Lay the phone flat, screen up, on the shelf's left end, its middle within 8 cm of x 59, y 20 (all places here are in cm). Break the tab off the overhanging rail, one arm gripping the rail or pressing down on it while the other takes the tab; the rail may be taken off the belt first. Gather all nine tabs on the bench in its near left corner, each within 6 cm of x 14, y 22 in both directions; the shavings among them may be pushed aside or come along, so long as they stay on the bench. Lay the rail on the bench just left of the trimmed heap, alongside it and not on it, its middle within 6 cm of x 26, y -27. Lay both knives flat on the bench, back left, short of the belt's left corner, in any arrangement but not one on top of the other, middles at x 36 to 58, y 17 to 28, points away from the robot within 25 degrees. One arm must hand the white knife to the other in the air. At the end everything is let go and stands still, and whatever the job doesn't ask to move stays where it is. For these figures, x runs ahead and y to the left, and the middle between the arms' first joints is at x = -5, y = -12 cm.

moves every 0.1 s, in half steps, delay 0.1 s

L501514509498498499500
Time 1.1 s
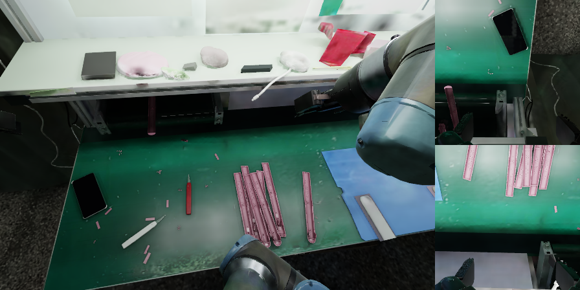C556 R562590334495588547401503485088 L400588310491587548401499484088

L502552533493494497500
L504612562483488494500
L504672581475480488500
L498722578469474486500
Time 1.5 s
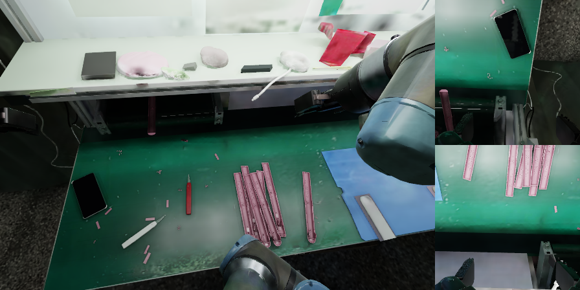C556 R562590334495588547401503485088 L401605319492591540403501477088

L492756561465470485500
L486774531463468486500
L484772498463468486500
L482752468466468487500
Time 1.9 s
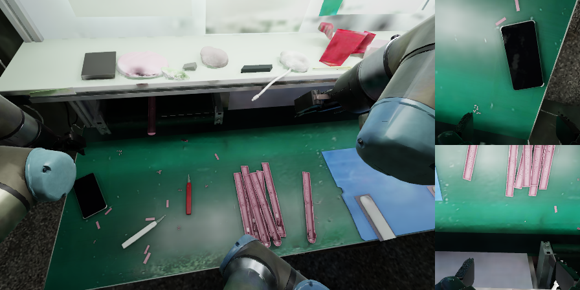C556 R562590334495588547401503485088 L399653327495598517409502458088

L485716449470472489500
L489664444476476491500
L494602459485486494500
L497544480494494498500
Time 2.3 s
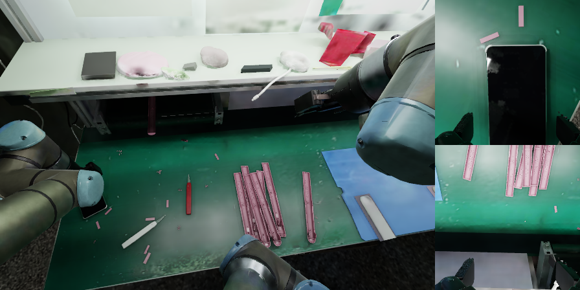C556 R562590334495588547401503485088 L397685318500600500417500445088

L500512496
hold
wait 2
L499510502
L500518504
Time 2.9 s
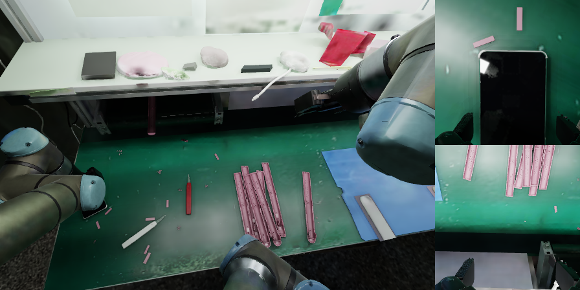C556 R562590334495588547401503485088 L397686317500600500417500445088

L500518504
L501516503
L500516500
L500520500
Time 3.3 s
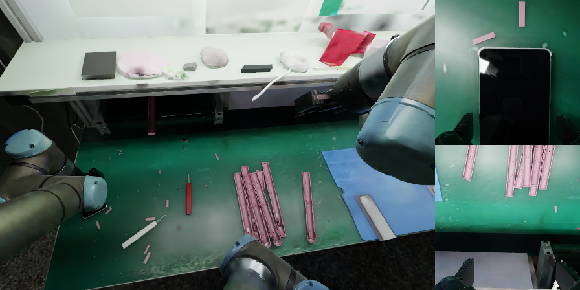C556 R562590334495588547401503485088 L397690318500600500417500445088

L500512500
L500510500
L501506498
L500506500
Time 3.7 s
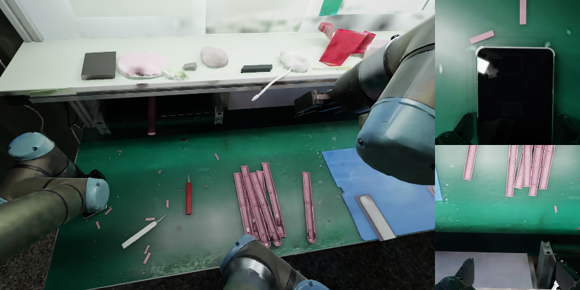C556 R562590334495588547401503485088 L397692318500600500417500445088

hold
L500500500500500500478
L500498500500500500478
L499496502500500500478
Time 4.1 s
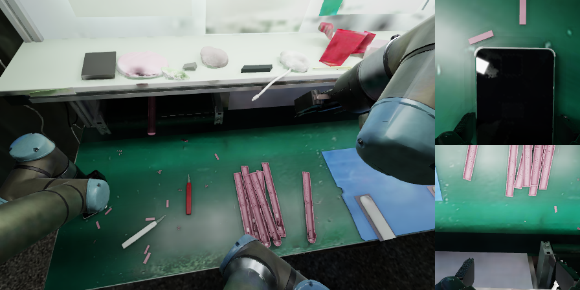C556 R562590334495588547401503485088 L397692318500600500417500445079

L499496502500500500487
L499486502500500500487
L499476502500500500486
L499468502
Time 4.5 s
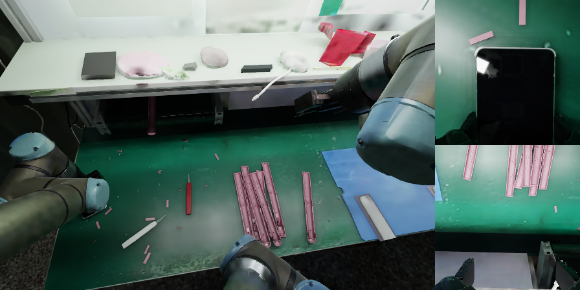C556 R562590334495588547401503485088 L397690317500600500417500444079

L499468502
L500480500
L499490502
hold
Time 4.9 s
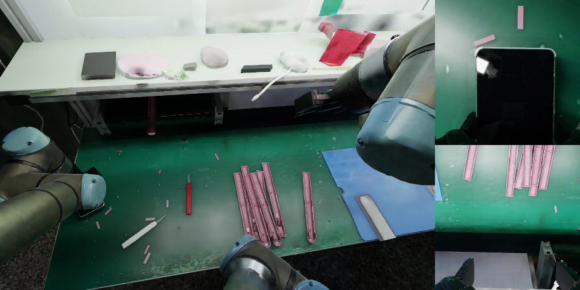C556 R562590334495588547401503485088 L397687318500600500417500444079

hold
L500492504
L501476513
L503452527
L505424538500504500490
L506398545
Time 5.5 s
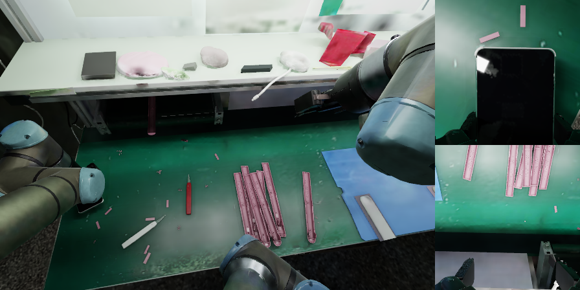C556 R562590334495588547401503485088 L397677322500600499416499445079

L509372544500506500490
L509352538503506499490
L511330528503506499490
L510318514500506500490
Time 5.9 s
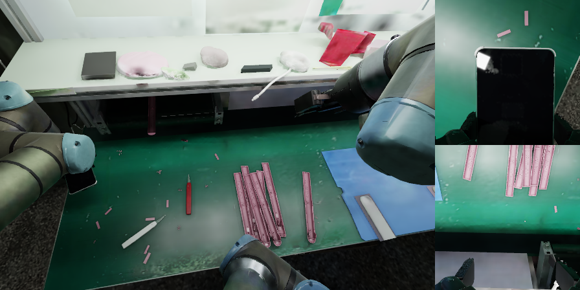C556 R562590334495588547401503485088 L398655328500600500415500448079

L511308498500506500490
L510308478500508500490
L509312460502508501490
L508322445500506500490
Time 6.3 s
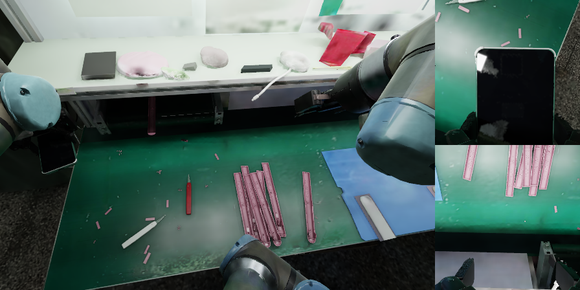C556 R562590334495588547401503485088 L400616324500600500412500452079

L505338436500506500490
L504360433
L504384439500504500490
L504414450500504500490
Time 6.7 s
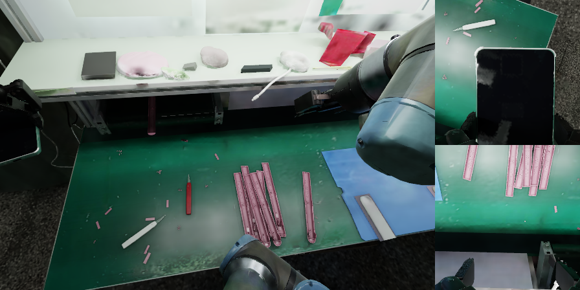C556 R562590334495588547401503485088 L401594314500600499411499454079

L502448467
L502478484
L500494496
hold
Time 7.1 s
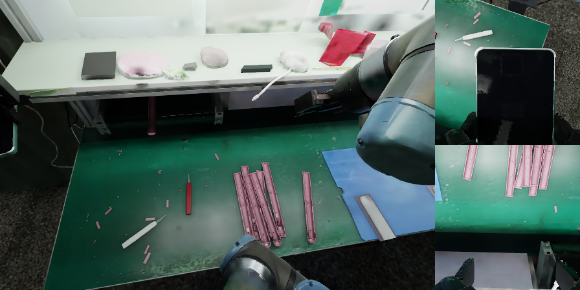C556 R562590334495588547401503485088 L401588310500600499411499455079

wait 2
L499494513
L496486550
L493478602500502500490
L485478651500504500490
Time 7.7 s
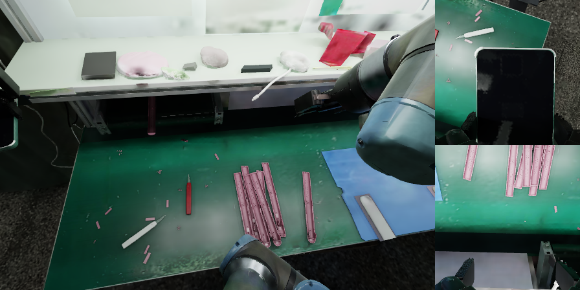C556 R562590334495588547401503485088 L401585318500600500410500455079

L480486683
L474502698500504500490
L470518696500506500490
L470532675
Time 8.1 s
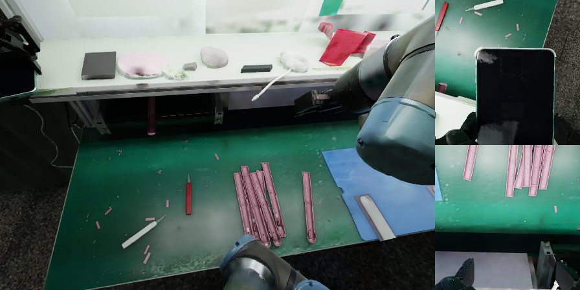C556 R562590334495588547401503485088 L397584352500600500409500458079

L473536639
L481530589
L491516541
L498504510
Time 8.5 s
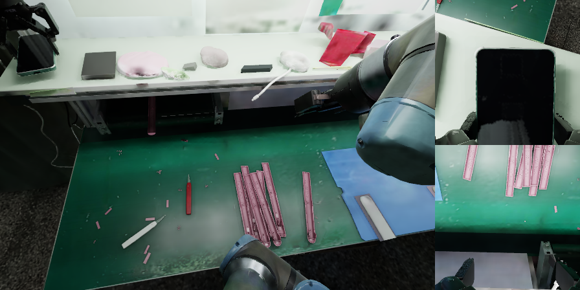C556 R562590334495588547401503485088 L393589371500600500409500459079

L499502502
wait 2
L500510500
L500516500
L500522500
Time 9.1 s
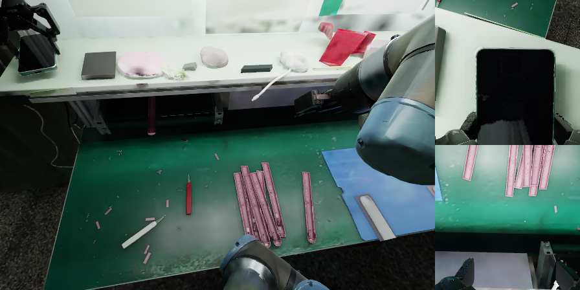C556 R562590334495588547401503485088 L393591371500600499409500459079

L500518500
L501512498
L501508498
L501504498
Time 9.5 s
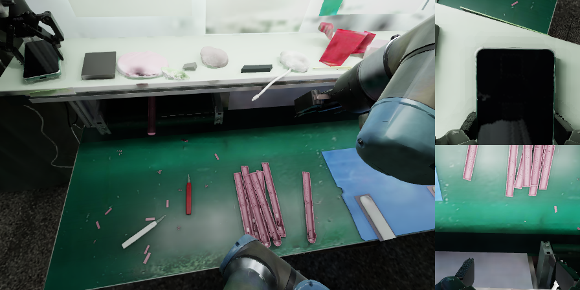C556 R562590334495588547401503485088 L393594371500600500409500459079

L501502498500502500514
L501500498500502500508
L501488498500502500508
L501480498500500500505
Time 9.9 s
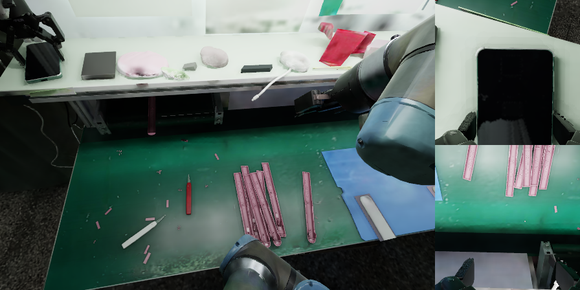C556 R562590334495588547401503485088 L393594371500600500408500460087

L501472498
L500476500
L500476500
L500476500
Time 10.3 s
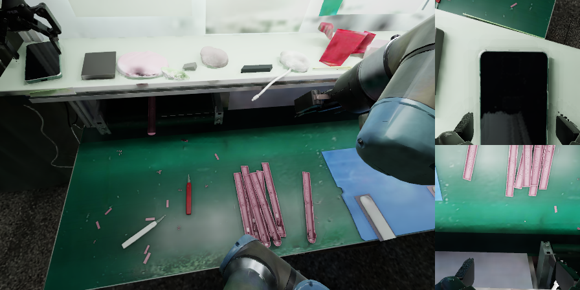C556 R562590334495588547401503485088 L393588371500600500408500460087

L500486500
L500494500
hold
hold
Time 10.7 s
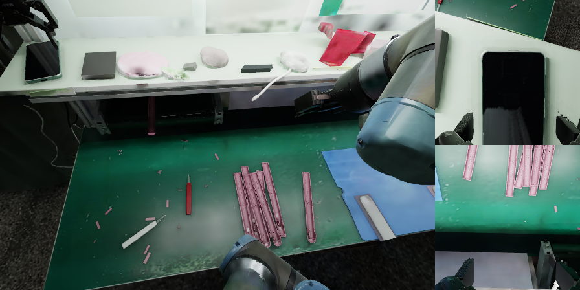C556 R562590334495588547401503485088 L393587371500600500408500460087

R482514497497500501500
R442544491491500501500
R406570483485500499500
R411566481488500498500
R453536489494500498500
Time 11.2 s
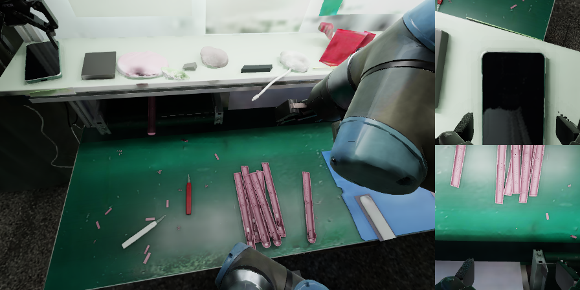C556 R549599332496591541401502485088 L393587371500600500408500460087

R488512498
hold
hold
hold
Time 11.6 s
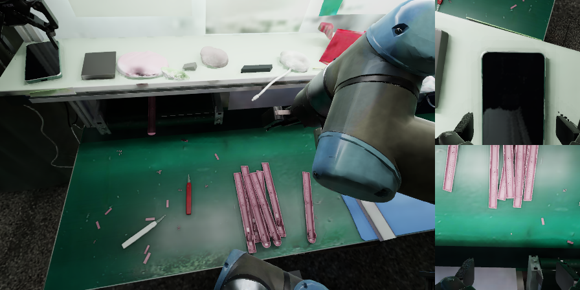C556 R547601331496591541401502485088 L393587371500600499408500460087

hold
R494506504497500501500
R478524517494500504500
R452552537488500508500
R420584553483498511500
R385616555477498510500
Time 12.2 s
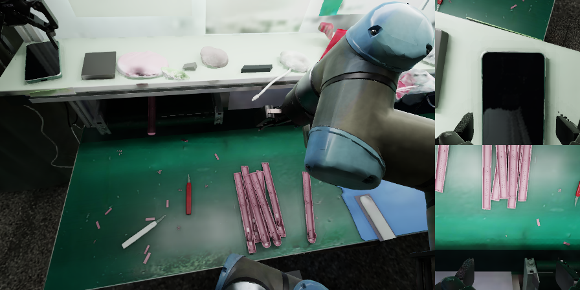C556 R540608337492593535401497485088 L393587371500600499408500460087

R354642547473498509500
R325666527471500504500
R308684499470500499500
R295696465472500496500
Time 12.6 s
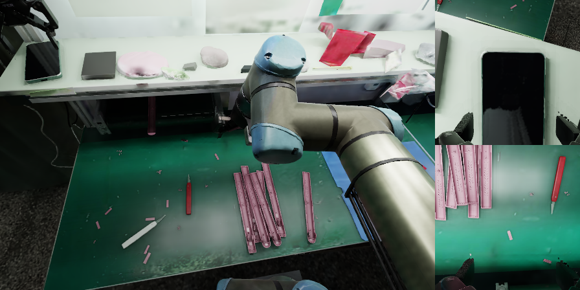C556 R510637343489598519402491485088 L393587371500600499408500460087

R303696433473498492500
R320690406476498489500
R349674391482498487500
R381648391488500487500
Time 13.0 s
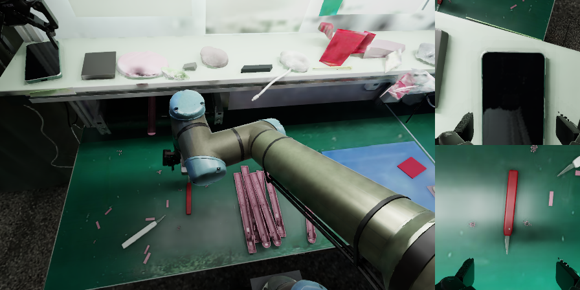C556 R477671328495600504401495485088 L393587371500600499408500460087

R417612409492500488500
R453570439495500492500
R480530473
R496508494
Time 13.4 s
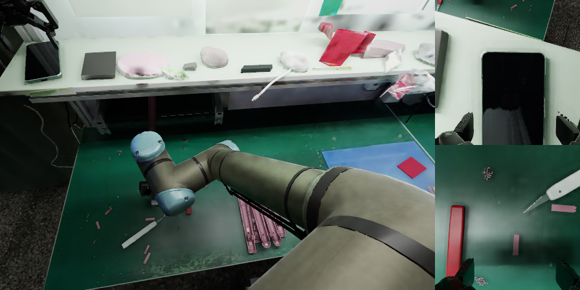C556 R466686315500600500401500485088 L393587371500600499408500460087

hold
hold
hold
R500502496500502500464
R501504492500502500464
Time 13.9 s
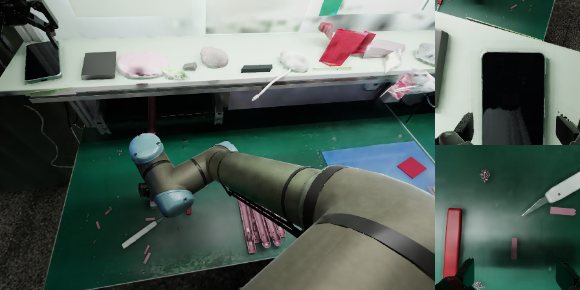C556 R466686315500600500401500485087 L393587371500600499408500460087

R502506490500502500464
R502504490500502500482
R499504491
R500502494
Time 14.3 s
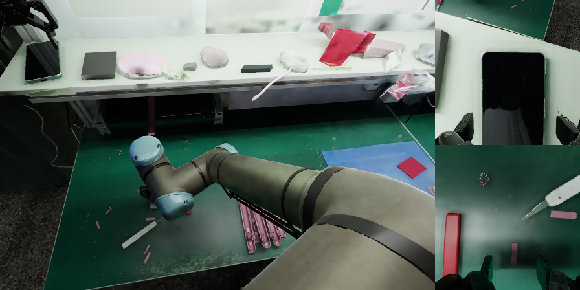C556 R466688314500600499401500487051 L393587371500600499408500460087

R500502496502502501472
R502502494500502500472
R500502494500502500473
R500502494500500500490
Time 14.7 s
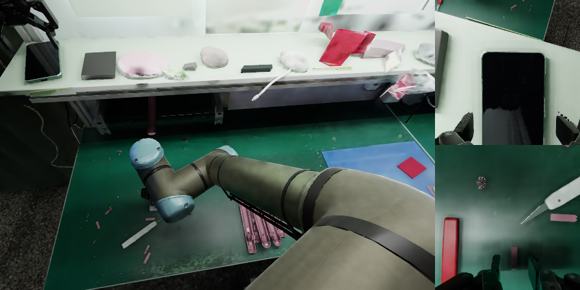C556 R466688313501600499401500487023 L393587371500600499408500460087

R500502496
R500502494
R500502496
R500502494500502500500
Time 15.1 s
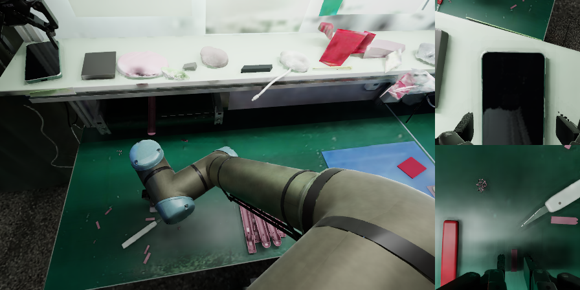C556 R466689312500600500401500487023 L393587371500600499408500460087

R501502498
R501504496
R501504498
R501506498
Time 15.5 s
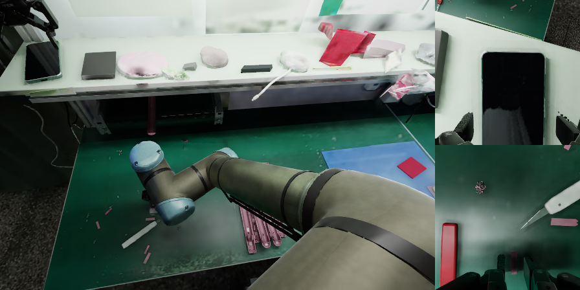C556 R466689312500600500401500488023 L393587371500600499408500460087

R501506498
R501506498
R501504498
hold
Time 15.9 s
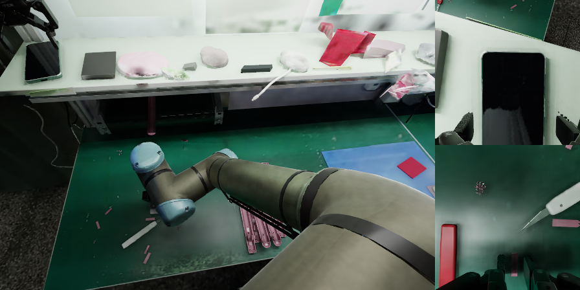C556 R467690312500600500401500488023 L393587371500600499408500460087

hold
hold
hold
R498502499
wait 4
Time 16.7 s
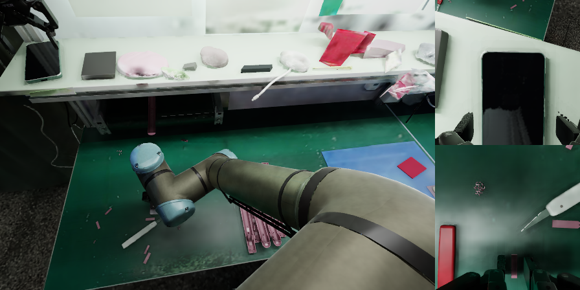C556 R466690311500600500401500488023 L393587371500600499408500460087

hold
R500502500
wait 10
R500502500
hold
hold
hold
hold
hold
hold
R500502500
hold
hold
hold
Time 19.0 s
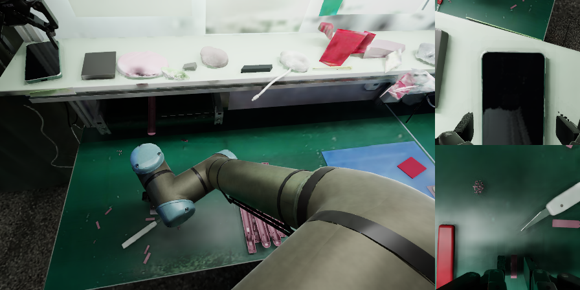C556 R466691311500600500401500488023 L393587371500600499408500460087

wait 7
R500500500
R500496500
R500498500
R501500498
R500500500
R499500502
R500500500500500500483
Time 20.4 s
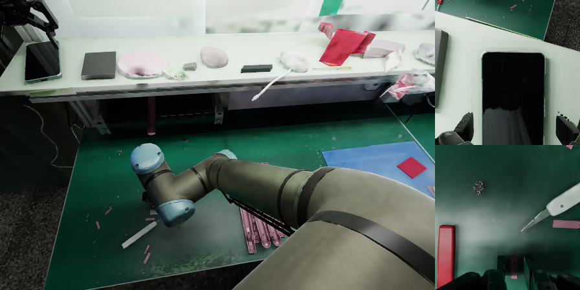C556 R466691311500600500401500488023 L393587371500600499408500460087

R500500500500500500483
R500500500500500500483
R500498500
R499490502
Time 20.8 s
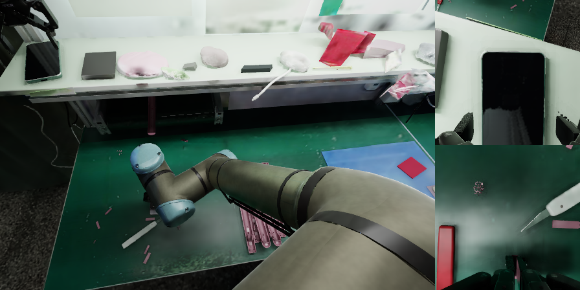C556 R466691311500600500401500488006 L393587371500600499408500460087

R499482502
R499472502502500501494
R499468504502500501494
R499476504502500501495
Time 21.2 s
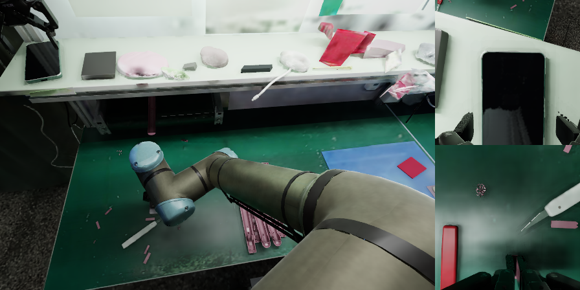C556 R467688311501600500401500488005 L393587371500600499408500460087

R499486504
R499494502
R499496502
hold
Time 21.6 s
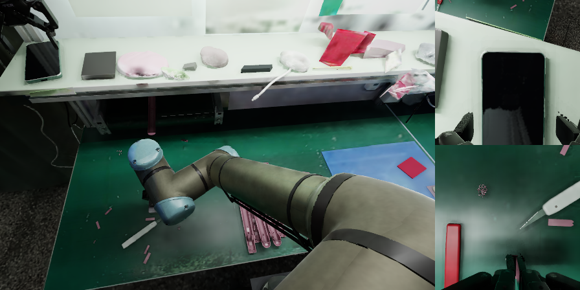C556 R466686311500600500401500488005 L393587371500600499408500460087

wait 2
R482498497500496500495
R438496483500484500495
R375496457500466500495
R324498422500452500495
R295504388498444499495
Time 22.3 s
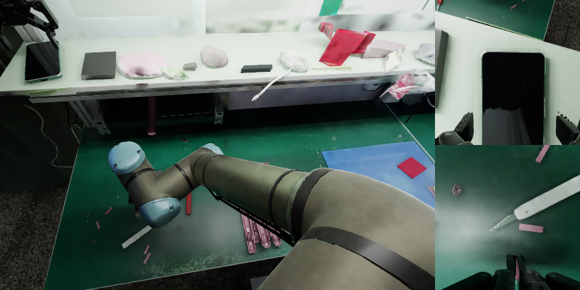C556 R443685302500600500405500467005 L393587371500600499408500460087

R291508358498442499495
R311510345498444499495
R352510356500454500495
R407510396500468500495
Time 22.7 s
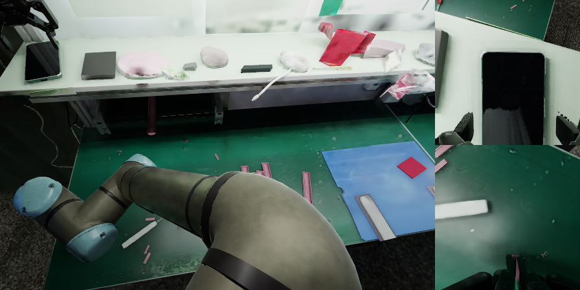C556 R414686279500600500419500441005 L393587371500600499408500460087

R459508450500486500495
R490504488
hold
hold
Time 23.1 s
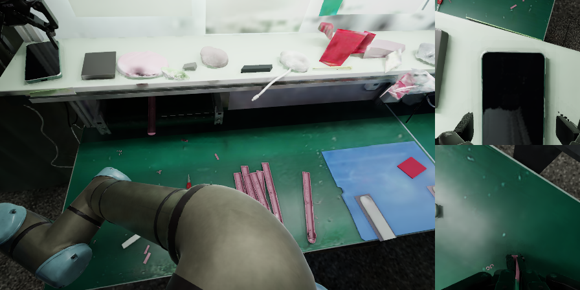C556 R408687273500600500423500436005 L393587371500600499408500460087

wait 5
R500506500
R500510500
R500514500
R503514499
R503512499
R501506498500500500515
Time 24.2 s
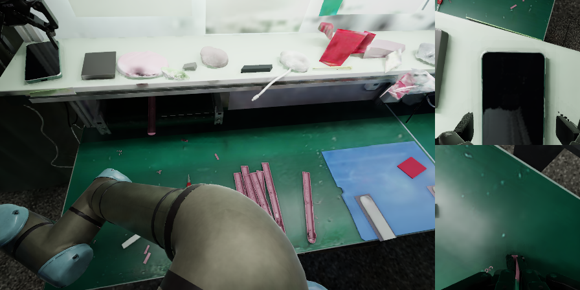C556 R408689273500600500423500436005 L393587371500600499408500460087

R500504500500500500515
R500498500500500500515
R500492500
R500480500
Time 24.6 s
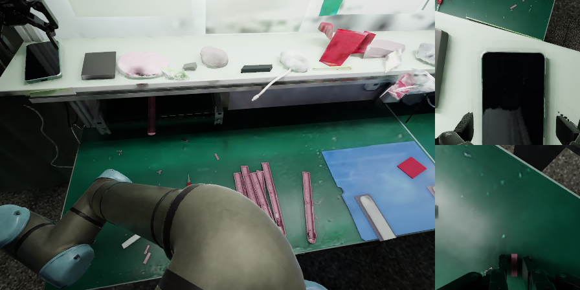C556 R409689273500600500423500436020 L393587371500600499408500460087

R500470500
R500476500
R500488500
R498496499
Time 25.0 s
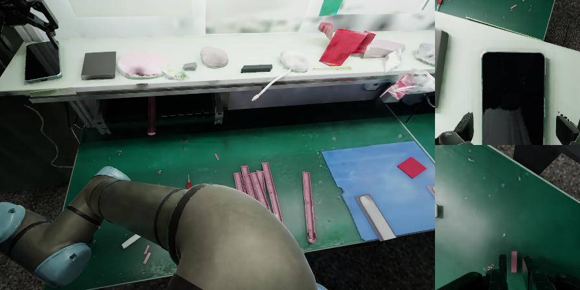C556 R409686273500600500423500436020 L393587371500600499408500460087

R498496499
hold
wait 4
R499500547500506500500
R500502635500520500500
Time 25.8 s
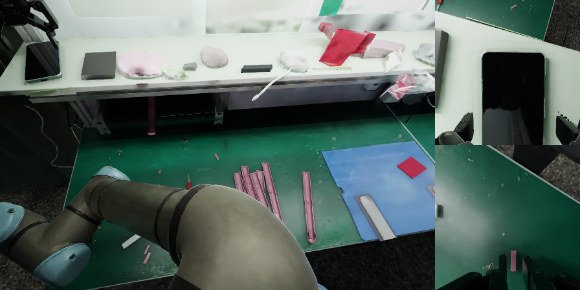C556 R408685277500600500422500438020 L393587371500600499408500460087

R507506674500526500500
R509508617498518499500
R506506534
R500504500
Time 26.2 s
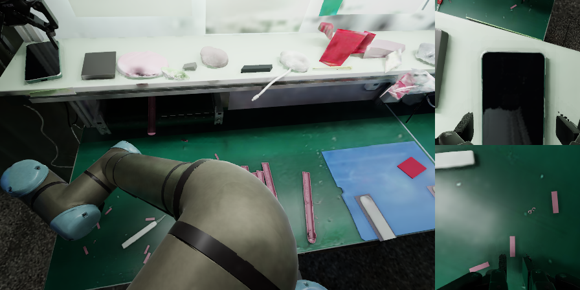C556 R409686295500600500416500446020 L393587371500600499408500460087

R502504501
R502506501
R502504501
hold
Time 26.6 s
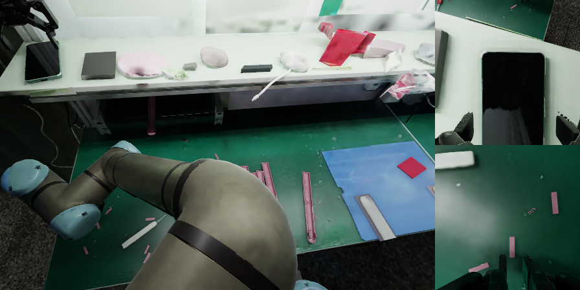C556 R409686295500600499416500446020 L393587371500600499408500460087

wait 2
R504504495
R509510488500498500500
R513512483
R511508483
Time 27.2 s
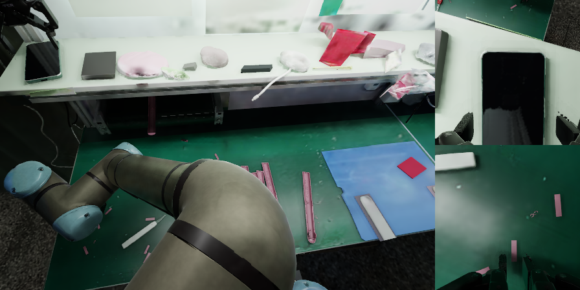C556 R411688294500600499416500445020 L393587371500600499408500460087

R506504489
R503506493502498501500
R500508494
R503510493
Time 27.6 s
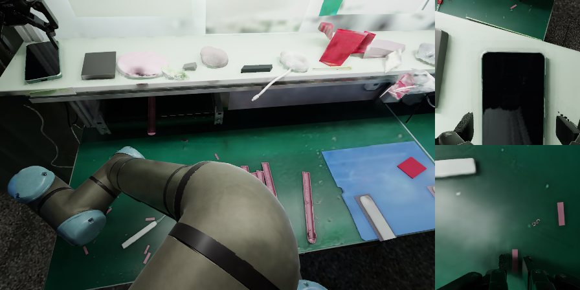C556 R411689293500600500417500444020 L393587371500600499408500460087

R502510494
R501510496
R501506498
hold
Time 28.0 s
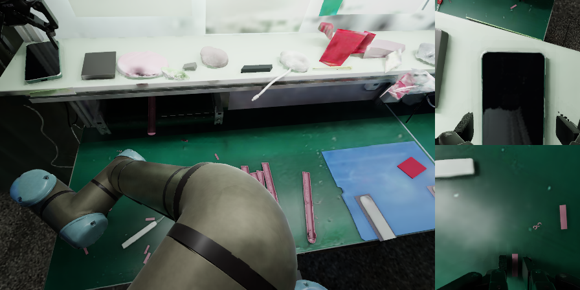C556 R412691292500600500417500444020 L393587371500600499408500460087

R501500498500500500486
R501500498500500500486
R501500498500500500487
hold
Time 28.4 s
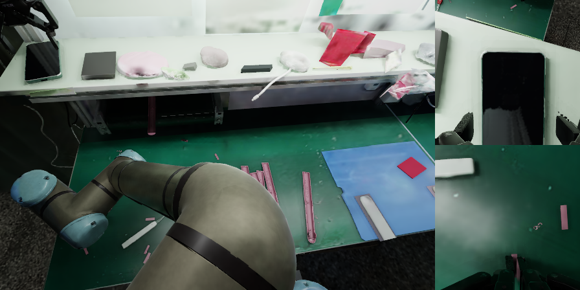C556 R412691292500600500417500444006 L393587371500600499408500460087

R499492497
R499484497
R499474497500500500490
R497466501
R497476501
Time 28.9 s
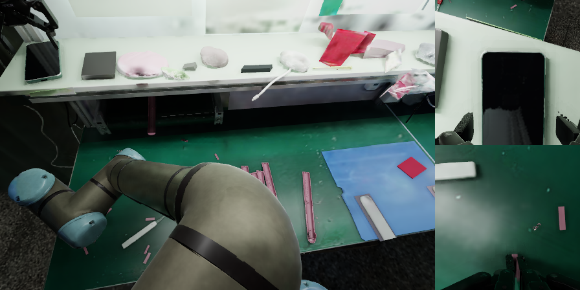C556 R412687292500600500417500444005 L393587371500600499408500460087

R498486499
R498496499
R498496499
hold
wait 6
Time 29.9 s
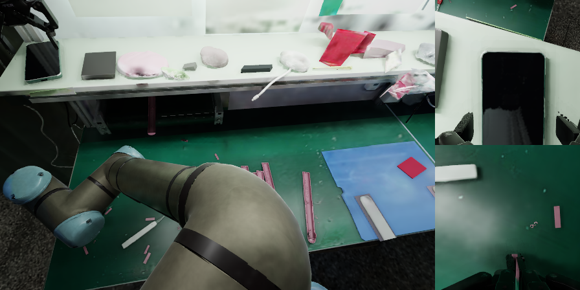C556 R412686292500600500417500444005 L393587371500600499408500460087

R483502459500504500495
R456504385500510500495
R449506352500514500495
R469508401499510497495
R492506469
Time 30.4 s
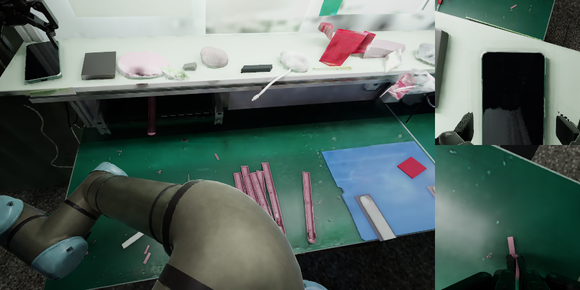C556 R405686272500600500414500450005 L393587371500600499408500460087

R500506500
R502506501
R502506501
R502504501
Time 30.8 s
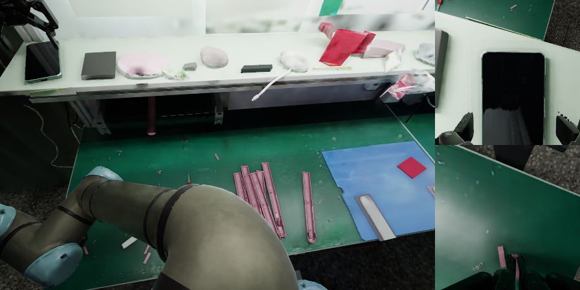C556 R404687272500600500413500450005 L393587371500600499408500460087

hold
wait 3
R502506501
R500510500
R500512500
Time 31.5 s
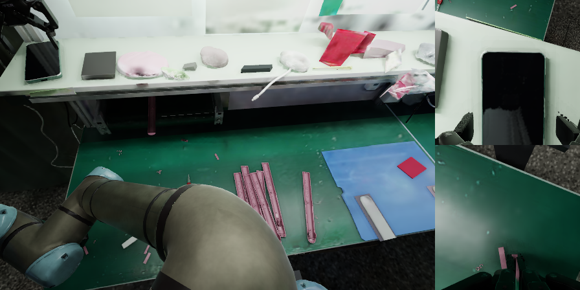C556 R405688272501600500413500450005 L393587371500600499408500460087

R500512500
R500508500
R500506500500498500515
R500502500500498500515
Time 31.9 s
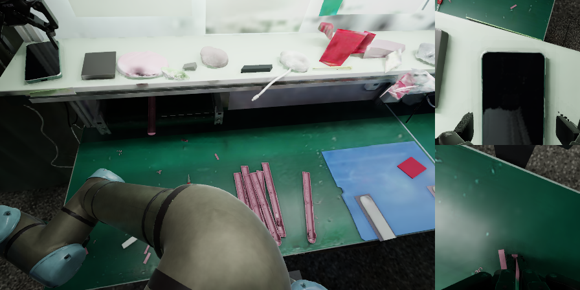C556 R405690272501600500414500450011 L393587371500600499408500460087

R498496499500500500515
R500490500
R500480500
R497470501
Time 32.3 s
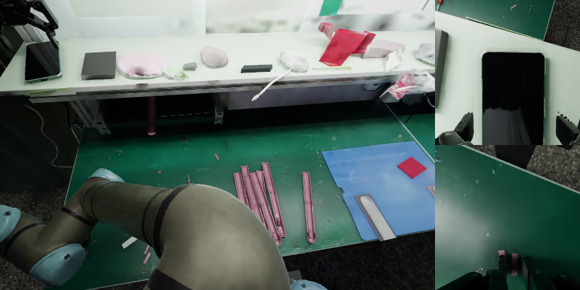C556 R405689272501600499414501450020 L393587371500600499408500460087

R496474500
R497484501
R497494501
R497494501
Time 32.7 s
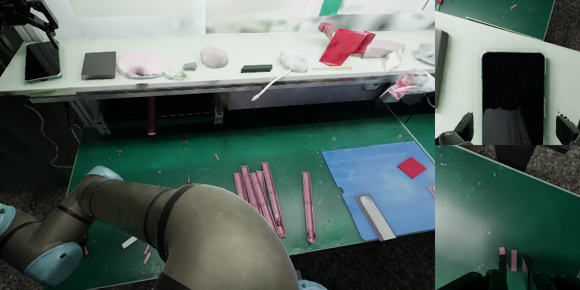C556 R405686272501600500413501450020 L393587371500600499408500460087

R497496501
R497496501
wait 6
R506502530503504503500
R521506608512516507500
R553510719524534511500
R601510813534550511500
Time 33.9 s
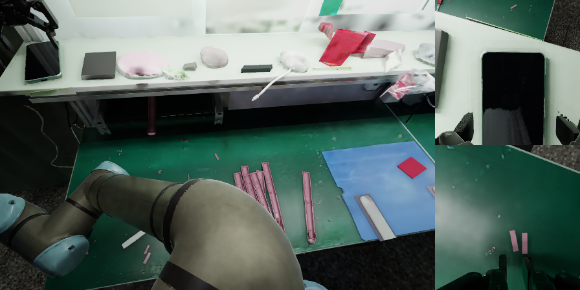C556 R408686290497600507409500458020 L393587371500600499408500460087

R582508722525536507500
R624506738530542505500
R674500761535552505500
R662500733531546503500
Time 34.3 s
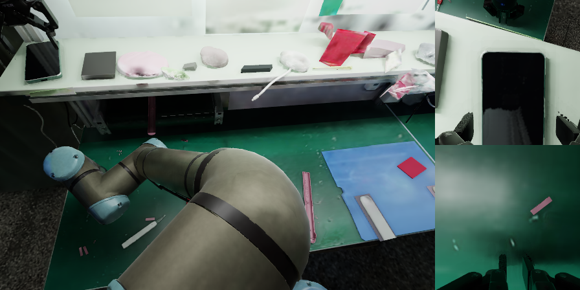C556 R435686345498595531400501491020 L393587371500600499408500460087

R678494696527544502500
R695490675528544500500
R677492653524540498500
R640492598519530496500
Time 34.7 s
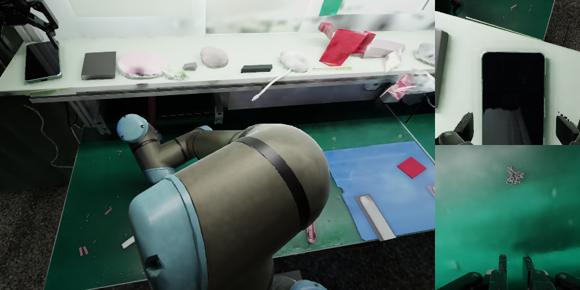C556 R465684374507589545401500515020 L393587371500600499408500460087

R594496557511520498500
R580498548509516499500
R518504509
R501506498
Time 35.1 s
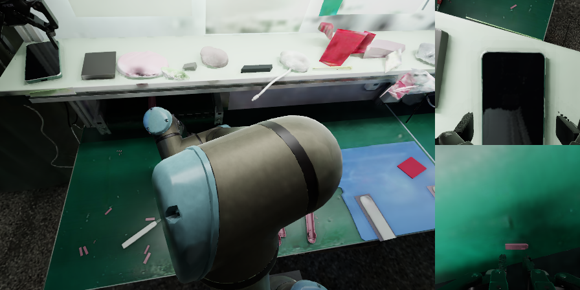C556 R476682381512587549403500523020 L393587371500600499408500460087

R499506497
R499506497
R499506497
R501504498
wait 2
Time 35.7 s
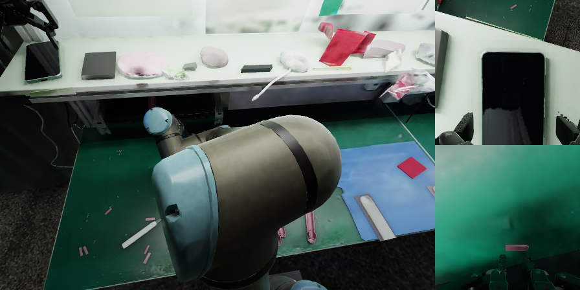C556 R476683381512587548403500523020 L393587371500600499408500460087

hold
hold
R499508504500500500510
R496516509500502500510
R497522514500502500519
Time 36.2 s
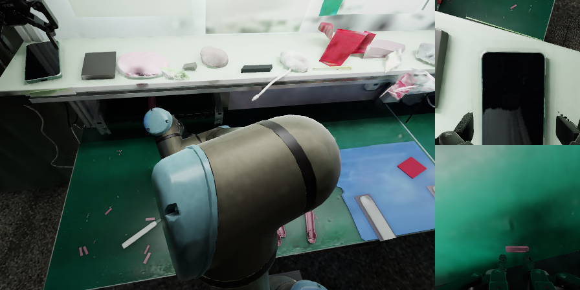C556 R476685381512587548403500523030 L393587371500600499408500460087

R496520516500502500510
R498520512500500500513
R498520510
R500516504
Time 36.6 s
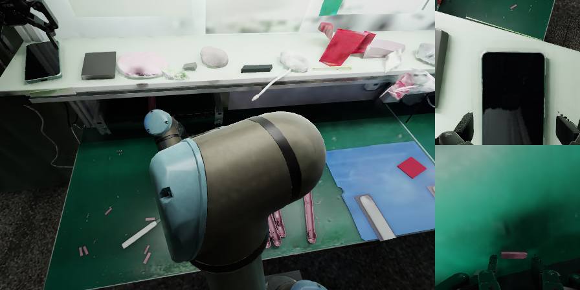C556 R475688383512587548403501524043 L393587371500600499408500460087

R501510503
hold
hold
R502500501500500500487
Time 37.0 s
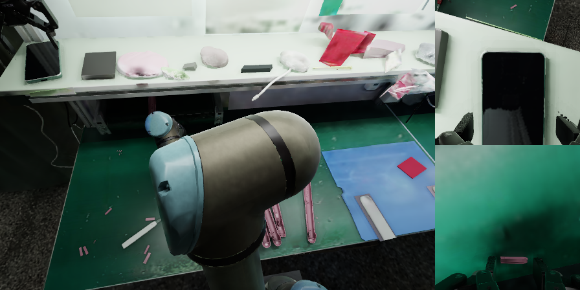C556 R475690383512587548403500524043 L393587371500600499408500460087

R502500501500500500487
R500500500500500500487
R500500500
R500492500
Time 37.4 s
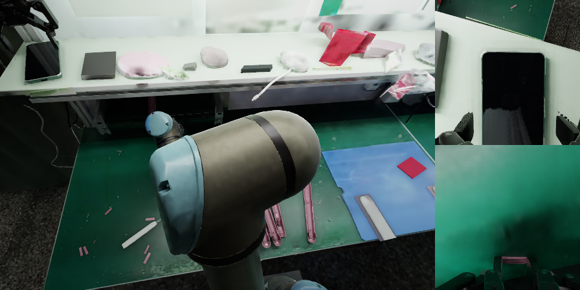C556 R475690383512587548403500524030 L393587371500600499408500460087

R500484500
R500478494500500500485
R501478487502500501485
R503480482502500501471
R502482479502500501472
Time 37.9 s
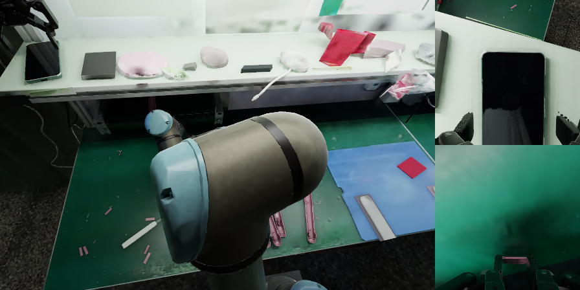C556 R476687381512587548403500524029 L393587371500600499408500460087

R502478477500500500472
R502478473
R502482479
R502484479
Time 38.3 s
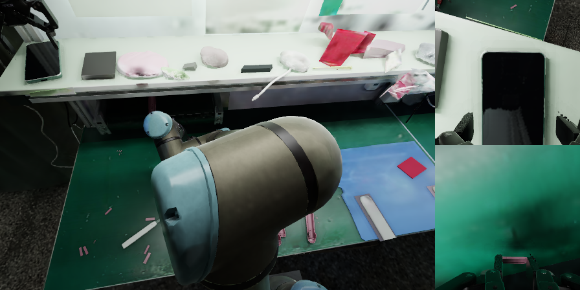C556 R477684377512587548403500524029 L393587371500600499408500460087

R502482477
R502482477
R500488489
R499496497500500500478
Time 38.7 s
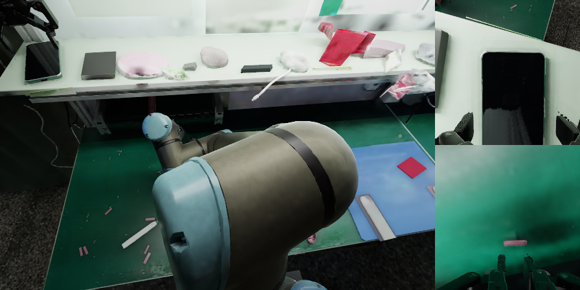C556 R477682374512587548403500524009 L393587371500600499408500460087

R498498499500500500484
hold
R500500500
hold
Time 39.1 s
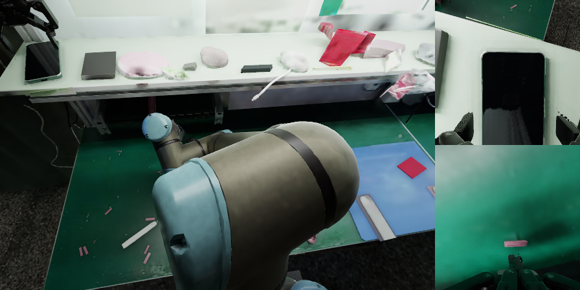C556 R477682374512587548403500524000 L393587371500600499408500460087

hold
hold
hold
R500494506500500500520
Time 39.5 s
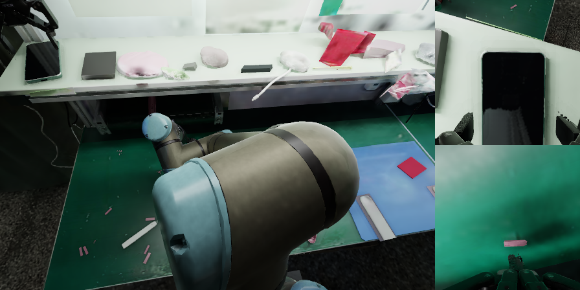C556 R477682374512587548403500524000 L393587371500600499408500460087

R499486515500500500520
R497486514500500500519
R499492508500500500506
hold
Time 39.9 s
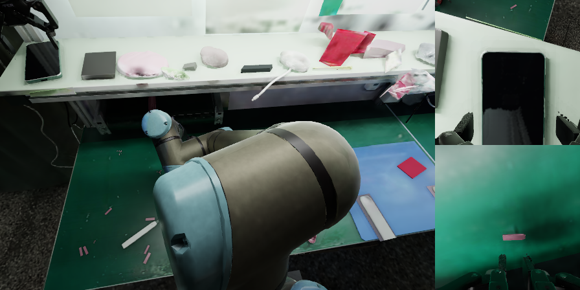C556 R477680376512587548403501524020 L393587371500600499408500460087

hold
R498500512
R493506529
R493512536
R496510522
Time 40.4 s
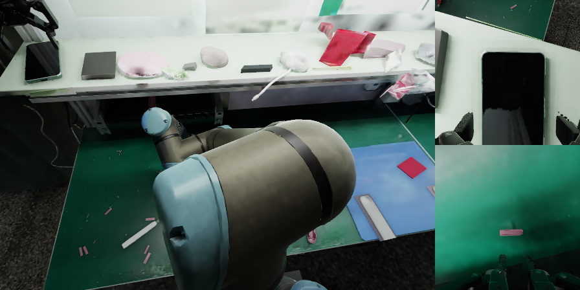C556 R476681380512587548403500524020 L393587371500600499408500460087

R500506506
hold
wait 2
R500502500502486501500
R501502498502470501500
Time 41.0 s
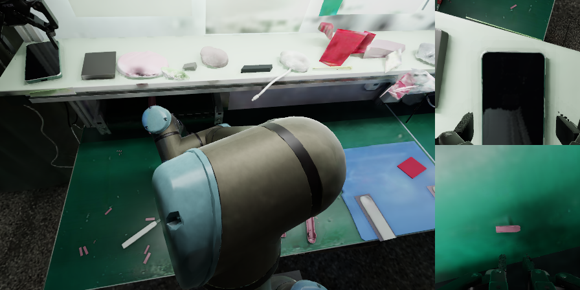C556 R476681381511587548403500522020 L393587371500600499408500460087

R500504494504458501500
R500500496504456501500
R500502496504458501500
R500500496502458501500
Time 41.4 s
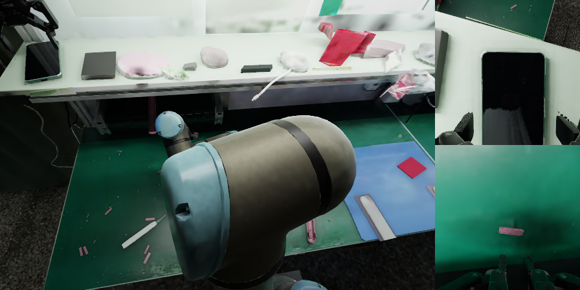C556 R476682380497586551400499495020 L393587371500600499408500460087

R498500493501458503500
R500500494501458503500
R500502496502458501500
R500502496504458501500
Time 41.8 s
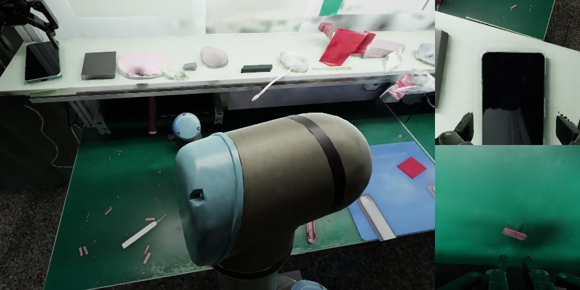C556 R476683379483585549405498470020 L393587371500600499408500460087

R500500496504456501500
R500500494503458503500
R500500494502458501500
R501502492502458501500
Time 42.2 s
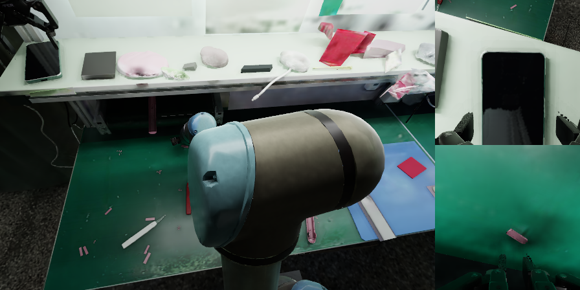C556 R475683378469584544416498445020 L393587371500600499408500460087

R500502494502456501500
R500502494502458501500
R498502493502458501500
R500500494504458501500
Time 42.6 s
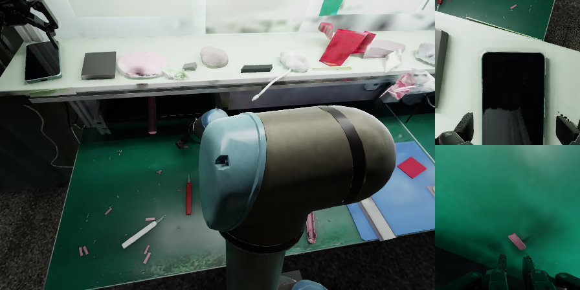C556 R475684376457584534437498423020 L393587371500600499408500460087

R500500494503458503500
R500500494503458503500
R500502496502458501500
R500504496502458501500
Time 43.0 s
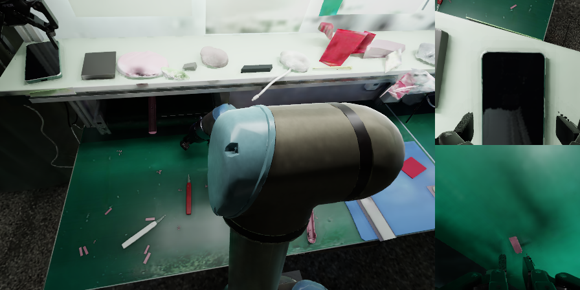C556 R475685375448583522459499409020 L393587371500600499408500460087

R500508494502458501500
R500512494501458503500
R501516496502472501500
R501518498502486501500
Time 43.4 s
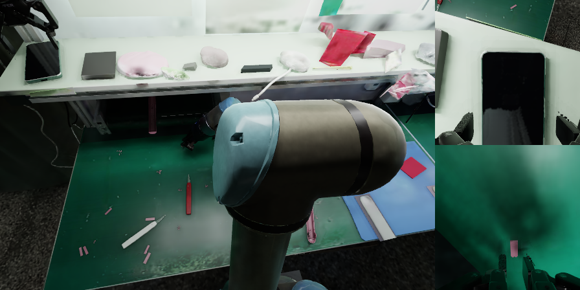C556 R475686374444582511480500402020 L393587371500600499408500460087

R501518498
R501516498
R500512500
R501510498
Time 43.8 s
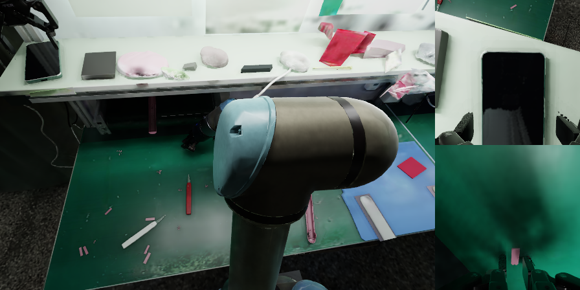C556 R475689374444582511481500402020 L393587371500600499408500460087

R501508498
R501504498
R500502500498500499488
R501500498498500499488
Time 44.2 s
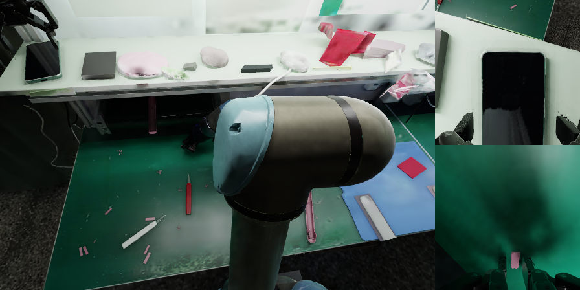C556 R475690374444582511481500402015 L393587371500600499408500460087

R500500500500500500488
hold
R500492500
R501486498
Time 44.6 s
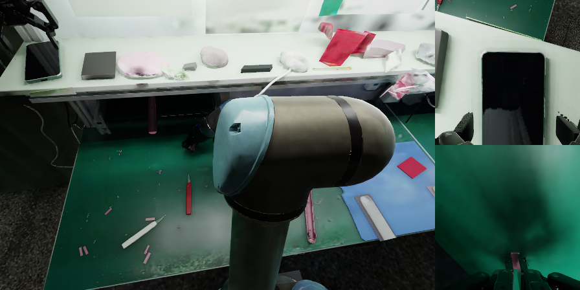C556 R475690374444582511481500402008 L393587371500600499408500460087

R500474500500500500492
R499468502500500500492
R499476502500500500493
R499488502
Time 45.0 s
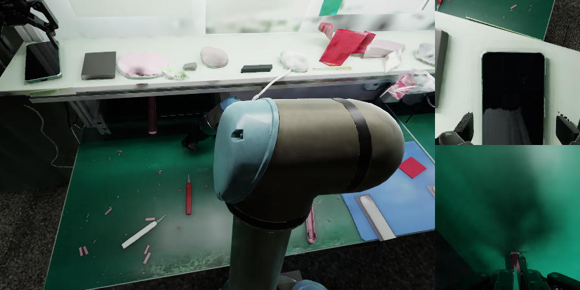C556 R475685374444582511481500402007 L393587371500600499408500460087

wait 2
R487498495
R456500475500496500493
R409502446501490498493
R365506410500486496493
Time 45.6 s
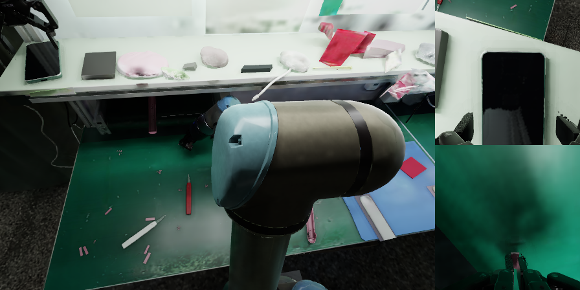C556 R469685370444582510483500401007 L393587371500600499408500460087

R333508376500484496493
R314510343499482497493
R308508313499480497493
R313506290499478497493
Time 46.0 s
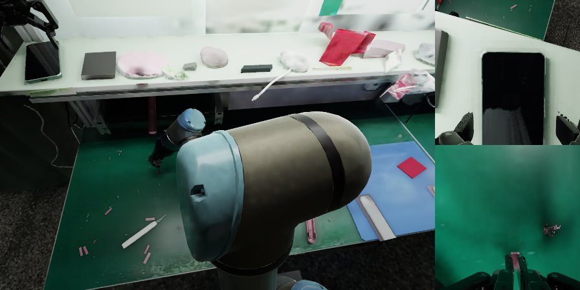C556 R432686340445583502496500400007 L393587371500600499408500460087

R325504269500478500493
R347504262499480502493
R372502263499482502493
R400500280499484502493
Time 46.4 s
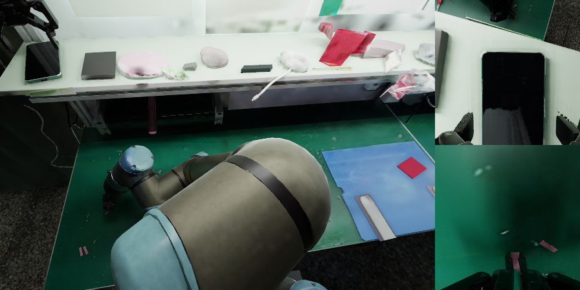C556 R405686298444583495509500400007 L393587371500600499408500460087

R428500308499486502493
R452500351499490502493
R474500405499494502493
R490502458
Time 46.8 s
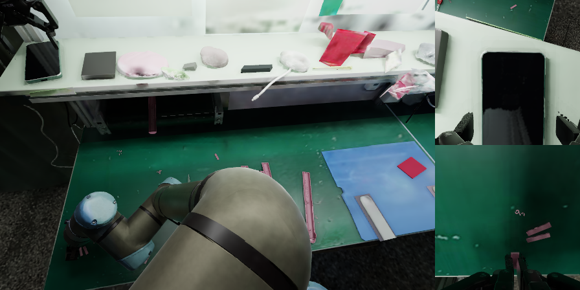C556 R397685274443582492515500401007 L393587371500600499408500460087

R498502489
hold
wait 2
R501508498
R501512498
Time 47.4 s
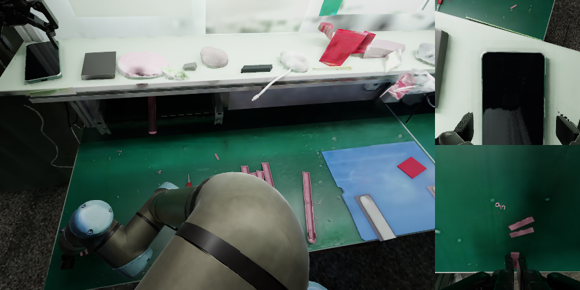C556 R397686273443582492515500401007 L393587371500600499408500460087

R500514500
R500514500
R500510500
R500506500500500500514
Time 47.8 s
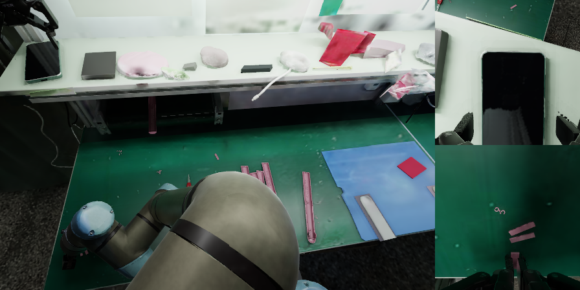C556 R397688273443582492515500401007 L393587371500600499408500460087

R500504500500500500513
R500498500500500500513
R501492498
R501480498
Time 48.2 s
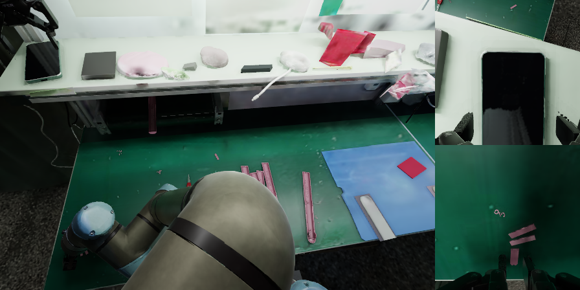C556 R397688273444582491515500401021 L393587371500600499408500460087

R500470500
R500478500
R499488502
hold
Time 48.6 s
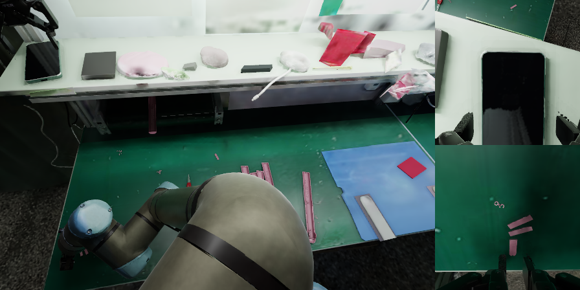C556 R397685273444582491515500401021 L393587371500600499408500460087

hold
R506498517500504500500
R524498561499514497500
R556498622500528494500
R594500679497544490500
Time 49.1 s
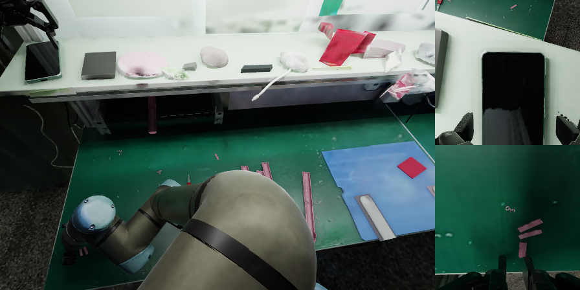C556 R400685282444583495508499400021 L393587371500600499408500460087

R635500718498558489500
R674502740495568485500
R712502741495574485500
R647500652495548490500
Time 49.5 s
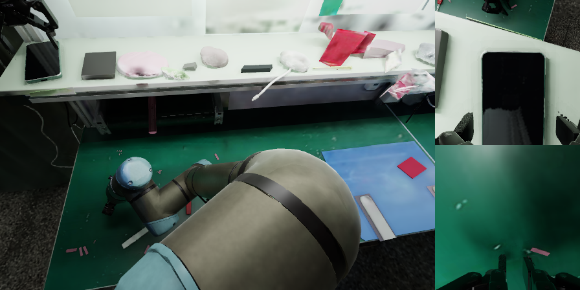C556 R429685323454587514468498405021 L393587371500600499408500460087

R664500637495552490500
R696502637494558489500
R677500621495552492500
R678502595495548492500
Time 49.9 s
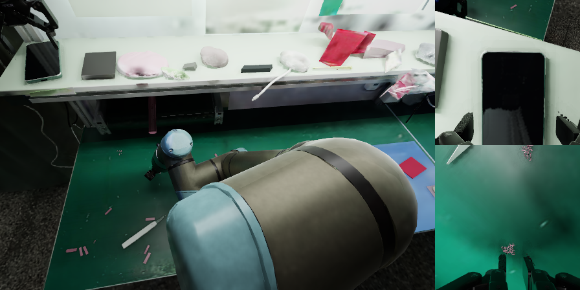C556 R462685349466591525438498422021 L393587371500600499408500460087

R688502580493550491500
R747502594492566488500
R708500560492556493500
R660500535496542494500
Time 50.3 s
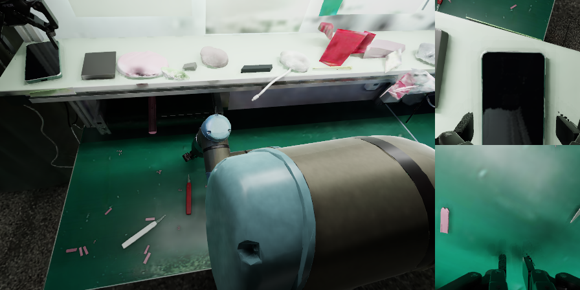C556 R497685362480593530416500446021 L393587371500600499408500460087

R601500515497526497500
R545500504499512497500
R513500501
hold
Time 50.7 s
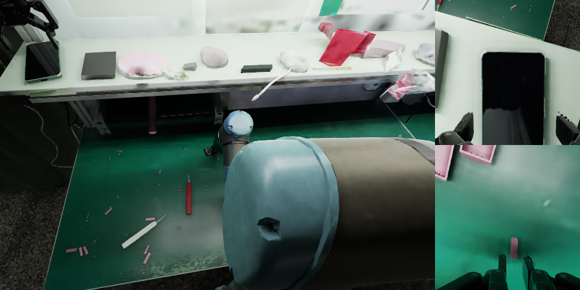C556 R510685364485594531410500456021 L393587371500600499408500460087

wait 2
R501508498
R499516497
R499516497
R500514500
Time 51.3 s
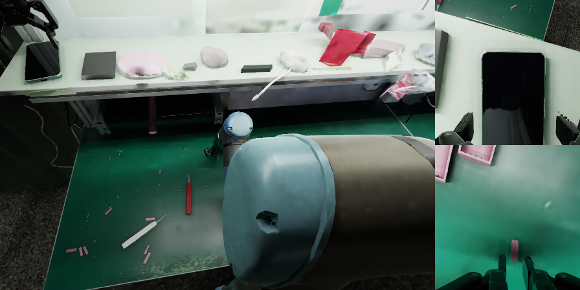C556 R510687364485594531410500456021 L393587371500600499408500460087

R500514500
R501516498
R501514498
R501510498
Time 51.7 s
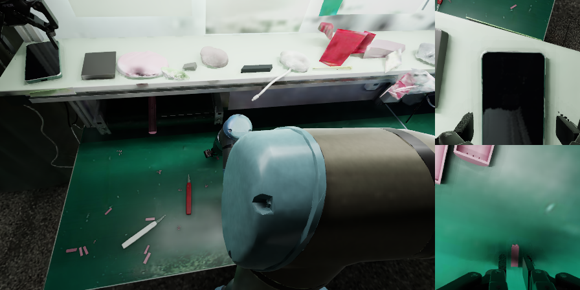C556 R510689364485594531410500456021 L393587371500600499408500460087

R500506500
hold
R500502500500500500488
R501502498500500500488
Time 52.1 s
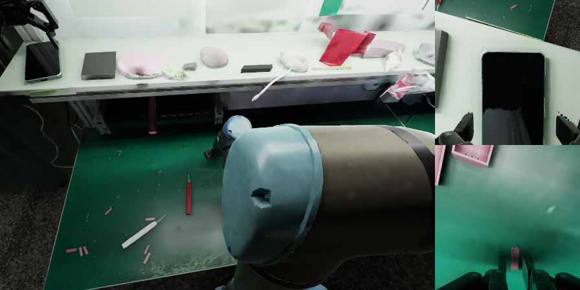C556 R510690364485594531410500456020 L393587371500600499408500460087

R500502500500500500488
hold
R500492500
R500484500
R499472502500500500492
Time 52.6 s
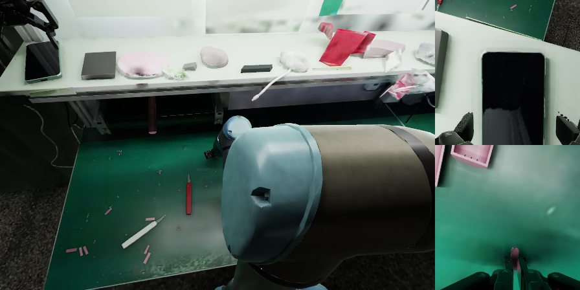C556 R510689364485594531410500456008 L393587371500600499408500460087

R499468502500500500492
R499476502500500500493
R499490502500500500494
R499498502500500500494
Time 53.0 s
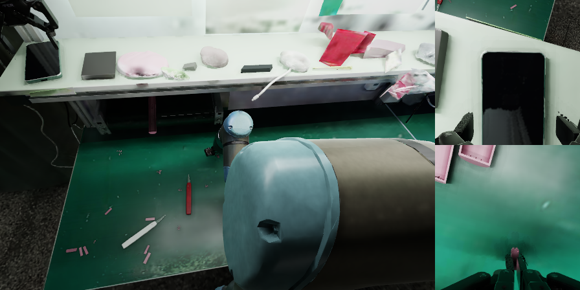C556 R510685364485594530410500456007 L393587371500600499408500460087

R500498500500500500494
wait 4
R490500498
R462500492500494500494
R420500485500486500494
R380502472500478500494
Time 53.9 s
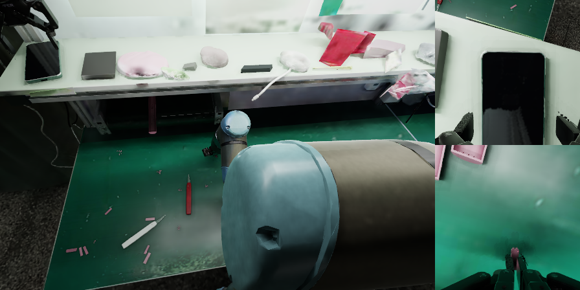C556 R504685363484594530412500453007 L393587371500600499408500460087

R344502454500472500494
R316502432500468500494
R295502409500464500494
R282504383500462500494
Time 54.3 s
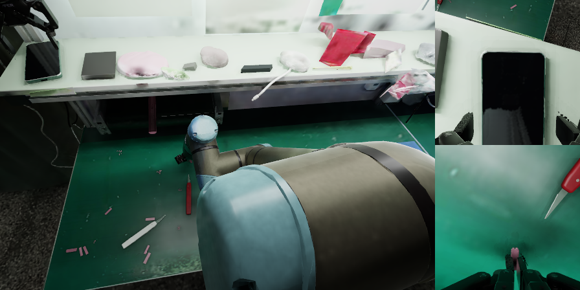C556 R468685349478594526424500435007 L393587371500600499408500460087

R279504356498458499494
R282504331498458499494
R294504310500458500494
R312506296500460500494
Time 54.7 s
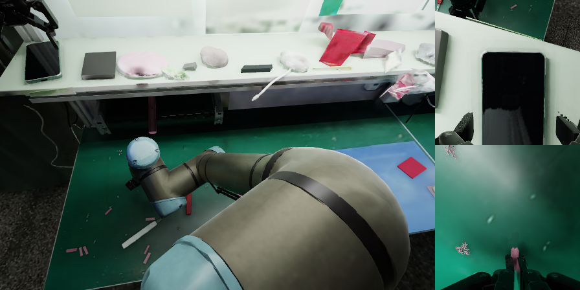C556 R434685323473594520441500419007 L393587371500600499408500460087

R336506290500460500494
R364506294500464500494
R393506309500468500494
R420504335500476500494
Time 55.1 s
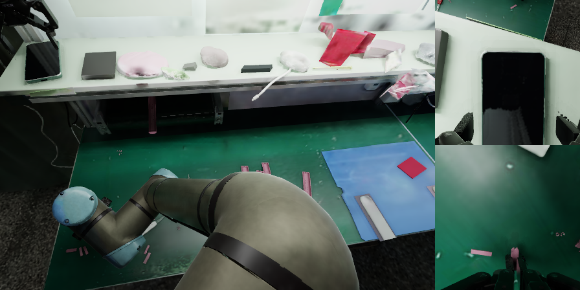C556 R407686286469594513461500408007 L393587371500600499408500460087

R443504374500482500494
R467504419500488500494
R486504465500494500494
R497502490
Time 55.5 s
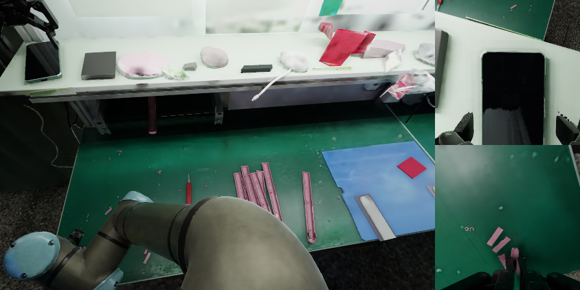C556 R400686269468594510470500405007 L393587371500600499408500460087

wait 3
R500508500
R500512500
R500516500
R500514500
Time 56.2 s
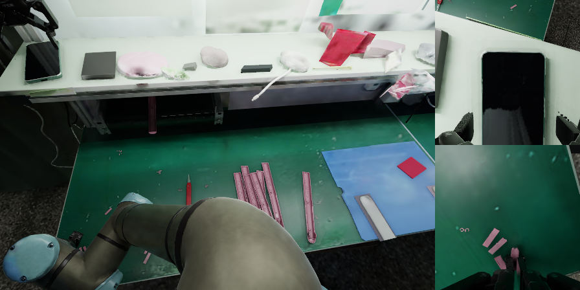C556 R400688269467594510470500405007 L393587371500600499408500460087

R500510500
R500506500500500500514
R500504500500500500514
R501498498500500500514
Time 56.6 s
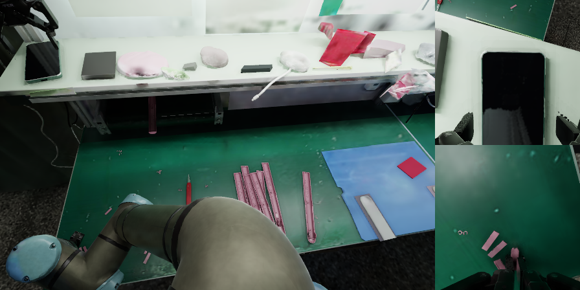C556 R400689269467594511470500405019 L393587371500600499408500460087

R501492498
R501480498
R500472500
R499476502
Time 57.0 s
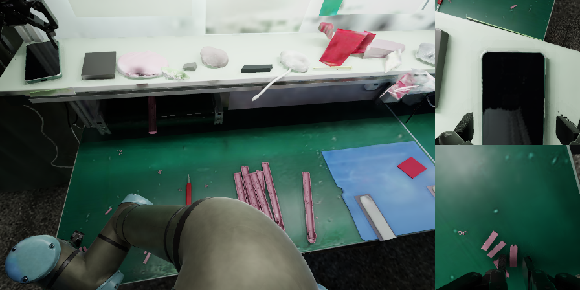C556 R400686268468594510470500405021 L393587371500600499408500460087

R497488501
R497496501
R497496501
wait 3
R501498503498502499500
R511498504496508499500
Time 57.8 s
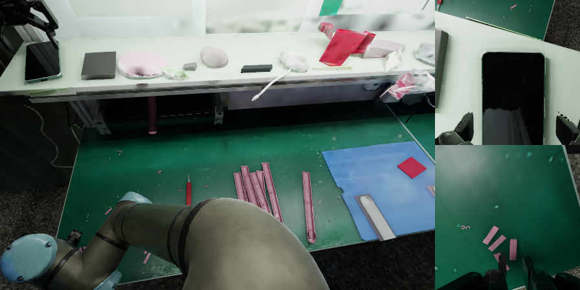C556 R400685268468594510470500405021 L393587371500600499408500460087

R522498509494518498500
R536500512491528496500
R548500514487536495500
R558500516485544494500
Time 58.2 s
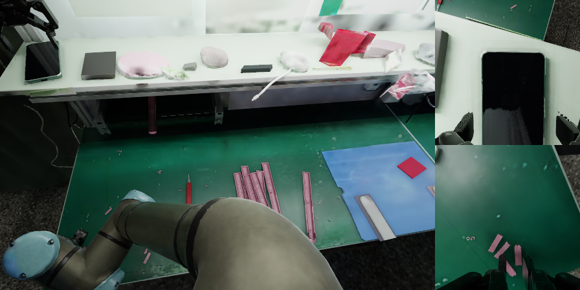C556 R405685270471595510456496410021 L393587371500600499408500460087

R567500515483552494500
R573502515483558494500
R580502514481562493500
R586502511484566492500
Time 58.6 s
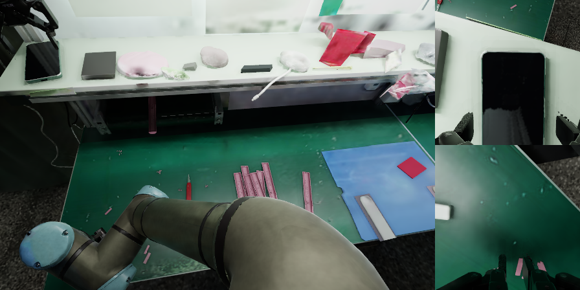C556 R417685272478597508428490431021 L393587371500600499408500460087

R588502510483568489500
R590502506485570490500
R590504504485568490500
R590504500486568491500
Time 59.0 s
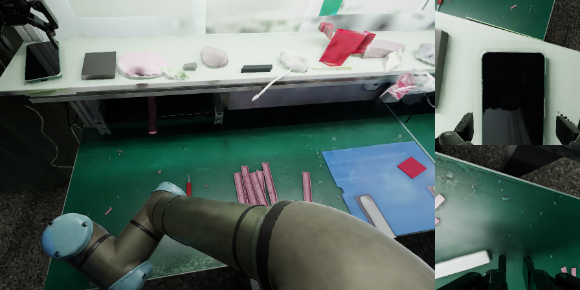C556 R433685274487599506405490469021 L393587371500600499408500460087

R585504500488566491500
R579504496491562490500
R573504494491558490500
R567504493491552490500
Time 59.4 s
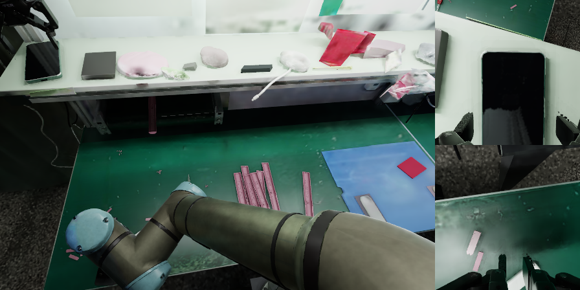C556 R447686273495600503401495509021 L393587371500600499408500460087

R558504494494546493500
R548504493496536494500
R536504495498526495500
R523502496498516495500
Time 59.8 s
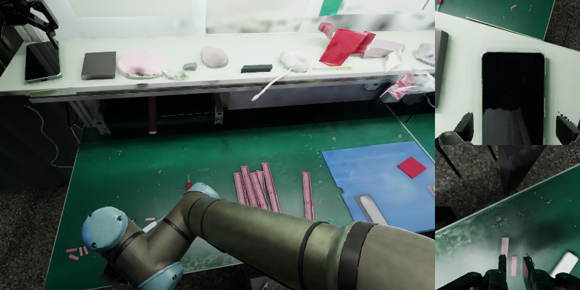C556 R457686272500600500406499534021 L393587371500600499408500460087

R511502498499508497500
R504502500
hold
hold
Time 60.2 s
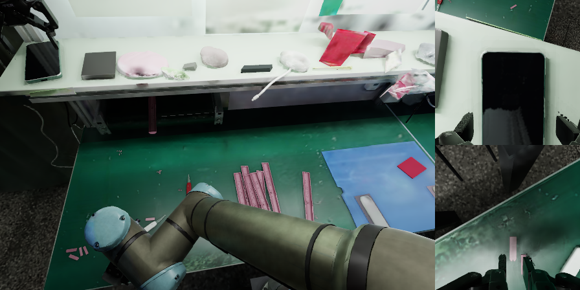C556 R458686272500600500407500536021 L393587371500600499408500460087

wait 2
R497506490
R494508481
R494508481
R496506483
R493508485
R494508483
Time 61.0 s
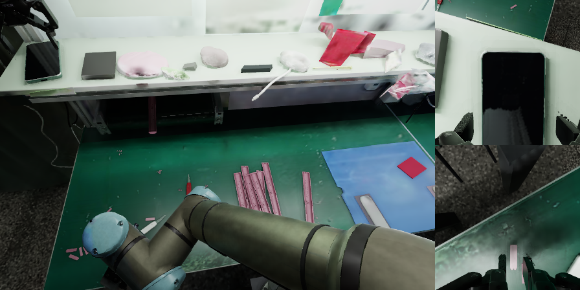C556 R457687268500600500407500536021 L393587371500600499408500460087

R495510485
R496512488
R496514488
R497510490
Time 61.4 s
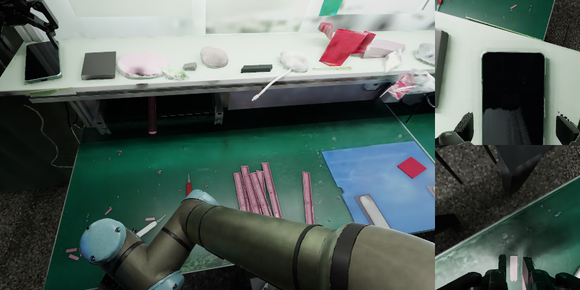C556 R456689266500600500407500536021 L393587371500600499408500460087

R498508495
R499508497
R501506498
hold
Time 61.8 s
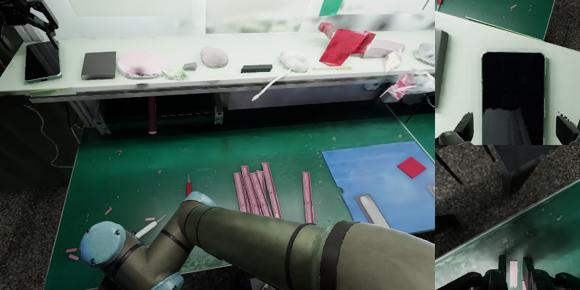C556 R455691266500600500407500536021 L393587371500600499408500460087

R501500498500498500487
R499500497500498500487
R500500500500498500488
hold
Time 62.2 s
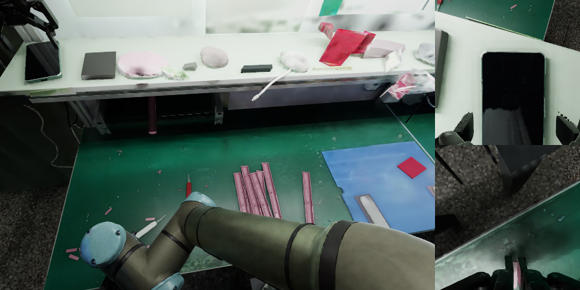C556 R456691266500600500406500535008 L393587371500600499408500460087

R499492502
R500484500
R500472500500500500493
R499468502500500500493
R497478501500500500493
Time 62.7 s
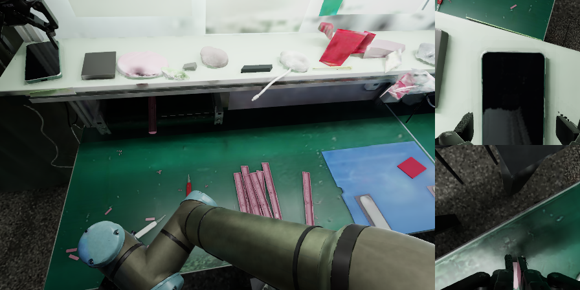C556 R456687266501600500406501535007 L393587371500600499408500460087

R497490501
hold
hold
R472486506500488500493
R415452515500464500493
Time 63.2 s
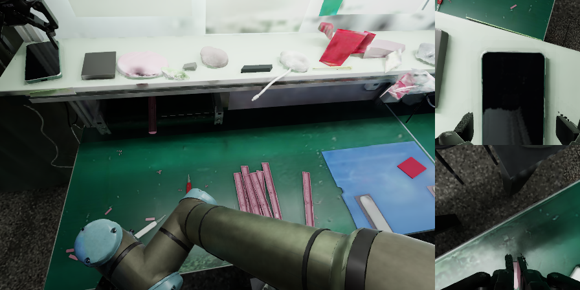C556 R455686266501600500406501535007 L393587371500600499408500460087

R363424516500440500493
R372426509500442500493
R433462502500468500493
R483490500500492500493
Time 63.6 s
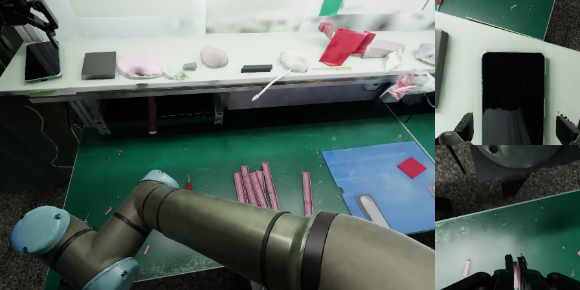C556 R434674268500600500400500504007 L393587371500600499408500460087

hold
hold
hold
R475514503500488500493
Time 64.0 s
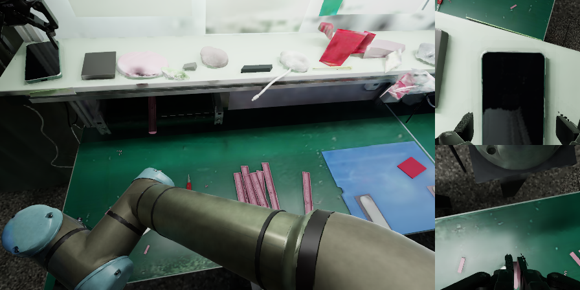C556 R434674268500600500400500504007 L393587371500600499408500460087

R417548511500462500493
R364582515500438500493
R372584511500442500493
R430548503500468500493
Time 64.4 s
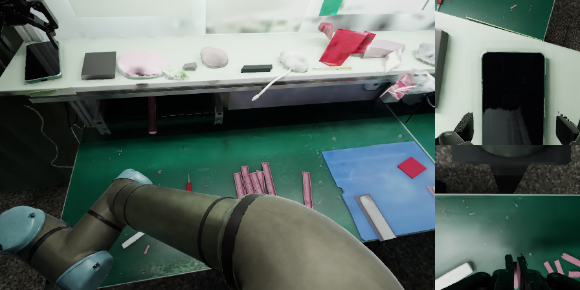C556 R416685270500600500403500475007 L393587371500600499408500460087

R480516501500492500493
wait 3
R500504500
R500510500
R500514500
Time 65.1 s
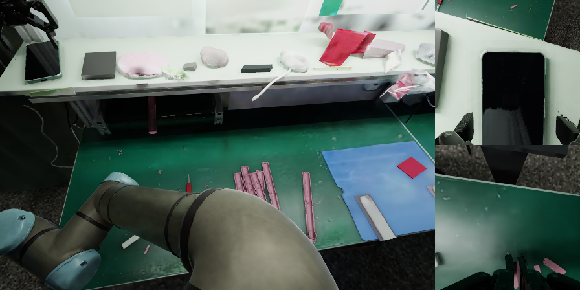C556 R414688270500600500404500472007 L393587371500600499408500460087

R501514498
R501510498
R501506498500500500514
R501506498500500500513
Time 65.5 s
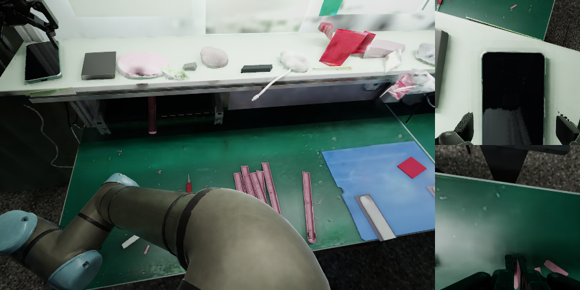C556 R413689270500600500404500472007 L393587371500600499408500460087

R501498498500500500513
R503492499
R503480499
R500472500
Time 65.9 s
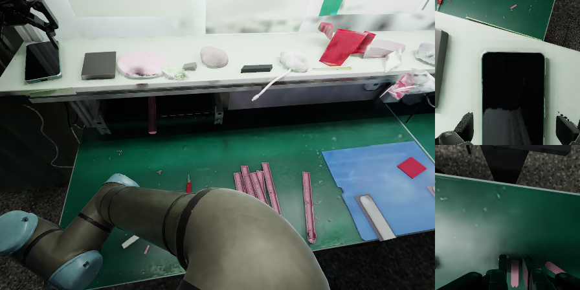C556 R414689270500600500404500472020 L393587371500600499408500460087

R497478501
R497488501
R499496502
hold
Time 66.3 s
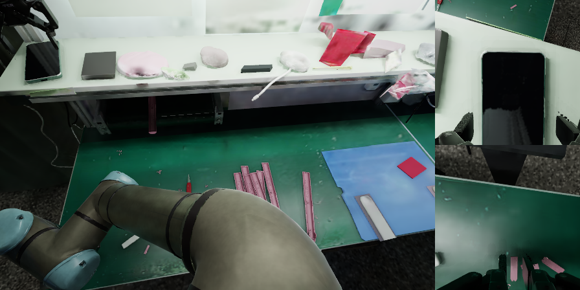C556 R414686270500600500404500472020 L393587371500600499408500460087

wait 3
R501500509500506500500
R501500530500522500500
R502500561500544500500
R504502589500564500500
R510504609498578499500
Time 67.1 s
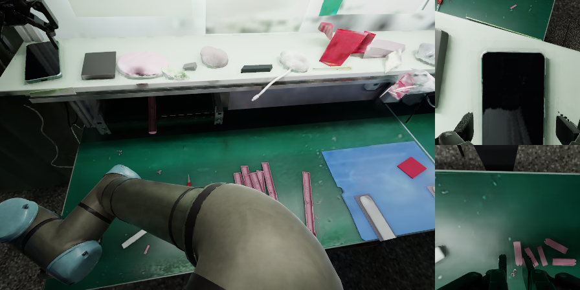C556 R414686282500600500400500500020 L393587371500600499408500460087

R516504620498584499500
R519504619498584499500
R521506607501576498500
R519506586500562500500
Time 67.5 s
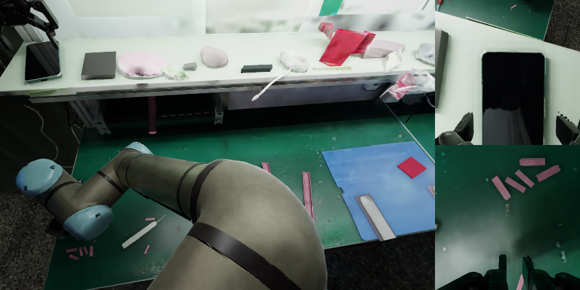C556 R417686300500600500410500544020 L393587371500600499408500460087

R515504555500540500500
R507502526500518500500
R502502507
hold
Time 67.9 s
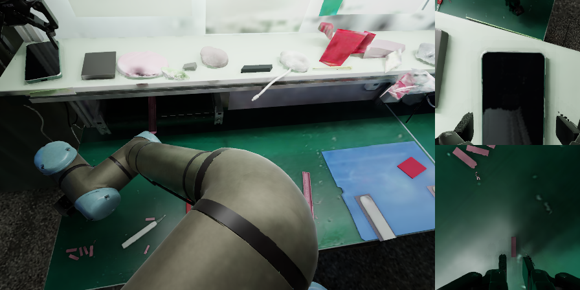C556 R419686307500600500419500559020 L393587371500600499408500460087

R500504500
R501504498
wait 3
R496506494
R492510488
R489512485
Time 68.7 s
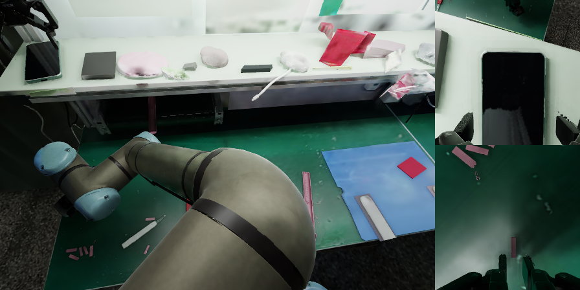C556 R418687306500600500419500559020 L393587371500600499408500460087

R489510485500498500500
R493508491
R494508493
R495510496
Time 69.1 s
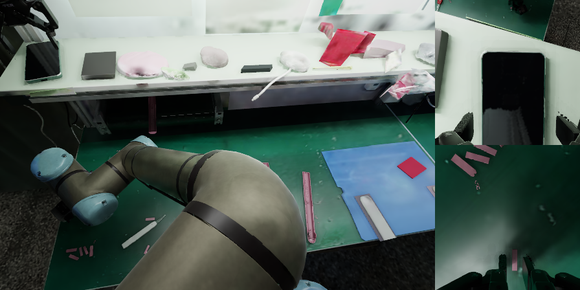C556 R417689304500600500419500558020 L393587371500600499408500460087

R496512494
R499510497
R501510498
R500506500
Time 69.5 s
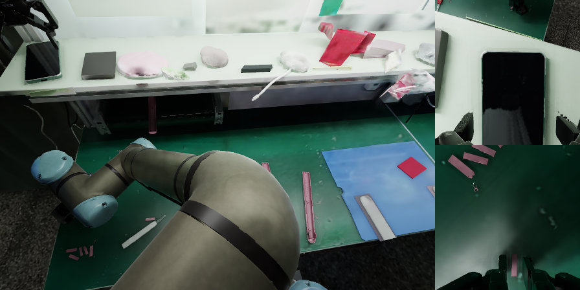C556 R417690304500600500419500558020 L393587371500600499408500460087

hold
R500502500500500500485
R500502500500500500485
R500502500500500500486
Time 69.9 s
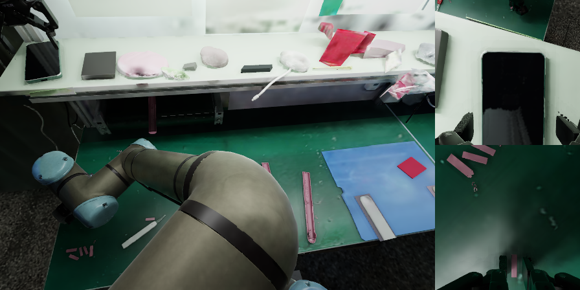C556 R416691304500600500419500558006 L393587371500600499408500460087

hold
R503492499
R503484499
R503474499500500500490
R497468501
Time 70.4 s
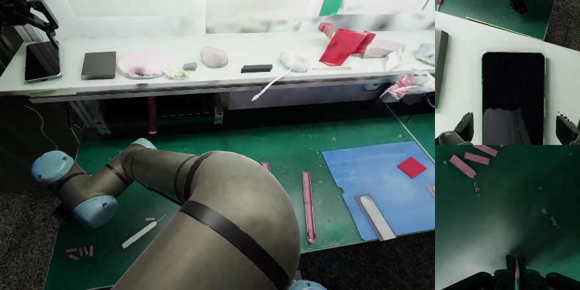C556 R417689303501600500419501558005 L393587371500600499408500460087

R497474503
R497486503
R499494502
R499494502
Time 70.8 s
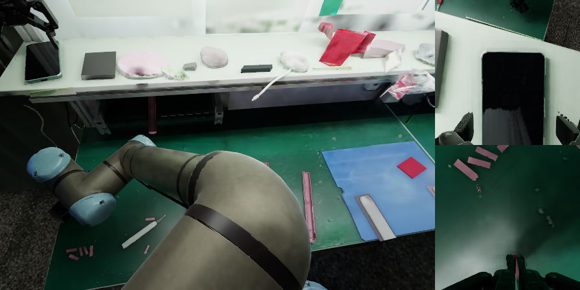C556 R417687304500600500419500558005 L393587371500600499408500460087

R499494502
R499496502
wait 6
R497500490500494500496
R491500469500476500496
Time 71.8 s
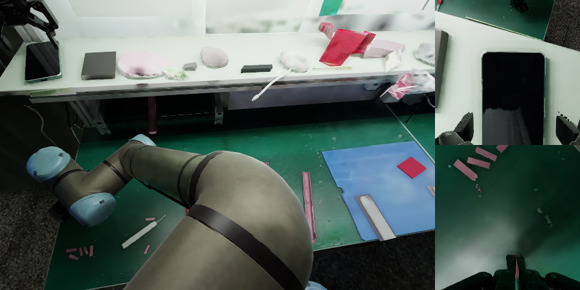C556 R417686304500600500418500558005 L393587371500600499408500460087

R484502434500454500496
R479502404500434500496
R480504383500420500496
R481502375500414500496
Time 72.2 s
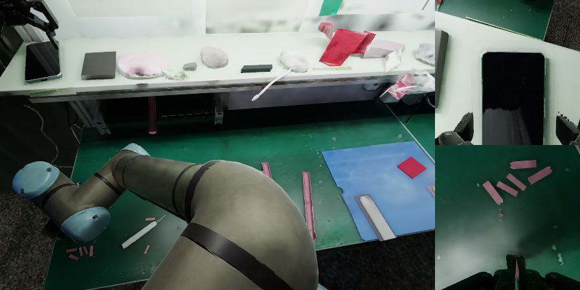C556 R414686289500600500403500525005 L393587371500600499408500460087

R487504377500414500496
R491502388500422500496
R496504409501438498496
R498502439501460498496
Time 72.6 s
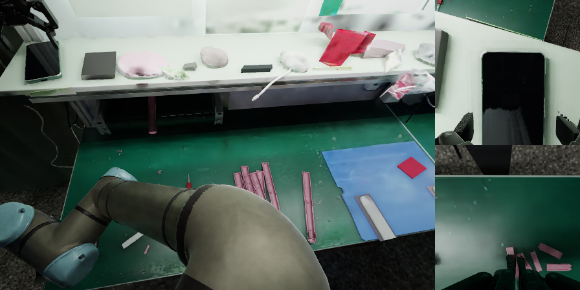C556 R412687269500600500403500476005 L393587371500600499408500460087

R500502472500482500496
R501502492
hold
hold
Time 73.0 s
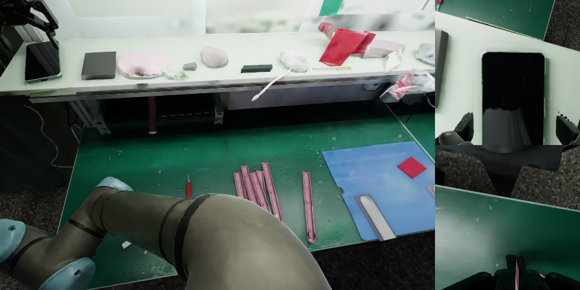C556 R412687266500600500405500469005 L393587371500600499408500460087

hold
R500506500
R500510500
R500514500
R501516498
R501514498
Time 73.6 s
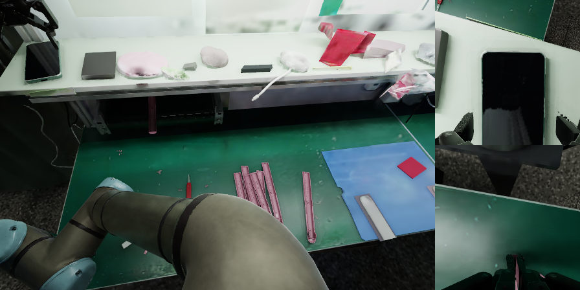C556 R411688266500600500405500469005 L393587371500600499408500460087

R503510499499500497516
R503508497499500497516
R503500499501500498516
R501494498
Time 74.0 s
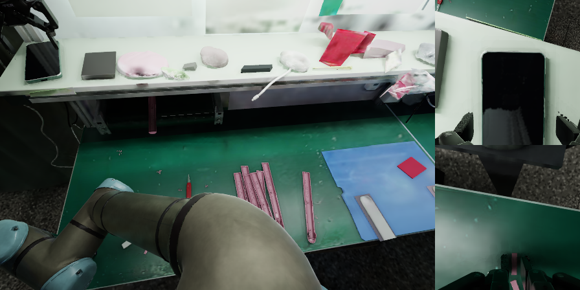C556 R412689266500600500405500469021 L393587371500600499408500460087

R501482498
R499474497
R498478499
R498490499
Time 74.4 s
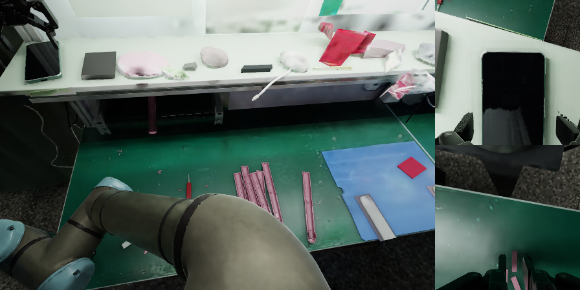C556 R412686266501600500405501469021 L393587371500600499408500460087

hold
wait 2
R518498509500508500500
R569494533500528500500
R636494558500556500500
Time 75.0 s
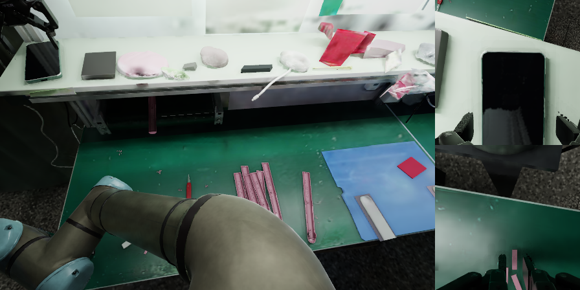C556 R415686267501600500404501474021 L393587371500600499408500460087

R686496567499576502500
R700502553499582502500
R679508530500572500500
R624510513500550500500
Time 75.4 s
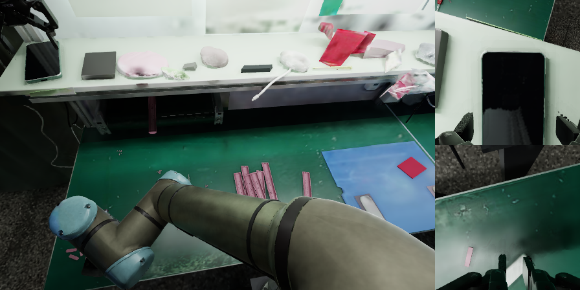C556 R452686277500600500403500525021 L393587371500600499408500460087

R558506505500524500500
R516502502500506500500
hold
hold
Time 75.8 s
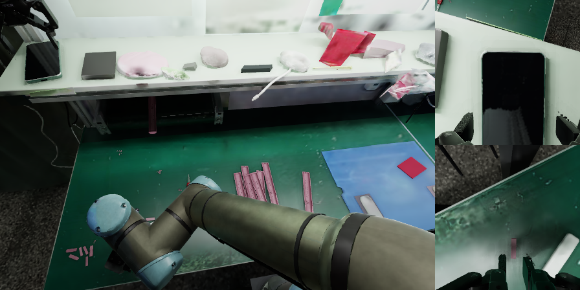C556 R456686278500600500405500531021 L393587371500600499408500460087

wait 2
R497506492
R494510487
R495512485500502500500
R499516487
R500518489
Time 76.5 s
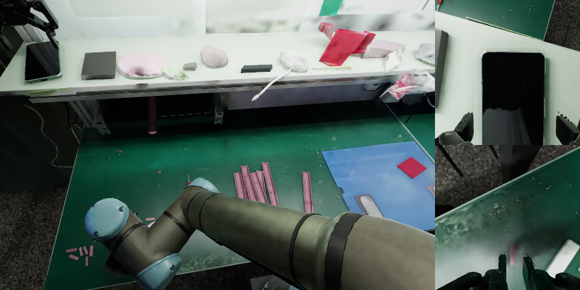C556 R455688275500600500405500531021 L393587371500600499408500460087

R498518489
R498512493
R500510494
R501510496
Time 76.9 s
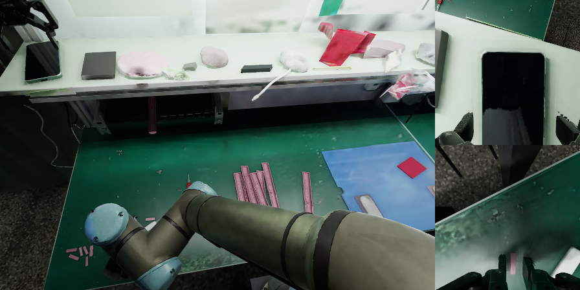C556 R455690274500600500405500531021 L393587371500600499408500460087

R503510499
R502506501
R503504499500502500485
R503502499500502500485
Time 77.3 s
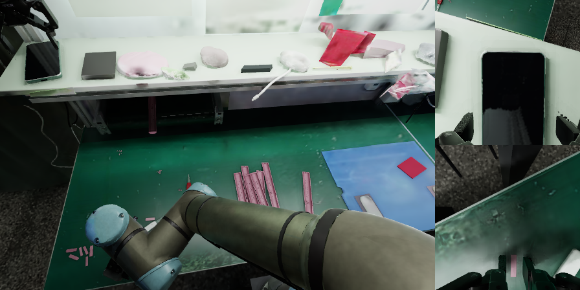C556 R455691274500600500405500532013 L393587371500600499408500460087

R503502499500502500486
hold
R502492501
R502484501
R499474502500500500490
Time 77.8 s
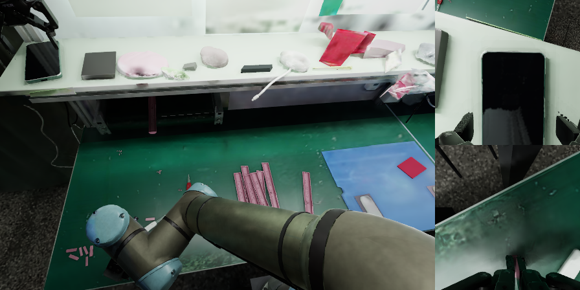C556 R455690274501600500405500532005 L393587371500600499408500460087

R497470501
R497478501
R499490502
hold
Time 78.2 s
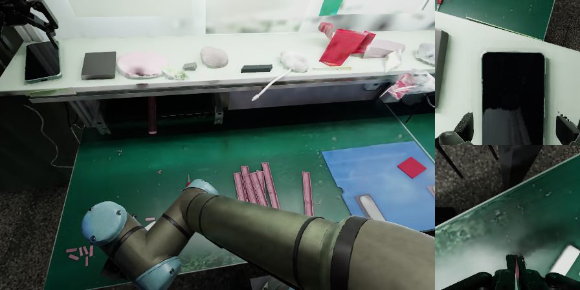C556 R455686274500600500405500532005 L393587371500600499408500460087

hold
R485498501500502500496
R450494502500508500496
R400492498500514500496
R357494493500520500496
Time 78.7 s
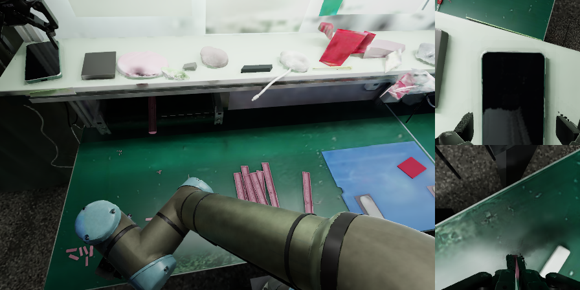C556 R444685275500600500407500537005 L393587371500600499408500460087

R333500479500522500496
R327506464498524499496
R339512451498522499496
R368514452500518500496
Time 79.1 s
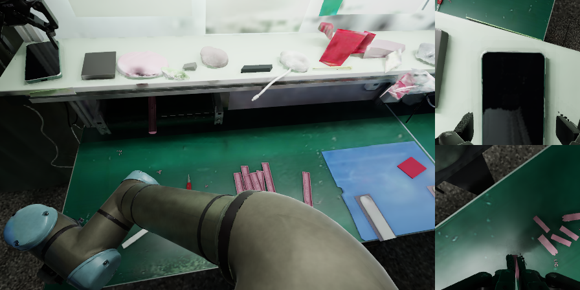C556 R417686270500600500413500549005 L393587371500600499408500460087

R414512463500512500496
R462506481
R491504495
R501502498
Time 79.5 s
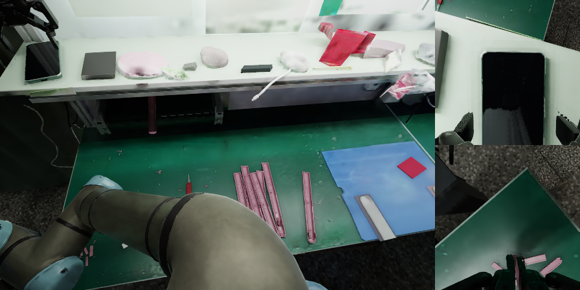C556 R407687265500600500415500553005 L393587371500600499408500460087

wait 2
R499506497
R499512497
R501516498
R501514498
R501510498
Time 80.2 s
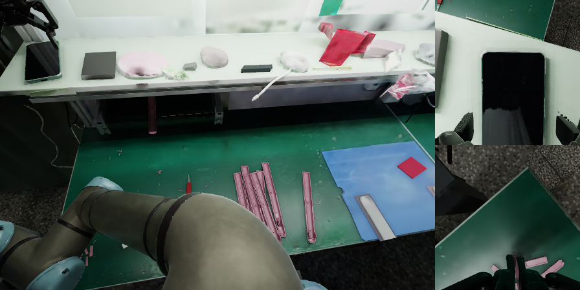C556 R406689265500600500415500553005 L393587371500600499408500460087

R500506500500500500516
R500504500500500500516
R501498498500500500516
R501492498
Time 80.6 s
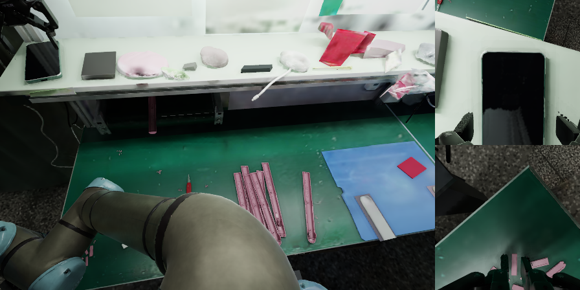C556 R407689265500600500415500553021 L393587371500600499408500460087

R500482500
R500472500
R497476501
R498486499
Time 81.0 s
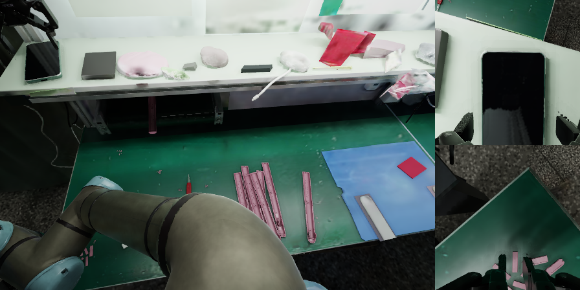C556 R407686265501600500415501553021 L393587371500600499408500460087

R497496501
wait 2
R512496513500508500500
R545494549500526500500
R597494595500554500500
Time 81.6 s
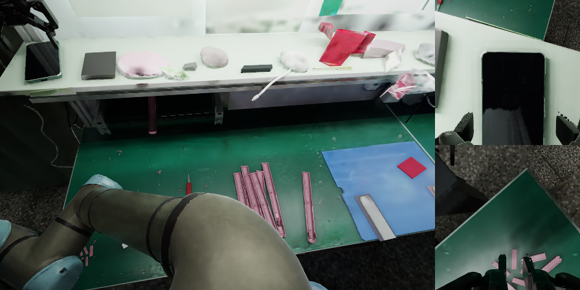C556 R411686270500600500421501561021 L393587371500600499408500460087

R642496627500578500500
R672498632500592500500
R684502617500594500500
R677506591500588500500
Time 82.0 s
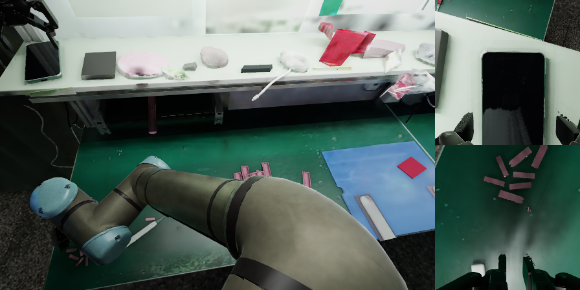C556 R437685290500600500458501591021 L393587371500600499408500460087

R646506560500574500500
R597506533500550500500
R544502513500522500500
R511502504
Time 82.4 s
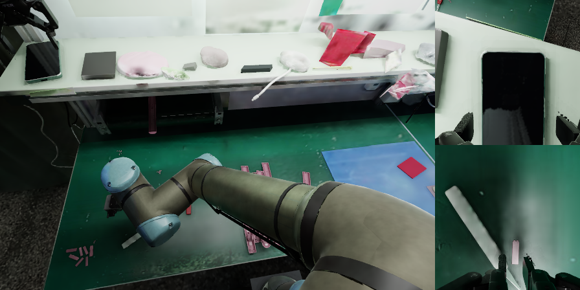C556 R457686298500600499492501600021 L393587371500600499408500460087

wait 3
R491504501
R483506500
R475508499
R473508498
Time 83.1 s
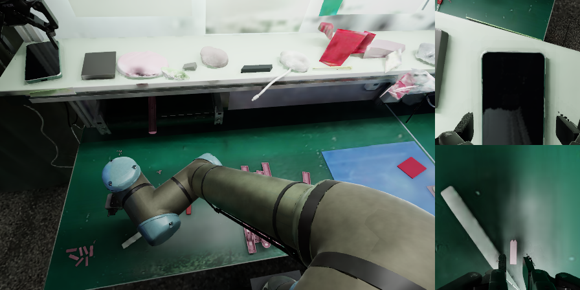C556 R455687298500600499492501600021 L393587371500600499408500460087

R481506499
R483506500
R484506498
R482506497
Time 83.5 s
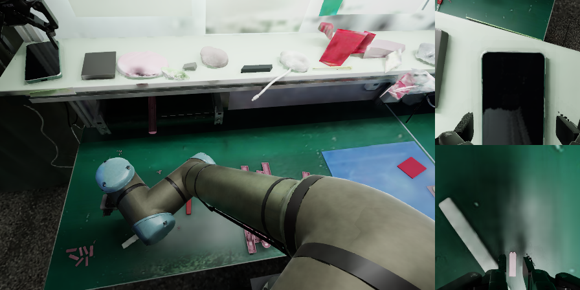C556 R451688298500600499492501600021 L393587371500600499408500460087

R485510499
R489512500
R489514500
R493512497
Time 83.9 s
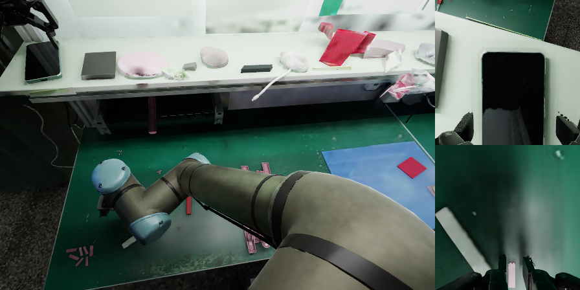C556 R450689298500600499492501600021 L393587371500600499408500460087

R496510499
R499506497
R501504498
R501502498500500500487
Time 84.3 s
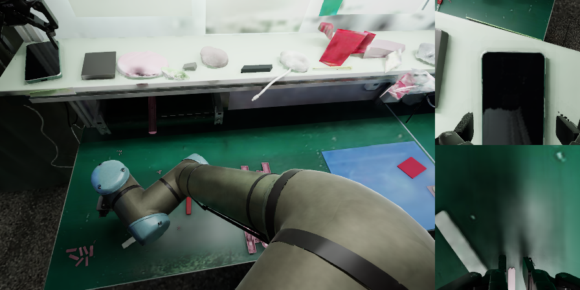C556 R449690298500600500492500600021 L393587371500600499408500460087

R501502498500500500487
R501502498500500500488
hold
R501494498
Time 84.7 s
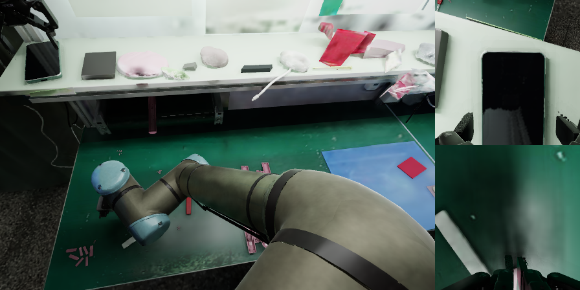C556 R449690298500600500492500600008 L393587371500600499408500460087

R501486498
R501476498500500500493
R499468502502500501493
R499476502502500501493
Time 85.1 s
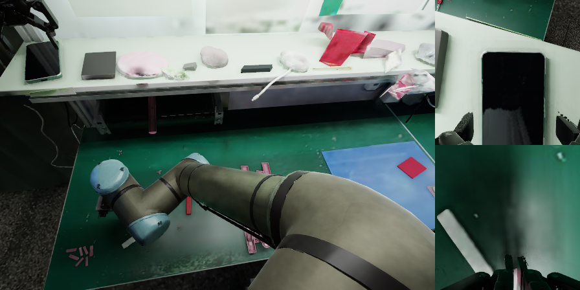C556 R449688298500600499492501600007 L393587371500600499408500460087

R499486502
R497496501
R497496501
R499496502
R499498502
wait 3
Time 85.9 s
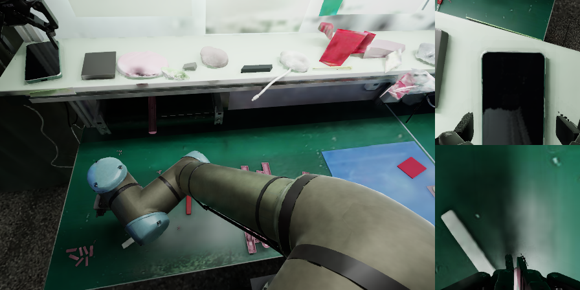C556 R449686298500600500492500600007 L393587371500600499408500460087

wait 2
R496500499500494500493
R493500495500488500493
R488500491500478500493
R485502488498472499493
R480502484498464499493
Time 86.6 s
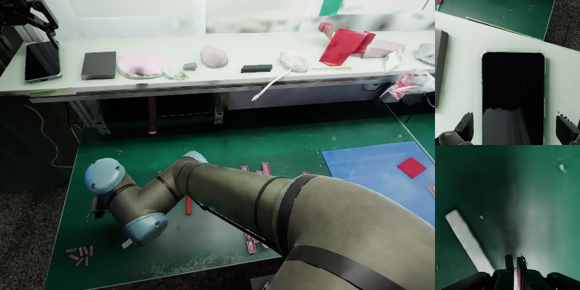C556 R447686297500600500481500598007 L393587371500600499408500460087

R477502481500460500493
R474502477500454500493
R471502476500448500493
R469502473500444500493
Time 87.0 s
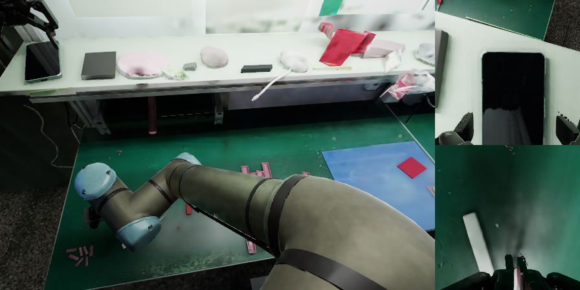C556 R442686293500600500450500587007 L393587371500600499408500460087

R468502471500440500493
R466502470500438500493
R463502467500434500493
R465502463500430500493
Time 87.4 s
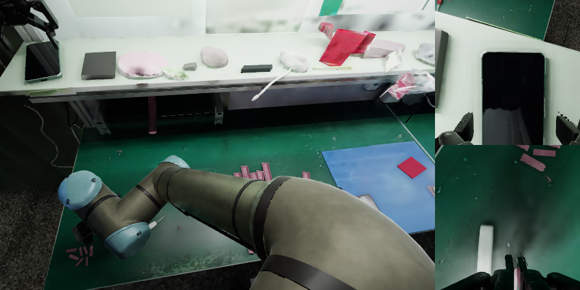C556 R437686288500600500424500565007 L393587371500600499408500460087

R466502461500430500493
R464502460500428500493
R464502459500428500493
R464502459500426500493
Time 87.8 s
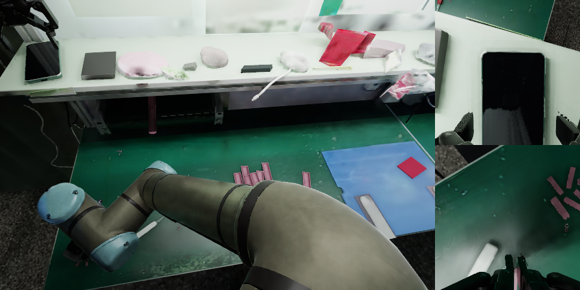C556 R430686280499600500402499520007 L393587371500600499408500460087

R465504457500428500493
R465504457500430500493
R468504456501430498493
R470502456501432498493
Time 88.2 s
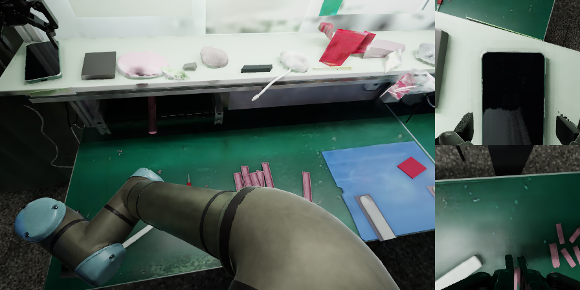C556 R423686272500600500403500476007 L393587371500600499408500460087

R471504457501434498493
R473504460498438499493
R474504460498440499493
R477502464500444500493
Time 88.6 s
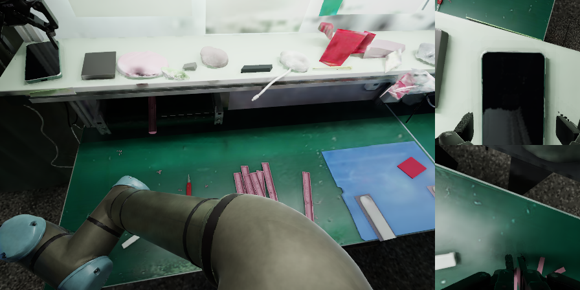C556 R419686266500600500417500444007 L393587371500600499408500460087

R479504464500450500493
R482504468500456500493
R484504470500460500493
R488502474500466500493
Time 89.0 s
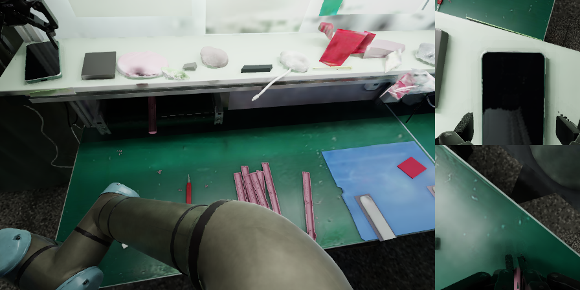C556 R416687260500600500437500423007 L393587371500600499408500460087

R488502481500472500493
R492502486500480500493
R495502490500488500493
R500502496
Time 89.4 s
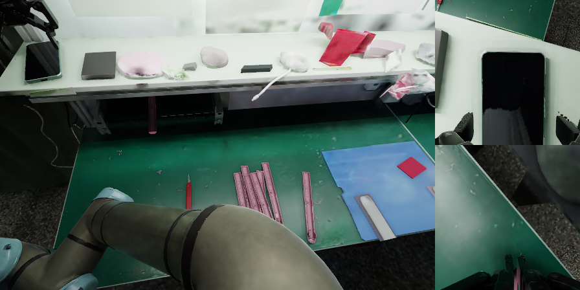C556 R414687258500600500448500414007 L393587371500600499408500460087

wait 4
R501508498
R501512498
R501514498
R500512500
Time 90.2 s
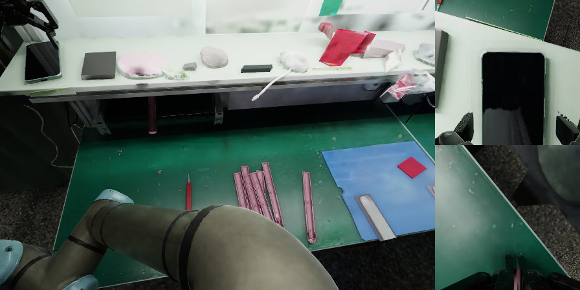C556 R414688257500600500449500414007 L393587371500600499408500460087

R500510500
R500506500500500500514
R501504498500500500514
R501498498501500498514
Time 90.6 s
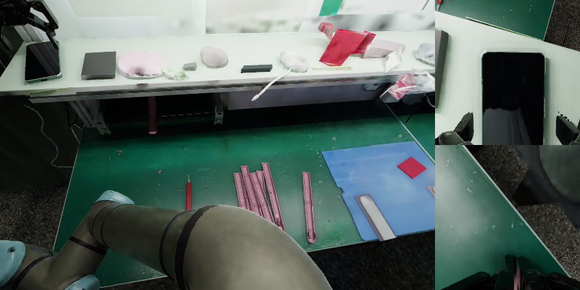C556 R414690257500600500449500414019 L393587371500600499408500460087

R501492498
R500480500500500500511
R499472502499500502511
R497476501499500502510
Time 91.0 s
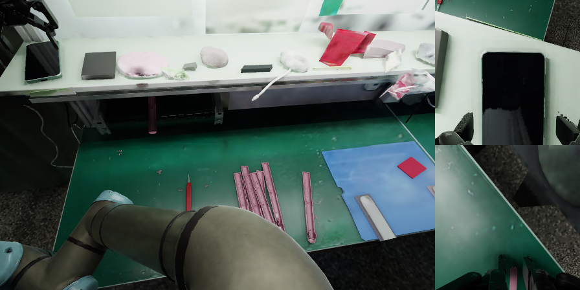C556 R414687257500600500449500414031 L393587371500600499408500460087

R499488502
R499496502
R499496502
R499496502
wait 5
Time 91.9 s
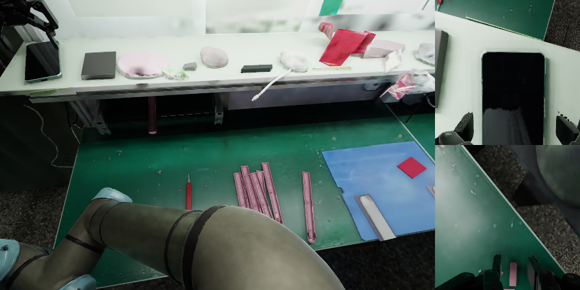C556 R414686257500600500449500414032 L393587371500600499408500460087

R507498515500504500500
R530498556500516500500
R566496613500534500500
R607496663500552500500
R644494690500564500500
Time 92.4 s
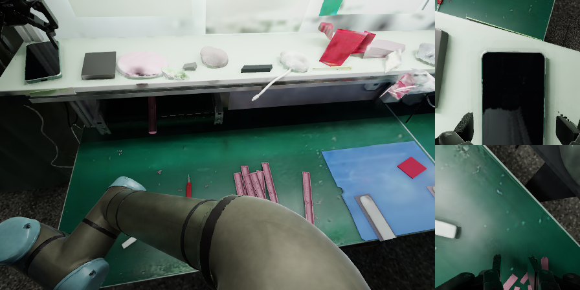C556 R427685279500600500431500428032 L393587371500600499408500460087

R675496693500572500500
R698498678500574500500
R705502649500574500500
R698504616500570500500
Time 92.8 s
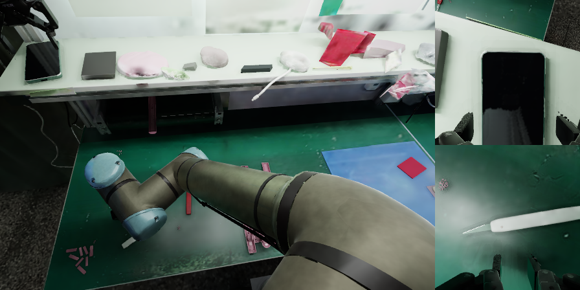C556 R462684309500600500406500466032 L393587371500600499408500460087

R674506583500562500500
R636506554500548500500
R587504529500530500500
R539502511500514500500
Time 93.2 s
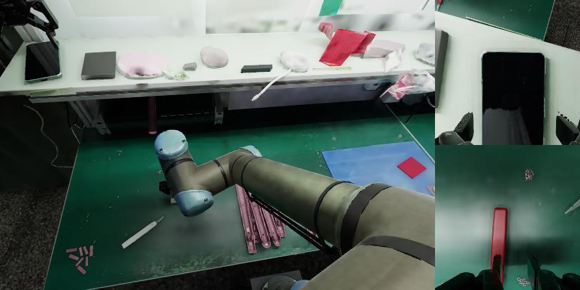C556 R484685319500600500400500492032 L393587371500600499408500460087

R510502502
hold
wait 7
R500508500
R501516503
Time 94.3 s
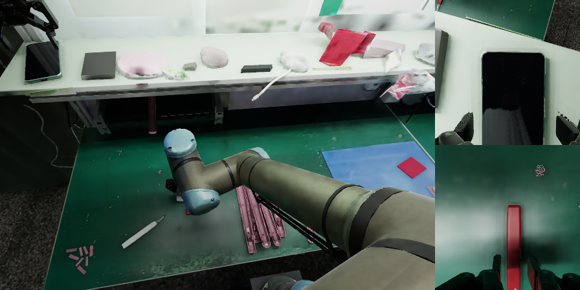C556 R485686319500600500400500494032 L393587371500600499408500460087

R502514501
R500514500
R500514500
R499516502
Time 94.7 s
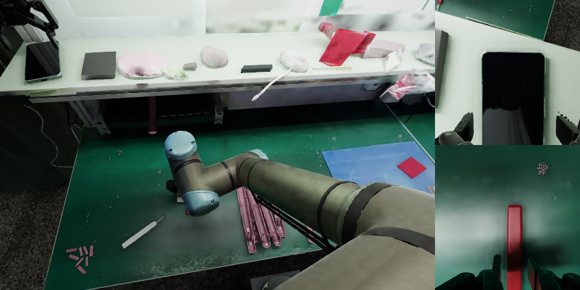C556 R485689319500600500400500494032 L393587371500600499408500460087

R500510500
R501508498
R501504498
R500502500
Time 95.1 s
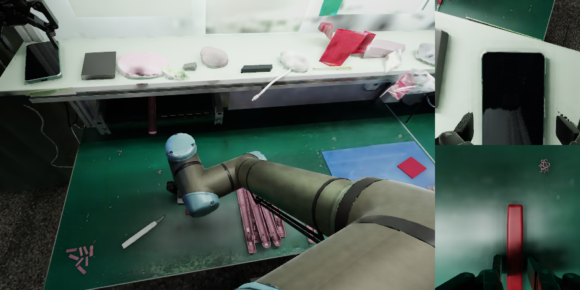C556 R485690319500600500400500494032 L393587371500600499408500460087

R499500502500498500477
R500500500500498500477
R499500502500498500478
R499498502500500500491
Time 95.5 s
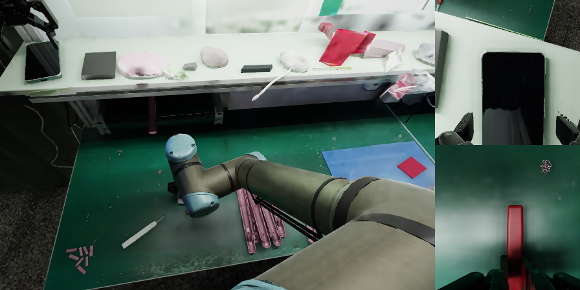C556 R485690319500600500400500493017 L393587371500600499408500460087

R499488502500500500492
R500478500500500500492
R499468502
R499468502
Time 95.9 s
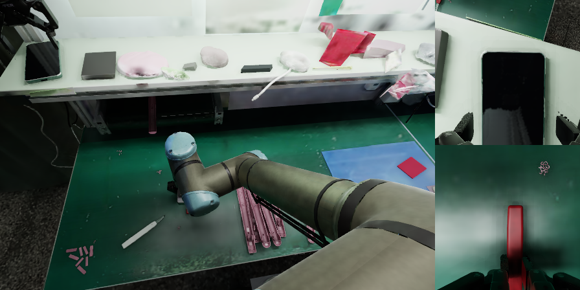C556 R485687319500600500400500493017 L393587371500600499408500460087

R499478502
R500490500
hold
hold
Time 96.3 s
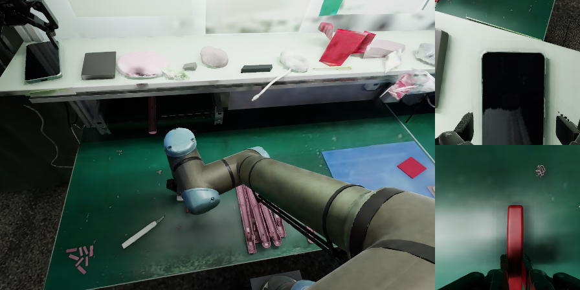C556 R485685319500600500400500493017 L393587371500600499408500460087

R492496505
R462492520
R420488540
R377488554
R342488555
R312490548498502499490
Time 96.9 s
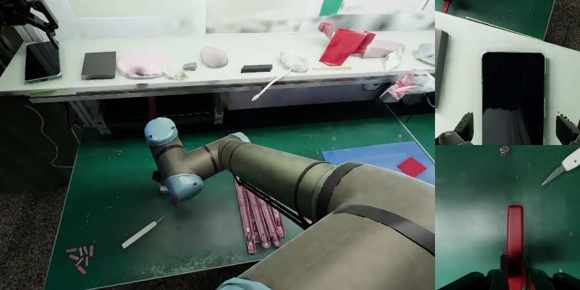C556 R466682328500600500400500493017 L393587371500600499408500460087

R290498534
R280506515
R283514492
R302518474500502500490
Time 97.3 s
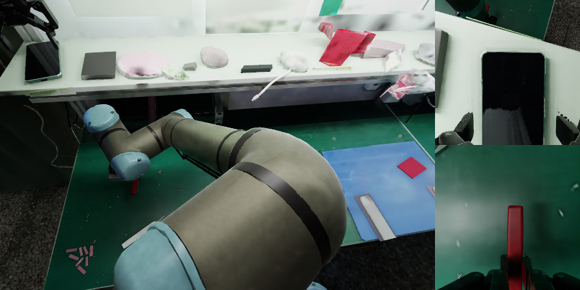C556 R423683332500600500400500494017 L393587371500600499408500460087

R329520465
R369520463
R416514472
R463508484
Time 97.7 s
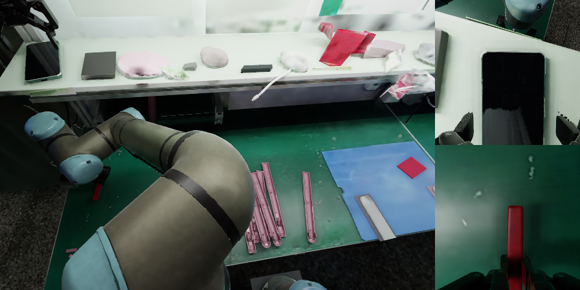C556 R401685326500600500400500495017 L393587371500600499408500460087

R491504495
hold
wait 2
R501510498
R500516500
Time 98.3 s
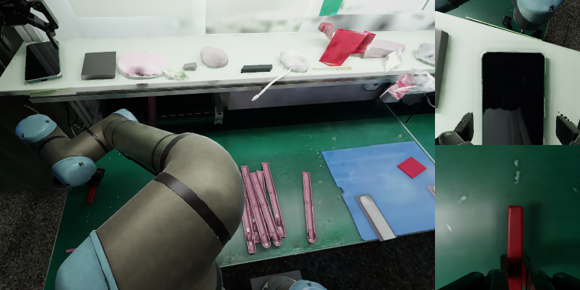C556 R400686326500600500400500495017 L393587371500600499408500460087

R500516500
R498514499
R500514500
R500516500
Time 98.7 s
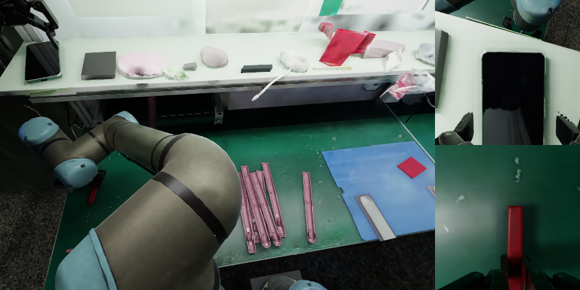C556 R400688326500600500400500495017 L393587371500600499408500460087

R501510498500500500515
R501506498500500500515
R501490498500500500515
R498478499500500500505
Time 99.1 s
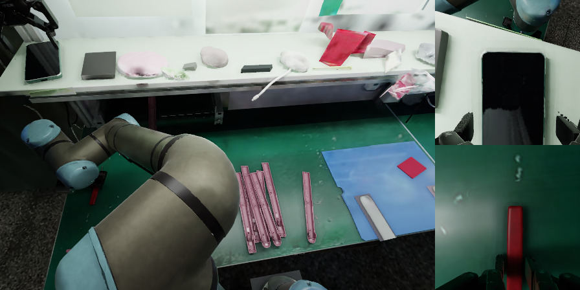C556 R400690326500600500400500495032 L393587371500600499408500460087

R498468499
R497462501
R499474502
R497484501
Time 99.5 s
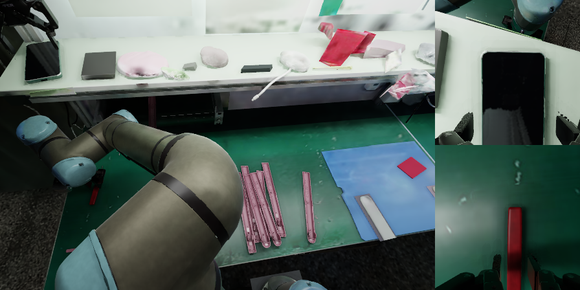C556 R400685326501600499400500495032 L393587371500600499408500460087

R497494501
R499496502
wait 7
R506498496500504500500
R526496488500514500500
R555494474500528500500
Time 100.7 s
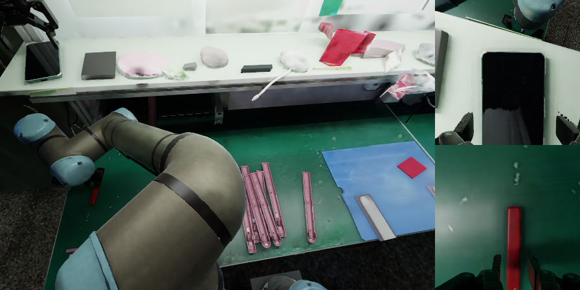C556 R401684325500600500400500498032 L393587371500600499408500460087

R584492459500542500500
R607492444500554500500
R624494432500562500500
R635498421500566500500
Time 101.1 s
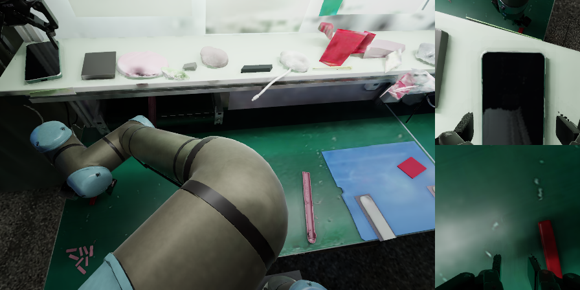C556 R422683314500600500406500533032 L393587371500600499408500460087

R639502416500566500500
R639508412500564500500
R629514414500558500500
R611516422500550500500
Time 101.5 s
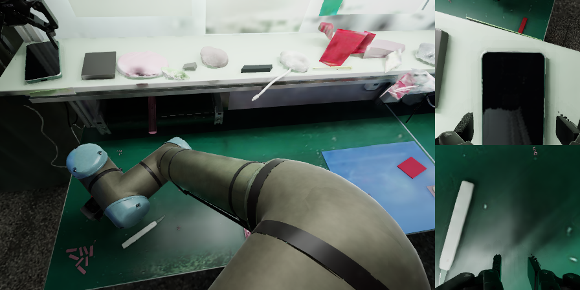C556 R444683300500600500423500564032 L393587371500600499408500460087

R586514438500540500500
R554510460498526499500
R524504481498512499500
R508502495
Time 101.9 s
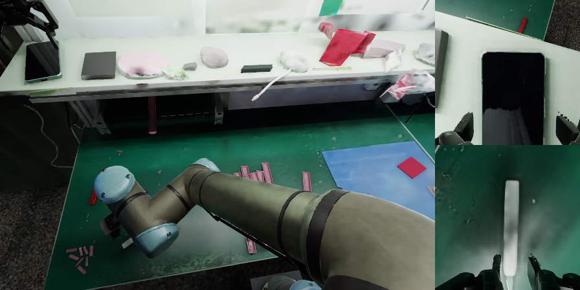C556 R455685292500600500436500577032 L393587371500600499408500460087

R503502497
R503502499
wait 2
R502510501
R504518501
R504518501
R503516499
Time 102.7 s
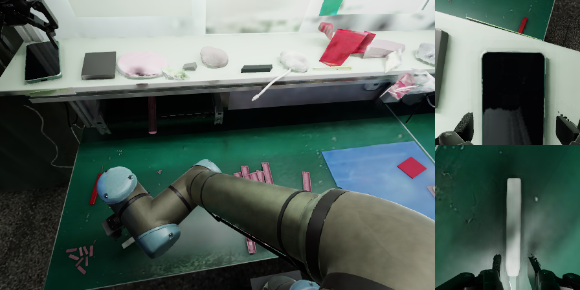C556 R456687292500600499436500577032 L393587371500600499408500460087

R501516498
R501518498
R501514498
R501510498
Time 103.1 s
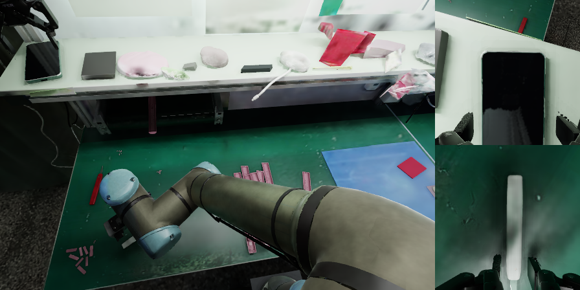C556 R456689292500600499436500577032 L393587371500600499408500460087

R501508498
R501504498
R501502498500500500477
R501502498500500500477
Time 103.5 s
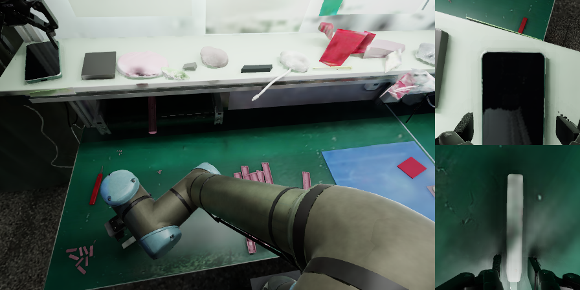C556 R456690292500600499436500577024 L393587371500600499408500460087

R501502498500500500478
R500502500500500500492
R500490500500500500492
R500478500500500500492
R500468500
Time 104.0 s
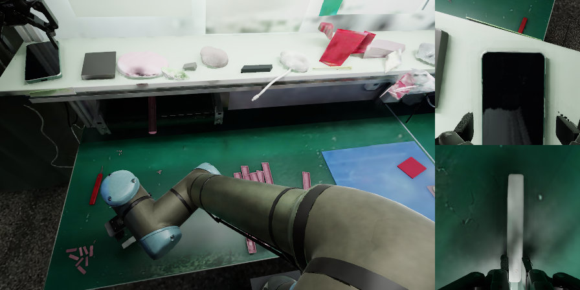C556 R456688292500600499436501577016 L393587371500600499408500460087

R499466502
R499478502
R499488502
hold
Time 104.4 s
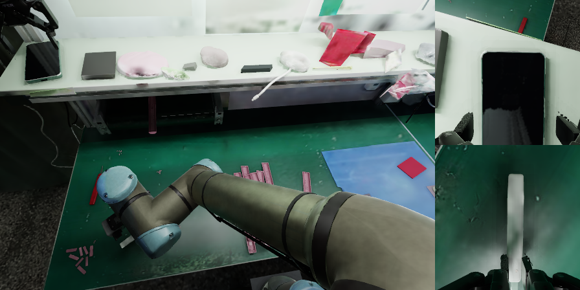C556 R456685292500600499436501577016 L393587371500600499408500460087

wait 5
R505484521
R522440572500496500490
R548386632500492500490
R578346660500488500490
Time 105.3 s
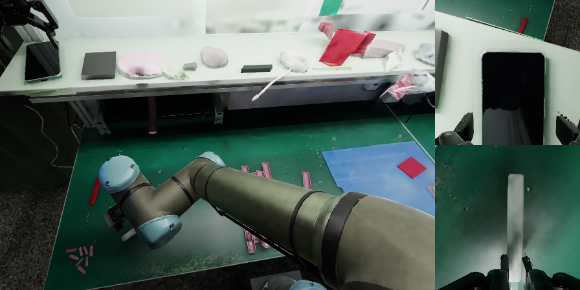C556 R459676303500600499435500576016 L393587371500600499408500460087

R593346644500490500490
R577386596500492500490
R540444545
R511486511
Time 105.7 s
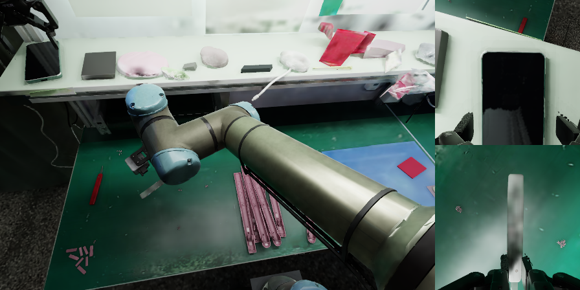C556 R473654323500600499431500572016 L393587371500600499408500460087

hold
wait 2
L500500496503502499500
L503496482506508496500
L505490459511516494500
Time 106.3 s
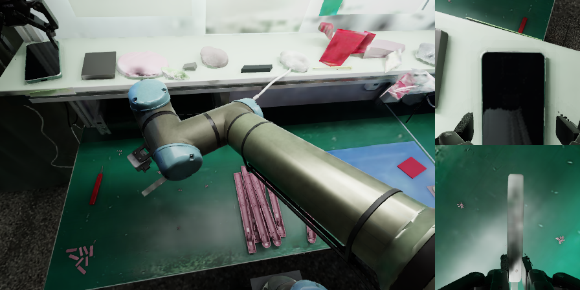C556 R473654323500600499431500572016 L393587370500600501408501461087

L505486436516526491500
L507490419521532491500
L510496405524538492500
L514504396526540493500
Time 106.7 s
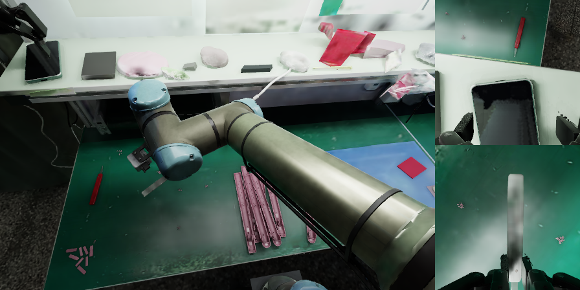C556 R473654323500600499431500572016 L394586357507599511403509480087

L516512391528542494500
L518520391529540496500
L518526398529538498500
L516528412525532501500
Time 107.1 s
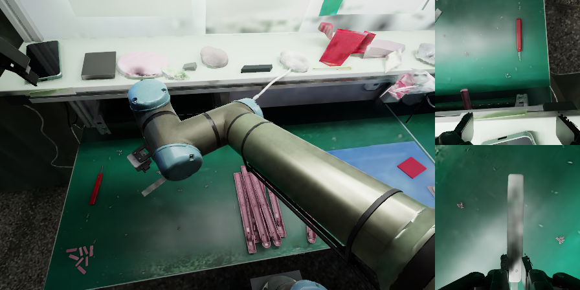C556 R473654323500600499431500572016 L397589337514595526401513507087

L513524432519524501500
L509516459513514501500
L505506482506506500500
L501502496
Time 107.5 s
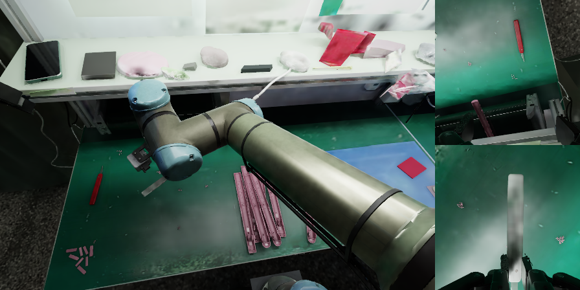C556 R473654323500600499431500572016 L399592328517593533403511519087

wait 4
L504504500500502500500
L521518502503506499500
L546540503507512498500
L570562501513520499500
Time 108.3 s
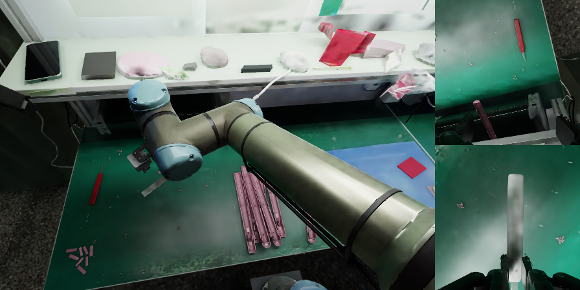C556 R473654323500600499431501572016 L402596329519592534403511522087

L589578496517524500500
L602592485520528499500
L612604474520532499500
L614612460520534497500
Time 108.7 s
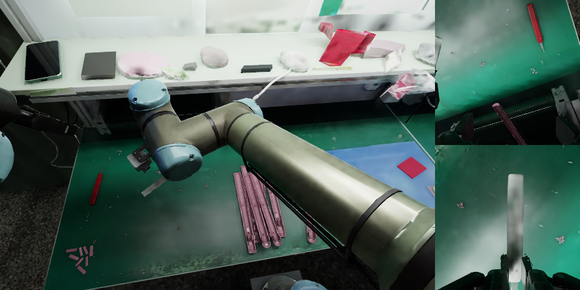C556 R473654323500600499431501572016 L419611327525588541408508539087

L615616445521536495500
L605614433522534493500
L595610425521534495500
L581600422519530494500
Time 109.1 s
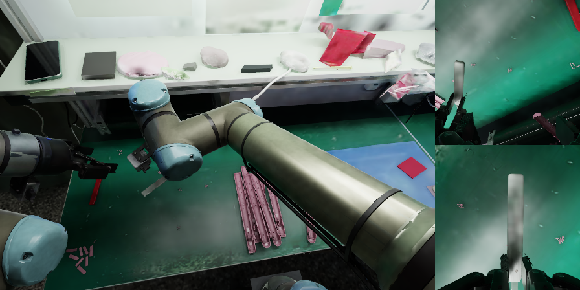C556 R473654323500600499431501572016 L441635314539580546421503561087

L566590422517528494500
L548574430513524494500
L534556444510518495500
L520534465505510498500
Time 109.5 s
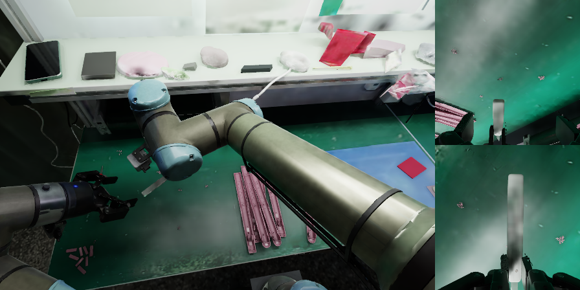C556 R473654323500600499431501572016 L449646303547575546430500571087

L510516485
L501502496
hold
hold
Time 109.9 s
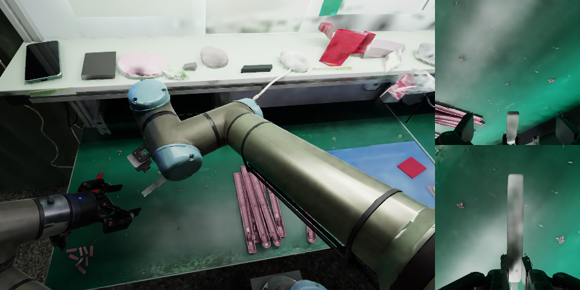C556 R473654323500600499431501572016 L450648301548575546431500572087

hold
hold
L508504507500502500484
L517506517500502500484
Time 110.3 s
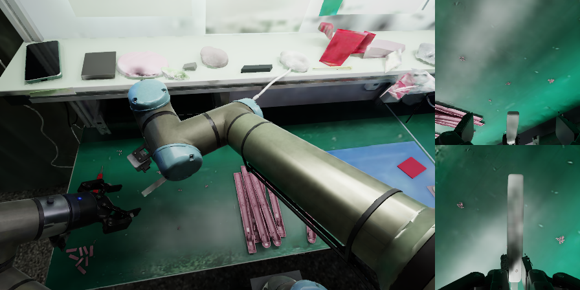C556 R473654323500600499431501572016 L450648301548575546431500572087

L523508524500500500468
L523508524500500500481
L522510521500500500470
L522510521500500500484
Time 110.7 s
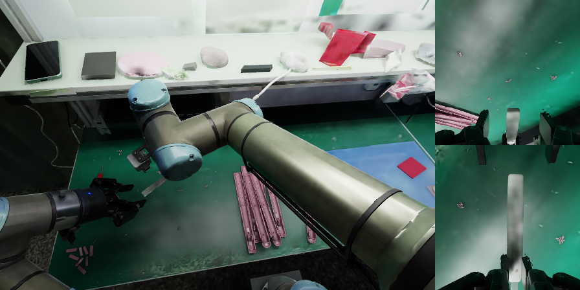C556 R473654323500600499431501572016 L454650305548575546431500573049

L520512520500500500479
L520516520500500500491
L519520518500500500493
L518520515
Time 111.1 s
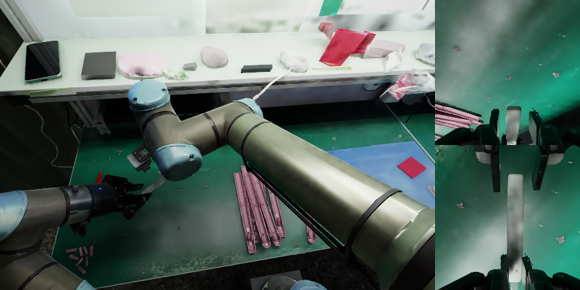C556 R473654323500600499431501572016 L458653309548575546431500573034

L509516510
L503508503500500500474
L500502500500500500474
L498502499500500500474
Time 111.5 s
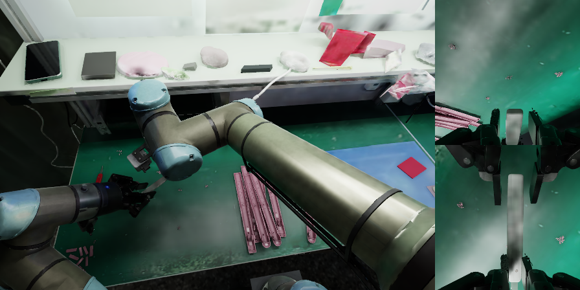C556 R473654323500600499431501572016 L459655310548575546431500572019

L500500500500500500489
R500500500500500500534 L500500500500500500491
R498500499500500500534 L500500500500500500491
R501490503500500500534 L495494496500500500491
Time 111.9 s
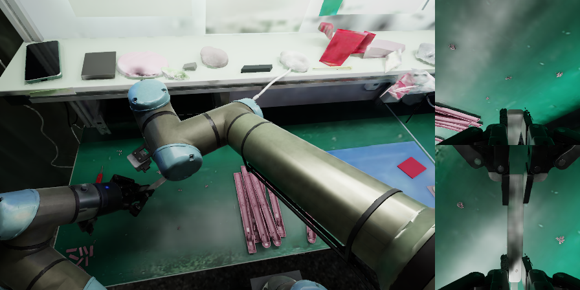C556 R473654323500600499431500572029 L459655310548575546431500572017

R506480507500500500521 L491488490
R509470510502500501509 L488482487
R511468511 L489480489
R509468510 L489480489
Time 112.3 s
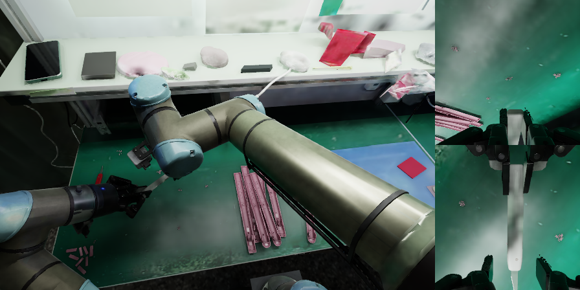C556 R474650324500600499431500572050 L457652308548575546431500572017

R510468512 L489480489
R510468512 L489482489
R511470511 L489482489
R506480507 L494488493
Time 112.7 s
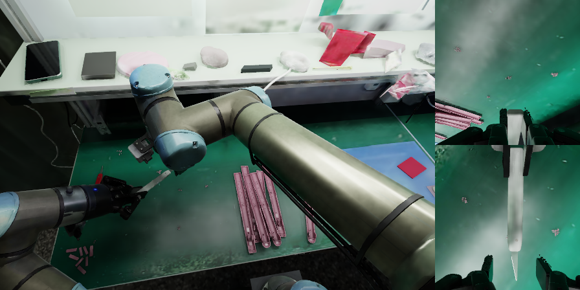C556 R476645325500600500431500572050 L454649306548575546431500572017

R502488505 L497492497
R501496503
R501496503
hold
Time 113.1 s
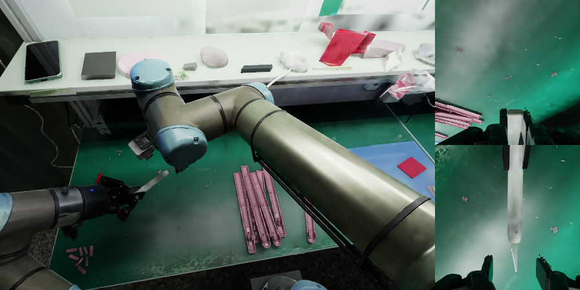C556 R476644326500600500431500572050 L454648305548575546431500572017

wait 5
L496502505500498500490
L483508521500490500490
L461518545500480500490
L436530568500468500490
L412544580500460500490
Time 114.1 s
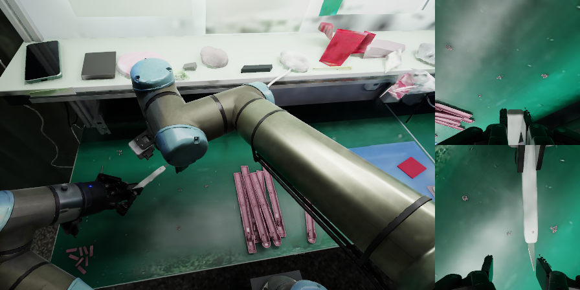C556 R476644326500600500431500572050 L448651312544574551424500565017

L391556585500454500490
L369568581499450502490
L351576572499448502490
L339584557500446500490
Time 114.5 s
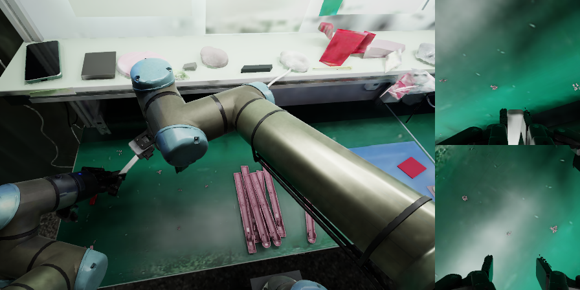C556 R476644326500600500431500572050 L426662327526575561408499540017

L338588539500448500490
L344588517500450500490
L356582501500456500490
L376572489500462500490
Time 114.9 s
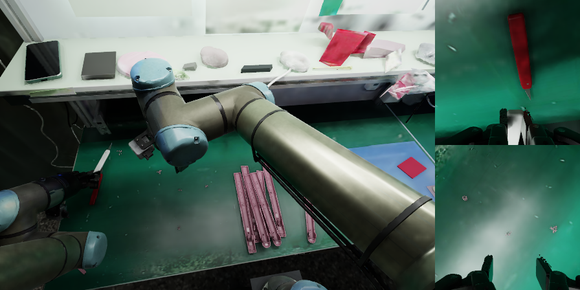C556 R476644326500600500431500572050 L395679331504574567400500506017

L405556485500470500490
L441536486500482500490
L475516493500492500490
L493504497
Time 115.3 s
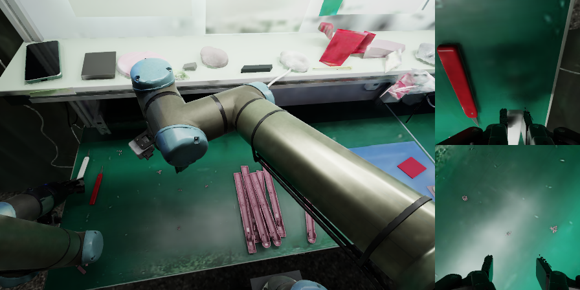C556 R476644326500600500431500572050 L385685329497574567400500496017

hold
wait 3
L500508500
L500516500
L500516500
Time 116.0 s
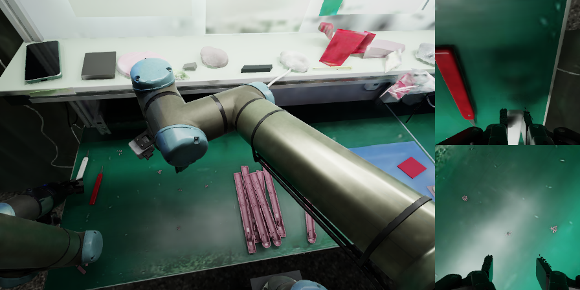C556 R476644326500600500431500572050 L385686329497574567400500496017

L500514500
L500514500
L500516500
L500512500500500500525
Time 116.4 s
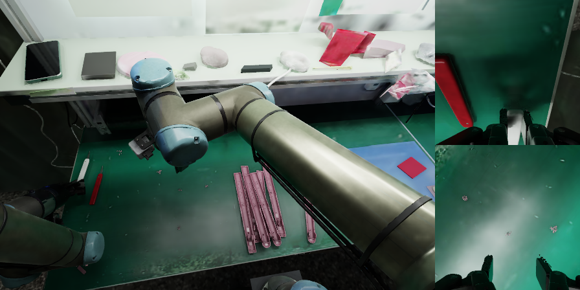C556 R476644326500600500431500572050 L385688329497574567400500496017

L500506500500500500525
L500492500500500500525
L500480500498500499516
L500470500
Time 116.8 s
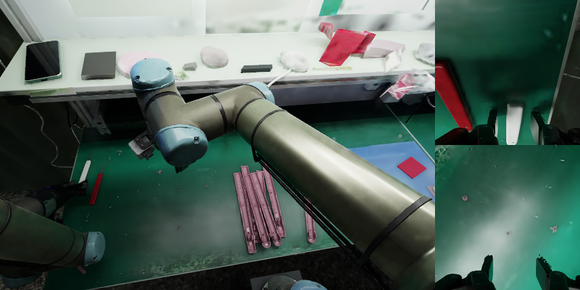C556 R476644326500600500431500572050 L385687329497575567400500496042

L500470500
L500480500
L501492498
hold
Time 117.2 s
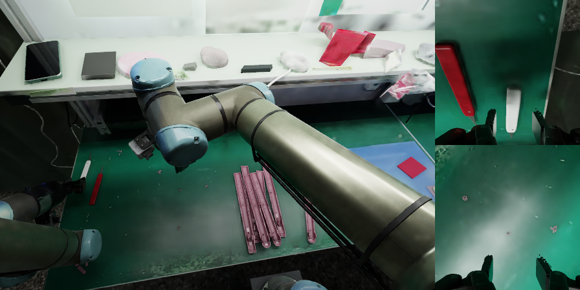C556 R476644326500600500431500572050 L385684329497575566400500496042

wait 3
R497502507503496499500
R485510528509486499500
R468522561517470500500
R452534587524454498500
R440540606531442497500
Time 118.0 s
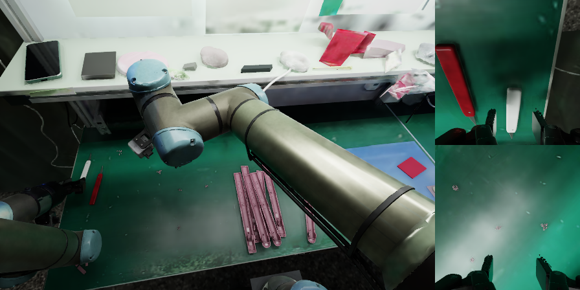C556 R470648338499599511418493556050 L385684329497575566400500496042

R431544615537436493500
R424544615540434490500
R423544608542434486500
R427540596541438483500
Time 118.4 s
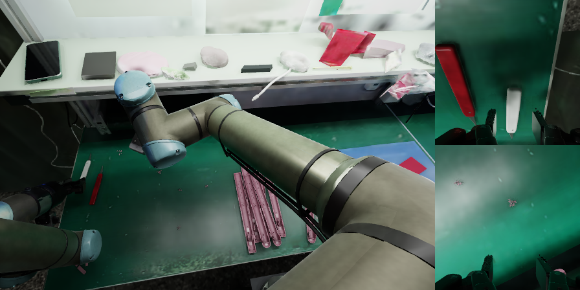C556 R457655358496593535402489516050 L385684329497575566400500496042

R434538582537444482500
R443530564532454482500
R457524546525464486500
R473516526516478491500
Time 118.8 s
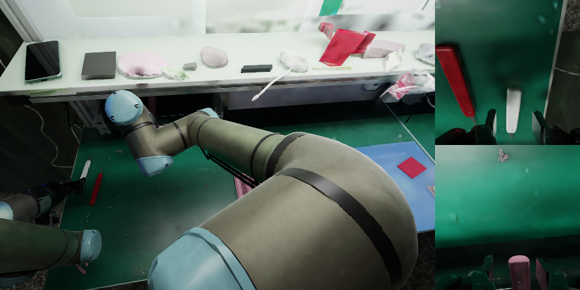C556 R448659369493586550401498489050 L385684329497575566400500496042

R488510510506490496500
R494506500
R497504497
R496504499
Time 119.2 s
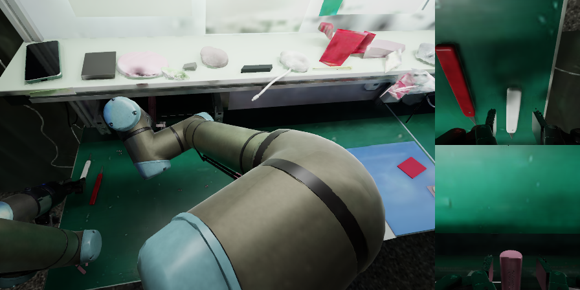C556 R447660370492585552401500485050 L385684329497575566400500496042

R498504499
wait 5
R502506507 L500490500
R502510516 L500482500
R502514522 L501474503
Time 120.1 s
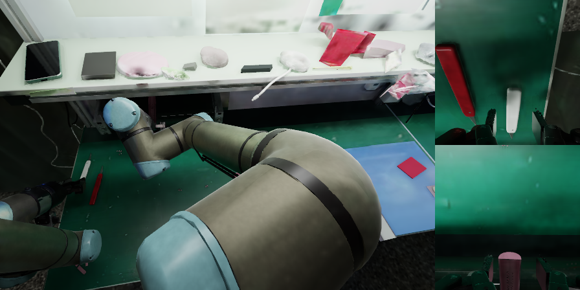C556 R447661371492585552401500485050 L385682329497575566400500496042

R503514525 L501474503
R502516522 L502474505500502500500
R502516522 L502474505497504501500
R500516522500500500492 L505476508496508500500
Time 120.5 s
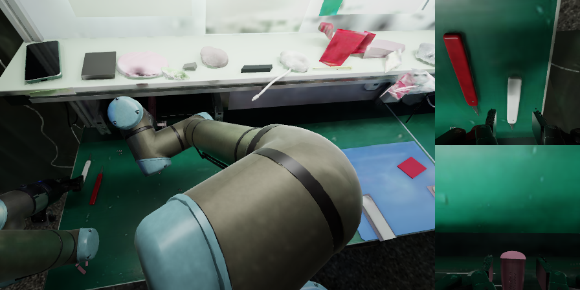C556 R447665375492585552401500485050 L386678329498576565400500497042

R500518522500500500492 L505476510496508500500
R499512513500500500460 L506478511494510500500
R500506506500500500460 L506478513493510502500
R501498503500500500460 L508478514491512501500
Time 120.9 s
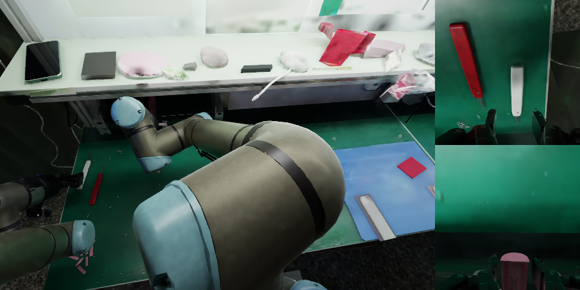C556 R447667377492585552401500485029 L387674331502578562400500504042

R501498503500500500472 L508478514491512501500
R503492497500500500472 L508478512491512501500
R503482493500500500472 L508478512493512502500
R504474484 L508480514493512502500
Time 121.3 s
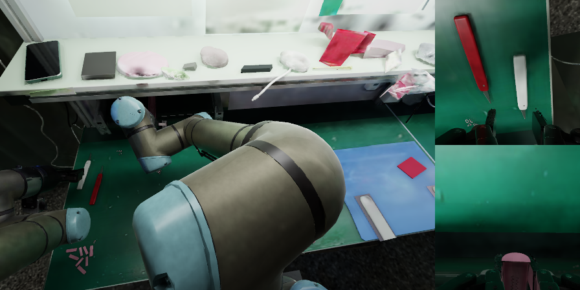C556 R447665377492585552401500485029 L389671333506582557401500511042

R503474482 L508478514491512501500
R504478478 L508478514491512501500
R504480478 L508478512491512501500
R505482476 L508480514493512502500
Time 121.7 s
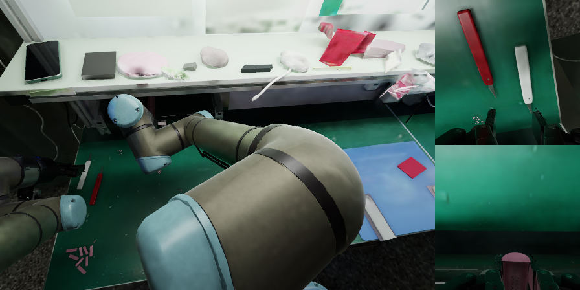C556 R447661373492585552401500485029 L390668336510585552402500518042

R505482476 L508478514491512501500
R504488484 L505484508495508502500
R501492492 L503490503
hold
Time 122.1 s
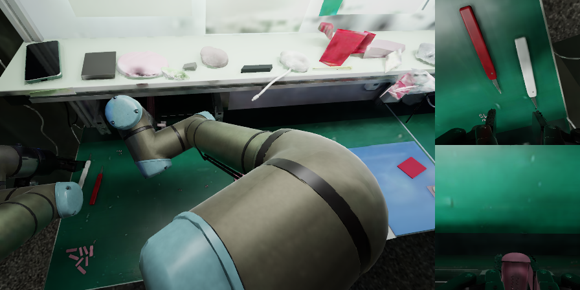C556 R448660371492585552401500485029 L391666337511587548403500523042

hold
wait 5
R504498500
R517496496499496497490
R534490489495490496490
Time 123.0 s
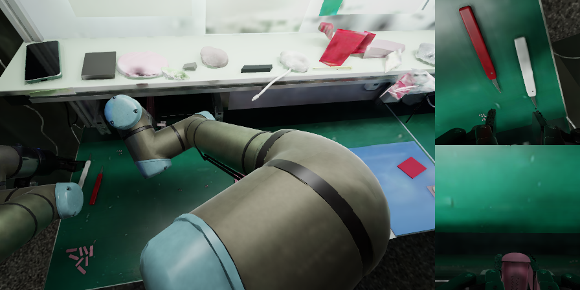C556 R448659370492585552401500485029 L391665337511587549403500523042

R552486481492484493490
R566480474490480492490
R578478463490476492490
R589476452488472493490
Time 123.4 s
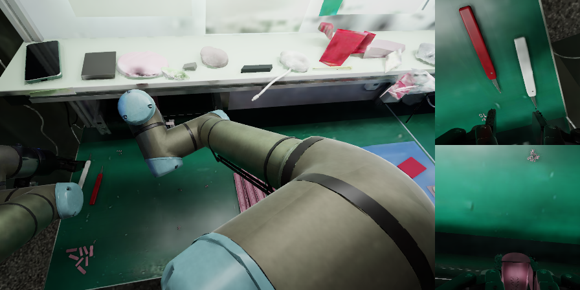C556 R459656366491588546404504473029 L391665337511587549403500523042

R596476440488468493490
R597478430487464495490
R597482419487462495490
R592486411488460498490
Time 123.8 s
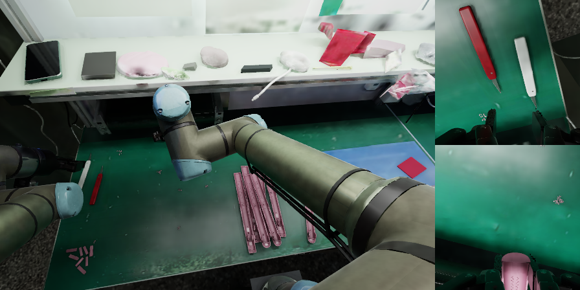C556 R476651354485592536412504453029 L391665337511587549403500523042

R585492402491460501490
R574498396492458503490
R564502394495460507490
R553508394497460507490
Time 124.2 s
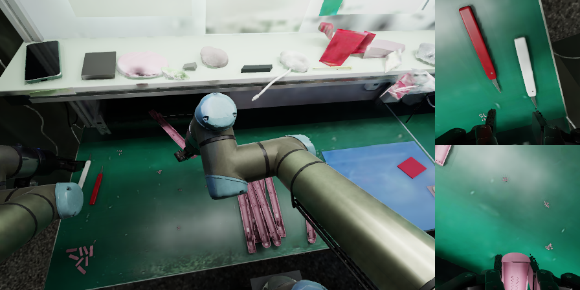C556 R490650335476593526427500431029 L391665337511587549403500523042

R542514396500462511490
R531518403502464511490
R519520411506466513490
R511522421508470512490
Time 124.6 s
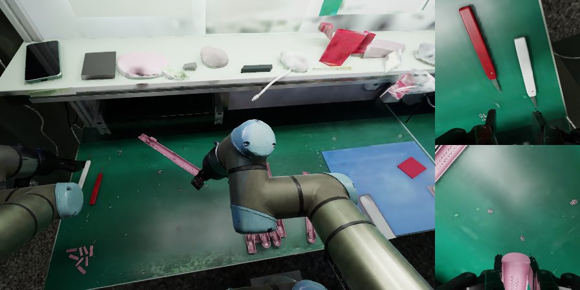C556 R496653317464591520445497417029 L391665337511587549403500523042

R506524429510472512490
R501524441508476512490
R498522454509480510490
R496520464508486507490
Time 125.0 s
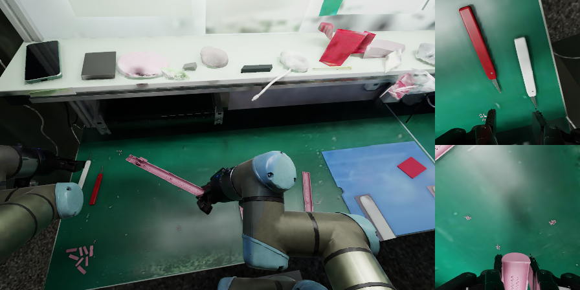C556 R497657306454587519459498409029 L391665337511587549403500523042

R497516475506490507490
R498510484503494503490
R498504493
hold
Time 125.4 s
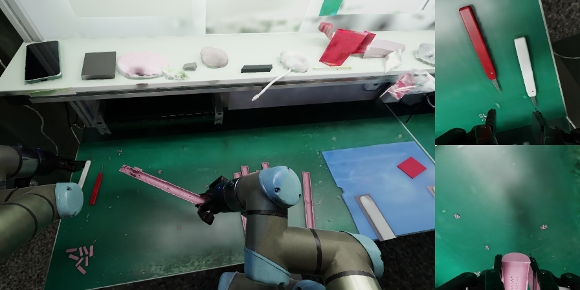C556 R496659302451585519463500407029 L391665337511587549403500523042

hold
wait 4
L507500505498502499500
L524498511494502498500
L550494519486504497500
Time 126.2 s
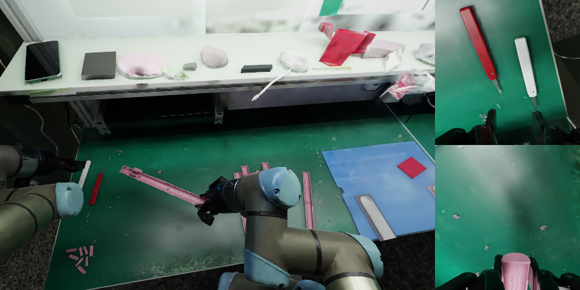C556 R496659302451585519463500407029 L392665337512587547403500524042

L576492525480504497500
L599484527475508499500
L616478521472508500500
L630470513469508503500
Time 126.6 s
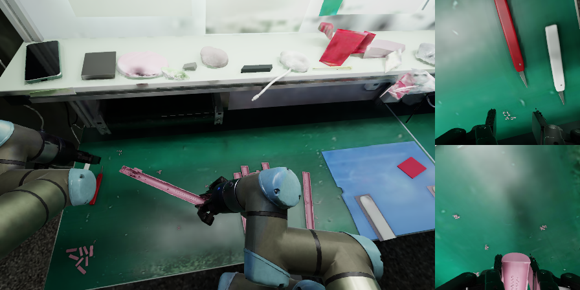C556 R496659302451585519463500407029 L409664341514593533404505527042

L635462500469508508500
L633456489470510512500
L627450476472510513500
L615450469473510513500
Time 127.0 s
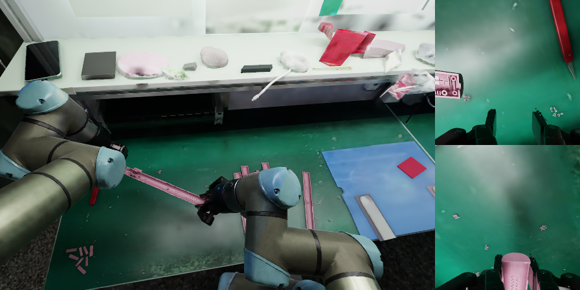C556 R496659302451585519463500407029 L433656340510599513405505532042

L600450463477508515500
L580454464484508515500
L559462469489504513500
L535476481493504506500
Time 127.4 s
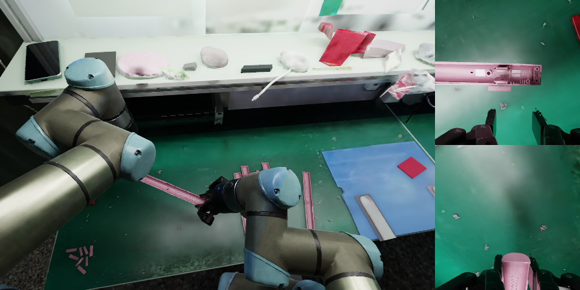C556 R496659302451585519463500407029 L448648333501600501407501536042

L515488493
L504496500
hold
hold
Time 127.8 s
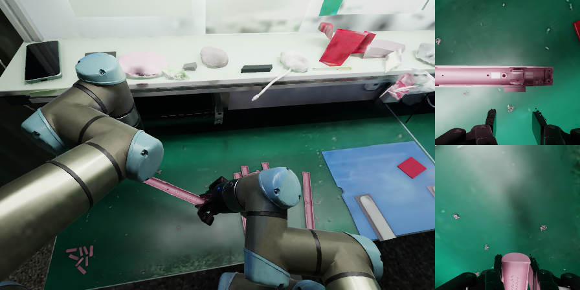C556 R496659302451585519463500407029 L450647332500600500407500537042

hold
L498508495
L495518490
L492528486
L492526488
L495518492
L495514492
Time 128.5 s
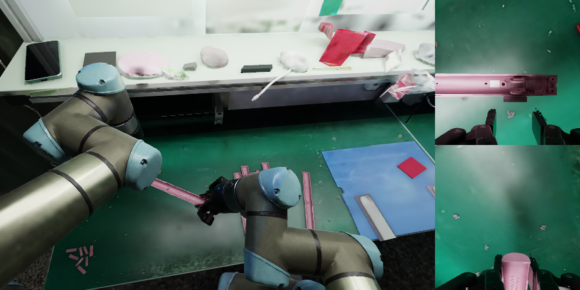C556 R496659302451585519463500407029 L449652330500600500407500537042

L497516492
L495518492
L495514490
L496510488
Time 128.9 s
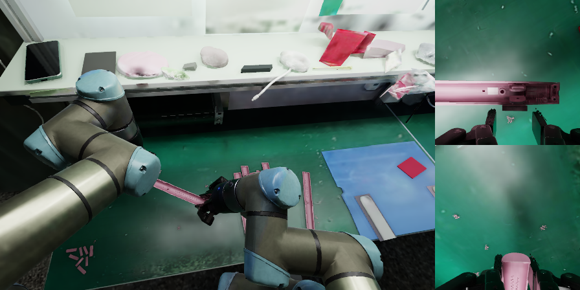C556 R496659302451585519463500407029 L448654328500600500407500537042

L495508490
L498504495
hold
L499500497500500500460
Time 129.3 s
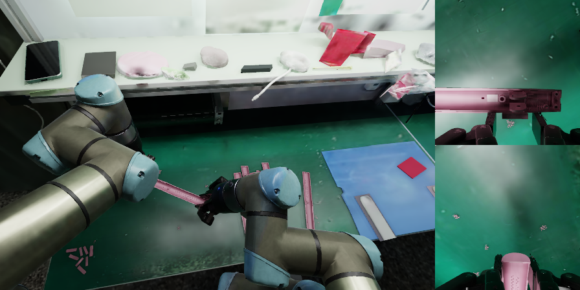C556 R496659302451585519464500407029 L448655327500600500407500537042

L499500497500500500460
L499500497500500500460
L500500500500500500473
L503500503500514500474
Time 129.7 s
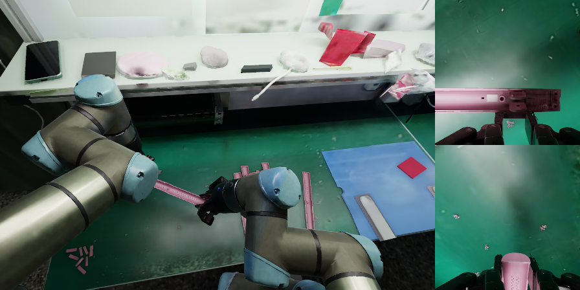C556 R496659302451585519463500407029 L447655327500600500407500537026

L505500504500528500474
L508498507500528500490
L505498508500516500490
L505496510500506500490
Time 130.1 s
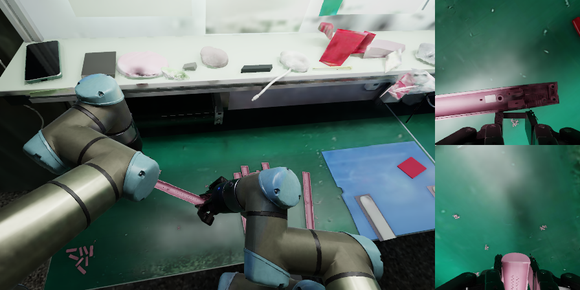C556 R496659302451585519463500407029 L448655328500600500413500549026

L505496508
L503496508500504500490
L503498508
L502498505
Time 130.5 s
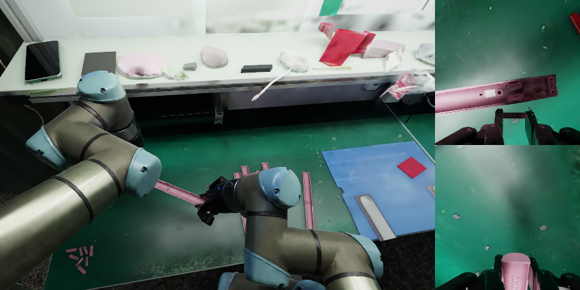C556 R496659302451585519463500407029 L449654329500600500414500551027

L502488505
L503478508
L503480508
L500490504
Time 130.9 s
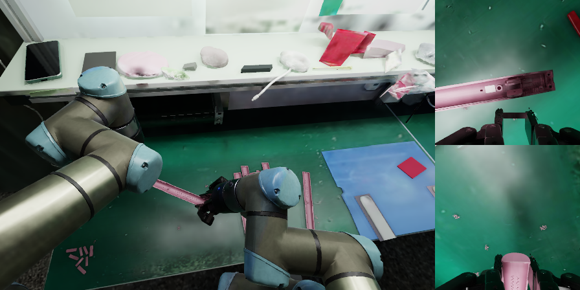C556 R496659302451585519463500407029 L450652330500600500414500551027

hold
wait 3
R504508506500484500490
R509516510500470500490
R515522516500460500490
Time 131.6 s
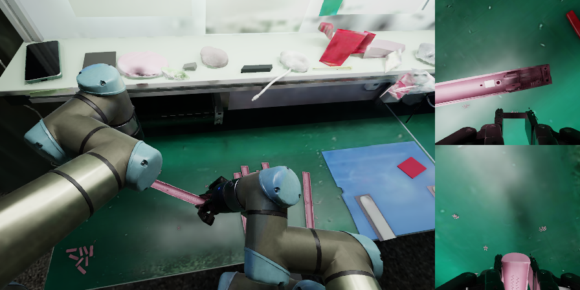C556 R497661303449585513474500403029 L449651330500600500414500551027

R516520515500460500490
R515520516500460500490
R514520514502458501490
R516522515500458500490
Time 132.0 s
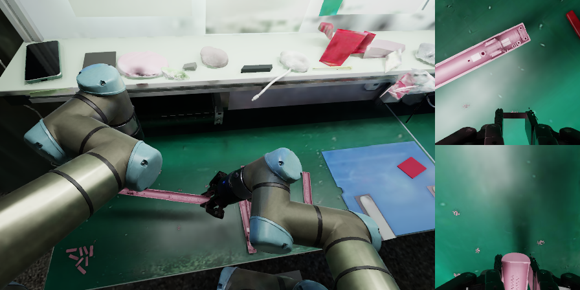C556 R499664305447585502496500400029 L449651330500600500414500551027

R516522515500458500490
R515520516500460500490
R516520515500460500490
R516520515500460500490
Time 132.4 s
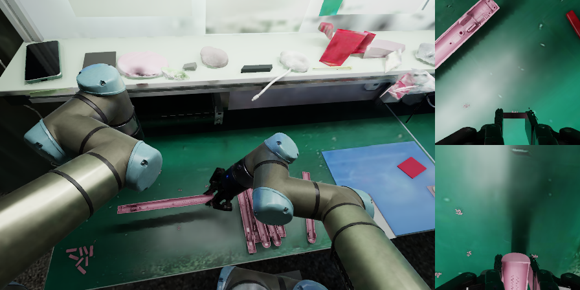C556 R502668308448585489522500402029 L449651330500600500414500551027

R516522515500458500490
R514522514500458500490
R516522515500458500490
R517522513500458500490
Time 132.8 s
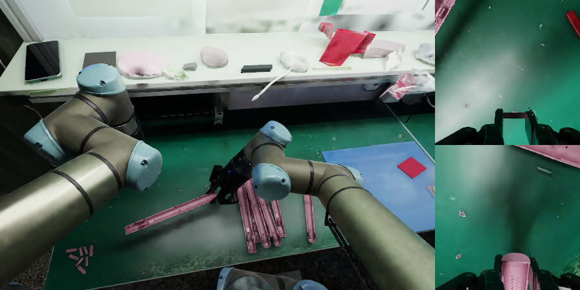C556 R505672311453585475546500411029 L449651330500600500414500551027

R516522515502458501490
R514522514500458500490
R516520515500460500490
R516520515500460500490
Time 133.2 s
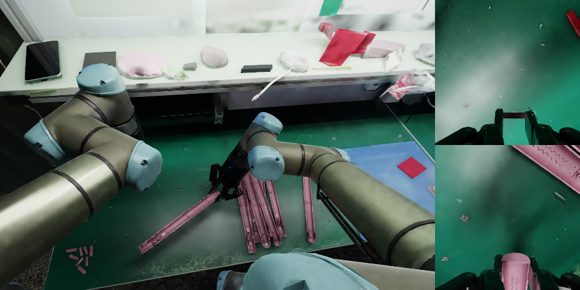C556 R508676313461585464567500426029 L449651330500600500414500551027

R516520515500460500490
R516522515500458500490
R516522515500458500490
R516522515502458501490
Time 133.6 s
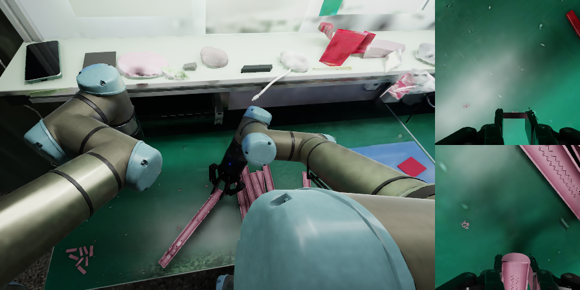C556 R511680316471585455584500445029 L449651330500600500414500551027

R515520516500460500490
R516520519500460500490
R516518521501460498490
R513518522503460499490
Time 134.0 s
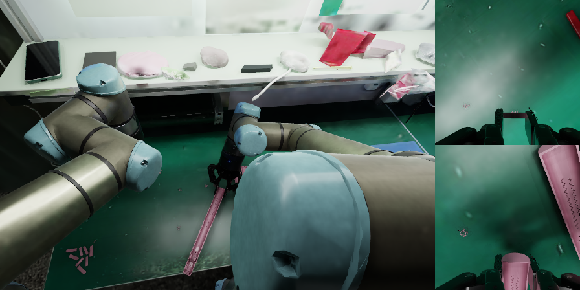C556 R514684319483585450595500468029 L449651330500600500414500551027

R512516524503460499490
R512514526502464501490
R509510527502466501490
R506508528504470500490
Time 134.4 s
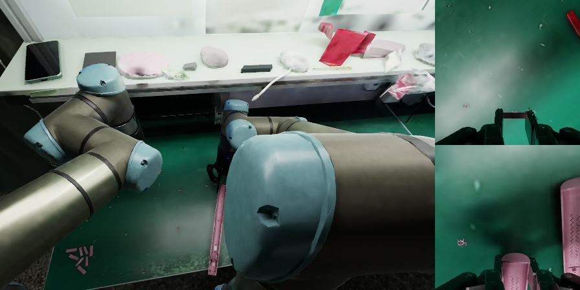C556 R516687324496586449600500493029 L449651330500600500414500551027

R506506530504470500490
R506506530504472500490
R505506532504472500490
R501508530504480500490
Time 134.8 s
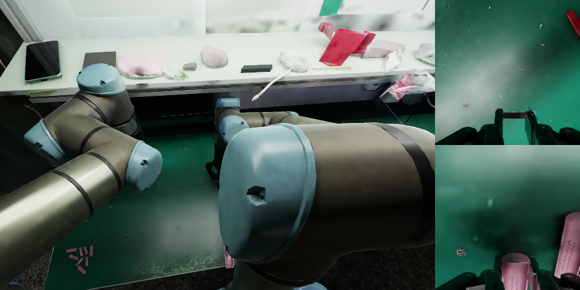C556 R517688329505587451600500510029 L449651330500600500414500551027

R499510532502488501490
R498508521500496500516
R500504511500498500516
R502498490500498500516
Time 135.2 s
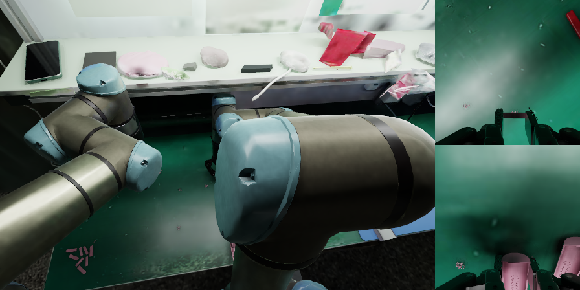C556 R517689332506587452599500513035 L449651330500600500414500551027

R503496480500500500509
R505492470
R504490472
R506486474
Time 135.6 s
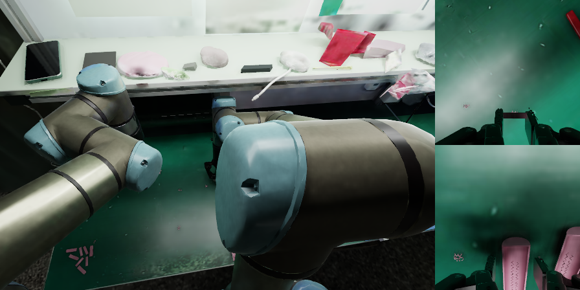C556 R517688328506587451599500513045 L449651330500600500414500551027

R505486476
R504488484
R504488484
R504484484
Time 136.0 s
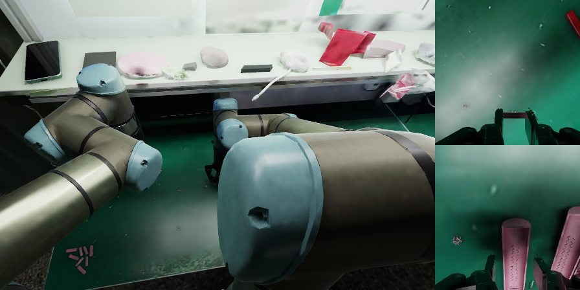C556 R518687325506587451599500513045 L449651330500600500414500551027

R504480478
R504478478
R505478476
R505478476
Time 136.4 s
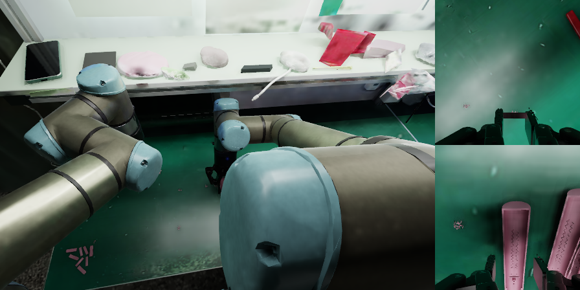C556 R518683321506587451599500513045 L449651330500600500414500551027

R505480476
R506480479
R505486487
R502492494
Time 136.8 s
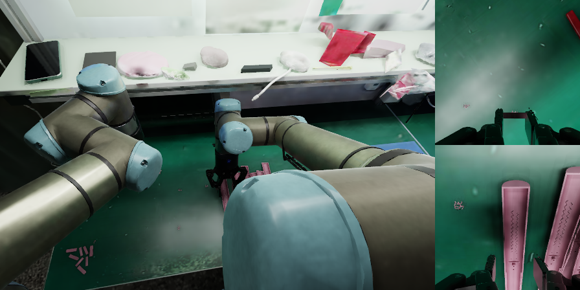C556 R519680317506587451599500513045 L449651330500600500414500551027

hold
hold
L484508492
L435528469
L372556432
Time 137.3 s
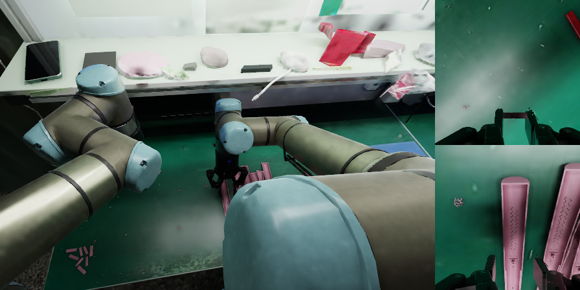C556 R519680317506587451599500513045 L443655327500600500414500551027

L322582387
L304600346
L312610315
L338614301
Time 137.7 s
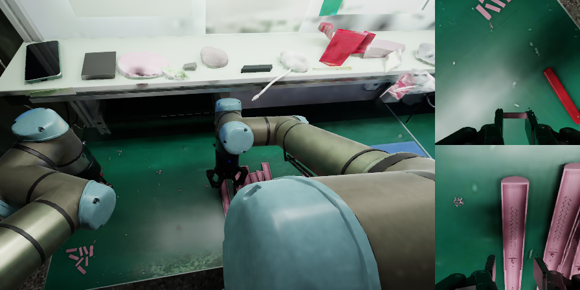C556 R519680317506587452599500513045 L413670303500600500414500551027

L375606305
L417588336
L454556390
L482526452
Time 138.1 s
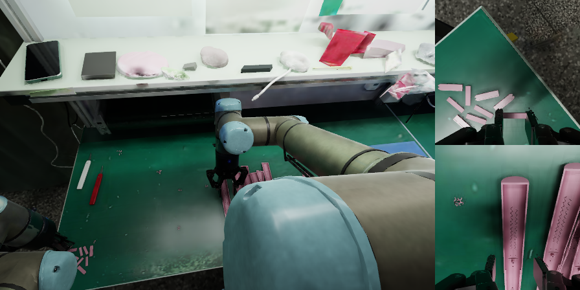C556 R519680317506587452599500513045 L395686273500600500414500551027

L495506490
hold
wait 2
L502506501
L502510501
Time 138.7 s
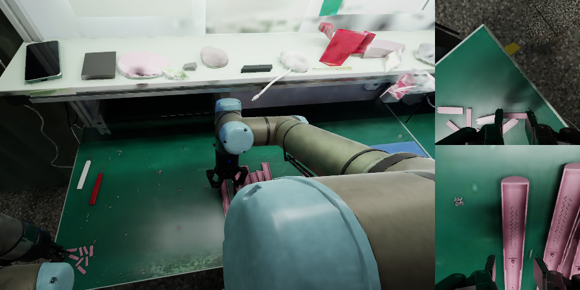C556 R519680317506587452599500513045 L394687271500600500414500551027

L500514500
L501512498
L501510498
L501506498500502500519
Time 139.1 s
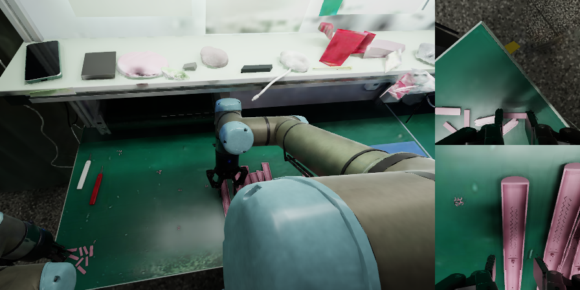C556 R519680317506587452599500513045 L394689272500600500414500552027

L500504500499502502519
L501498498499502502519
L501492498500500500514
L499482497
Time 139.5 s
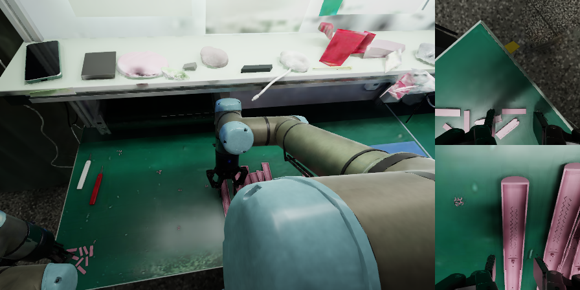C556 R519680317506587452599500513045 L394689271500600500415500552045

L500474500
L500480500
L500490500
hold
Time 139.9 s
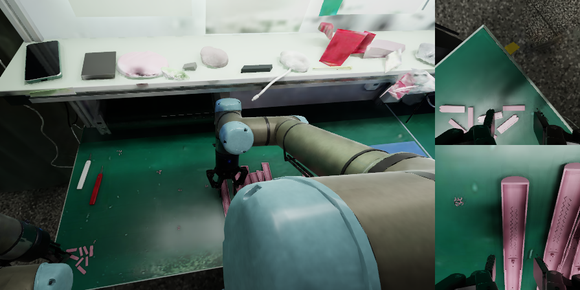C556 R519680317506587452599500513045 L394686271500600500415500552045

hold
L502494505500496500500
L506480519500486500500
L512458537500474500500
L518438549500464500500
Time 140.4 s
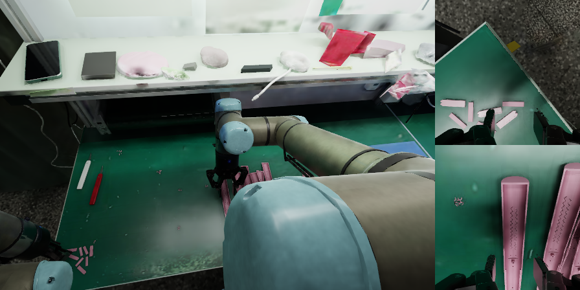C556 R519680317506587452599500513045 L395683274500600500411500546045

L522426553500458500500
L526420550500456500500
L526424544500458500500
L521436534500466500500
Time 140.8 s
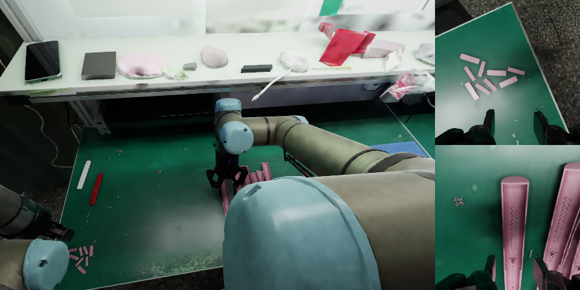C556 R519680317506587452599500513045 L399669283500600500402500521045

L514458520500478500500
L505480508500490500500
L501494503
hold
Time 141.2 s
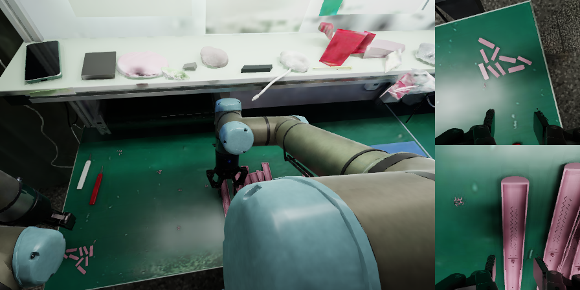C556 R519680317506587452599500513045 L401664286500600500401500511045

hold
hold
hold
hold
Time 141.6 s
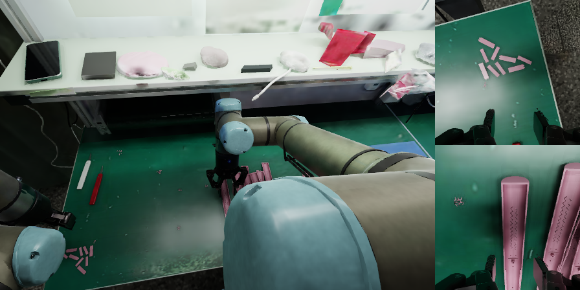C556 R519680317506587452599500513045 L401664286500600500401500511045

hold
hold
hold
hold
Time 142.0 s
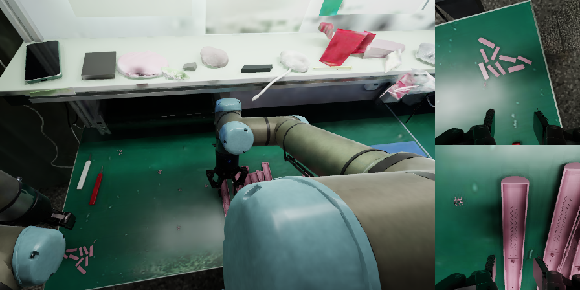C556 R519680317506587452599500513045 L401664286500600500401500511045

hold
hold
hold
hold
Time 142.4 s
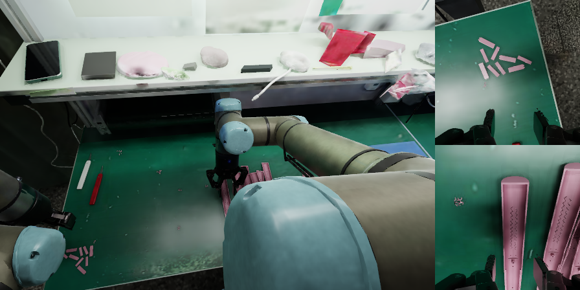C556 R519680317506587452599500513045 L401664286500600500401500511045

done
